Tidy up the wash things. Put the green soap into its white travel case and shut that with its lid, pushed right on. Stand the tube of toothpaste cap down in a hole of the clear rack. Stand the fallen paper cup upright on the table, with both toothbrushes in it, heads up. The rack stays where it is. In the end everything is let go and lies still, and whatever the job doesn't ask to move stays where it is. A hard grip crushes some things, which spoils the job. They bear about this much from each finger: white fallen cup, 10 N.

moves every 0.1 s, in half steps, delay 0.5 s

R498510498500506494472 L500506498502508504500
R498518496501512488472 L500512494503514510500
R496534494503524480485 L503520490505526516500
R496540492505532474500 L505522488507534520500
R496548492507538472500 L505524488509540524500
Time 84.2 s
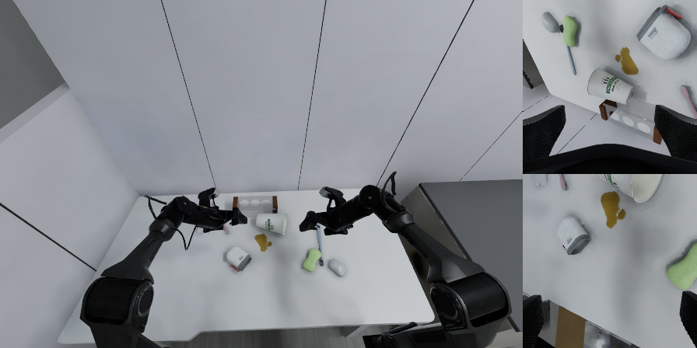C548 R535670340445583511583553515100 L472676352558577526419556514100

R498554494507542472500 L505524484509542524500
R504560496507544472500 L503524484509544524500
R506564498505542474500 L503524486509544524500
R508572500505542472500 L503526486509544526500
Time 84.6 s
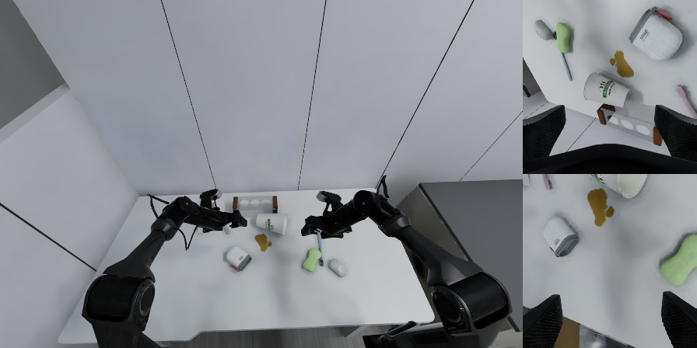C548 R534675339453587513588546509072 L471679351555580523417551521100

R510580499503540472500 L503526486509544526500
R510584499505540472500 L503524486509544526500
R512584499505540472500 L501522488507544524500
R508556500505528480500 L500514492505532516500
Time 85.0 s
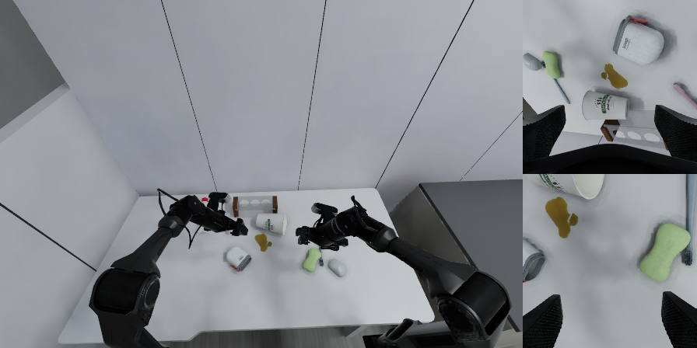C548 R534685336473594523595530490072 L472684349548586515417538541100

R508556500505526482500 L500514492505532516500
R510562497505528480500 L500516492505534520500
R510574497505528480500 L503518490507540524500
R510576497505524484500 L501520490507544524500
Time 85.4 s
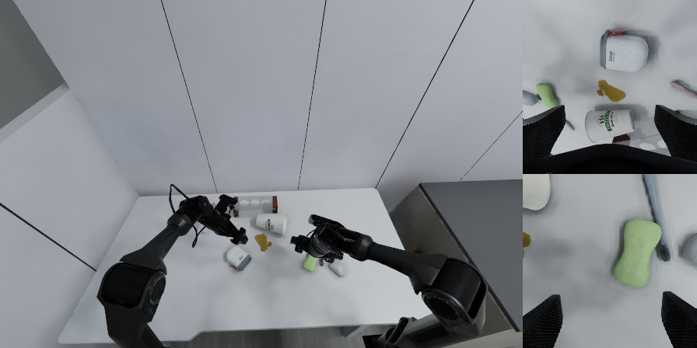C548 R536701334499596528593511466072 L472689347536593509426523564100

R506548500504512492500 L499518490507544524500
R502522502504506498500 L498518492507544526500
R498504502 L500518492507544526500
L500518494507544526500
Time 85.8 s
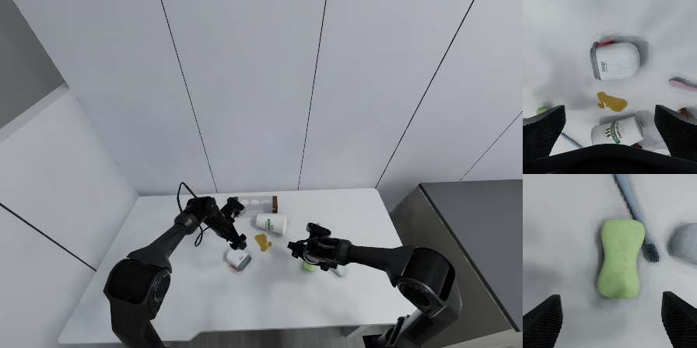C548 R537709334512595529589503454072 L471692346529595506435515575100

L498516494507542526500
L498516494507542526500
L498516494507542526500
L498516494505544526500
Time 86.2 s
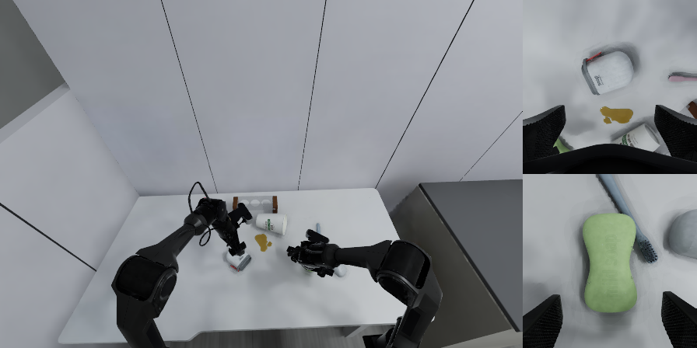C548 R538717334519594529585500447072 L471695344517599504454504589100

L498516494505544528500
L496518494505542528500
L496518494505542528500
L494520492503542528500
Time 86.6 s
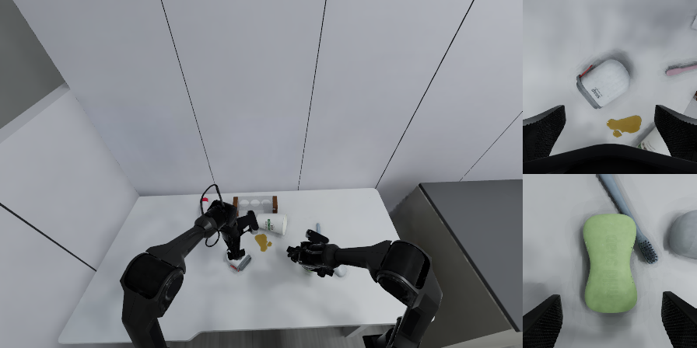C548 R538717334519594530585500447072 L471699343503600506476495597100

L494522492503542528500
L494520492503542528500
L494520494503544528500
L494520494503544528500
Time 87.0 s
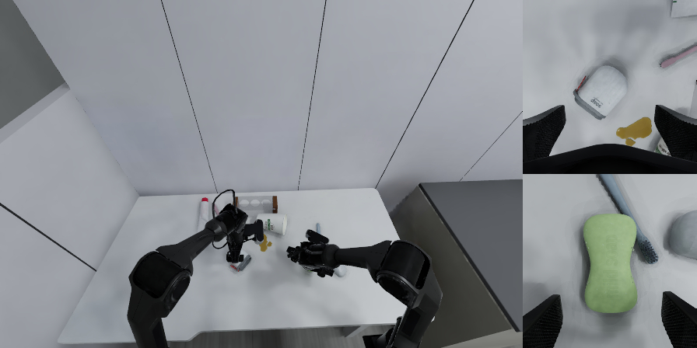C548 R538717334519594530585500447072 L471701343491599510500490600100

L496520496503544528500
L498522498505544526500
L500524500503544526500
L502524500503540522500
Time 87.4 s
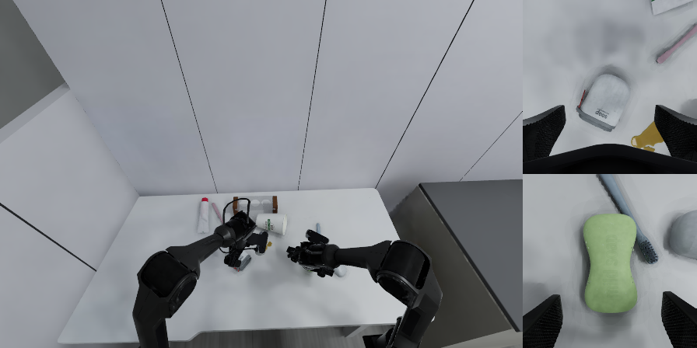C548 R538717334519594530585500447072 L471704342479597515524491597100

L502518498501528516500
L500516498501518512500
L500516498500514508500
L500518498500512506500
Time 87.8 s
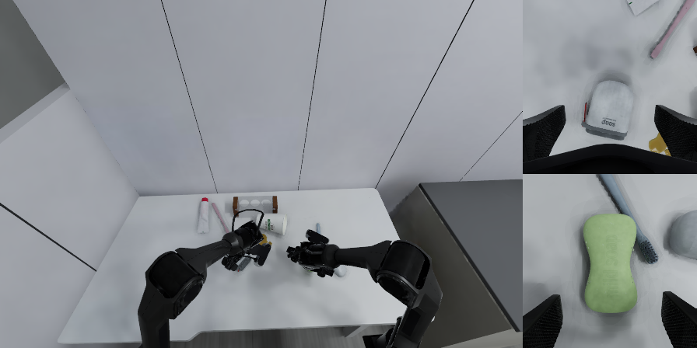C548 R538717334519594530585500447072 L470707341469592522548495588100

L500520498500512506500
L500518498500510506500
L500512496500508504500
L500508496
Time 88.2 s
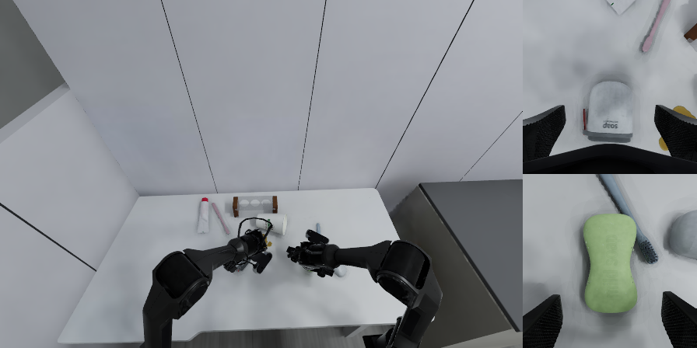C548 R538717334519594530585500447072 L471710341466590528561498580100

L500504496
hold
hold
hold
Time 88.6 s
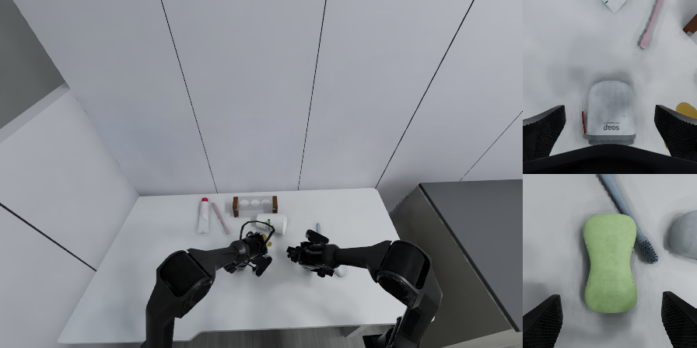C548 R538717334519594530585500447072 L471713342465589530565500576100

hold
hold
hold
hold
R500516504 L496518504
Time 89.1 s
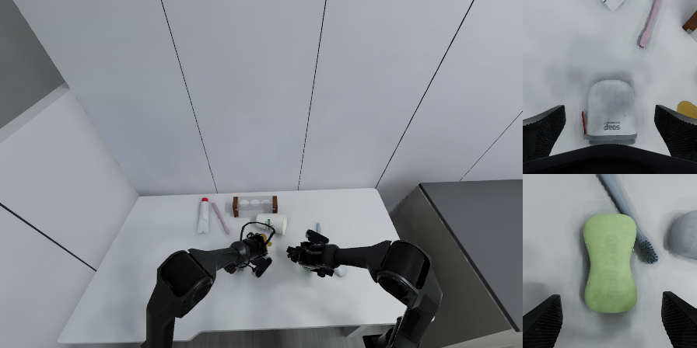C548 R538717334519594530585500447072 L471713341465589531566500575100

R500528506 L494534506
R502536506 L492542506
R504532504502502498500 L490538505
R504526504 L490530507
R506520504 L490522507
R506518504 L490520507
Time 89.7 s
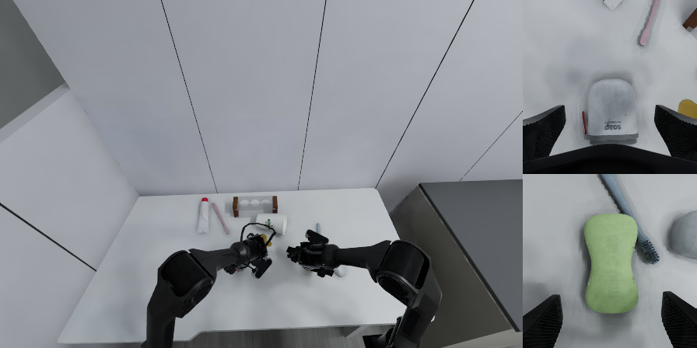C548 R538718334518594530585500447072 L471715341465588531567500574100

R504516502 L492518506
R504518502 L492518506
R506518502 L490518505
R506516502 L490514505
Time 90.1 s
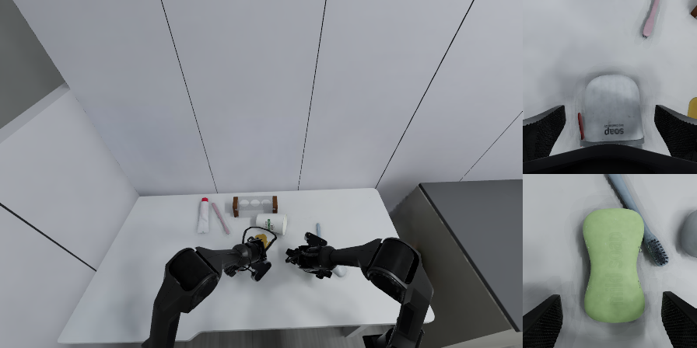C548 R538722335519593531585501447072 L470721341465588531568501573100

R508510502 L492508504
R508506502 L494502504
R508504502 L494500502
R506504502 L494500502
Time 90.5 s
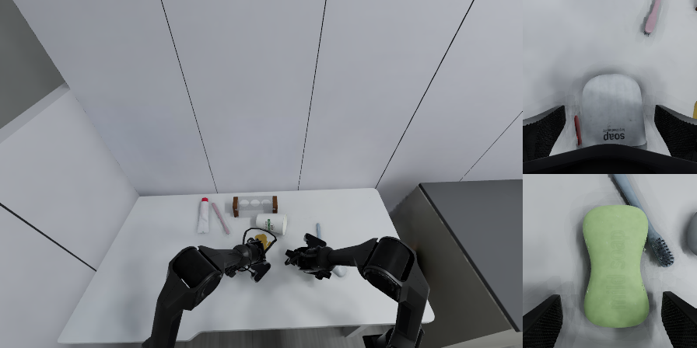C548 R537725335518593531585501448072 L470724342465588531568501573100

R506504500 L494500502
R506504500 L494500502
R504502500500502498460 L496500502500496502460
R502502500500500498460 L498500500500498502460
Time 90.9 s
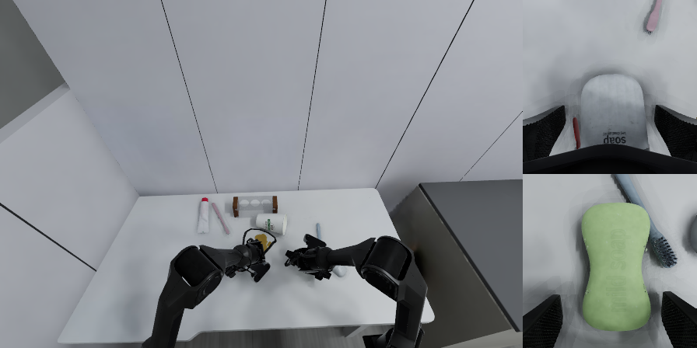C548 R538726335518593531585501448072 L470725342465588531568501574100

R500502500500500500460 L498500500500498502460
R500500500500500500460 L500498502500498500460
R500500500500500500460 L500498500500498500460
R500500500500500500460 L500498502500500500460
hold
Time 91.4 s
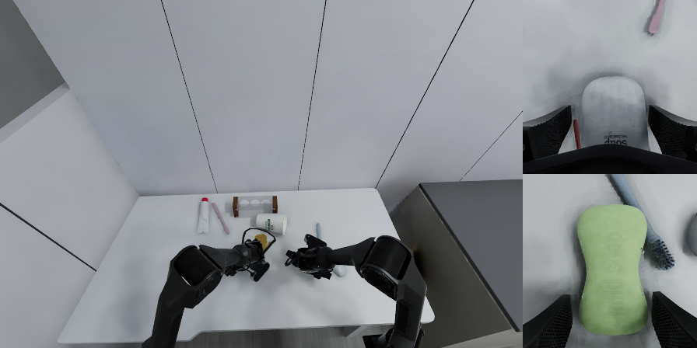C548 R538726335519593531585500447052 L469725342465588531567500574081

hold
hold
hold
hold
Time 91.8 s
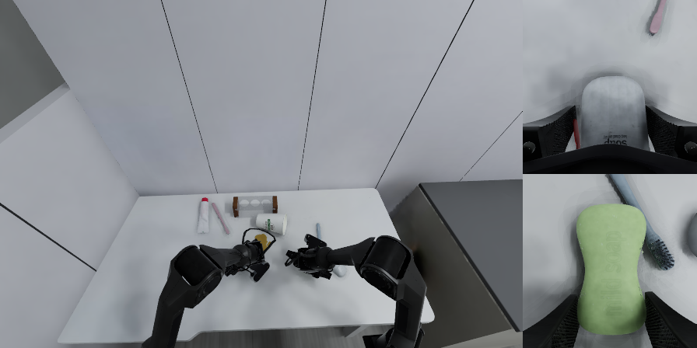C548 R538726335519593531585500447047 L469725342465588531566501575075

hold
L502480496500498496490
L506460494502496492490
L515456487505492480490
L523462481508488470490
L529476475508484460490
L535486474508482454490
L539490474511482450490
L543490472511482450490
R498476500 L545492472509482450490
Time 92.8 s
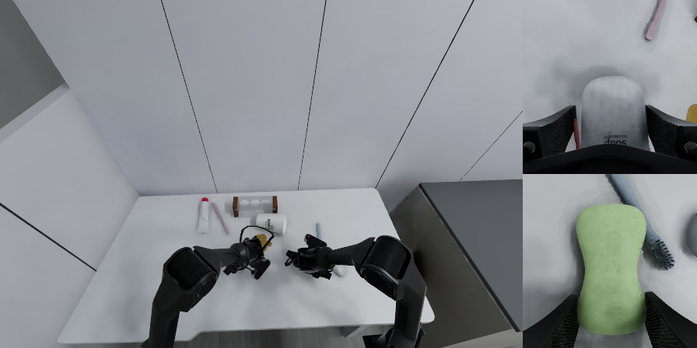C548 R538726335519593531585500447047 L470720342469590531564496577075

R496452500500500502490 L548492470509482448490
R488428493493508514490 L548492468507482448490
R476412491489514523490 L550490469505482446490
R465418488484518533490 L550490471503484446490
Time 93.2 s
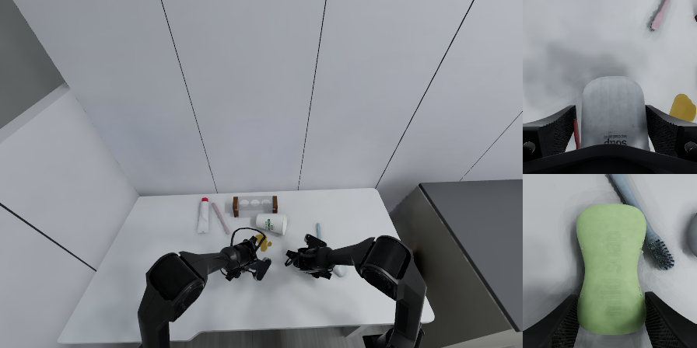C548 R538726335519593531585500447047 L474718337485593533554480582075

R459428484480520537490 L552488471501484446490
R455436482480518541490 L549488475499484448490
R451440481478518541490 L547486476497486448490
R447440481478516543490 L547484480495488448490
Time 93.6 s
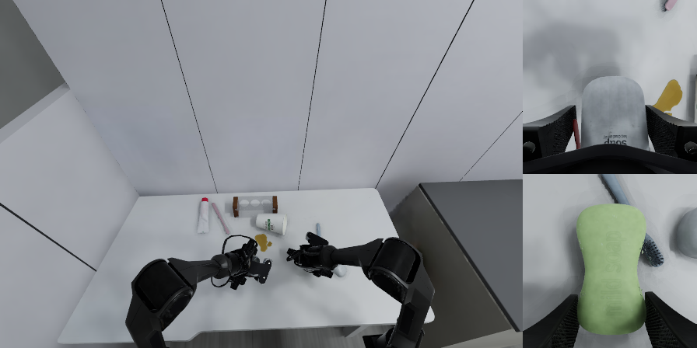C548 R538720334517594529583502445047 L480717333506593535537465586075

R445440483476514543490 L545482480493488446490
R443442483476512543490 L545482482489490445490
R443442483476512545490 L543484482487492447490
R441442485478512545490 L541486484483492447490
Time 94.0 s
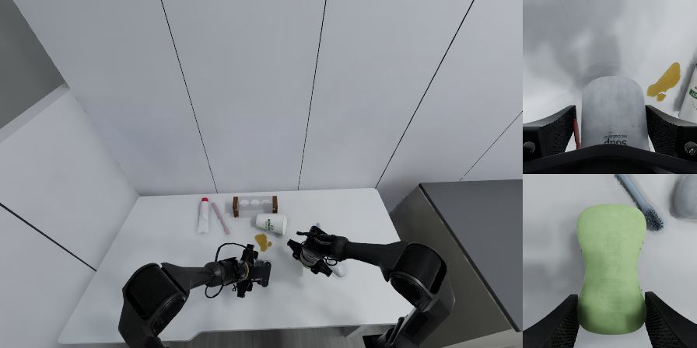C548 R533711331502599517575510434047 L487717328526589536518458589075

R441442487478512545490 L537490482481494449490
R440440491478512545490 L535490482479496449490
R440440493478512545490 L533488482477496449490
R440440495478512547490 L529488483477496451490
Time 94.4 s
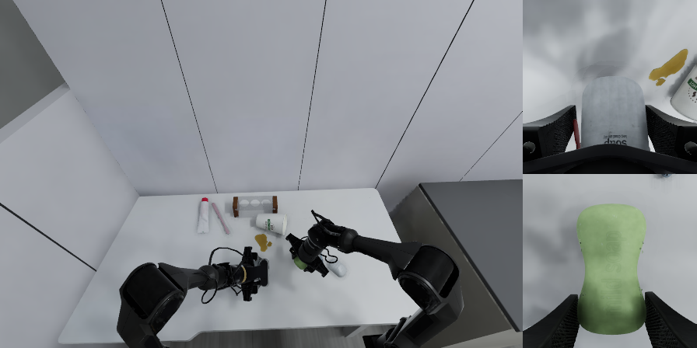C548 R526704328483598503566514426047 L493715326546581536500460592075

R442442495478512547490 L527486483475496451490
R444446497478512547490 L521488485474496455490
R444452497476512545490 L519488485476498457490
R448458495476512545490 L513496485482498465490
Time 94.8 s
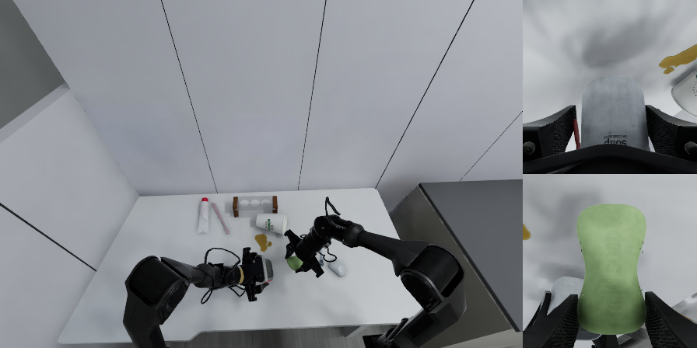C548 R518699325462592491556515418047 L498714325564570531486471595075

R452460492474510545490 L511504487485500471490
R454462492472510545490 L509512488491500482490
R458464492472510541490 L507514488495502488490
R468470494480508531490 L507506490498502492490
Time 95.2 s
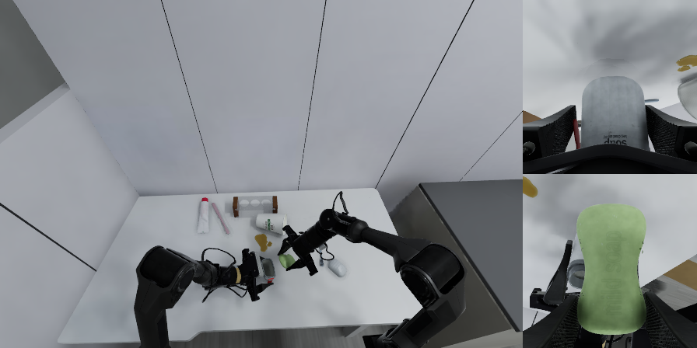C548 R511692325441579484545515412047 L501714325578557526477487597075

R474472497483508527490 L506504496500500492490
R478474499485508527490 L506504498502500492490
R478474499483508527490 L506508498500500494490
R482476499489504521490 L504508496
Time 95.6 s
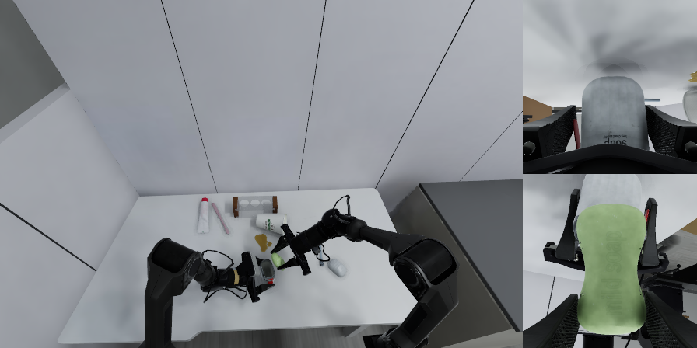C548 R504688324425563478535510407047 L501717324583550523475498597075

R484484501491504520490 L502508496
R486490501491504520490 L500508496
R486494501491506520490 L500508496
R488488501495504516490 L500508494
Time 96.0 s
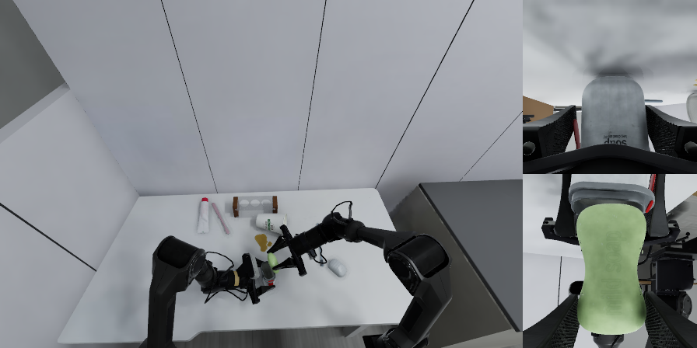C548 R501687323417551476530503405047 L502718323585548523475498597075

R490482501497502512490 L500508494
R492480502499500510490 L498508494
R494480500500500508490 L498508496
R494480502500500508490 L498508496
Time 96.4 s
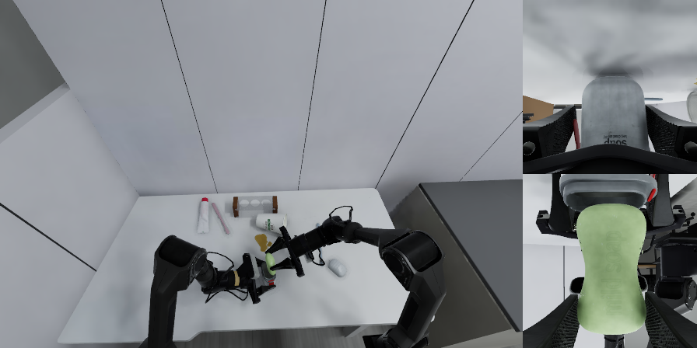C548 R499688323413543476527500404047 L502718323585547523475498597075

R494480502500500508490 L496508496
R494482502502500506490 L496508496
R496486502 L498508496
R498492502 L498508494
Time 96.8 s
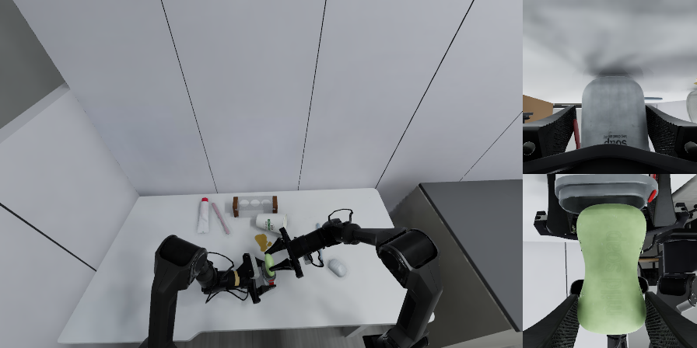C548 R499688323412541476526498403047 L502718324586546523475498597075

R498492502 L498508494
R498494502 L496508496
R498496500 L496508496
R500496500 L496508496
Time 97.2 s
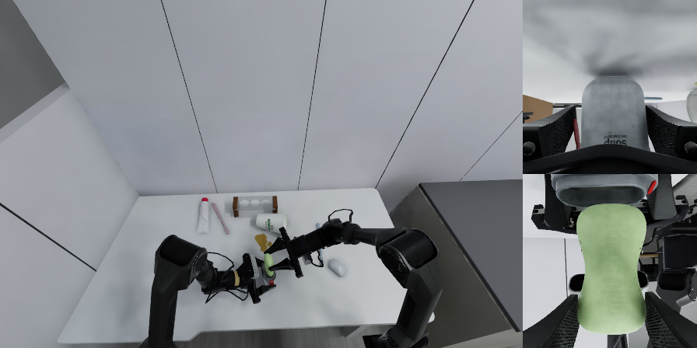C548 R498687323411539476525498403047 L502718324586546523475499597075

L498508494
L498508494
L498508494
L496508496
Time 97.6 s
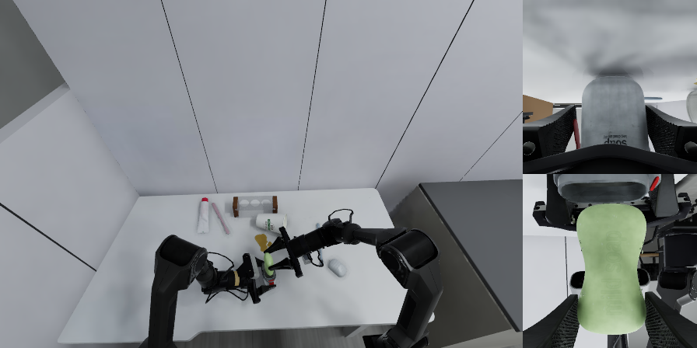C548 R498687323411538476525499403047 L502718324586546523475499597075

R498518504500502498490 L496508496
R496534506502504494490 L498508494
R498552506502504494490 L498508494
R500564506500504494490 L498508494
R502566500 L496508496
R502552496 L496508496
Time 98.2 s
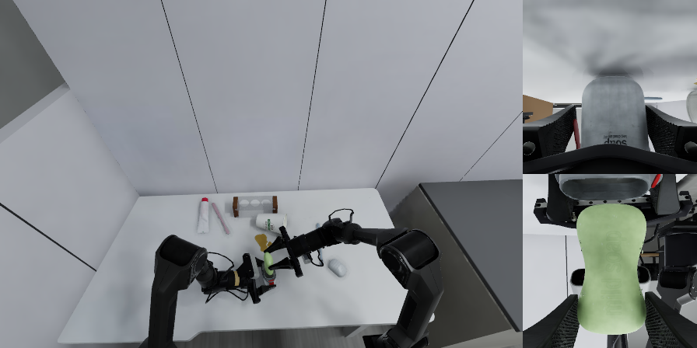C548 R498686323411538476525500403047 L502718324586546523475499597075

R504544496 L496508496
R504540496 L498508494
R504540496 L498508494
R504538494 L498508494
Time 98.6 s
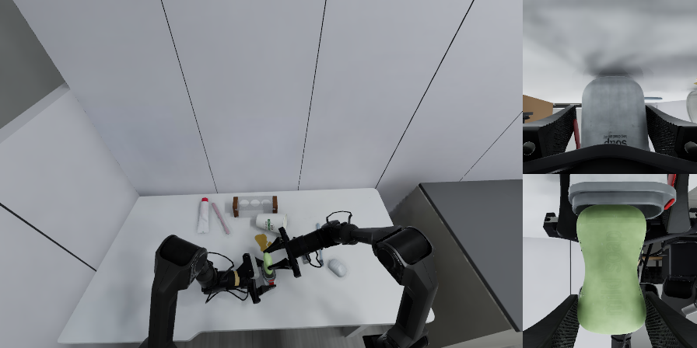C548 R497691325410539479524502403047 L502718324586546523475499597075

R504536494 L496508496
R506536494 L496508496
R506538496 L496508496
R506532494496502496490 L498508494
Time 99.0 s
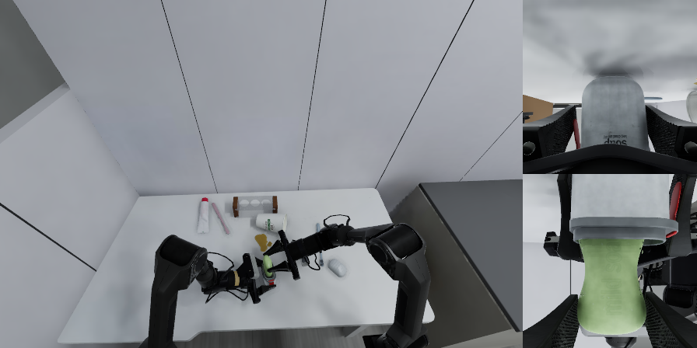C548 R497696325410539479524502403047 L502718324586546523475499597075

R506526494496502496490 L498508494
R504520494 L498508494
R504518494496500496490 L496508496
R504518492496500494490 L496508496
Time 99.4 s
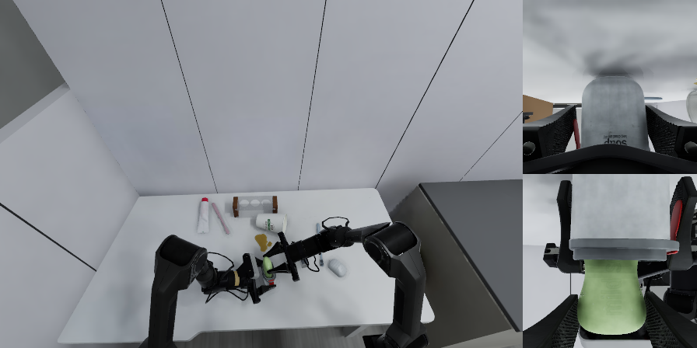C548 R497699325410539479524502403047 L502718324586546523475499597075

R506518494496500494490 L496508496
R504514494 L498508494
R504510494 L498506494
R502506494 L498506496
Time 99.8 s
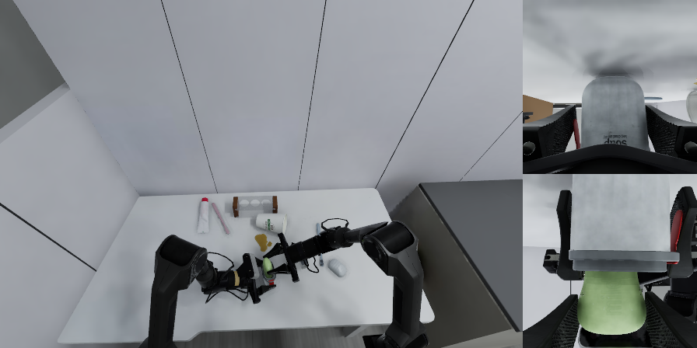C548 R497700325410539479524502403047 L502718324586546523475499597075

R502504496 L496508496
L496508496
L496506496
L498506496
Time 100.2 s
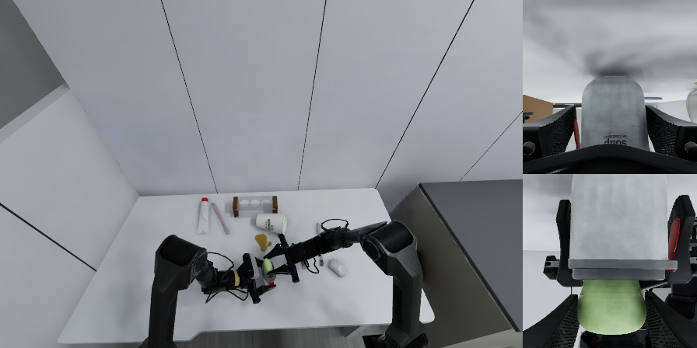C548 R497702325411540479523501403047 L503718324586546523475499597075

L498506496
R500500500500500500514 L498506496
R500500500500500500514 L496506496
R500498500500500502512 L496506496
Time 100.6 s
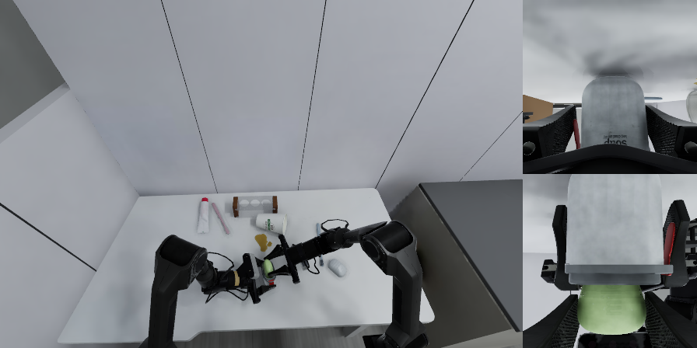C548 R498703324411541479524501403047 L503718324586546523475499597075

L496506496
L498506496
L498506496
R512478505500502500500 L498506496
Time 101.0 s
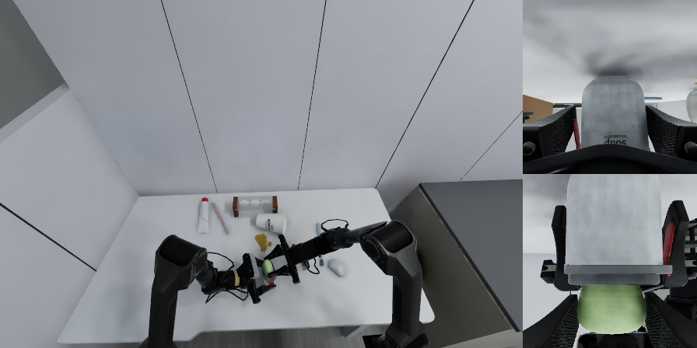C548 R498703324411541478524500403053 L503718324586546523475499597075

R524458509 L496506496
R550454511507496490500 L496506496
R572460510513490483500 L498506496
R568472508513488483500 L498506496
R572492508515488479529 L498506496
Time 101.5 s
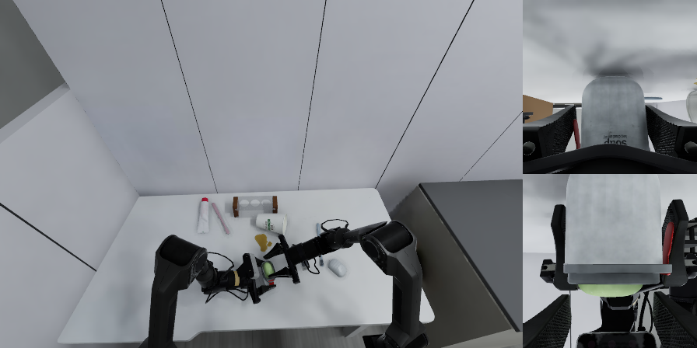C548 R498702324411540478524500403059 L503718324586546523475498597075

R576504510517488477529 L496506496
R581512512519486475515 L496506496
R585516514519486475500 L498506496
R585520514519484475500 L498506496
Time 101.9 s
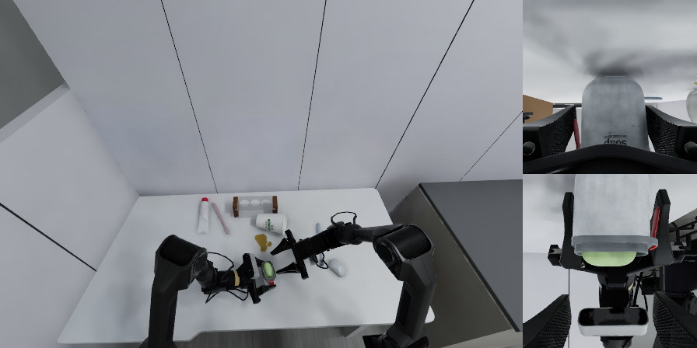C548 R506696325414546477526502403059 L503718324586546523475498597075

R587522517519484475500 L498506496
R559514513515488483500 L496506496
R561514515513488483500 L496506496
R567518515515486481500 L496506496
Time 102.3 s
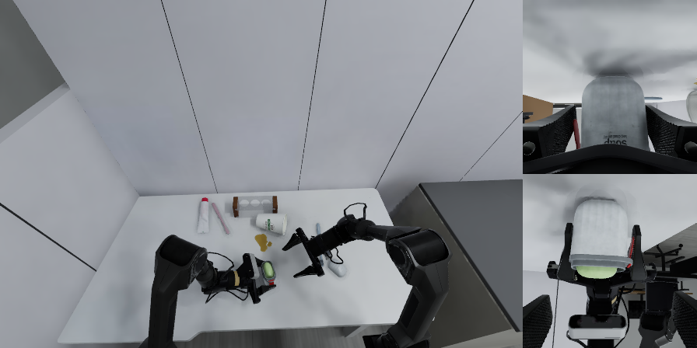C548 R518698326422557475534505406088 L503718324586546523475498597075

R583524520519484477500 L498506496
R561518517517488483500 L498506496
R563518519517488481500 L498506496
R569522526519486479500 L496506496
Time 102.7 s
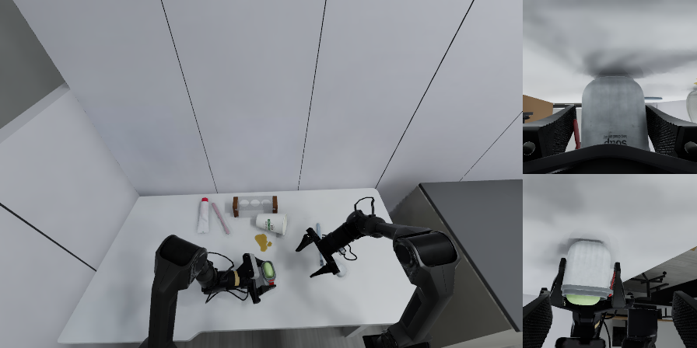C548 R530701326432568473541506409088 L503718324586546523475498597075

R583528530521484475500 L496506496
R563520529519488481500 L498506496
R561520527513486483500 L498506496
R559518525511484483500 L498506496
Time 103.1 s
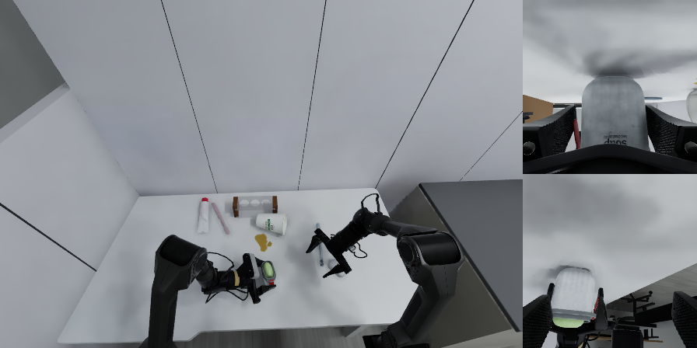C548 R541705327441576471549505413088 L503718324586546523475498597075

R559518523509484482500 L496506496
R553514519507484484500 L496506496
R539510514505488490500 L496506496
R529512514502490494500 L498506496
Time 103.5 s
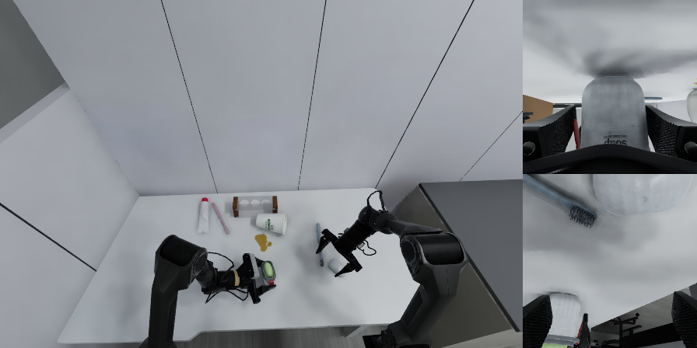C548 R551708329451583472555505417088 L503718324586546523475498597075

R523514511502492494500 L498506496
R521516513502492494500 L498506496
R519516513504492496500 L496506496
R519514513504494496500 L496506496
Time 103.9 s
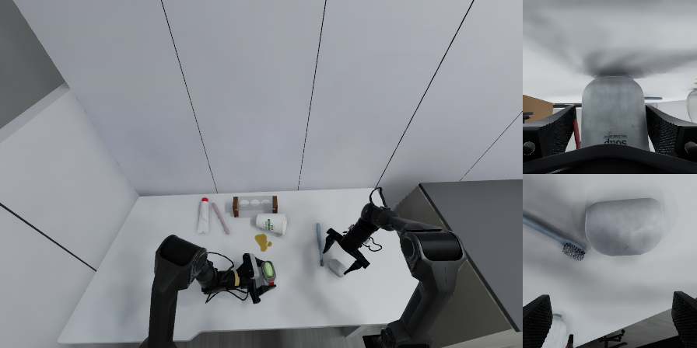C548 R559711331460587471562502421088 L503718324586546523475498597075

R519514513504494496500 L498506496
R519514515504494496500 L498506496
R515510517506496496500 L498506496
R511506517506496496500 L496506496
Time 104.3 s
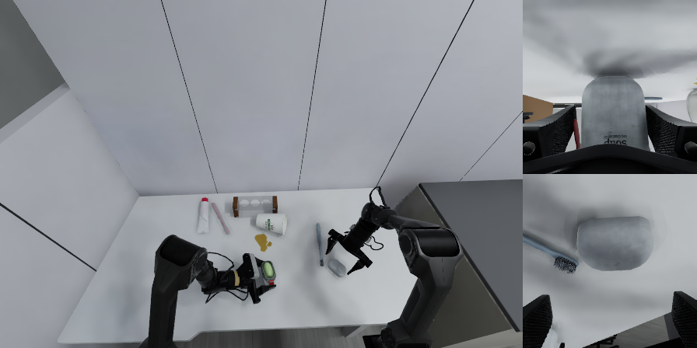C548 R562713331463587469565500424088 L503718324586546523475498597075

R509504516508498498500 L496506496
R507504516506498498500 L498506496
R507502514506498498500 L498506496
R507502514506498498500 L496506496
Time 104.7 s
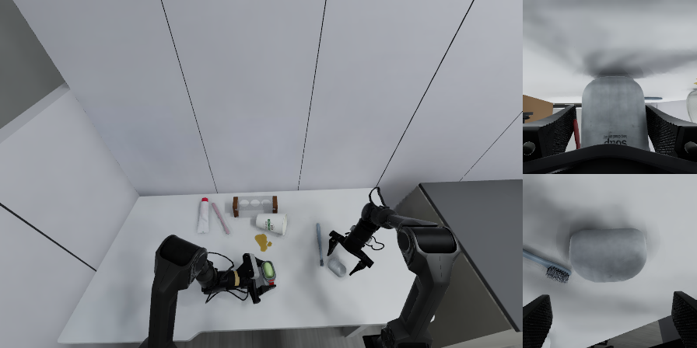C548 R564715331465587467566498425088 L503718324586546523475498597075

R505502512506498498500 L496506496
R504502508 L498506496
R502502504 L498506496
L498506496
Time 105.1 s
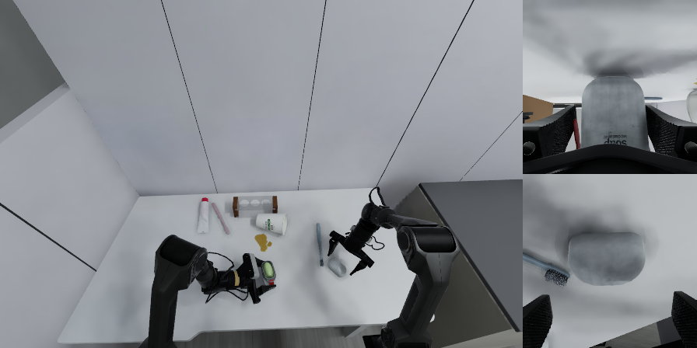C548 R564715331465588466567498426088 L503718324586546523475498597075

L496506496
L496506496
R498516498 L496506496
R494528498 L498506496
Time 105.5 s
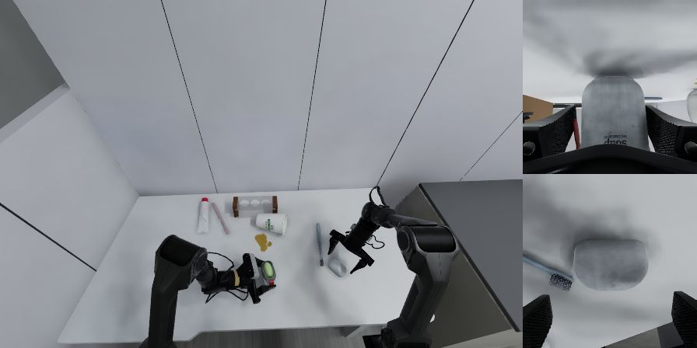C548 R565716333466589468568499426088 L503718324586546523475498597075

R492536496 L498506496
R492528492 L498506496
R491524487 L496506496
R489520487 L496506496
R489520487 L498506496
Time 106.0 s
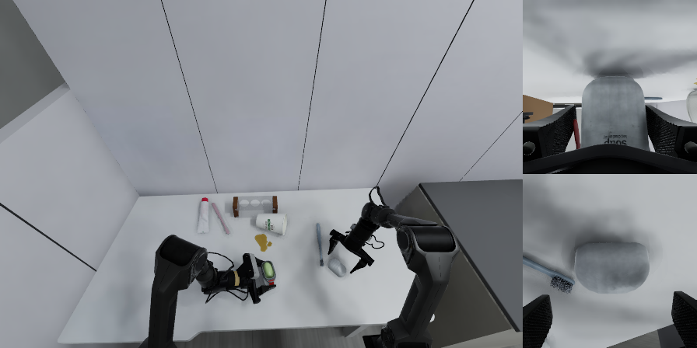C548 R565717333467589469568500426088 L503718324586546523475498597075

R487520487 L498506496
R487514487 L496506496
R487514487 L496506496
R487516487 L498506496
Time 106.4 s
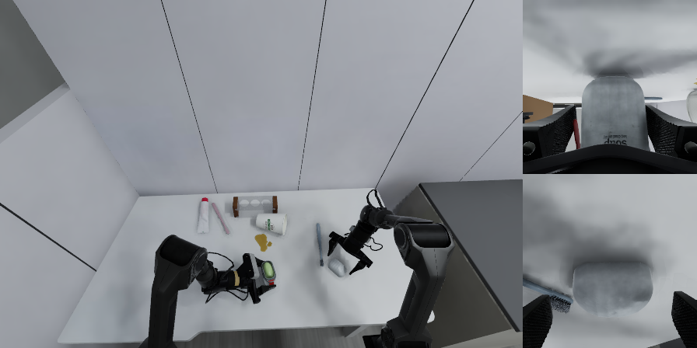C548 R565721334468590470568500426088 L503718324586546523475498597075

R489512487 L498506496
R489508487 L498506496
R489504489 L496506496
R489502489 L496506496
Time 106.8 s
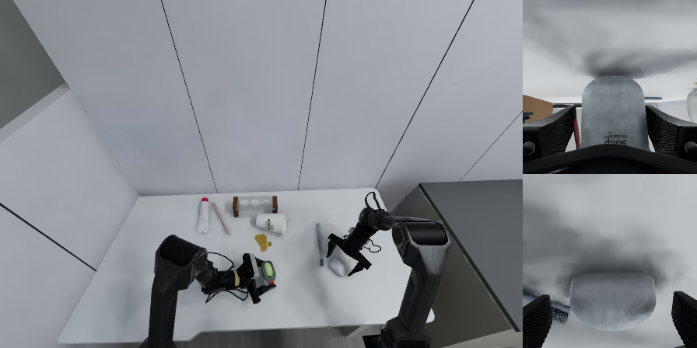C548 R565724333467590470568500426088 L503718324586546523475498597075

R491502489 L498506496
R491502489 L498506496
R492500492 L496506496
R494500494498500502460 L496506496
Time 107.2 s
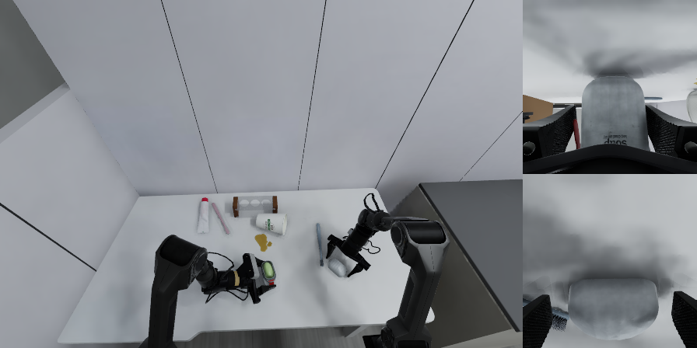C548 R565726333467590470568500426088 L503718324586546523475498597075

R498500496500500500460 L498506496
R500500498500500500460 L498506496
R500500500500500500460 L496506496
R500500500500500500460 L496506496
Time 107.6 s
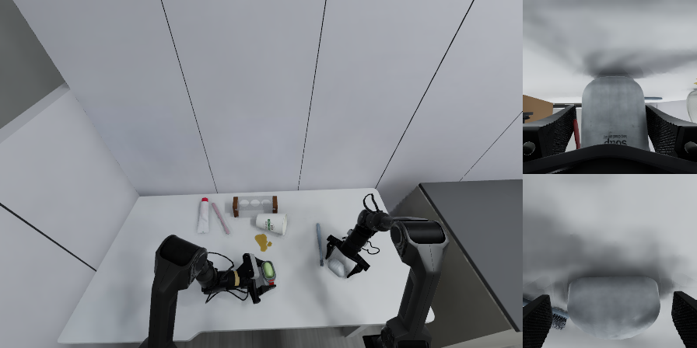C548 R564726332467589469568500426088 L503718324586546523475498597075

R500500500500500500460 L498506496
L498506496
L496506496
L496506496
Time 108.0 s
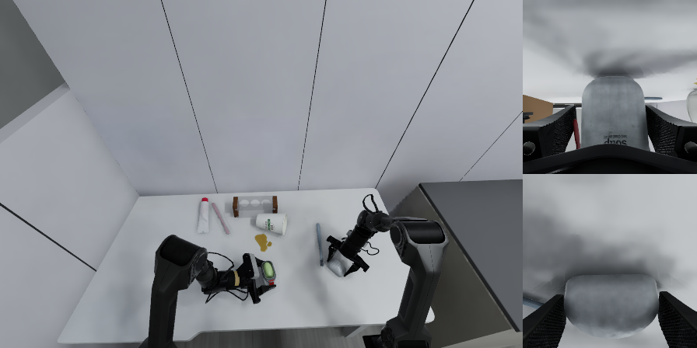C548 R564726332466589469568500426067 L503718324586546523475498597075

L498506496
L498506496
L498506496
L496506496
L496506496
R498476500 L496506496
R494452502500502500490 L498506496
R468424496500510500490 L498506496
R444406495500518500490 L498506496
R428416494500522502490 L496506496
R420432490498524504490 L496506496
R420446490498524504490 L498506496
R444464491498516502490 L498506496
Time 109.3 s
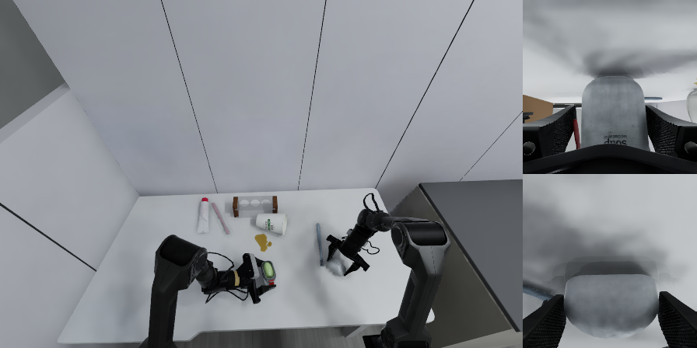C548 R562722332466589469567500426067 L503718324586546523475498597075

R444466491500516502490 L496506496
R436466491502516504490 L496506496
R424460492502518504490 L498506496
R442470497502514504490 L498506496
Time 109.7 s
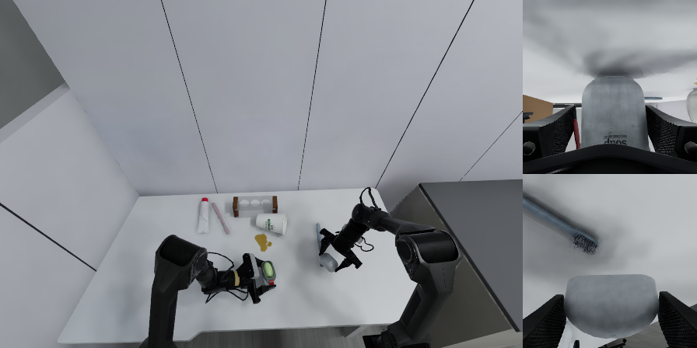C548 R551711331463589474560501420067 L503718324586546523475498597075

R442470497504516504490 L498506496
R434468499506516504490 L496506496
R420462496506518506490 L496506496
R440470497504514506490 L498506496
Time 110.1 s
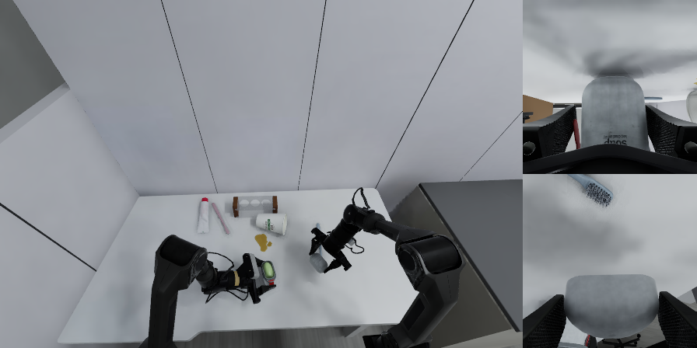C548 R541706329460589476554501416067 L503718324586546523475498597075

R438470501504516508490 L498506496
R430468502506520508490 L496506496
R416464500507522510490 L496506496
R436468503506518508490 L498506496
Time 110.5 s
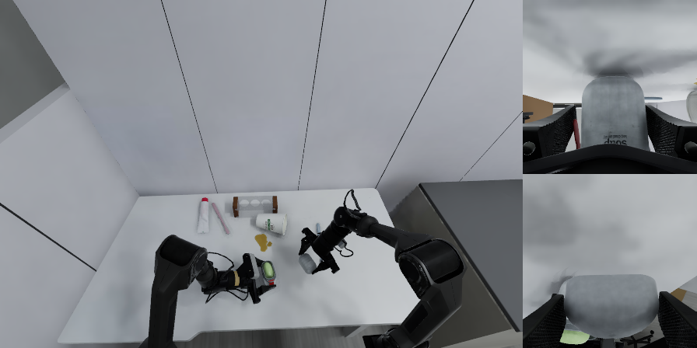C548 R531702327458588479548503412067 L503718324586546523475498597075

R438470507505518510490 L498506496
R440474507503516510490 L498506496
R437474509505516512490 L496506496
R443476509503516510490 L496506496
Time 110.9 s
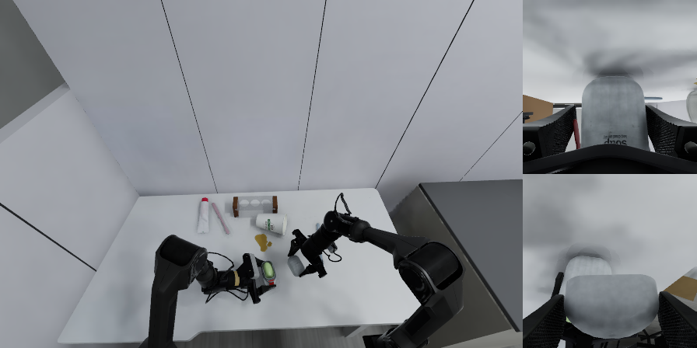C548 R520700324454587483542504409067 L503718324586546523475498597075

R455480510504514508490 L498506496
R465492510502510506490 L498506496
R473500511502508506490 L496506496
R477504511502506506490 L496506496
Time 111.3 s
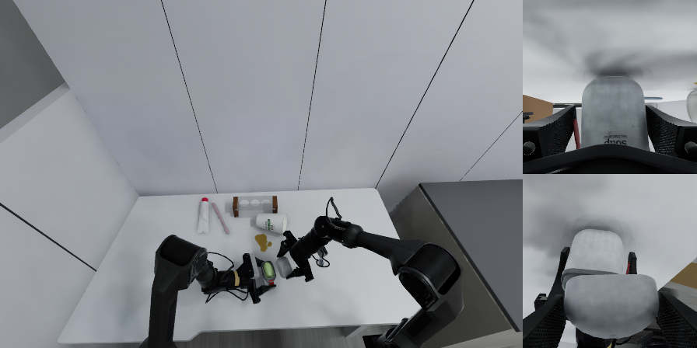C548 R511698322450586487535506406067 L503718324586546523475498597075

R480504509502506506490 L496506496
R482506507502504504490 L498506496
R484508505 L498506496
R486508503 L498506496
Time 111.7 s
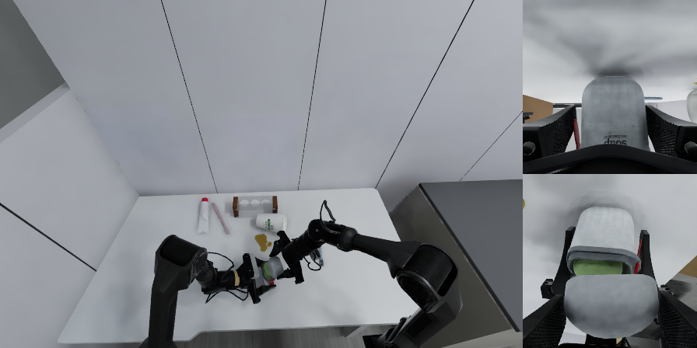C548 R504697322447584491529508405067 L503718324586546523475498597075

R490504503 L496506496
R494500506 L496506496
R496496506 L496506496
R498496506 L498506496
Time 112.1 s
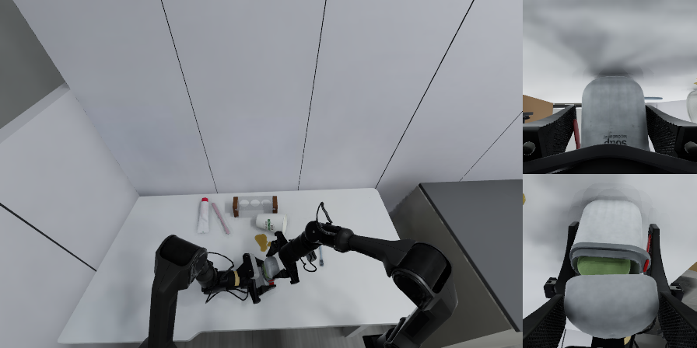C548 R502698323445583492526509404067 L503718324586546523475498597075

R498496506 L498506496
R498496506 L498506496
R498496506 L496506496
R498496504 L496506496
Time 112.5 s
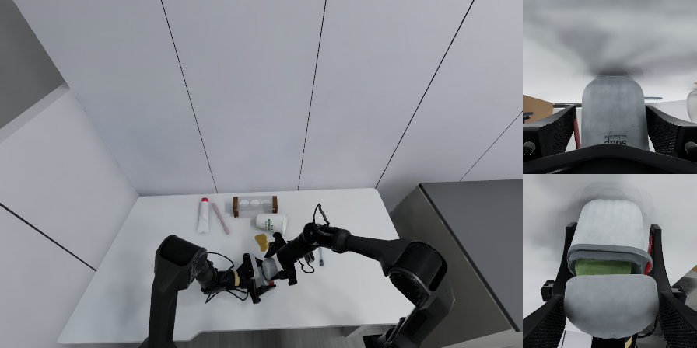C548 R500699323445583493526509404067 L503718324586546523475498597075

R498496504 L496506496
R498496504 L498506496
R498496504 L498506496
R498496504 L498506496
L496506496
L496506496
L498506496
L498506496
R502508498500500502490 L496506496
R504516496500500504490 L496506496
R504524496 L498506496
R506530494 L498506496
R508530496 L496506496
R508526496 L496506496
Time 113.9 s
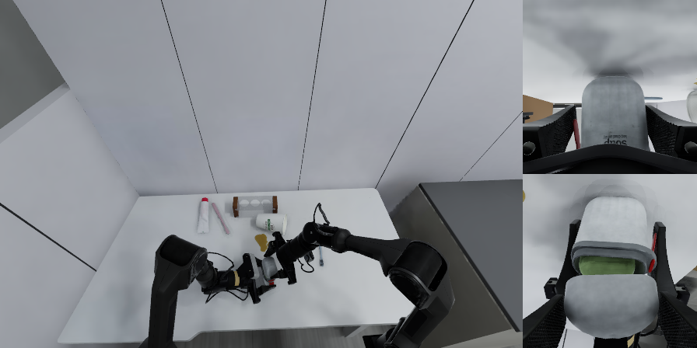C548 R500699323445583493526509404067 L503718324586546523475498597075

R506522498 L498506496
R506520498 L498506496
R500516500 L496506496
R496510504 L496506496
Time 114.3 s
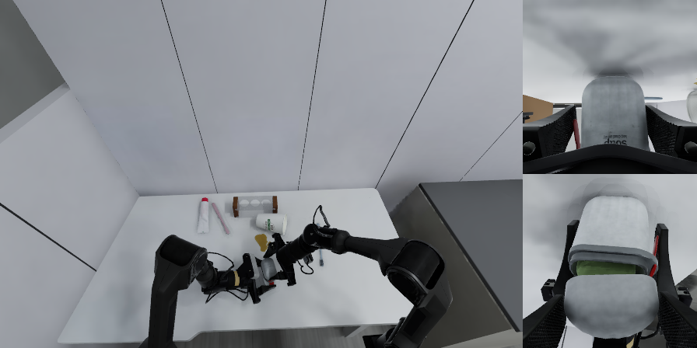C548 R499701323443582493526510404067 L503718324586546523475498597075

R492506506 L498506496
R488502507 L498506496
R490500507 L498506496
R492498506498502498490 L498506496
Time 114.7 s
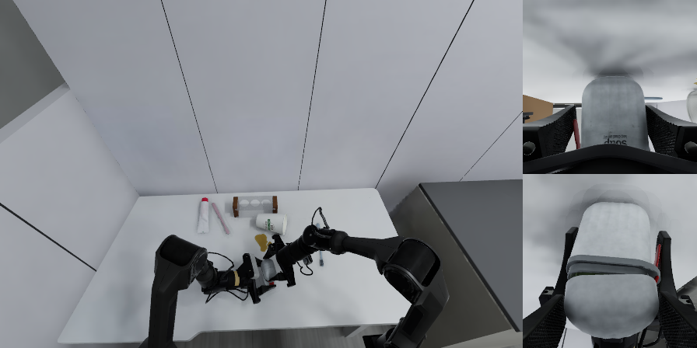C548 R499703323442582493526511404067 L503718324586546523475498597075

R492498504498502496490 L498506496
R492498504498502494490 L498506496
R490500503499500490490 L498506496
R490502503499500488490 L498506496
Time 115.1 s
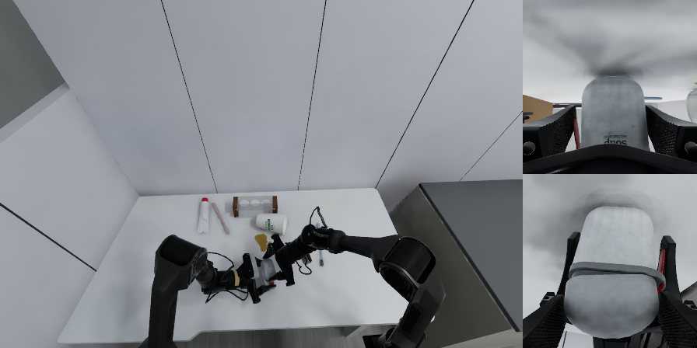C548 R499705324443582493526510404067 L502718324586546523475498597075

R492504504499502488490 L498506496
R492506504499502488490 L498506496
R496508502499502488490 L498506496
R498510500499502488490 L498506496
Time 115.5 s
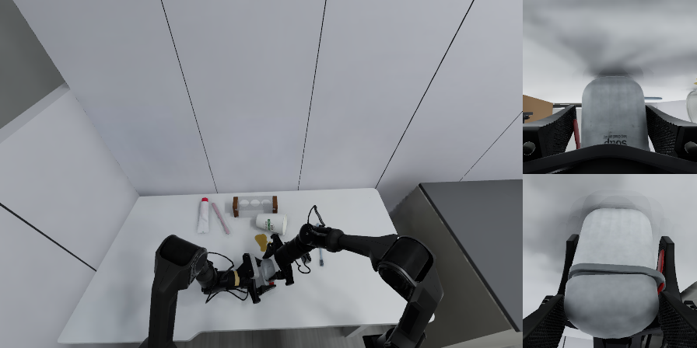C548 R499705324446584491526507404067 L502718324586546523475498597075

R500510500499500490490 L498506496
R502512498498500492490 L498506496
R502512498498500494490 L498506496
R502510498 L498506496
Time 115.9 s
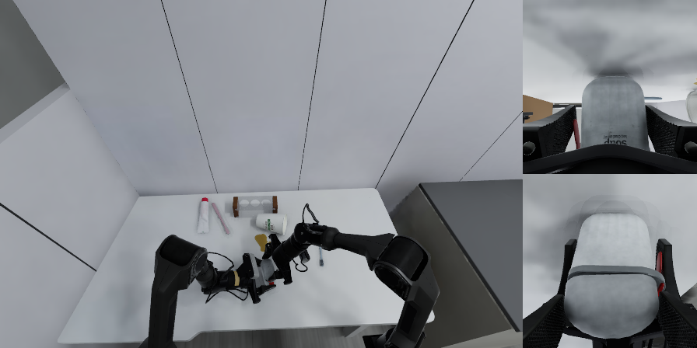C548 R499705324452587490527503404067 L502718324586546523475498597075

R502510498 L498506496
R502510498 L498506496
R502510498 L498506496
R502510498 L498506496
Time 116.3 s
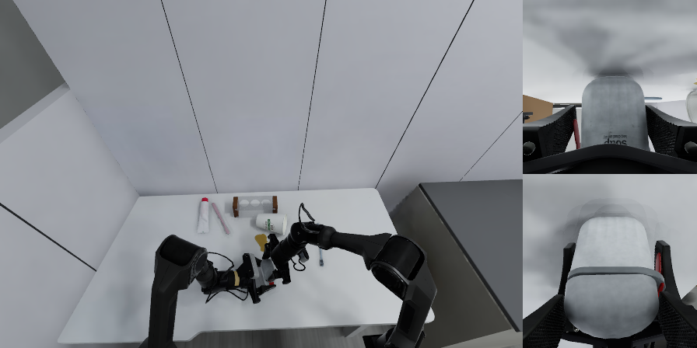C548 R499706324456589489526501403067 L502718324586546523475498597075

R500508498 L498506496
R500508498 L498506496
R500504500 L498504498
R500500500500500500490 L500502498500500500490
R500500500500500500520
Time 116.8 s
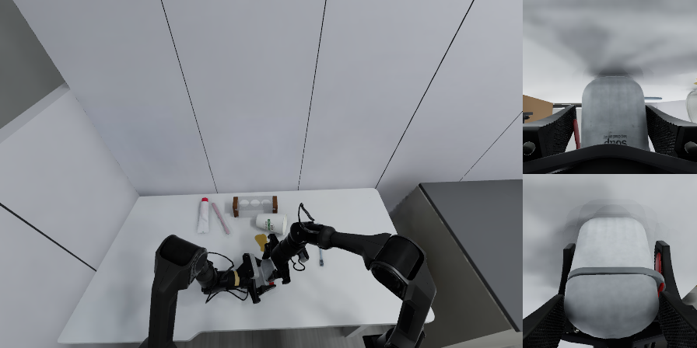C548 R499706324456589489526500403067 L502718324586546523475498597075

R500500500500500500520
R502500500500500500516
hold
hold
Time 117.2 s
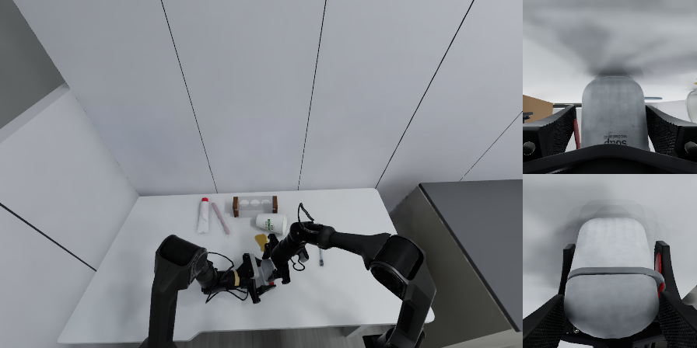C548 R498706324457589489526500403067 L502718324586546523475498597075

hold
hold
L498502498498500502526
L498502498498500502526
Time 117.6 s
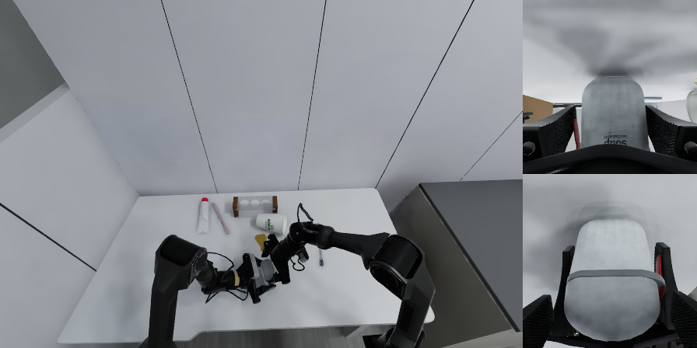C548 R499707324457590488525500403085 L502718324586546523475498597075

L500502498498500500521
L506486502
L506482502504500494500
L506482502504500494500
L506484502502500494500
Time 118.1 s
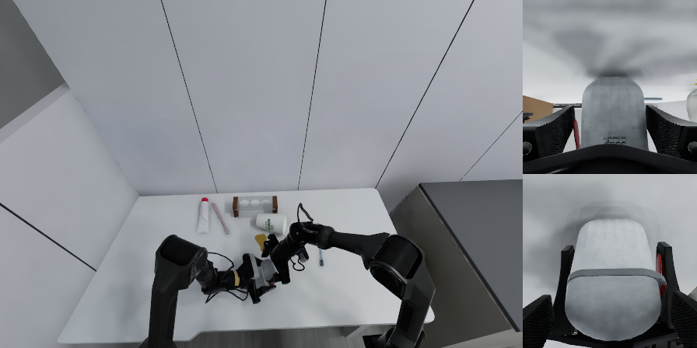C548 R499707324457590488525500403085 L502719323585548523475499597088

R506476500 L486468497502500494500
R512452503502500502500 L468454490
R514434507506492500500 L441442487500498500500
R515426513512484499500 L423442484498494504500
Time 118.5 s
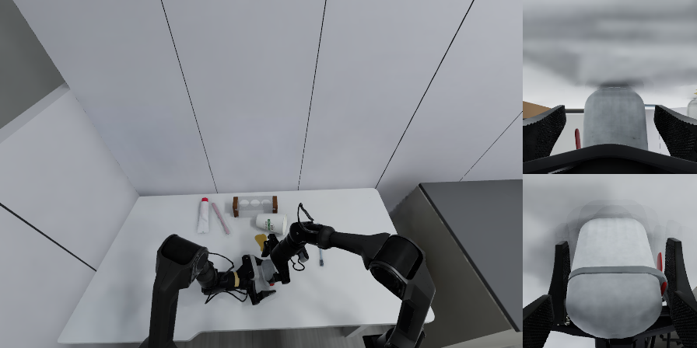C548 R498706324457589489525500403085 L502721323584549522475499597100

R513444515518472495500 L412474493491482514500
R511462517522466493500 L410504505485470519500
R507482512516474495500 L437518509487476517500
R505488512516470495500 L441522521489472517461
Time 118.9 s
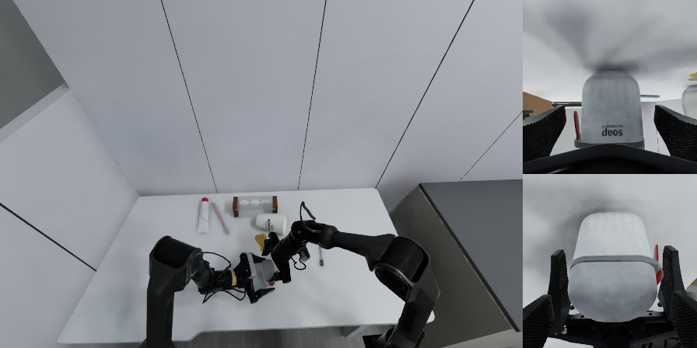C548 R499700324456589490526502404085 L498713323586545524474498596100

R503490514520466495500 L436524531489464519461
R501490520524458493500 L427522548489454519475
R503494522526456493500 L427518562491450520494
R503496524524456493500 L432508573493450516500
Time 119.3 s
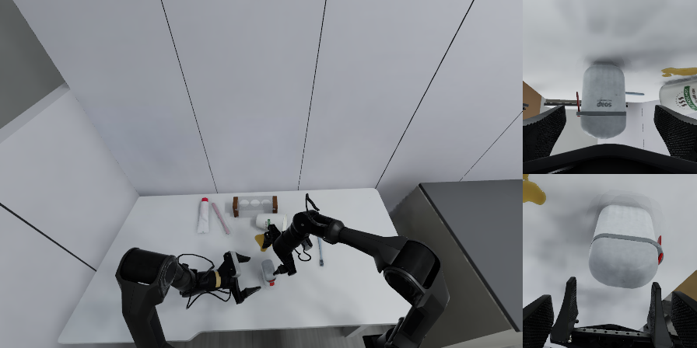C548 R501693327459591492538509408085 L486709322581551530465501594100

R501500522522458491500 L438500581495452514500
R501504516516468493500 L452496568499464510500
R501504518516468493500 L454494570499464510500
R499504520516466493500 L452494574497462510500
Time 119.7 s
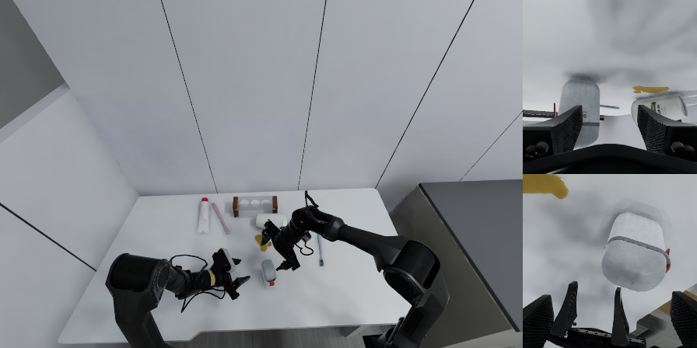C548 R501691330461592495553518417085 L477712327569559542448501585061

R499502518514470495500 L459494566497466510500
R499502522516468495500 L456494568496466508500
R501502524516466493500 L454494570493464510500
R499504524514470495500 L459494564494468508500
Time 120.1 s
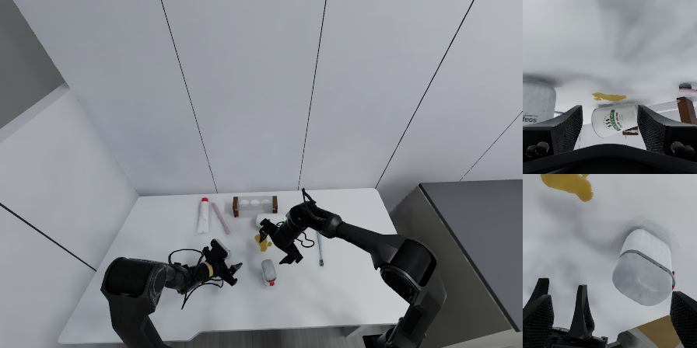C548 R502690333464593499569525432085 L469712338554564554429499571061

R499504526516470495500 L457498564490466507500
R501504528516468495500 L455502566488466507500
R501504528516470495500 L457504560488470507500
R500504530516470493500 L453504560486470505500
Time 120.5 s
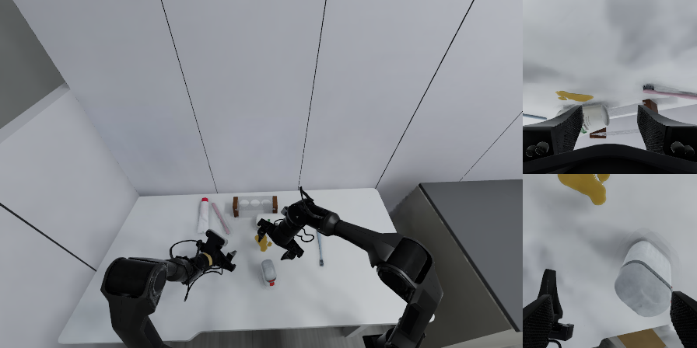C548 R502690335466594500580529447085 L462711349539567563417496556061

R500504530516470493500 L447504563484470505500
R500504530514470495500 L445502563484470505500
R500504532514468495500 L439502563482466505500
R500504532516468495500 L435504563482466503500
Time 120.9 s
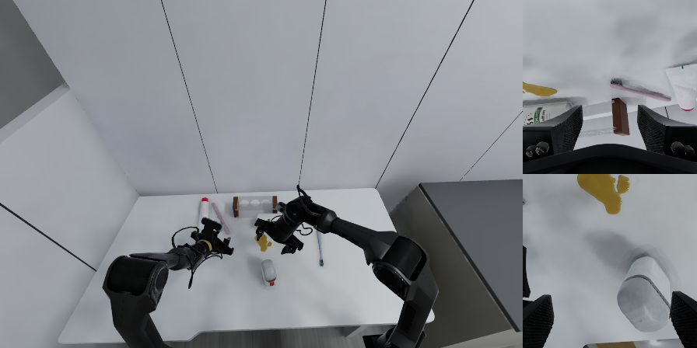C548 R501690339468595503588531463085 L455710360525570567408495539061

R498504530516470495500 L437504559482468501500
R498504534516466495500 L433508557482466497500
R496504538518464493500 L433510557480466497500
R498504532516470495500 L446512543484472497500
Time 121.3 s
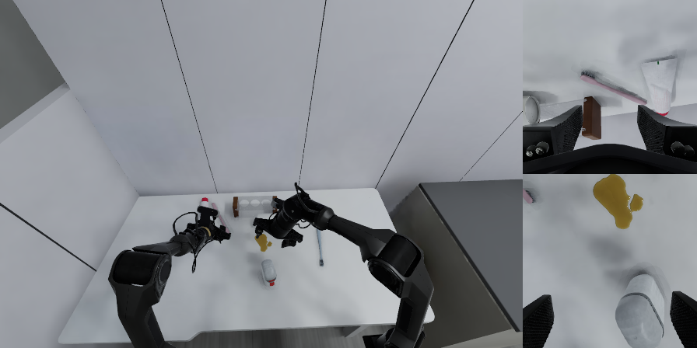C548 R501690343469595506593532480085 L448710370513575565403495525061

R498504534518468495500 L454524534486476495500
R496504540520464495500 L460536530488480495500
R494502548524458493500 L473530521490486495500
R493502552524456493500 L484518509494492498500
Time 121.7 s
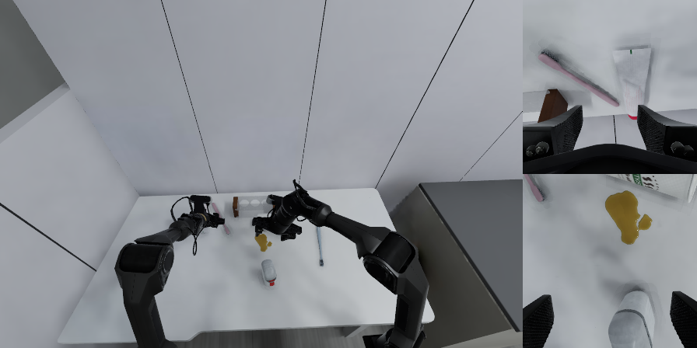C548 R500690347469595508595531499085 L439710381501580560400497507061

R491502552526454493500 L492506504
R491502552524454493500 L494500502
R491502552526454493500 L494500502
R491500552526456495500 L494500502
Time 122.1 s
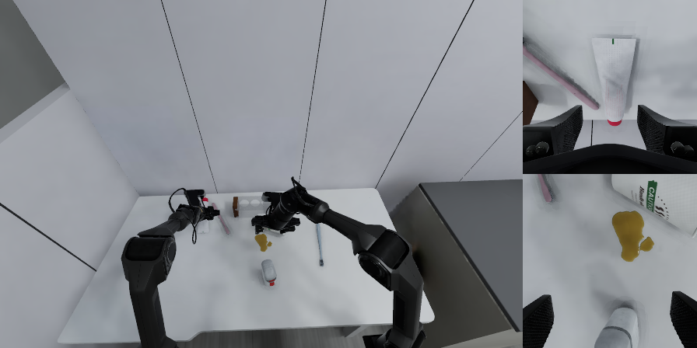C548 R500690352469594511594529519085 L432714387496584555400499495061

R491500552526456495500 L494500502
R489500556526456495500 L496502500
R487500557528458495500
R487500553526460495500
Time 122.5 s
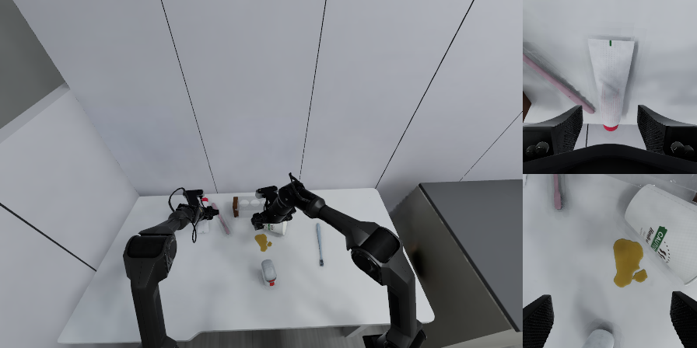C548 R498690359468594515587523545085 L431715388496584554400499493061

R490500540520470497500
R490498536518476497500
R492498532516480499500
R492498532516480499500
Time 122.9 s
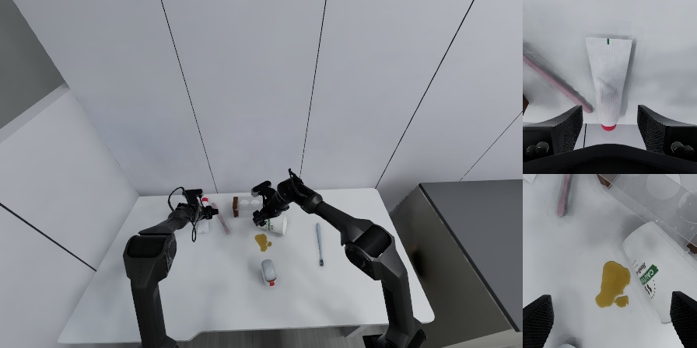C548 R497690367466592518573514567085 L430715388495585553400499492061

R492500530516482499500
R493500524512488501500
R493500522510488501500
R493498524512486501500
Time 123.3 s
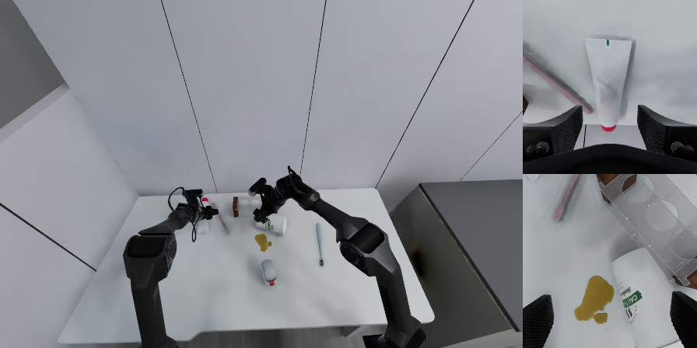C548 R495690372464591521561505579085 L430715388495585553400499492061

R493496526512486499500
R493498520508490500500
R495498514506496502500
R498500508
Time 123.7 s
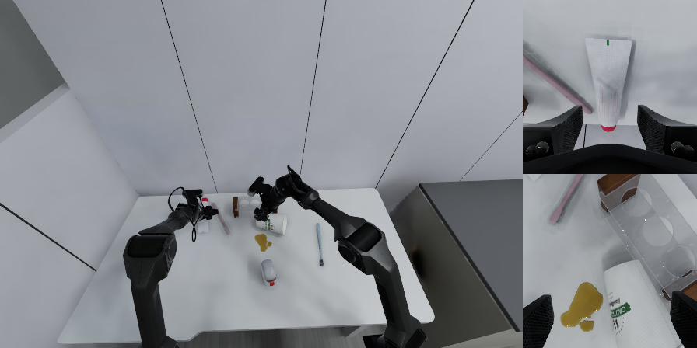C548 R495691375463590523554500584085 L430715388495585553400499492061

R498502508
R498502506
R498502506
R498502504
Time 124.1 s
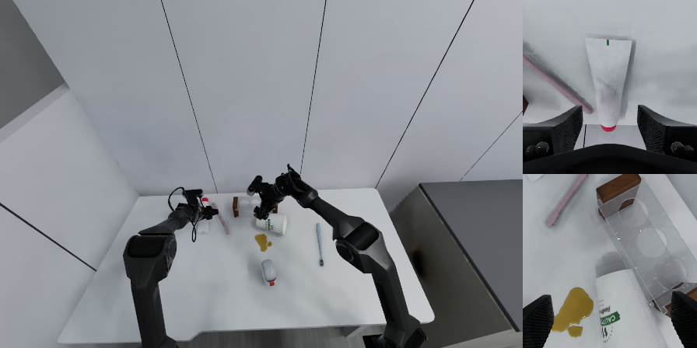C548 R494690377462589525548496587085 L430715388495585553400499492061

hold
hold
hold
hold
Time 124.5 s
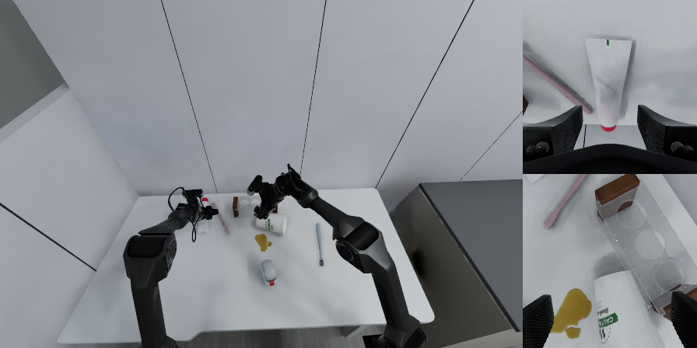C548 R494690378462589526548495588085 L430715388495585553400499492061

hold
hold
hold
L500516506
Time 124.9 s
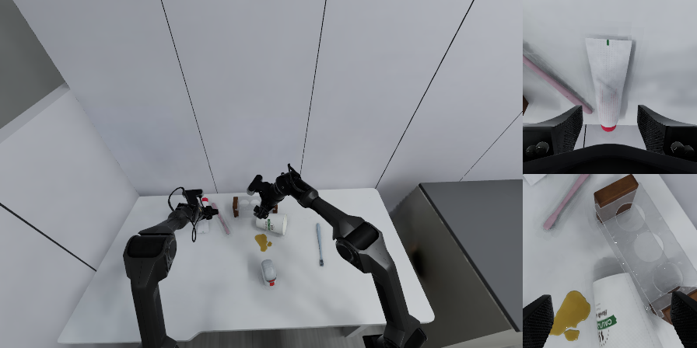C548 R494690378461588526548495588085 L430715388495585553400499492061

L500530508
L499538510
L500526508
L499518510
L501512512
L501514512
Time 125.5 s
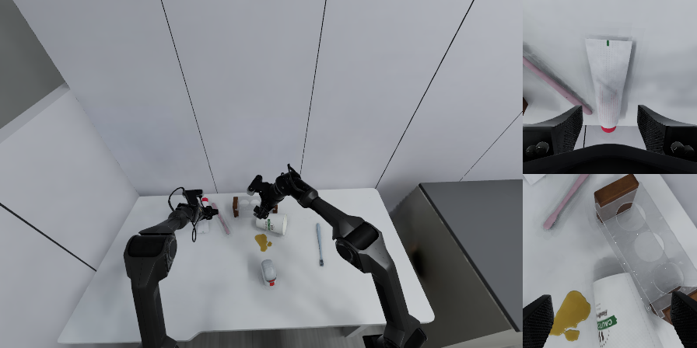C548 R494690378461588526548495588085 L430716388495585552400499492061

L499514512
L499512510
L501512510
L499512510
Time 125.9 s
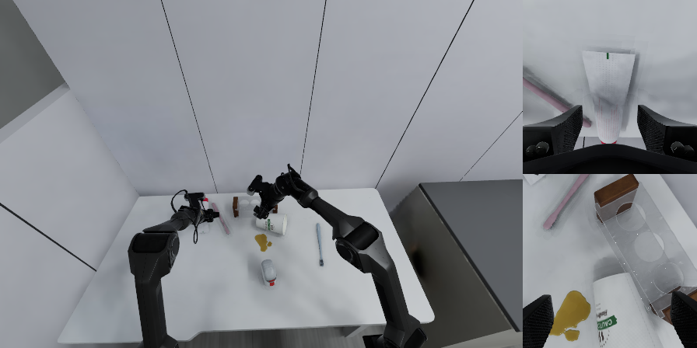C548 R494690378461588526548495588085 L430722388495586551400499492061

L500508508
L500502506
L500498506
L500498506
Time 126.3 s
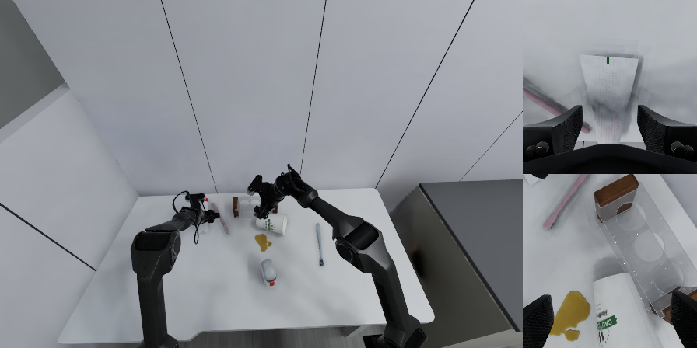C548 R494690378461588526548495588085 L430725389495586551400499492061

L500498506
L500498506
L500498504
L500498502502500500460
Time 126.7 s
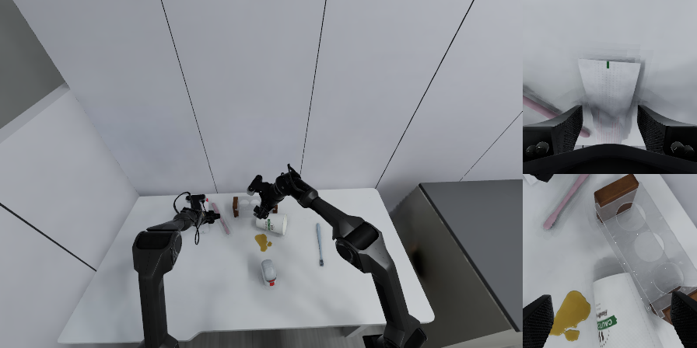C548 R494690378461588526548495588085 L430726390495586551400499492061

L500498502500500500460
L500500500500500500460
L500500500500500500462
L500500498500500500462
L500500498500500500462
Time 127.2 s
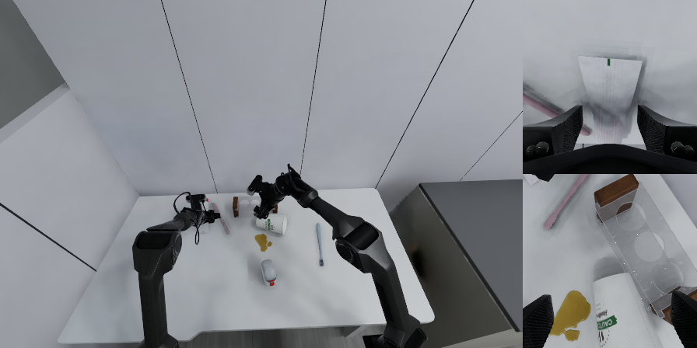C548 R494690378461588526548495588085 L430726390495585553400499492054

hold
hold
hold
hold
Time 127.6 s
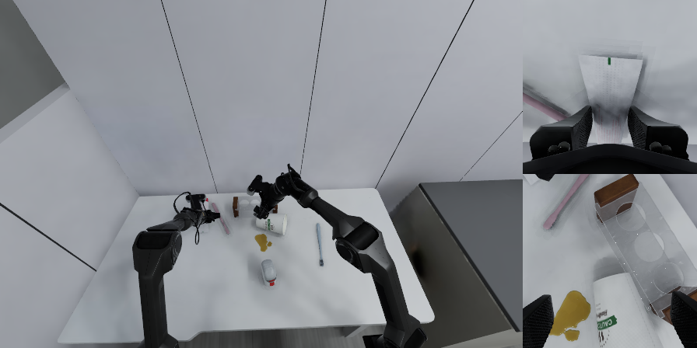C548 R494690378461588526548495588085 L430726390495585553400499492039

L500474498498498498490
L500450498
L506432494495486488490
L514418497495476480490
L522424497493470472490
L528432495492468466490
L536442494490468461490
L540446494488468461490
L542444494486468459490
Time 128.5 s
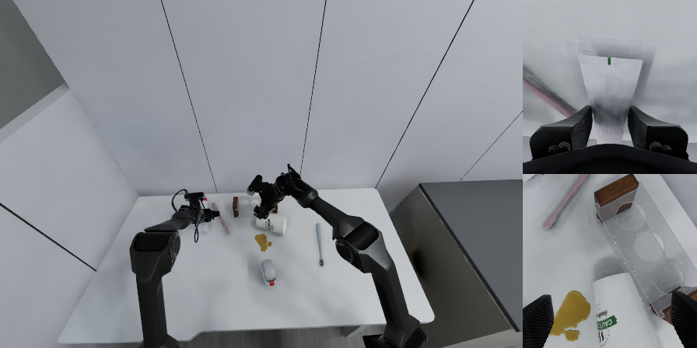C548 R494690378461588526548495588085 L431721389496587550401502488039

L544442496486470459490
L548440496486472459490
L546440496486472459490
L546440498486472457490
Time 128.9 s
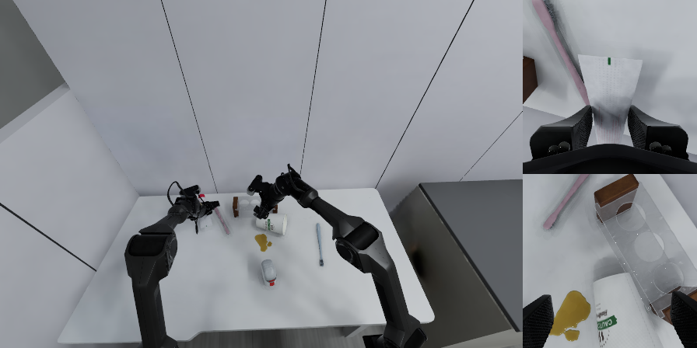C548 R494690378461588526548495588085 L434713388502590544406517470039

L546442498486472457490
L548442500486474457490
L548444500484474457490
L550448501484476457490
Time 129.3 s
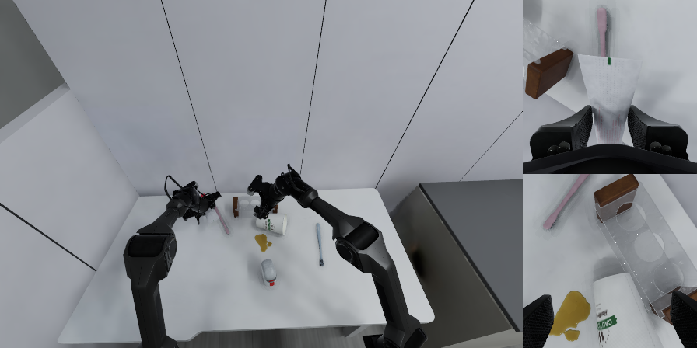C548 R494690378461588526548495588085 L441706387514592538418532452039

L550454501482476457490
L550458503482476457490
L550460505480476457490
L550458507480476457490
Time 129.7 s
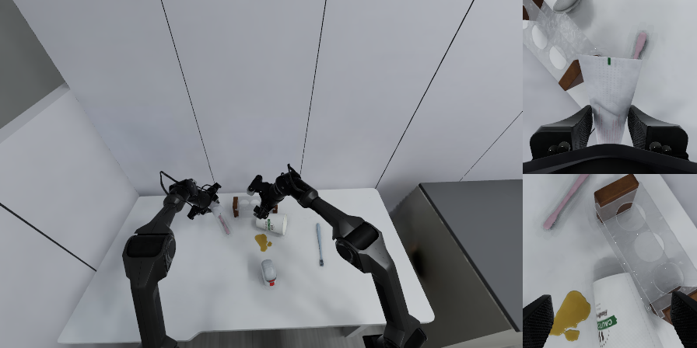C548 R494690378461588526548495588085 L447699387528590534436543437039

L550458507480476457490
L550458507480476457490
L550456509480478455490
L550458511480478455490
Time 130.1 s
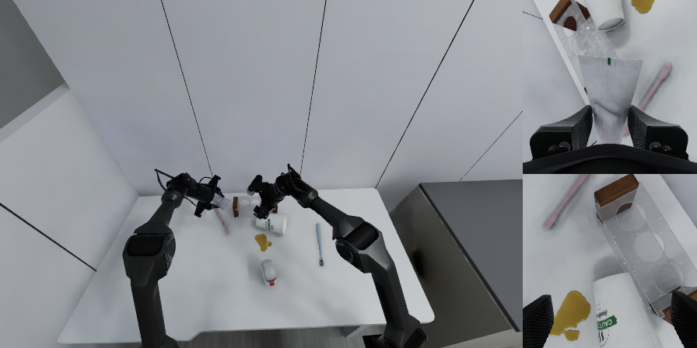C548 R494690378461588526548495588085 L454693388542585531457549424039

L549460513480478455490
L547464512480480457490
L545466512480480457490
L543470512478480457490
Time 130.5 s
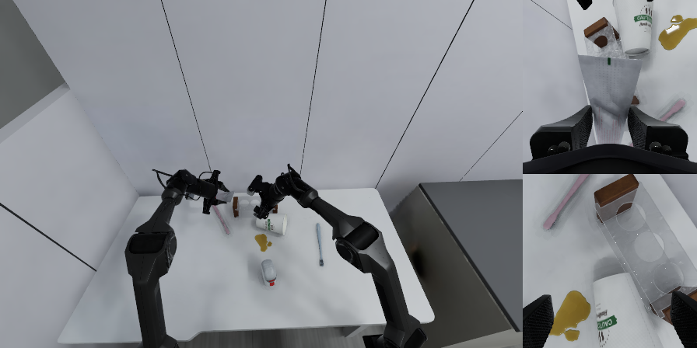C548 R494690378461588526548495588085 L461688390555578530480547414039

L541472512478480457490
L537476514478480457490
L535478514478480457490
L529484516478480459490
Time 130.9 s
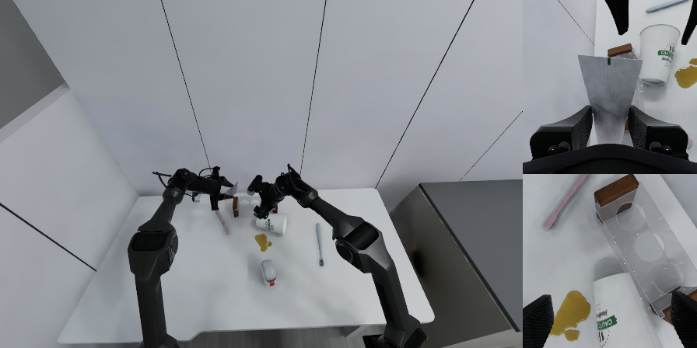C548 R494690378461588526548495588085 L467684393566568531503539408039

L523490513480482465490
L518494509483486471490
L514498507487490477490
L512502507489492481490
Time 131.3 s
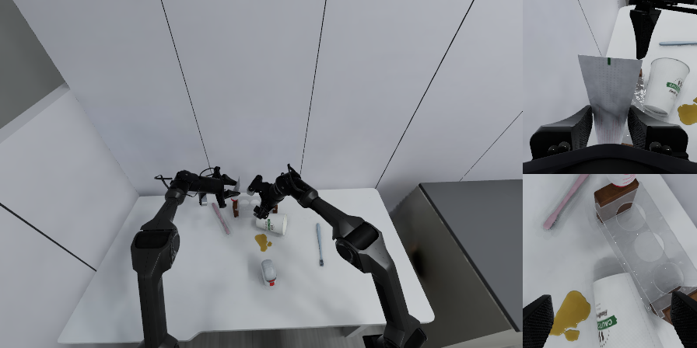C548 R494690378461588526548495588085 L472683395575558533523524406039

L512504505491492484490
L510500503493494486490
L508496500497498490490
L508490498498500492490
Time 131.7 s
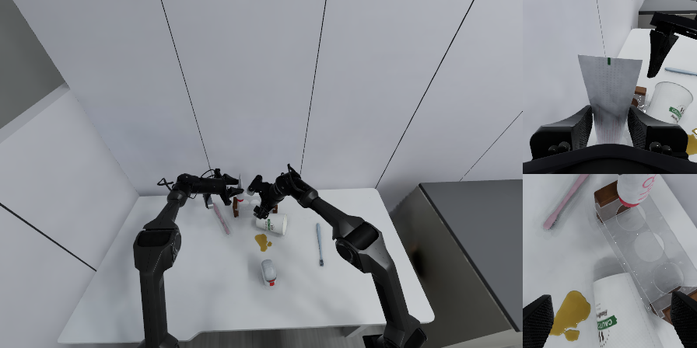C548 R494690378461588526548495588085 L475683397580549535536510407039

L508488496500502494490
L508488496500502494490
L508488496500502494490
L506488496
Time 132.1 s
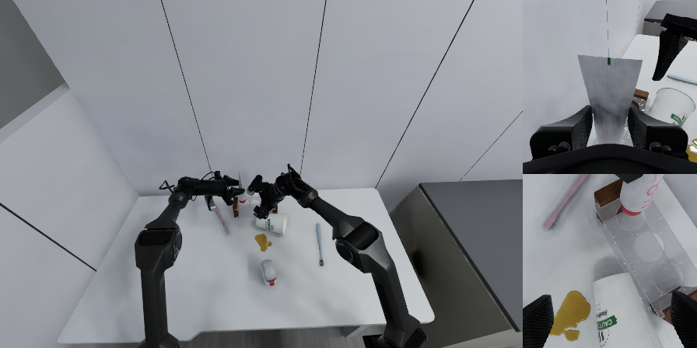C548 R494690378461588526548495588085 L475685398581546537540503409039

L506492496
L504494494
L504496496
L502496498
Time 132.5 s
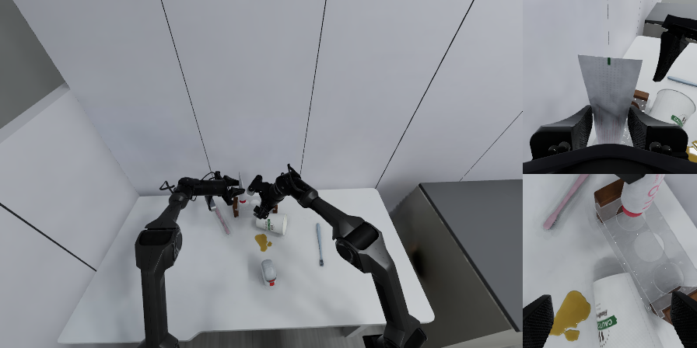C548 R494690378461588526548495588085 L476685399581545537541502409039

hold
hold
hold
hold
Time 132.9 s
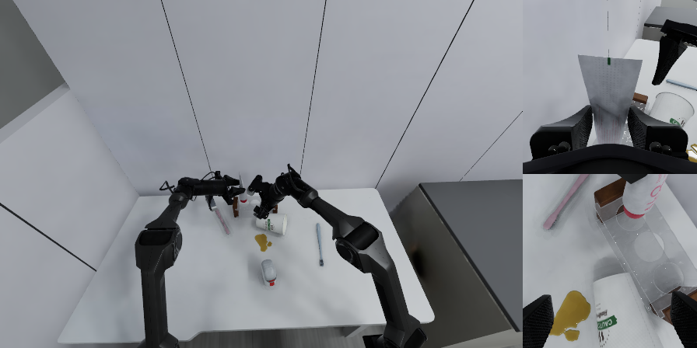C548 R494690378461588526548495588085 L476684398582544537541501409039

L502508500498500500490
L502518500494498500490
L502520500
L500524500
L500526500
L500526500
L500528502
L500528502
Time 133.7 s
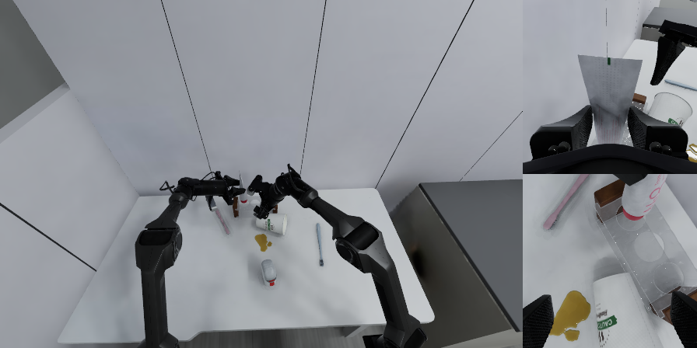C548 R494690378461588526548495588085 L476685398582544536540501408039

L498528504
L498522504
L498518504
L498514502
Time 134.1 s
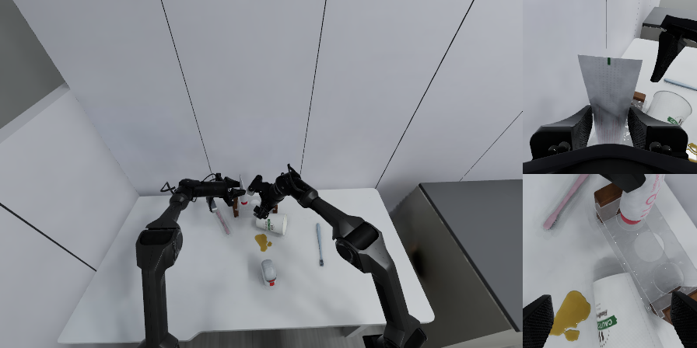C548 R494690378461588526548495588085 L476687398582544536540499409039

L498512502
L498512502
L498512504
L498508502
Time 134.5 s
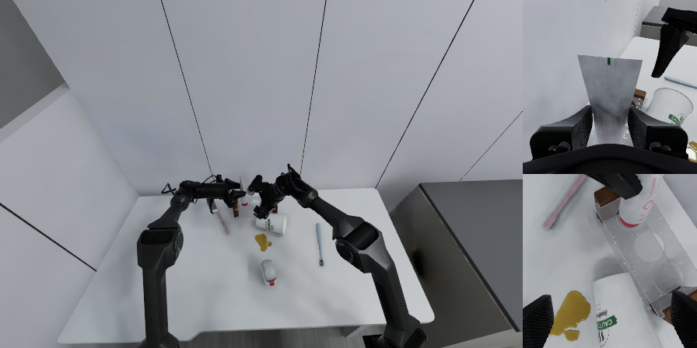C548 R494690378461588526548495588085 L477689398583544535540498408039

L500506502
L502504500
hold
hold
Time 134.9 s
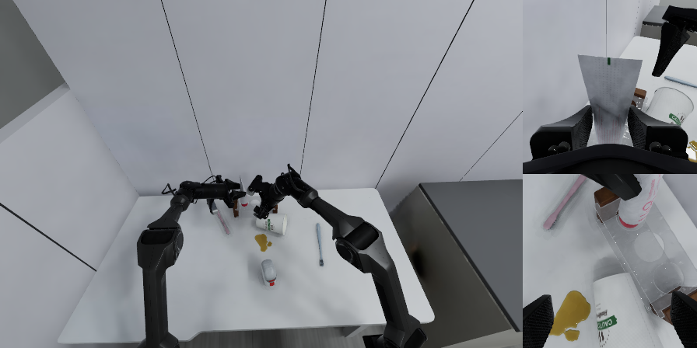C548 R494690378461588526548495588085 L476690398582544536541498409039

hold
L500504498502500502490
L498506498
L498512498
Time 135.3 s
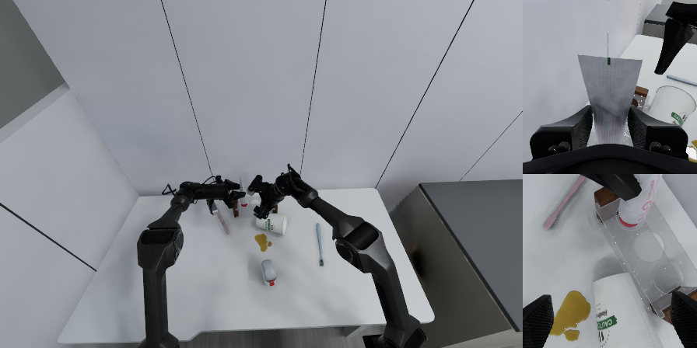C548 R494690378461588526548495588085 L476690398582545536541498409039

L500512500
L500514500
L500516500
L500514500
L500516500
L498518500
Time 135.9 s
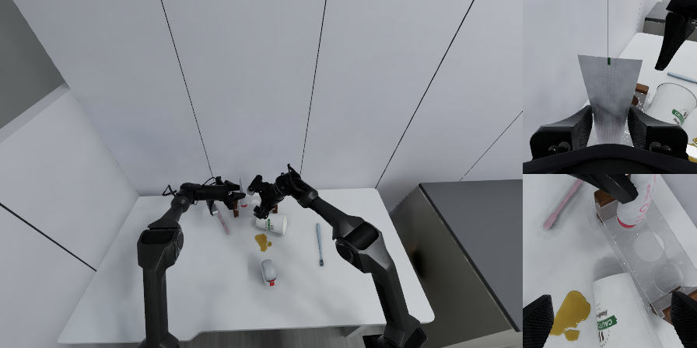C548 R494690378461588526548495588085 L476692398581545537541499409039

L498520500
L498520500
L500516500
L500514500
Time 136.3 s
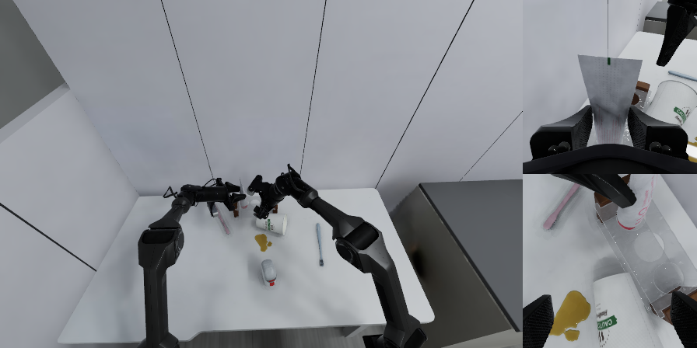C548 R494690378461588526548495588085 L476694398581545537541499409039

L500514500
L500516500
L500518500
L500516500
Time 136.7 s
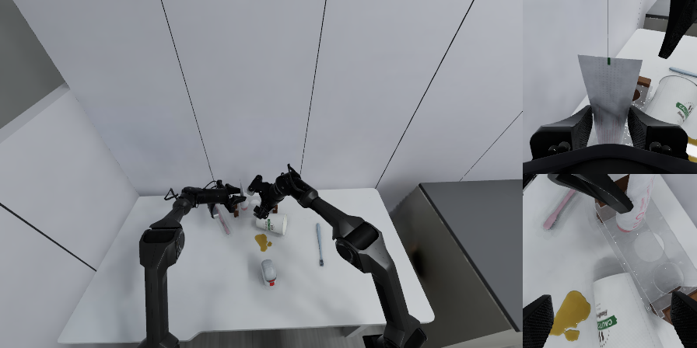C548 R494690378461588526548495588085 L476697398581545537541499409039

L500516500
L500516500
L500514500
L500510500
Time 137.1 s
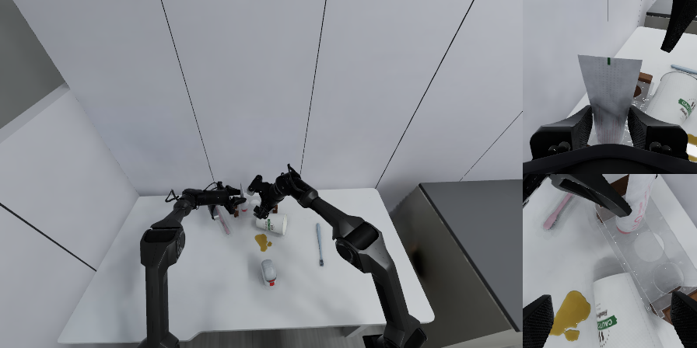C548 R494690378461588526548495588085 L476700398581545537542499409039

L498508498
L498508498
L498508498
L498508498
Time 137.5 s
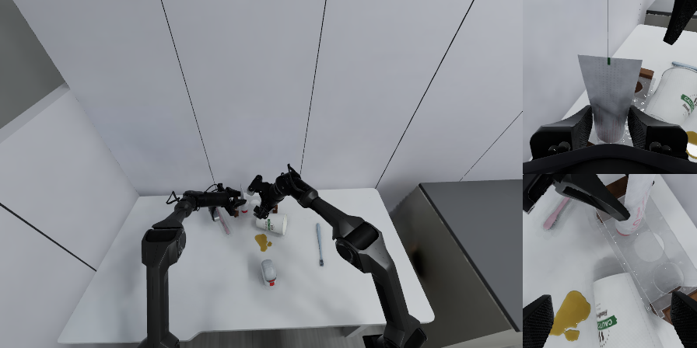C548 R494690378461588526548495588085 L476702398581545537541499409039

L498508498
L498508498
L498506498
L498506498
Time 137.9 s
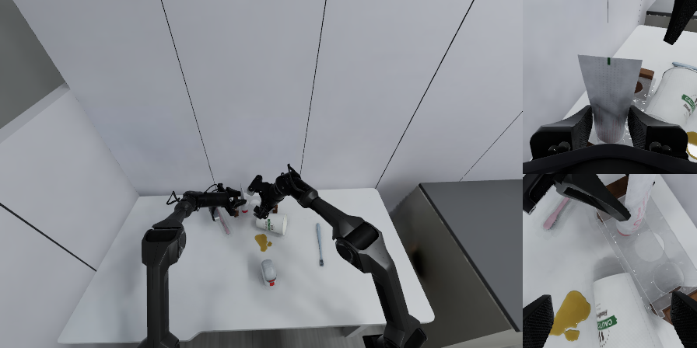C548 R494690378461588526548495588085 L476702398582544537541500409039

L498506498
L498506498
L500506500
L500504500
L498504500
L500504500
L500504500
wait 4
L500502500502500500522
L498502500502500500522
L500502500500500500519
L500492500
L500484502
L500484502
L500484502
R518508497500494494514 L484468493
R534516494501490490514 L467454486
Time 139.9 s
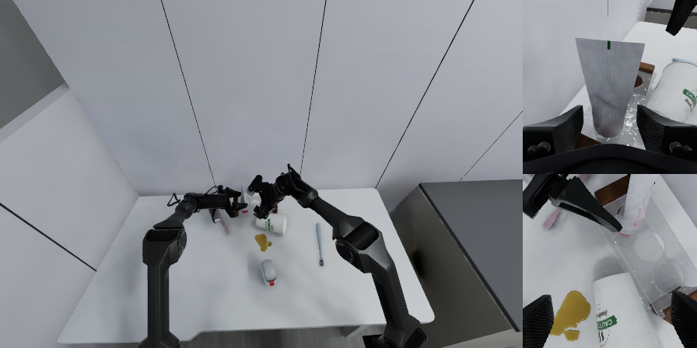C548 R494690378461588526548495588085 L476705398581545536542499409060

R559526489499484482507 L453446476504504506500
R571526488499480478500 L446448467505510512500
R555514491501482484500 L461466472503510510500
R557524489501480480500 L475486473505514518500
R561534487501478478500 L483500471507518526500
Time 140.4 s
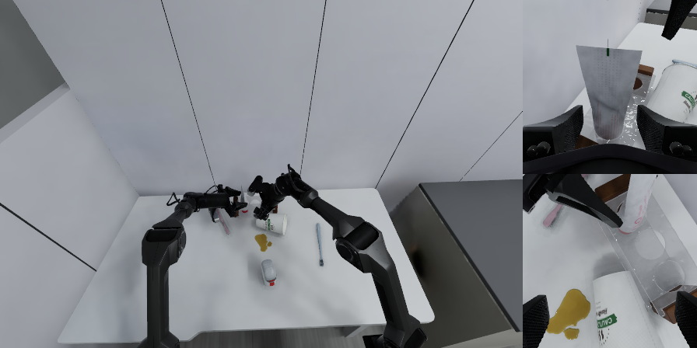C548 R495692378462589525547495588095 L475703397581545537542500409060

R551528491501482482500 L489506475507516522500
R536532500501486486500 L489508477509518526500
R520536505503490490500 L489512477510522531500
R510528505504494494500 L487516475512526537500
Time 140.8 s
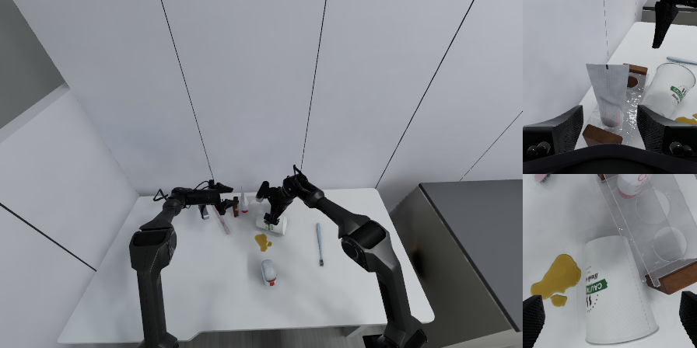C548 R504697376468593520538493592099 L467695394580548536538507408060

R506520502502496496500 L487516475514528539500
R504510502 L489516477516530541500
R504502504 L489514481516530541500
R504502504 L489516483516528541500
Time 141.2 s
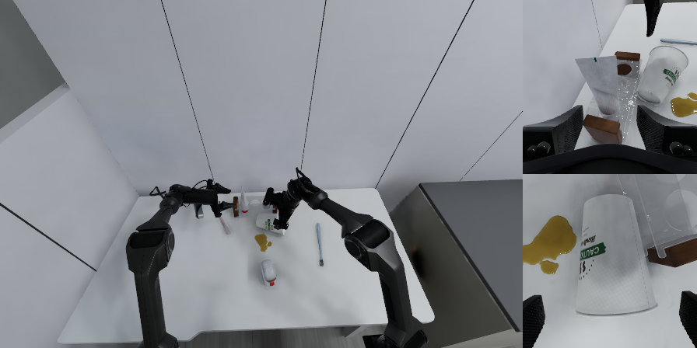C548 R511702374475595516529491595099 L465695391575557532529515405060

R502502502 L489518485516528541500
L489520487516528543500
L489524485514528543500
L489526485514528543500
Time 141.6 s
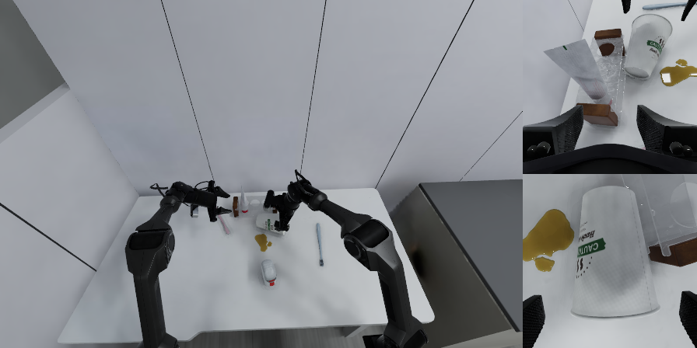C548 R512705374476596516528491596099 L462698386567570525510525404060

L489526485514528543500
L489524487514528543500
L487522489514528543500
L486522491514530541500
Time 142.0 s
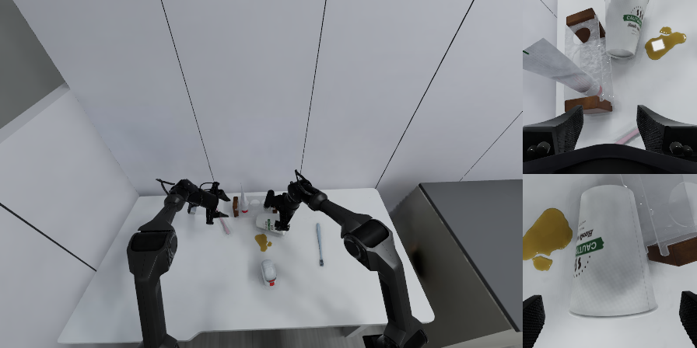C548 R512705375476596517527490596099 L460701383554582521488531406060

L486520491514530541500
L486520493514530541500
L486518495514530541500
L486516497514530541500
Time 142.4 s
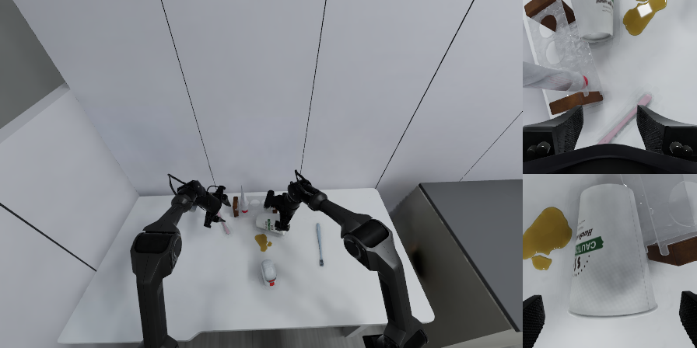C548 R512705375476596517527490596099 L459705380537591519467532411060

L486514499514530541500
L486512501514528541500
L486510501514528539500
L492506504511520527500
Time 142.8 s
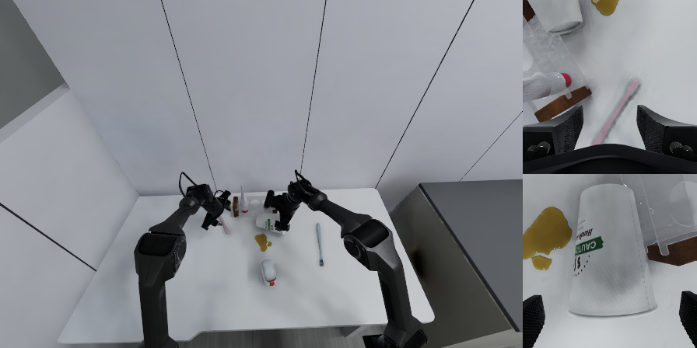C548 R512705375476596517527490596099 L457708378520596520446527420060

L492506506511520527500
L490506505513522529500
L490506503513522529500
L494504506511520525500
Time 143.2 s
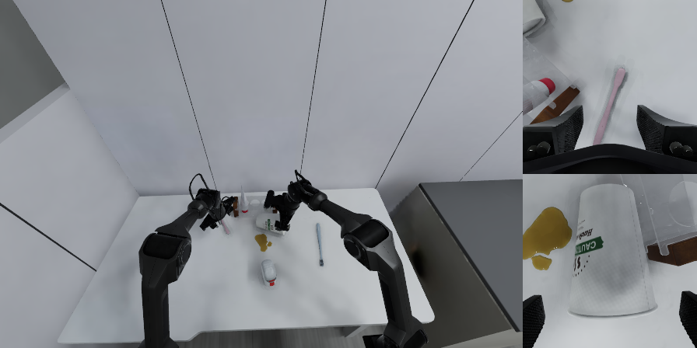C548 R512705375476596517527490596099 L454711377502597523428518433060

L498500506507512514500
L502498506506506506500
L504498504
L504498504
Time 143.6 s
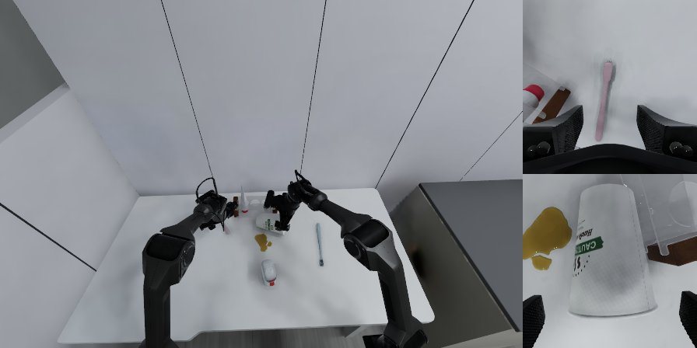C548 R512705375476596517527490596099 L452712376490595528418508443060

L504498504
L506498504
L504498504
hold
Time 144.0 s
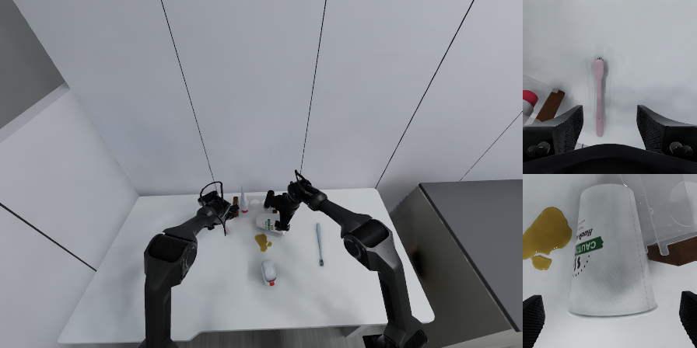C548 R512705375476596517527490596099 L451713377484594532414503449060

hold
hold
hold
R498520504
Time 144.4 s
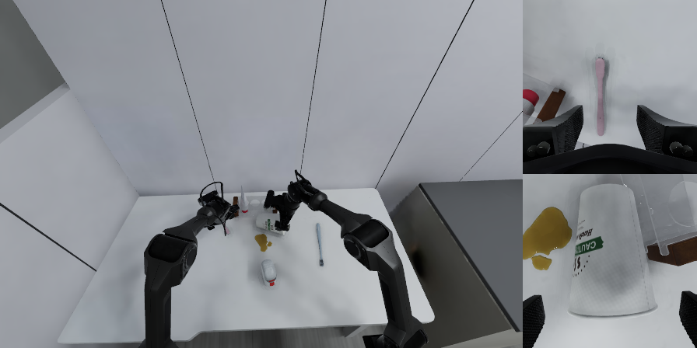C548 R512705375476596517527490596099 L451713377484593533414503449060

R496540506
R494552508500498502500
R494552506
R494540508
R494530506
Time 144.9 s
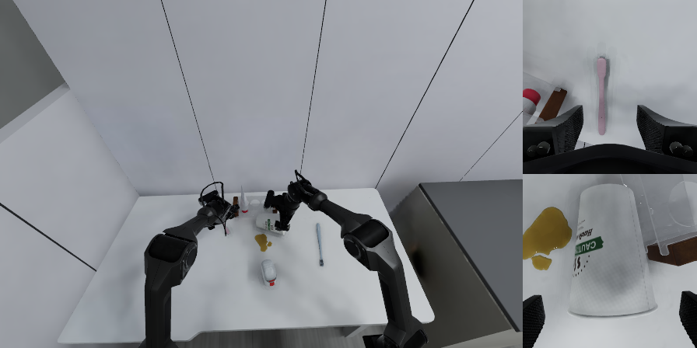C548 R512705375476596517527490596099 L451713377484593533414503449060

R496522506
R496518506
R496516504500500502500
R496514504
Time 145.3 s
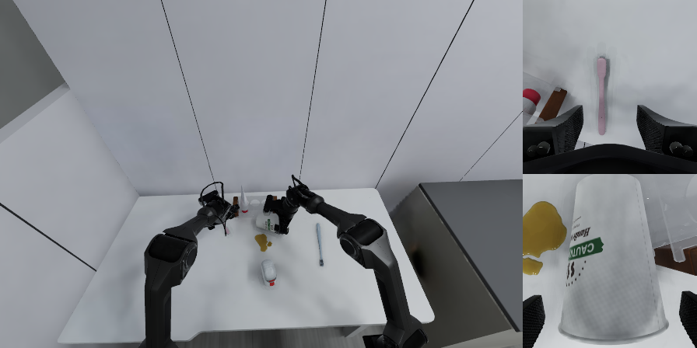C548 R512713375477596517525489596099 L451713377484593533414503449060

R498514504
R498514504
R498510502
R498506502
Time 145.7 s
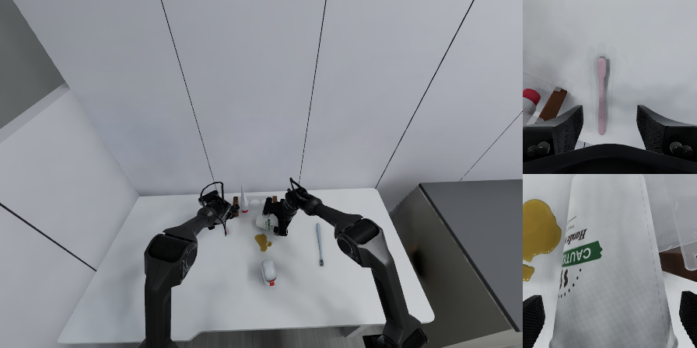C548 R511718376476596517525489596099 L451713377484593533414503449060

R498502500500500502495
R498500500500500502495
R500498500498502502495
R500498500498502504495
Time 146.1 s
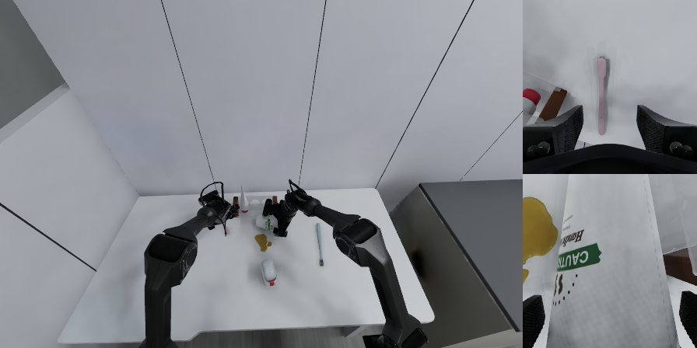C548 R511720377476596517525489596099 L451713377484593533414503449060

R500498500498502502495
hold
hold
hold
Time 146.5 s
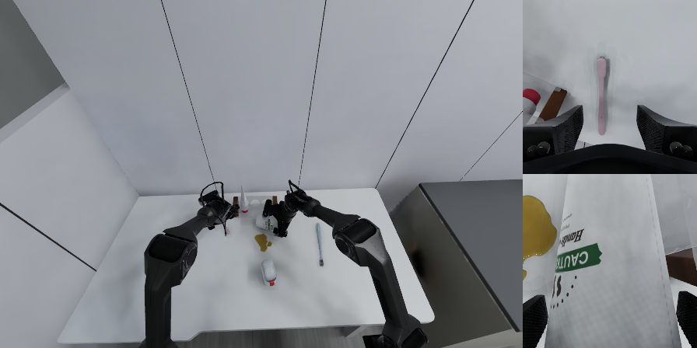C548 R511721377476596517524489596094 L451713377484593533414503449060

hold
R500498500500500500495
R500498500500500500495
R498498502500500500495
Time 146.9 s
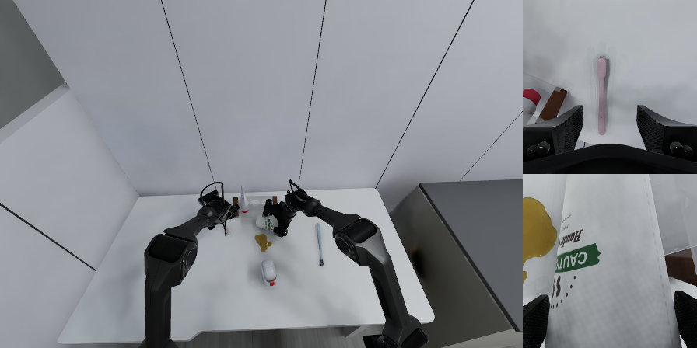C548 R511721377475595517525490596089 L451713377484593533414503449060

R500498502500500500495
R498498502502500500495
R500500502502500500495
R500500500502500500509
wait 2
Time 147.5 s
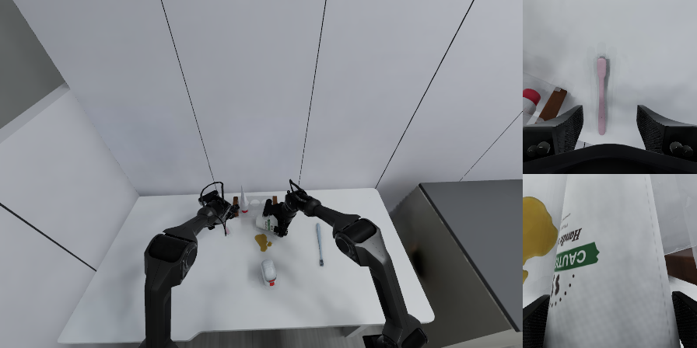C548 R511721376476596516525490596085 L451713377484593533414503449060

hold
hold
hold
R500480494496500502500
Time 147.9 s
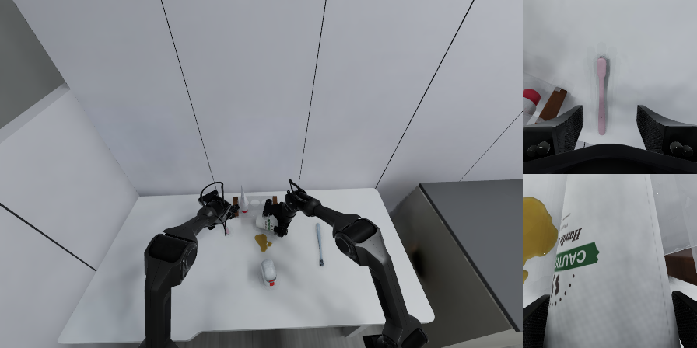C548 R511721377476596516525490596085 L451713377484593533414503449060

R499458488494502502500
R500460464482508505500
R497466448472514509500
R493480434461520514500
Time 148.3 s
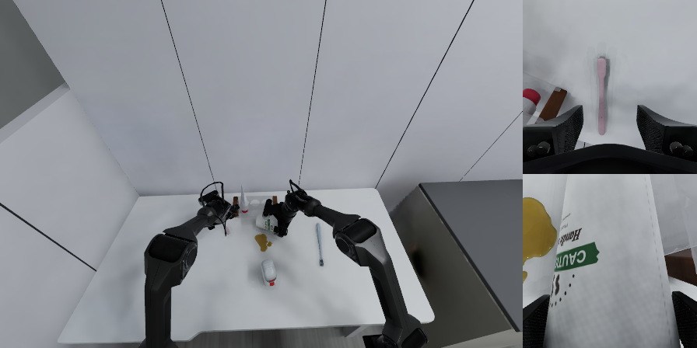C548 R511721377475595517525489596085 L451713377484593533414503449060

R496494424455522514500
R498500424453524514500
R496498428453526514500
R495492434455528514500
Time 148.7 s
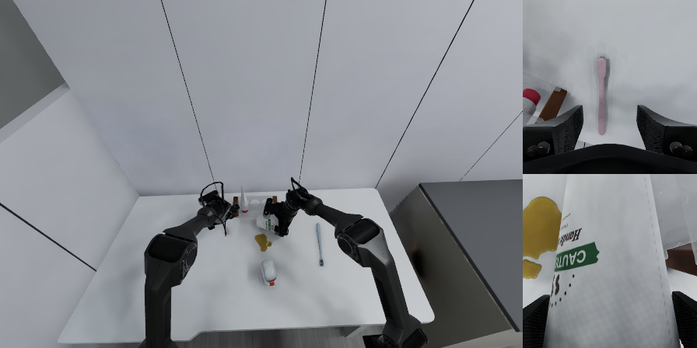C548 R511717374475596513526494596085 L451713377484593533414503449060

R493488440455530514500
R495484450459532512500
R494480458461534512500
R496478470463536510500
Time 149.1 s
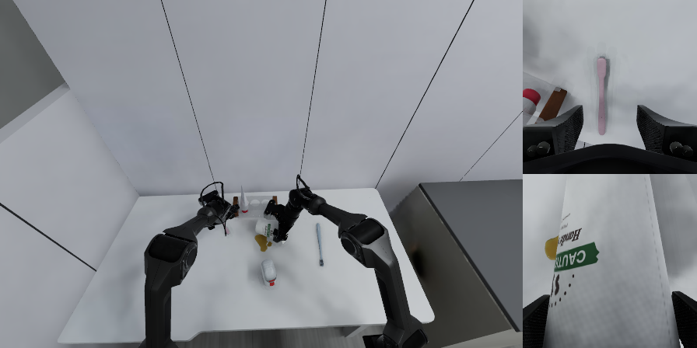C548 R510716363469595496538516591085 L451713377484593533414503449060

R495476478466538508500
R499476486468540506500
R501476490468542506500
R500476496470542506500
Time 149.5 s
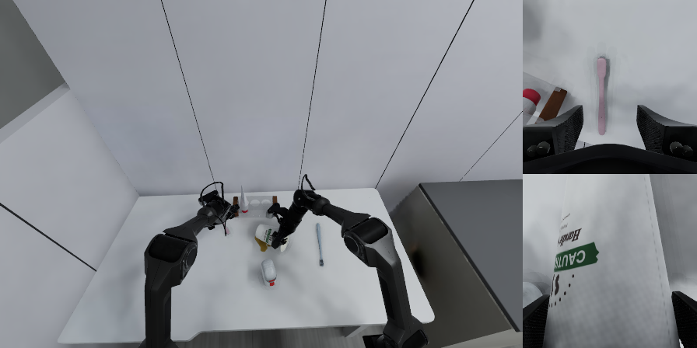C548 R510715355461591482551537578085 L451713377484593533414503449060

R502478500470542506500
R502478500470542506500
R500480500470542506500
R500480498468540506500
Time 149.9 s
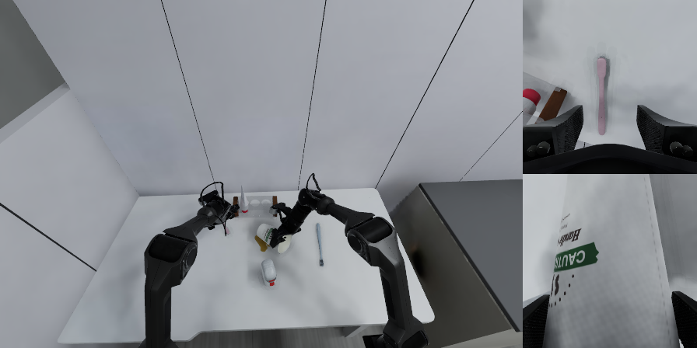C548 R510712353453585477566551555085 L451713377484593533414503449060

R498480498468540508500
R498480496467540510500
R498482494467540510500
R496482496467538510500
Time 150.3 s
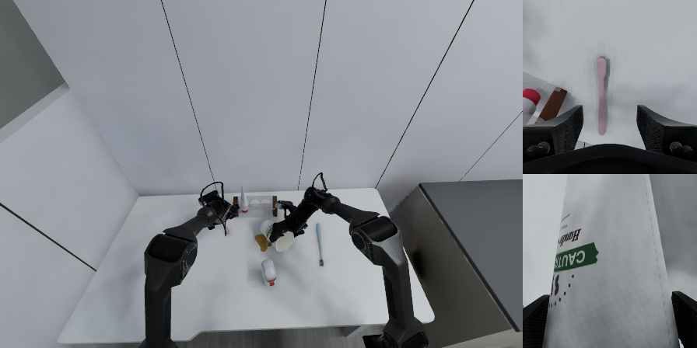C548 R510710353447582478575558533085 L451713377484593533414503449060

R496482500467538510500
R496482502467538510500
R498482504467538512500
R498482504465538512500
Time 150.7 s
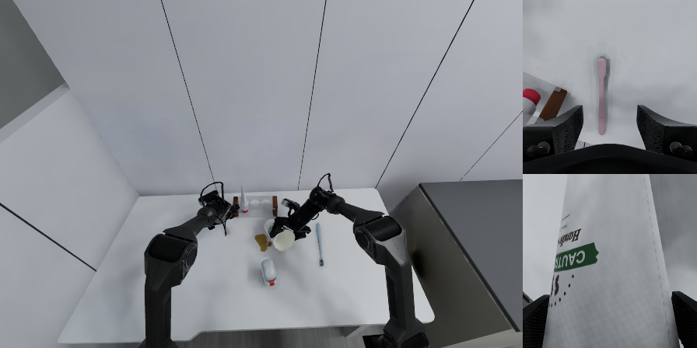C548 R511708354440577478578563506085 L451713377484593533414503449060

R500482506465538512500
R500482506465538510500
R500480508465538510500
R500480508465538512500
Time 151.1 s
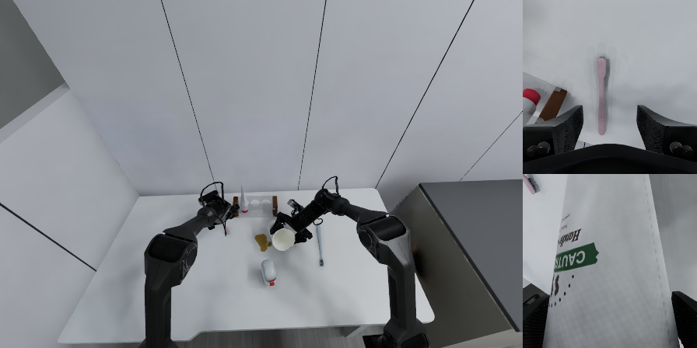C548 R511707353433571479574564479085 L451713377484593533414503449060

R499482510465538512500
R501482510465536512500
R501484512465536512500
R501482512465536512500
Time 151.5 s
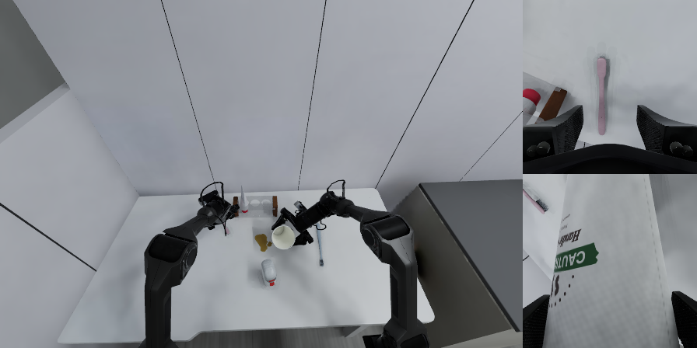C548 R511705354426565482564560452085 L451713377484593533414503449060

R501484510463536512500
R499484510463534512500
R499484510463534514500
R499484510463534514500
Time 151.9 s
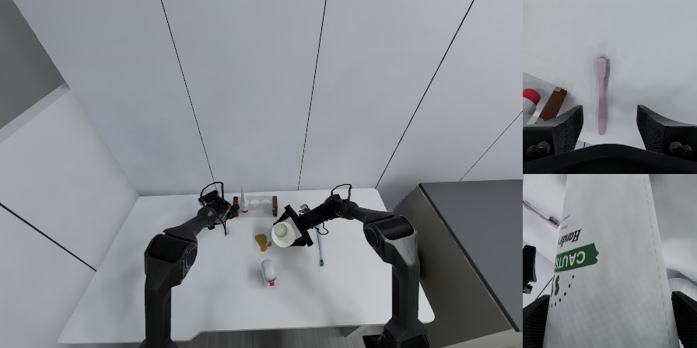C548 R511704355420559487549552430085 L451713377484593533414503449060

R501486512463534514500
R501488512463534514500
R503488512463534514500
R503492512463532514500
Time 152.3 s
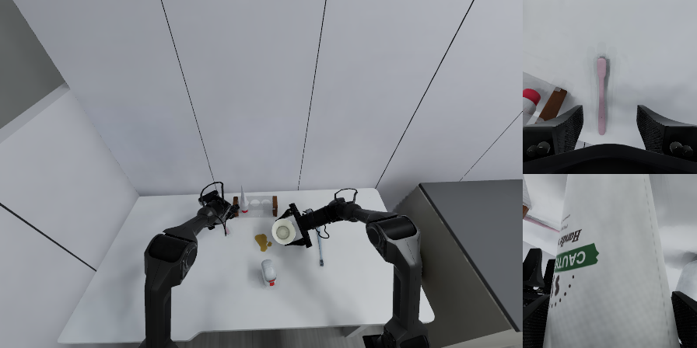C548 R512703357416553493532539413085 L451713377484593533414503449060

R503494512465532516500
R503498510471526515500
R502504508475520513500
R502504506484514509500
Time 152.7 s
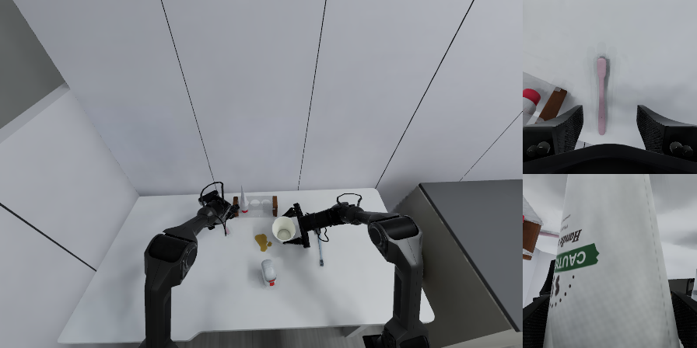C548 R512702358412548499513522403085 L451713377484593533414503449060

R500504504488508507500
R500504502492504506500
R500502502494502504500
R498500500496502504500
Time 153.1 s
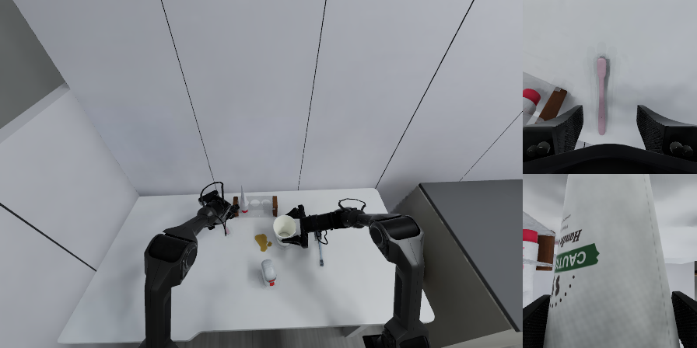C548 R513702360410544506496506400085 L451713377484593533414503449060

R498498502496502504500
R498498500496502504500
hold
hold
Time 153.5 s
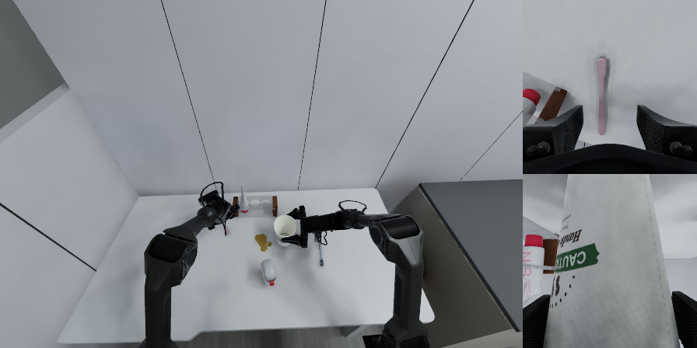C548 R513703360410543508492502400085 L451713377484593533414503449060

hold
hold
hold
hold
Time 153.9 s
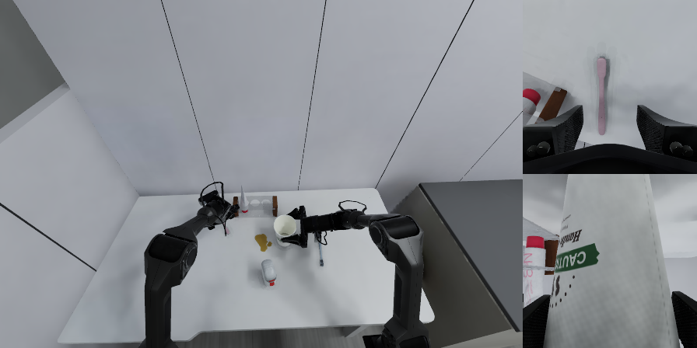C548 R513703360410543508491501400085 L451713377484593533414503449060

hold
hold
hold
R500508500
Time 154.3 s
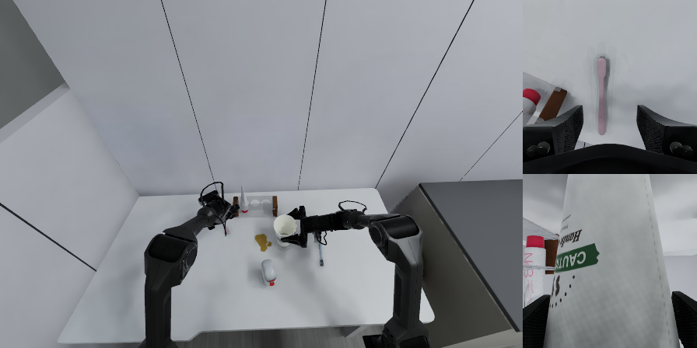C548 R513703360410542508491500400085 L451713377484593533414503449060

R498514500
R496518500500500502500
R498512500
R498512500
R498512500
R498514500
R498510500
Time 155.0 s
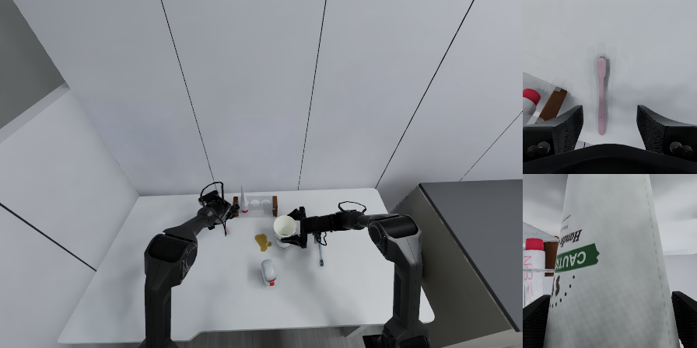C548 R513704360410542508490498400085 L451713377484593533414503449060

R498506500
R500506500
R500508500
R500508500
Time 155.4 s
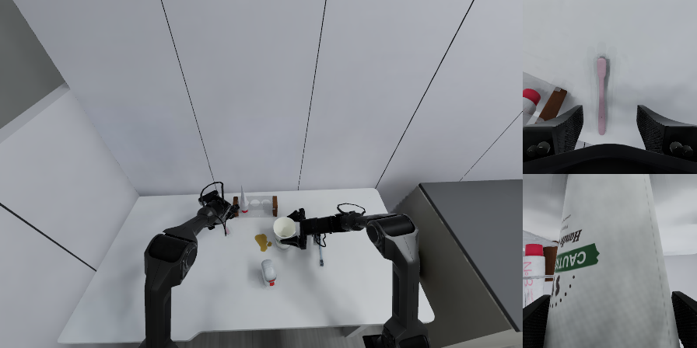C548 R513706360409541508490497401085 L451713377484593533414503449060

R500506500
R500506500
R500506500
R500506500
R500506500
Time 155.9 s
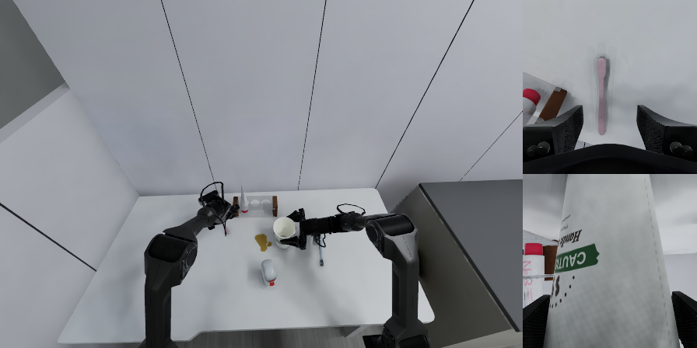C548 R513706360409540508490498400085 L451713377484593533414503449060

R500506500
R500504500
R502504502
R502504502
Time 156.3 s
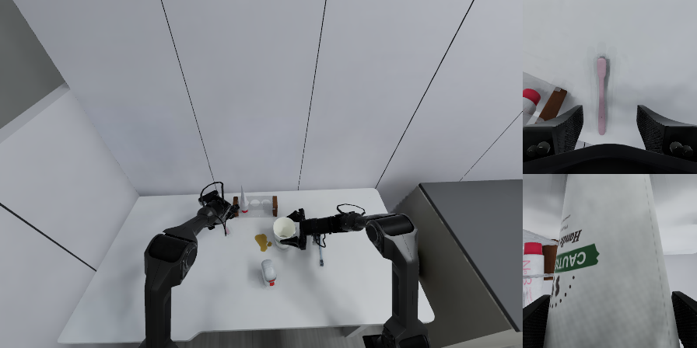C548 R513706360409540508491498400085 L451713377484593533414503449060

R502504502
R500504500
R500504500
hold
R502504502
R502504502
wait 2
R500502500500502500515
R502502502500502500515
R498494500502500502508
R494478496502498506500
R494478496502496506500
R496478496502498506500
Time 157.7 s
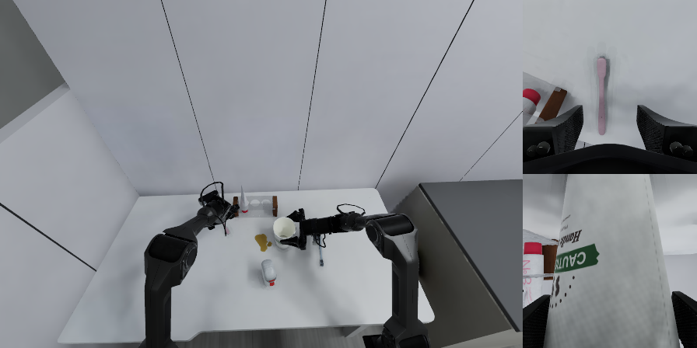C548 R513707360409541508490499400088 L451713377484593533414503449060

R518468495502498506500 L514504503498506504473
R542460496 L526508505498510508473
R566458495 L524524507498510508485
R581460492 L514538507498508506500
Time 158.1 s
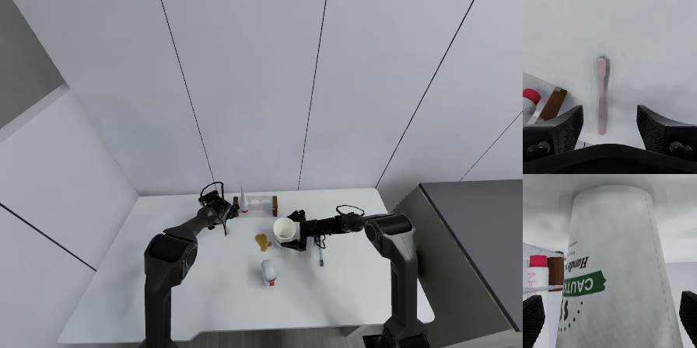C548 R513710361410543509489498401099 L451713377484593533414503449060

R567472489 L504540504
R557476483507494490500 L500526504
R549480479517492481500 L502514504
R541490476526490471500 L502508504
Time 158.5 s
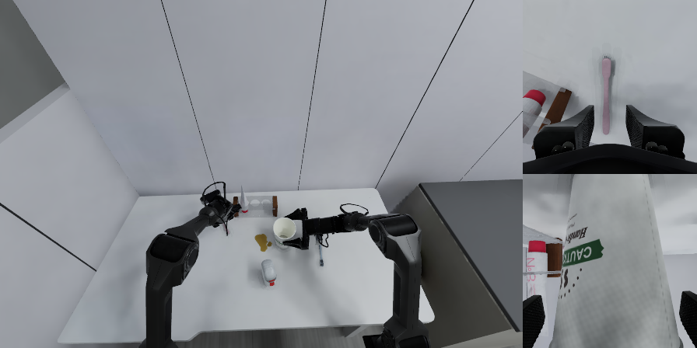C548 R516704360409540509490500401099 L454713378484593534412503452034

R535506480532488468500 L502506504
R531520484536488464460 L502508502
R531526486536488462460 L502508502
R529528485538488462460 L502506502
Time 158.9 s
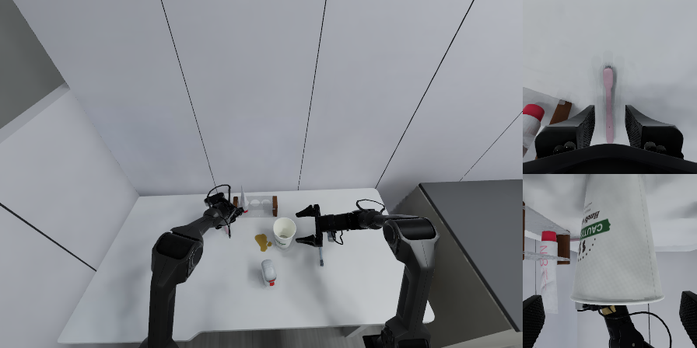C548 R527698359409541509491502400099 L454717378483593533411500454034

R527530485538488462467 L502502502
R525532481538486462480
R525532479538484462493
R525532477538484462500
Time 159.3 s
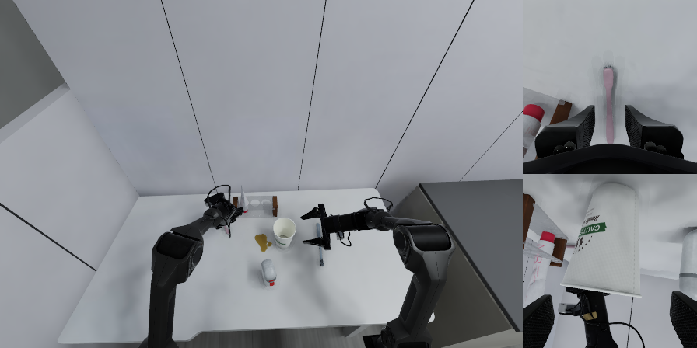C548 R532697356416553511499520402075 L454718378483593533411500454034

R523532479538484462500
R521530481538484462500
R521528485536484462500
R521524489536484462500
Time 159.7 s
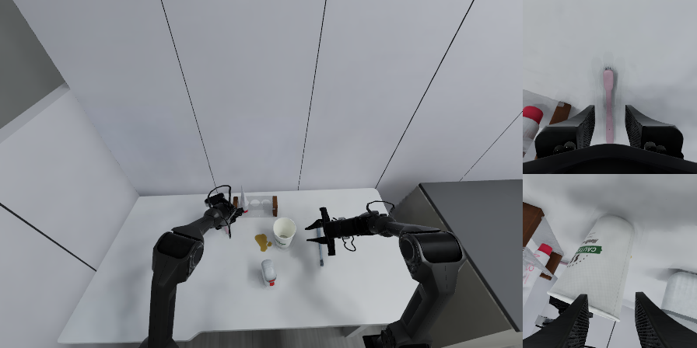C548 R536701352426565518511538408033 L454718378483593533411500454034

R520522491536484462500
R520520493536484462500
R522518495534484462500
R522516497532482460500
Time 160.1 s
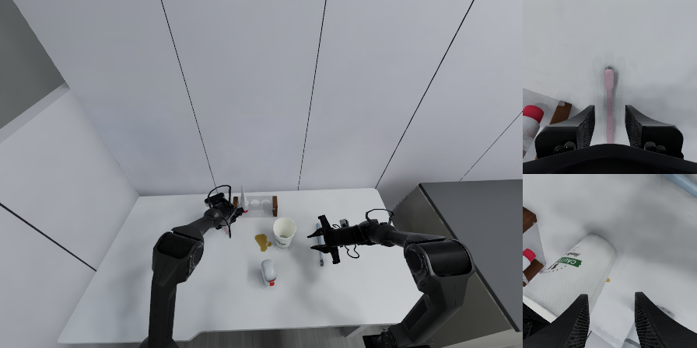C548 R539705348437574525528551419032 L454718378483593533411500454034

R524514499530482458500
R524512499528482455500
R524512499528484455500
R524510501528482455500
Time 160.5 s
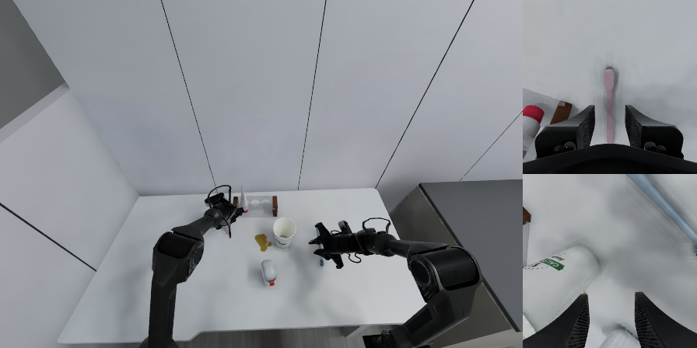C548 R541709345448579533546558433032 L455718378483593533411500454034

R526510503526480453500
R526508505524482453500
R526508505524484453500
R526506505522482453500
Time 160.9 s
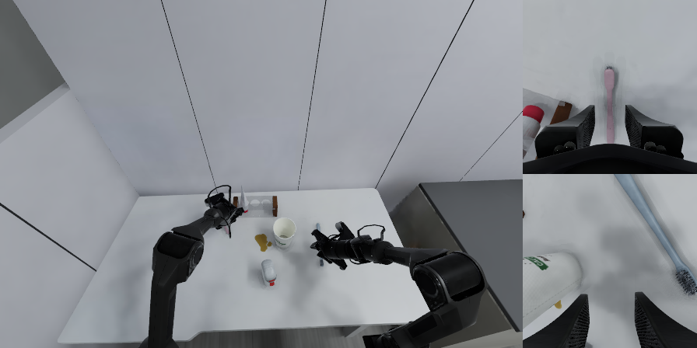C548 R543711343461583541565556448032 L455718378483593533411500454034

R526508505521482451500
R526510503519482451500
R526514501517482449500
R526516503517482451500
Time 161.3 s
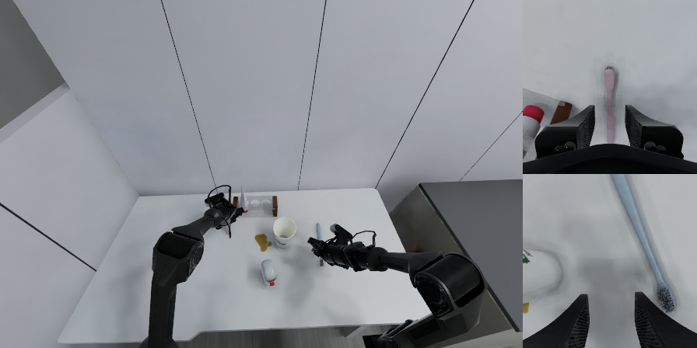C548 R545713342475584548582545464032 L455718378483593533411500454034

R526516505516484453500
R520512507512490467500
R515510511509492474500
R511512513509492480500
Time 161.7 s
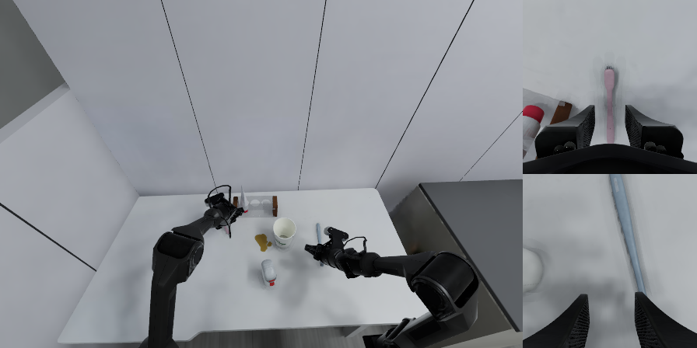C548 R548713342489583555593527477032 L455718378483593533411500454034

R509514513509492482500
R507514512509494484500
R505508510507496490500
R506502508506498492500
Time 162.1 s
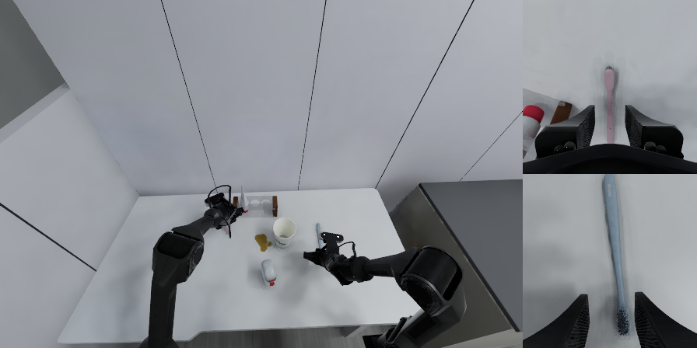C548 R550716342501581559599509486032 L455718378483593533411500454034

R506498508506498494500
R506498508504500494500
R506500506504500494500
R506500506504500494500
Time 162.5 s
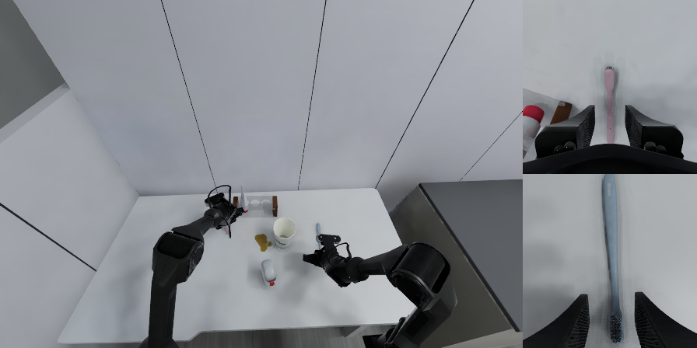C548 R551718343504579561599503490032 L455718378483593533411500454034

R506498506
R504498506
hold
hold
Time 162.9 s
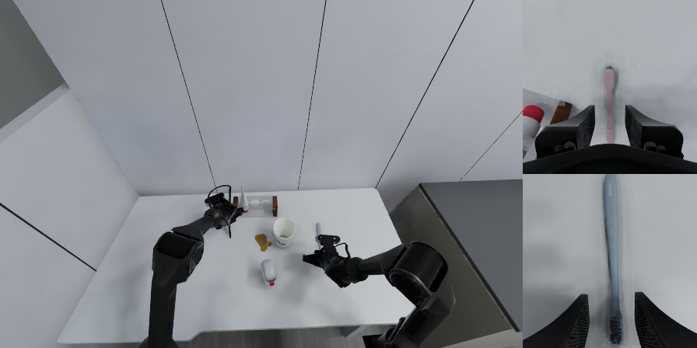C548 R551719343504579561600502491032 L455718378483593533411500454034

hold
hold
R500512504 L498514502
R500522508 L496526504
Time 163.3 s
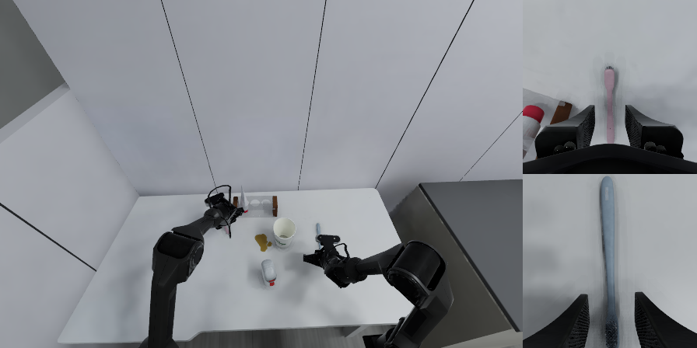C548 R551719343506578562600500491032 L455718378483593533411500454034

R498526508 L496534506
R500516508 L494526502
R499514510 L492520502
R501512510 L492518502
R501514512502500502500 L492520502
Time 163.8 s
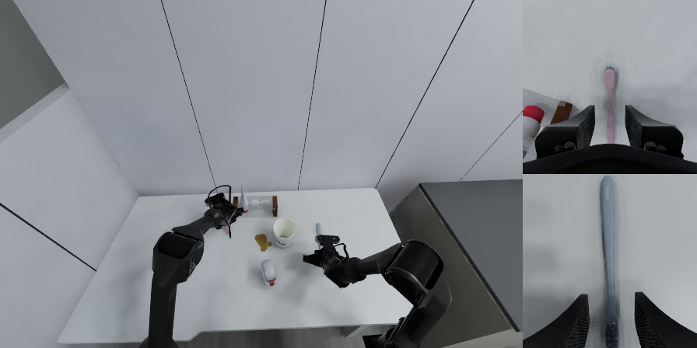C548 R551720344506578562600500491032 L455719379483593533411500454034

R499512512 L492520502
R499514512 L490520501
R499514510 L490520501498496500500
R499508510 L490514501
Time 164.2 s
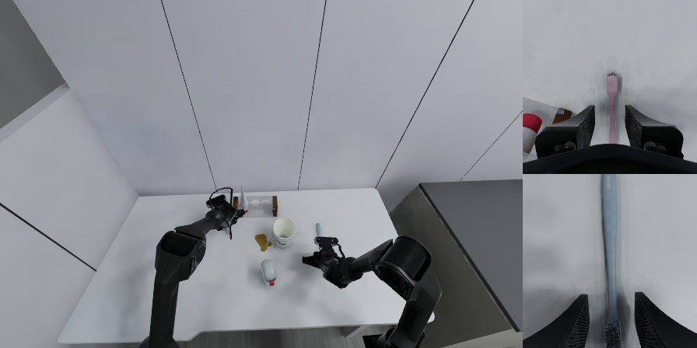C548 R551723344506578562600499492032 L455722379483593534411500455034

R499502510 L490508501
R500498508 L490504501
R500498506 L490502501
R502498506 L492502500
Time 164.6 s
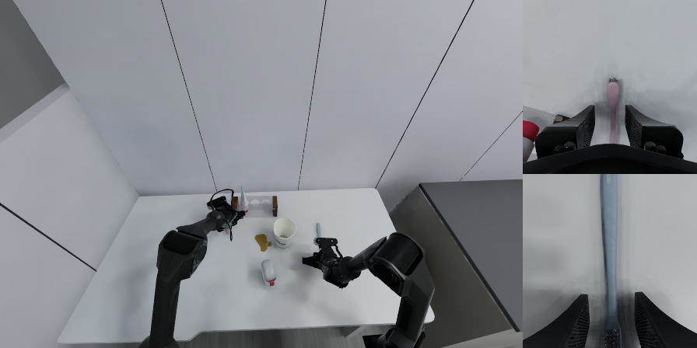C548 R551726345505578562600500492032 L455725379483593533411500455034

R502498506 L496502500
hold
R498500502502500500468 L500502500500500500467
R498500500502500500468 L500500500500500500467
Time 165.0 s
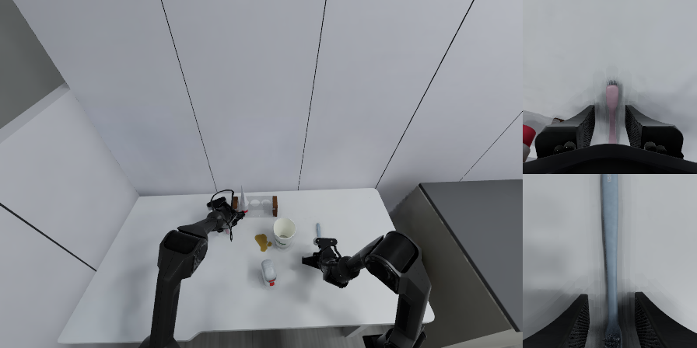C548 R551727345505578562600500492032 L455726379483593533411500454034

R500500500502500500483 L500500500500500500482
R498500498500500500494 L500500500500500500494
R500500498500500500494 L500500500500500500494
R500500498500500500494 L500500500500500500494
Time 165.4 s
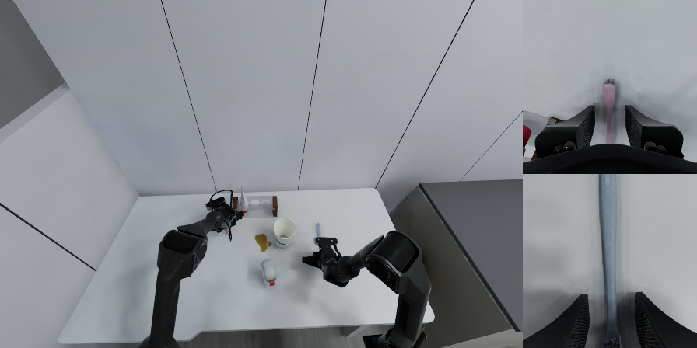C548 R552727346505578563600500492025 L454727379483593532411500454026

hold
hold
hold
hold
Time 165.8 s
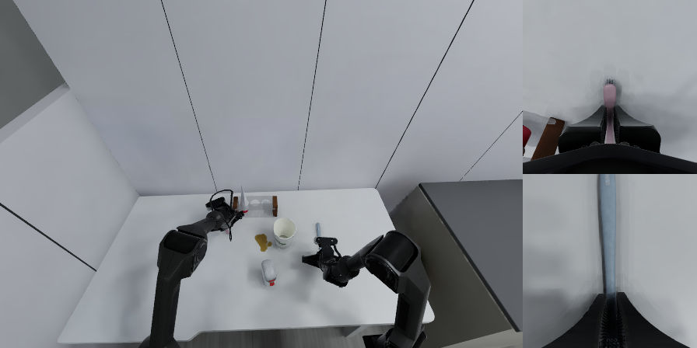C548 R552727346505577563600500491006 L454727379483593532411500453007

R500480498 L502474498
R498462498500500502494 L502450498500498498494
R494456498495504512494 L517426489497492490494
R490460497491508520494 L529412479495488482494
R486468497489510523494 L535420476493486480494
R486474503489512527494 L544426468491486476494
R484478505490512530494 L552432463489486471494
R484482505490512530494 L556436463491488472494
R484482507490512530494 L562436461489488471494
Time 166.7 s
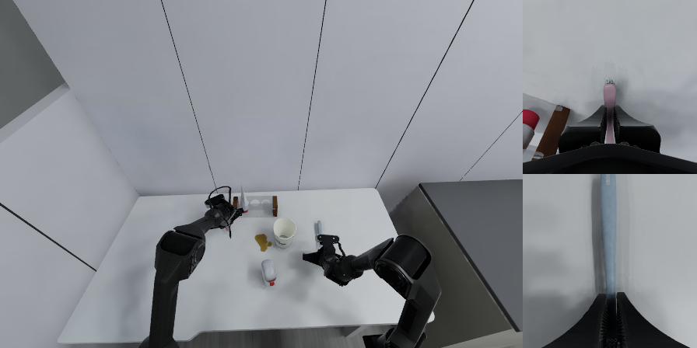C548 R551722346504578563599503489006 L455720379485593532413503451007

R482482509490514532494 L566434459489490471494
R482482509492516532494 L568432455490490469494
R482482509492516532494 L570432454488492467494
R482480509490516532494 L572432454488492467494
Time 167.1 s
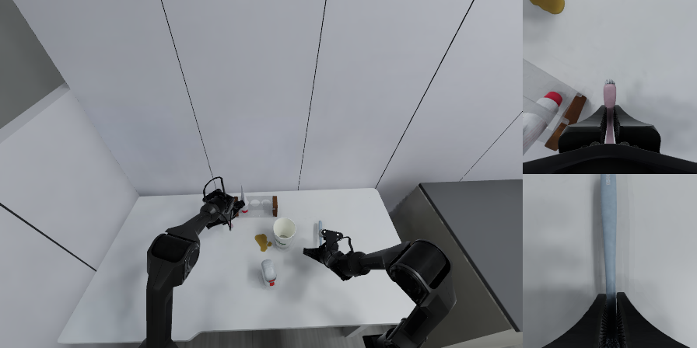C548 R550719346498581558597515482006 L460709376494596527420512442007

R479478511490512532494 L572434454488492467494
R479476511490512532494 L574434454486494467494
R479476511490512534494 L576434456486496465494
R480474509492512532494 L574438458486498467494
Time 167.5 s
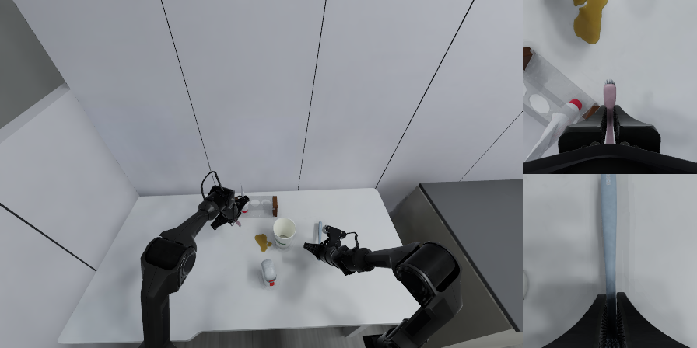C548 R548717346491584554592528473006 L469700370507597522426520436007

R479472511492514532494 L576438458486498465494
R477470511490514534494 L578436456486498465494
R477470511490514534494 L576436458486498465494
R477466511488512533494 L576434456486498465494
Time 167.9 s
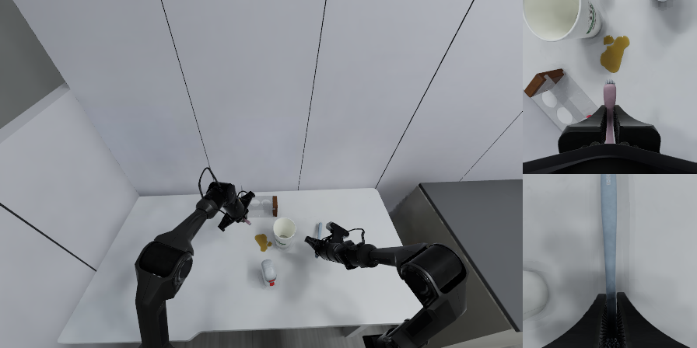C548 R546715347483585550584539462006 L479691365523596517434528430007

R477464511488512531494 L578434456486496465494
R479464511490510530494 L576436458486496467494
R480462509488510531494 L578438456484496467494
R480458509488510531494 L580440454482496465494
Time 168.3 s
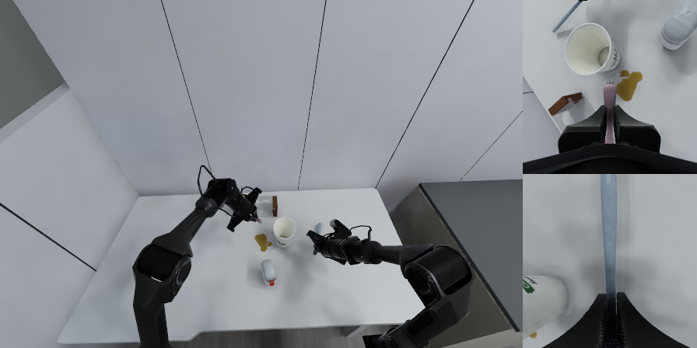C548 R545713349475584548573549453006 L490682360539591512442534426007

R482460509488512531494 L572446458484496469494
R482454509486512533494 L576450458480496467494
R481448511482512535494 L580454456478494465494
R484456509487508527494 L562464467483496471494
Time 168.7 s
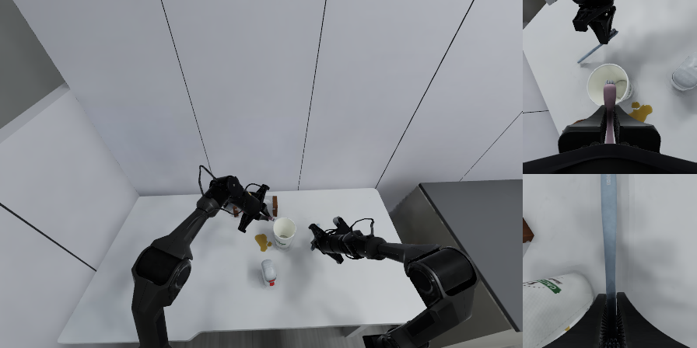C548 R542710350466583545561556444006 L501674355554584508452538421007

R486452507485510527494 L553482473485496477494
R486446505482510531494 L545498476485496479494
R486434507476514537494 L535504480487496485494
R486430507474514539494 L523504483492498492494
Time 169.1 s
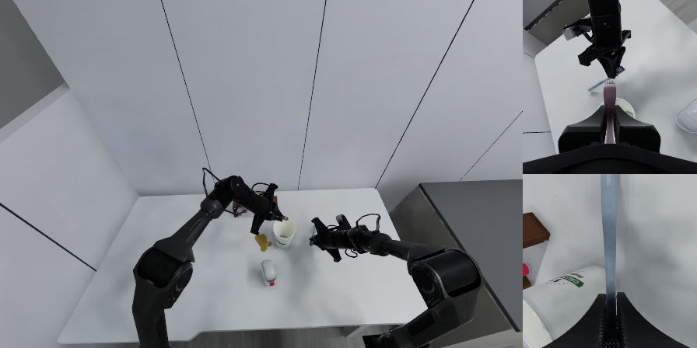C548 R540705351456580542546560434006 L512668350566575502461537415007

R488426507472512537494 L513502489
R490424505472512537494 L509500490
R492420504470512537494 L509500488
R494424502472510535494 L509500488
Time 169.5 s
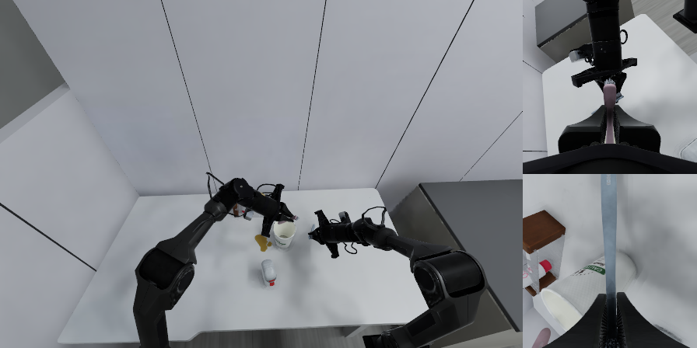C548 R538699353447576538530558425006 L520665347575566499469534411007

R494440500479506525494 L507498490
R496446500483504521494 L504496494
R496452498485504517494 L502496498
R498454498485502517494
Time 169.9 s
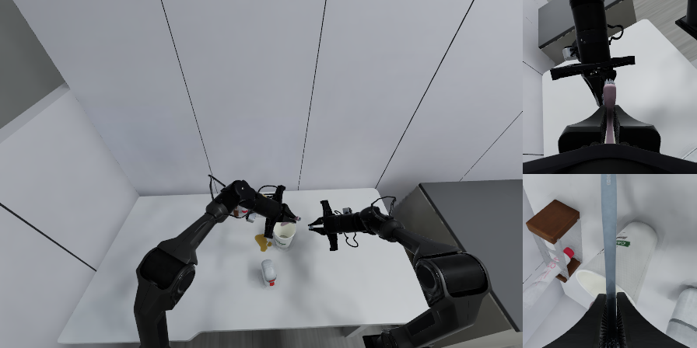C548 R537689355437570532511549414006 L521665347576565499471533410007

R498460498487502515494
R498468496491500512494
R498472496493500510494
R498472498493500510494
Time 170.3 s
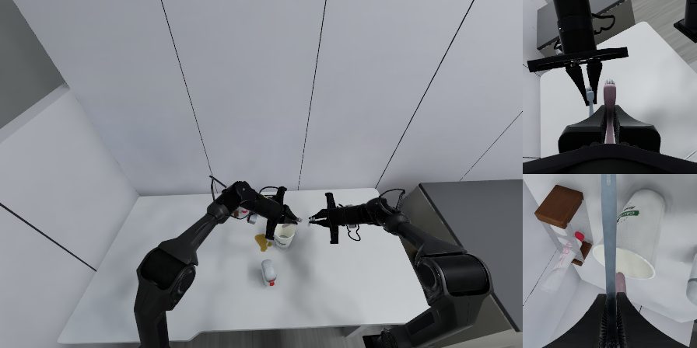C548 R537681356429565528500539408006 L522665346577564498471533410007

R498470498491500512494
R498468498491500512494
R498474498493500510494
R498480498496498508494
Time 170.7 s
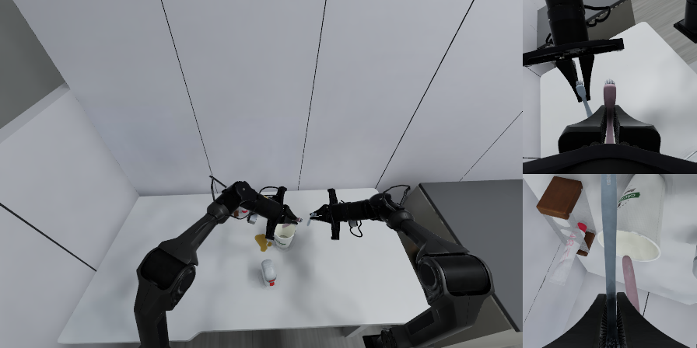C548 R537676357426562526495532406006 L522665346577564498471533410007

R498486498498498506494
R496488498
R496488498
R496490498
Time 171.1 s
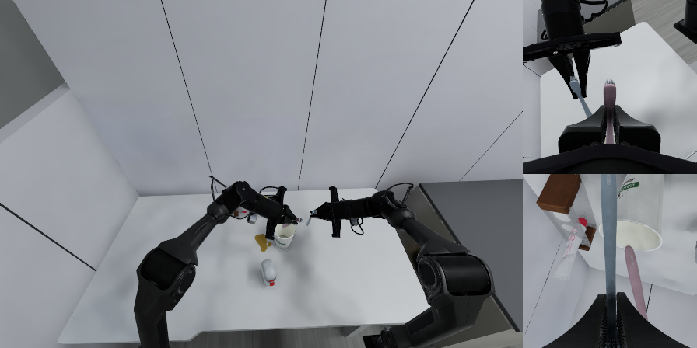C548 R537673357424561525492528404006 L522665346577564498471533410007

R498490498
R498494498
R500496500
hold
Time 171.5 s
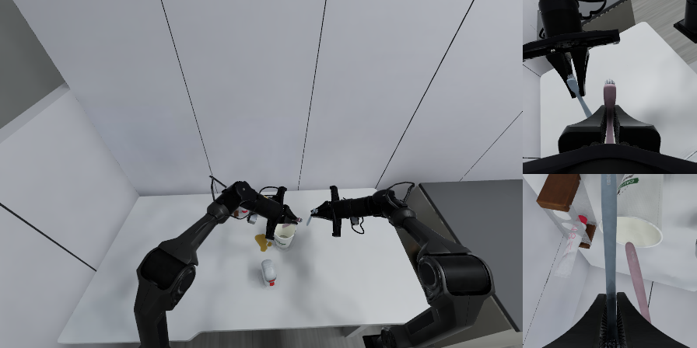C548 R537672357424560524491527404006 L522665346577564498471533410007

hold
hold
hold
L496510504496500498494
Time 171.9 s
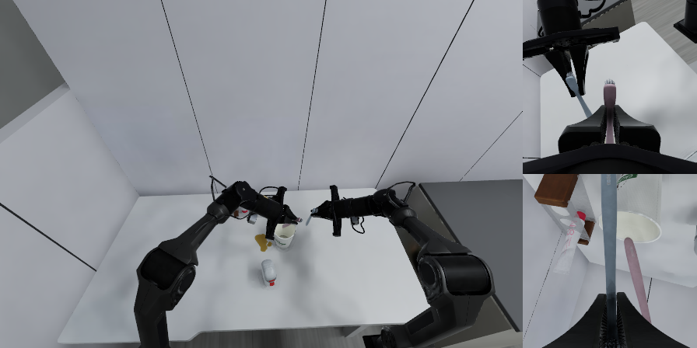C548 R537671357423559523492527404006 L522665346577564498471533410007

L494520508492498496494
L491536512490498495494
L487556515490498497494
L485584515492498502494
L487600515494498502494
L489584513
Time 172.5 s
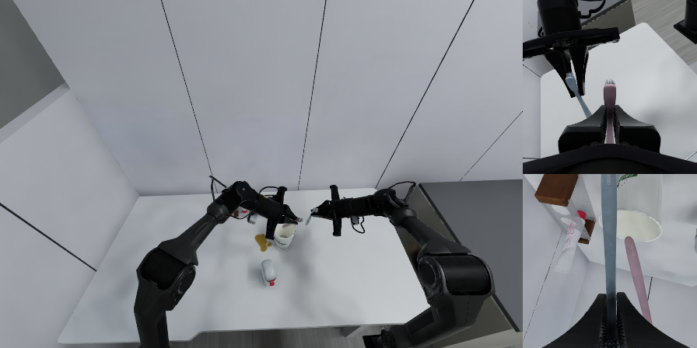C548 R537671357422559523491527404006 L522665346577563498471533410007

L489578515
L489572515
L489572513
L489562511
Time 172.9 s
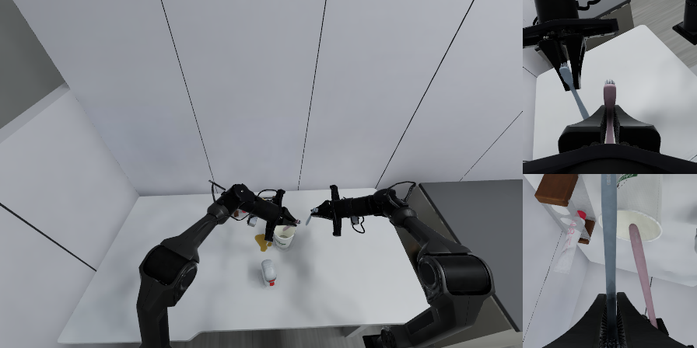C548 R537671357423559523491527404006 L522671346579561495471530409007

L489554509
L490548507
L490546507
L490542507
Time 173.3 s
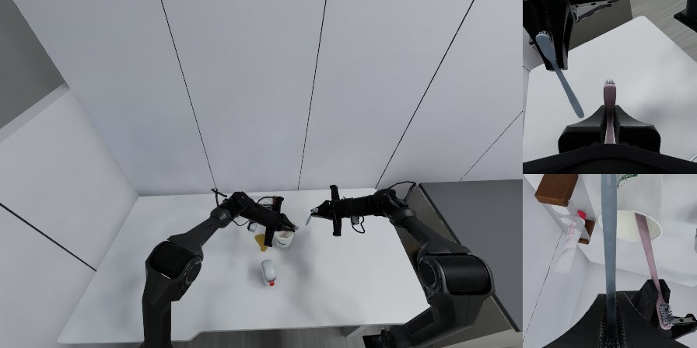C548 R537671357423559523491527404006 L521681347579561495471530409007

L490540505
L490532505
L490534505
L488536505
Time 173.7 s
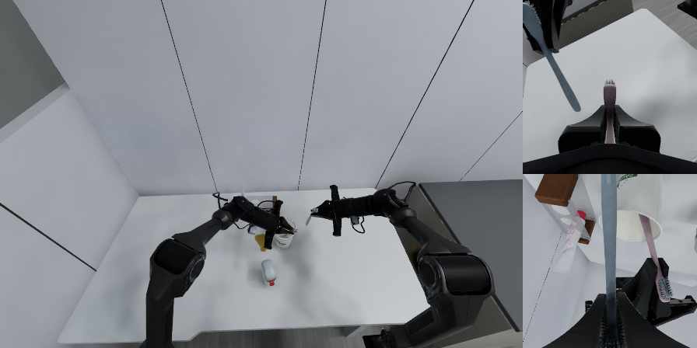C548 R537671357423559523491527404006 L521687349579561496472530409007

L488536505
L488532503
L490526503
L490522501
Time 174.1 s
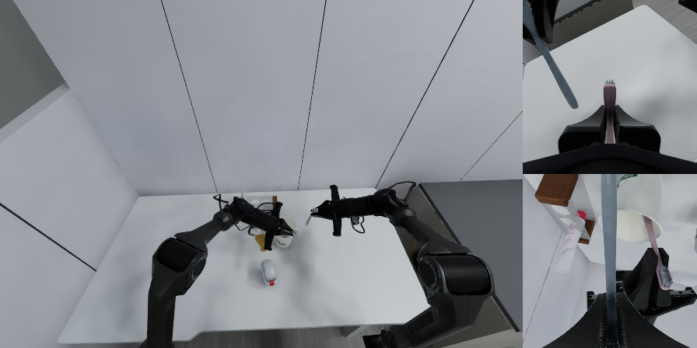C548 R537671357423559523491527404006 L521690349579561496472530409007

L490522501
L490522501
L490522501
L492518502
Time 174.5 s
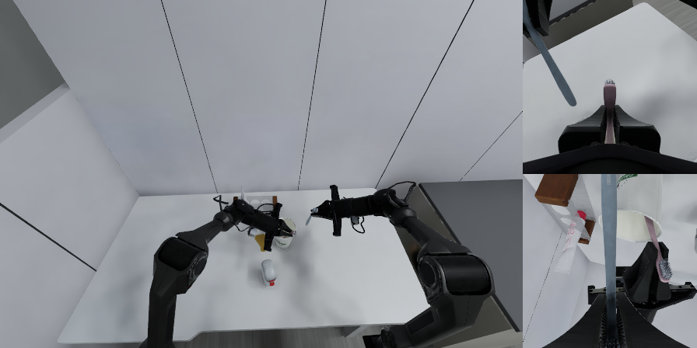C548 R537671357423559523491527404006 L521692349579561496472530409007

L494510502
L498504502
hold
hold
hold
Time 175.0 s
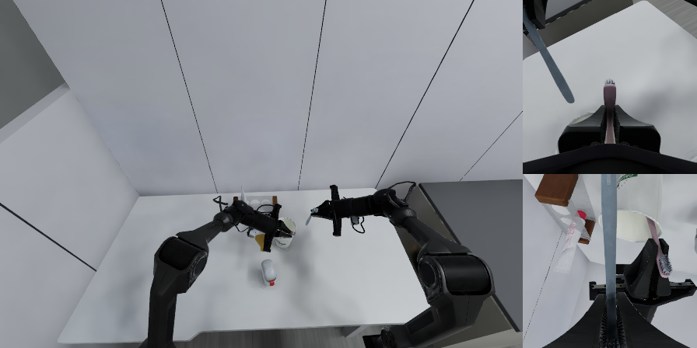C548 R537671357423559523492527404006 L520694349579562496472529409007

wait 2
L498502500500500502522
L498502500500500502522
L500502500500500500516
hold
L502496498
L502496498
L502496498
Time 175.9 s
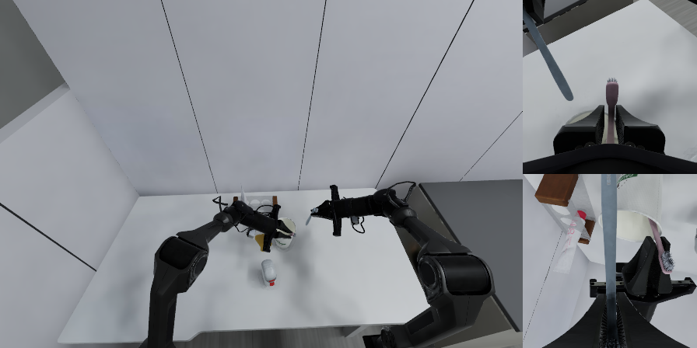C548 R537671357423559523492527404006 L520695350579562496473529408019

R492484506498504504494 L486480499
R485468511498506508494 L472464501
R469446512495508516494 L454440500
R457428510493510522494 L444424495
R448440497489504521494 L455450488
R448458489487500517494 L469482482
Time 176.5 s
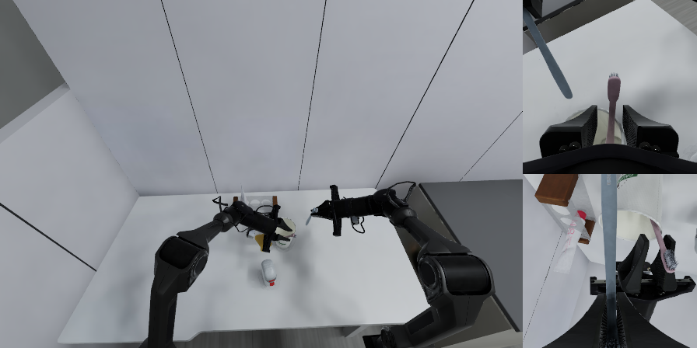C548 R537671357422559523491527404006 L519695350578562496473529408028

R455474486487498513494 L481506481
R463482486487498509494 L487512481
R470488490490498507494 L493504486
R476498491492498506494 L496496492
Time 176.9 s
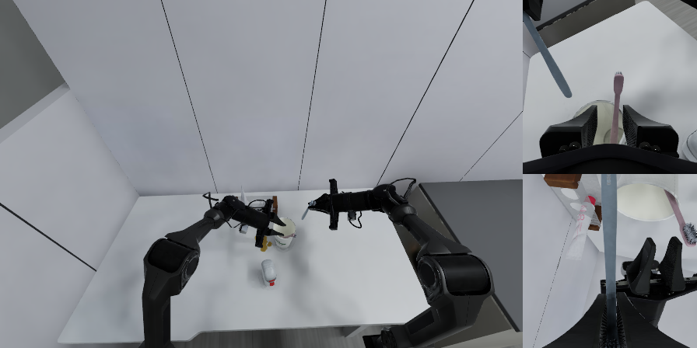C548 R533664360420553526485524404006 L512687351579562498474530408028

R480506493492498504494 L500490494
R480510493492498504494 L500488496
R480512493492498504494 L500488498
R482512493492500504494 L500490498
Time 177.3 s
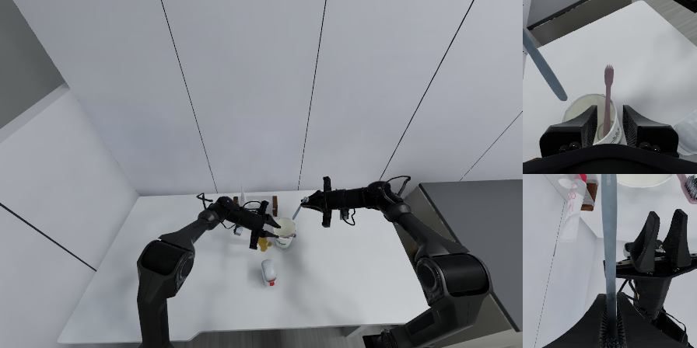C548 R527660359416549523483517403006 L509688349578563496473528408028

R488508493494500504494 L502490498
R492508494494500502494 L502492498
R494508496 L502494496
R496508494 L500496496
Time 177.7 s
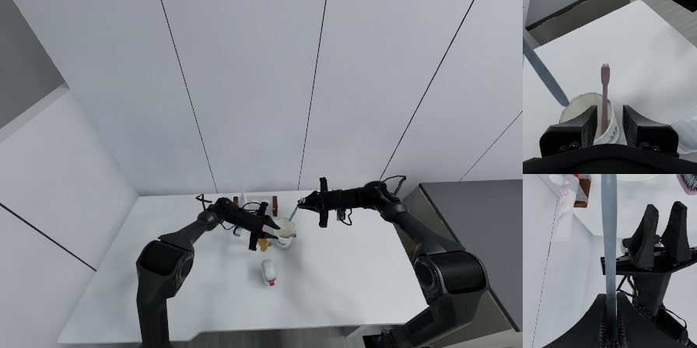C548 R524660358415548521484514402006 L508689348578563496473528408028

R496506494
R496506494
R496506494
R496504496
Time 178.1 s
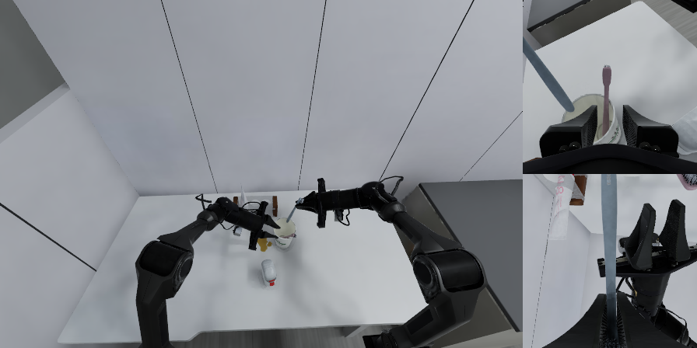C548 R523661358414547520485513402006 L508688348578562497473529408028

hold
hold
hold
hold
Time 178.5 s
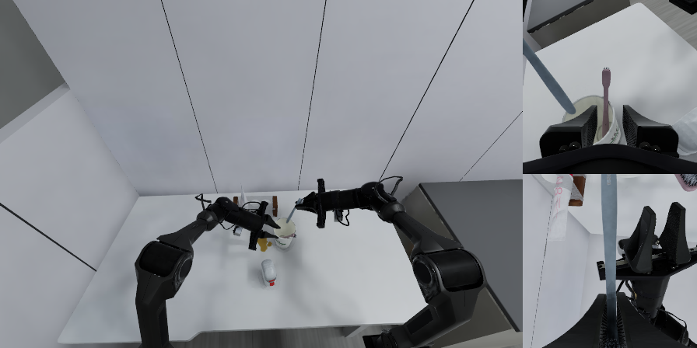C548 R522661358414548519485512402006 L509687348579562496473529408028

R504514502
R504526504500504500494
R506542504
R506550506
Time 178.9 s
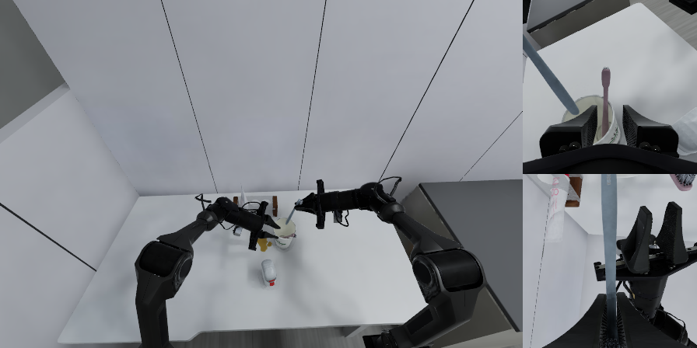C548 R522661357414548518485511402006 L509687348579562496473529408028

R506566504
R506578504
R506562504
R508558504
R510552507
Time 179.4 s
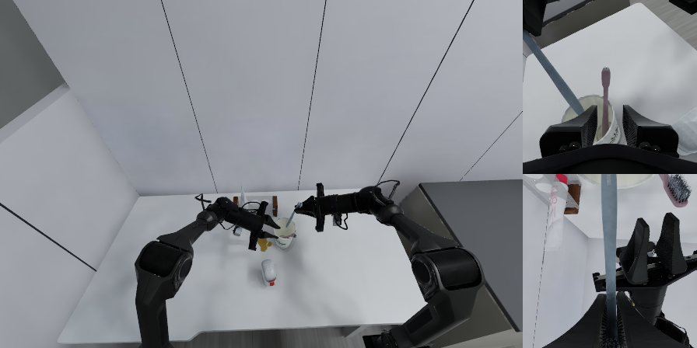C548 R522667357414548519484509402006 L508687348579562496473529408028

R510552507
R508540506
R508532504
R506526504
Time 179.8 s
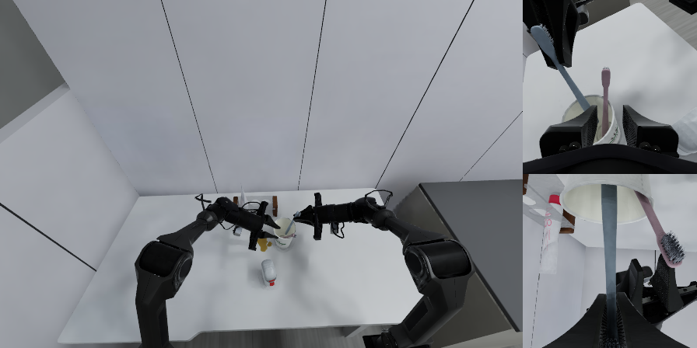C548 R522678356414548518484509402006 L508687348579562496473529408028

R506524504
R506522504
R508520504
R508512504
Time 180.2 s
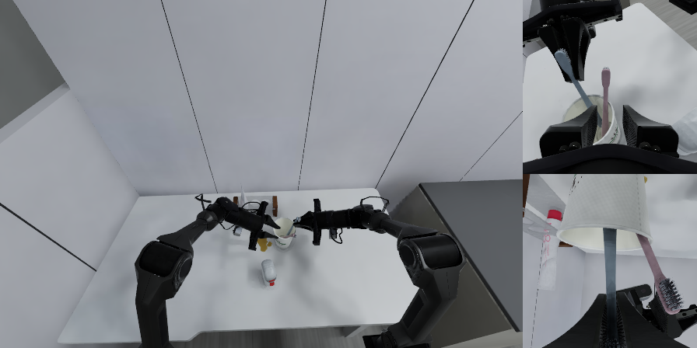C548 R523686356414548518484509402006 L508687348579562496473529408028

R508512504
R506514504
R506516504
R506510504
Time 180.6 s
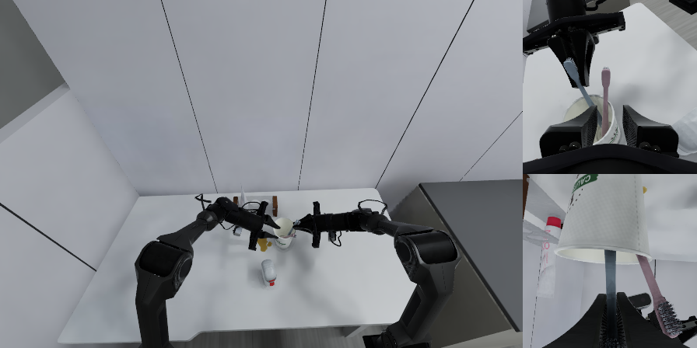C548 R523690356414548518484509402006 L508687348579562496473529408028

R506504504
R506504502
R506504502
R506504502
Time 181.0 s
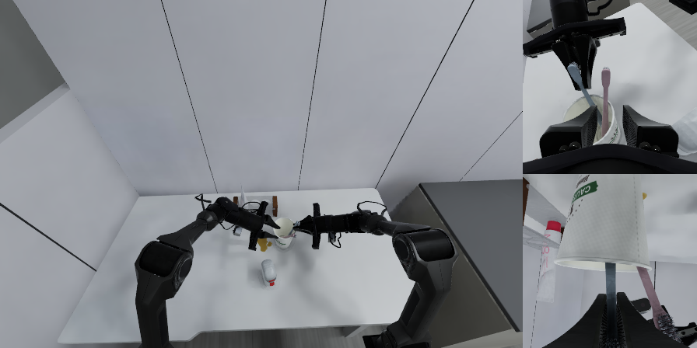C548 R523692356414548519484509402006 L508687348579562496473529408028

R506504502
R504504500
R504504500
hold
hold
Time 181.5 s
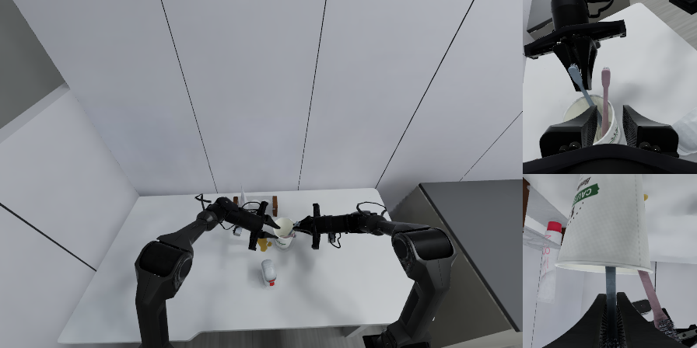C548 R523692356414547519484510402006 L508687348579562496473529408028

hold
hold
R500502500500500500522
R500502500500500500522
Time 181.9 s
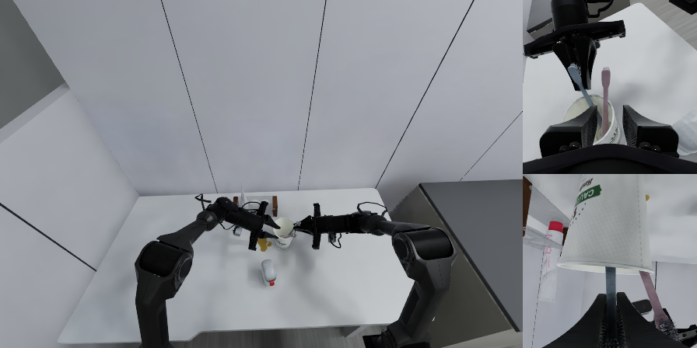C548 R523692356414547519484510402006 L508687348579562496473529408028

R500502500500500500516
R496494500
R496492500
R496492500
R496492500
R516478495
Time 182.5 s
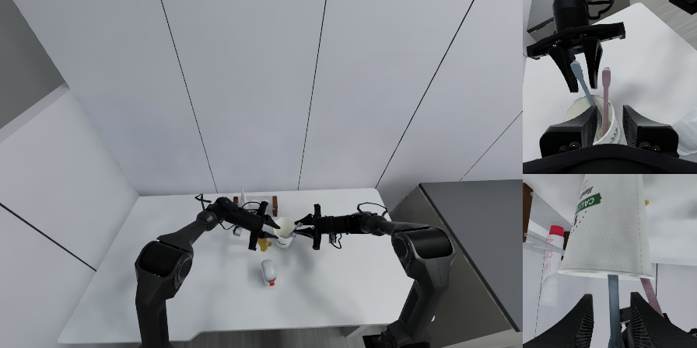C548 R524694356414548519483510402027 L508687348579562496473529408028

R538462492
R561442485
R571430478
R557450477
R541472480
R525490485
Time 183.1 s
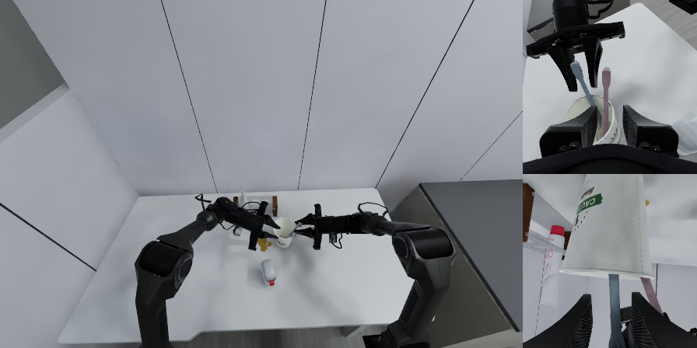C548 R525692356414548520483511402028 L508687348579562496473529408028

R521494489
R519496489
R519496489
R517496489
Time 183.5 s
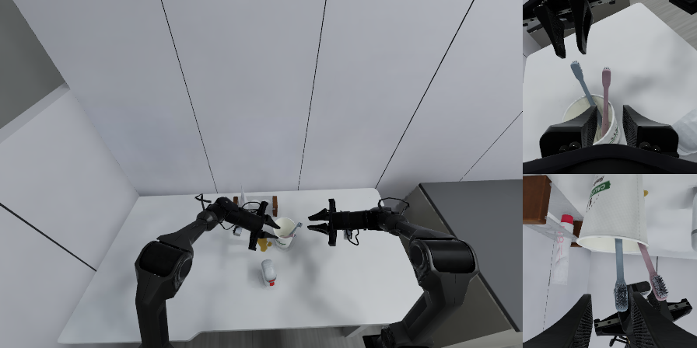C548 R536683355414547521482511402028 L508687348579562496473529408028

R513496491
R506496492
R502498494
R500498494
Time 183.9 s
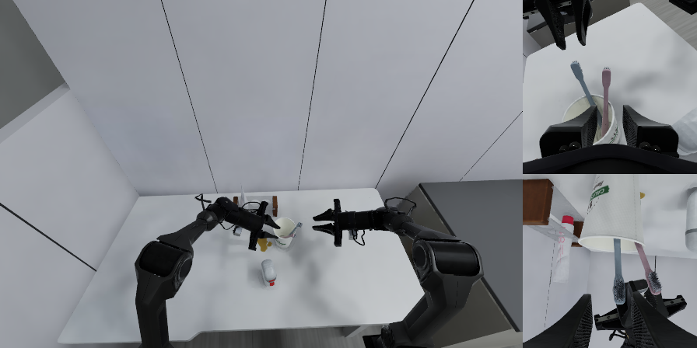C548 R539683354414547520483511402028 L508687348579562496473529408028

R500498494
R500498494
hold
hold
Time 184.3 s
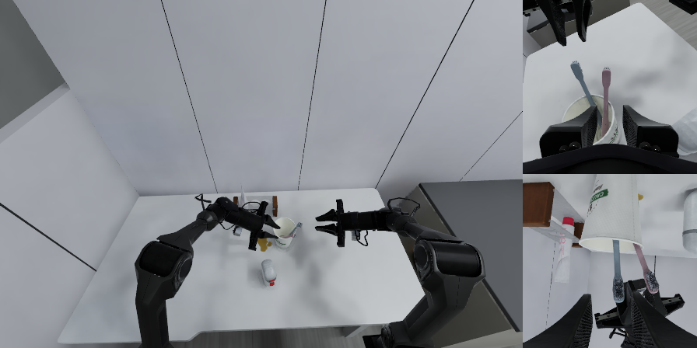C548 R541682353414547520483510402028 L508687348579562496473529408028

hold
hold
hold
hold
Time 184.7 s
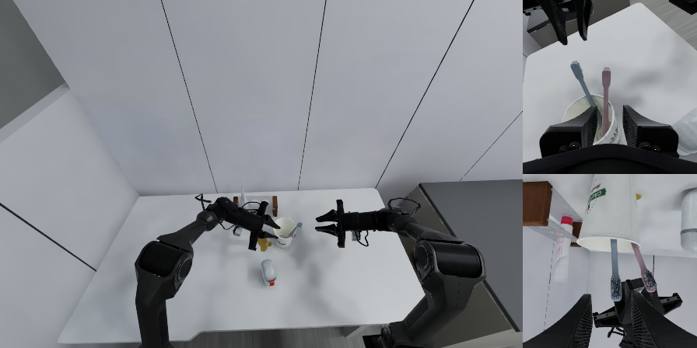C548 R541682353414547520483510402028 L508687348579562496473529408028

hold
hold
hold
hold
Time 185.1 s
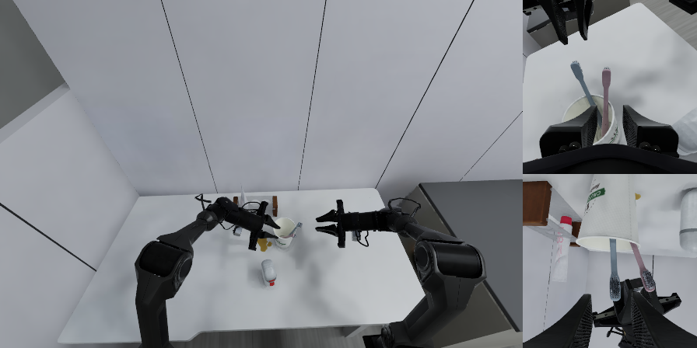C548 R541682352414547519483510402028 L508687348579562496473529408028

hold
hold
hold
hold
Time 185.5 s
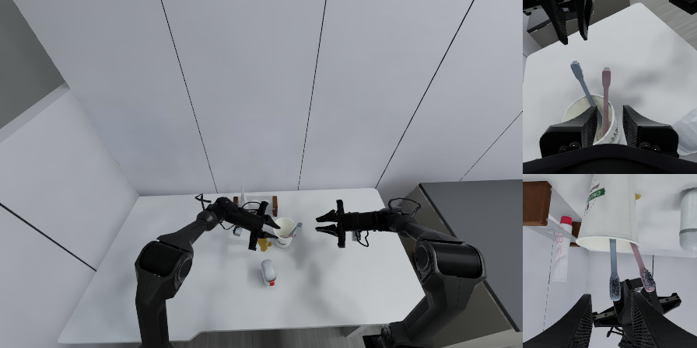C548 R541682352414547519483510402028 L508687348579562496473529408028

done
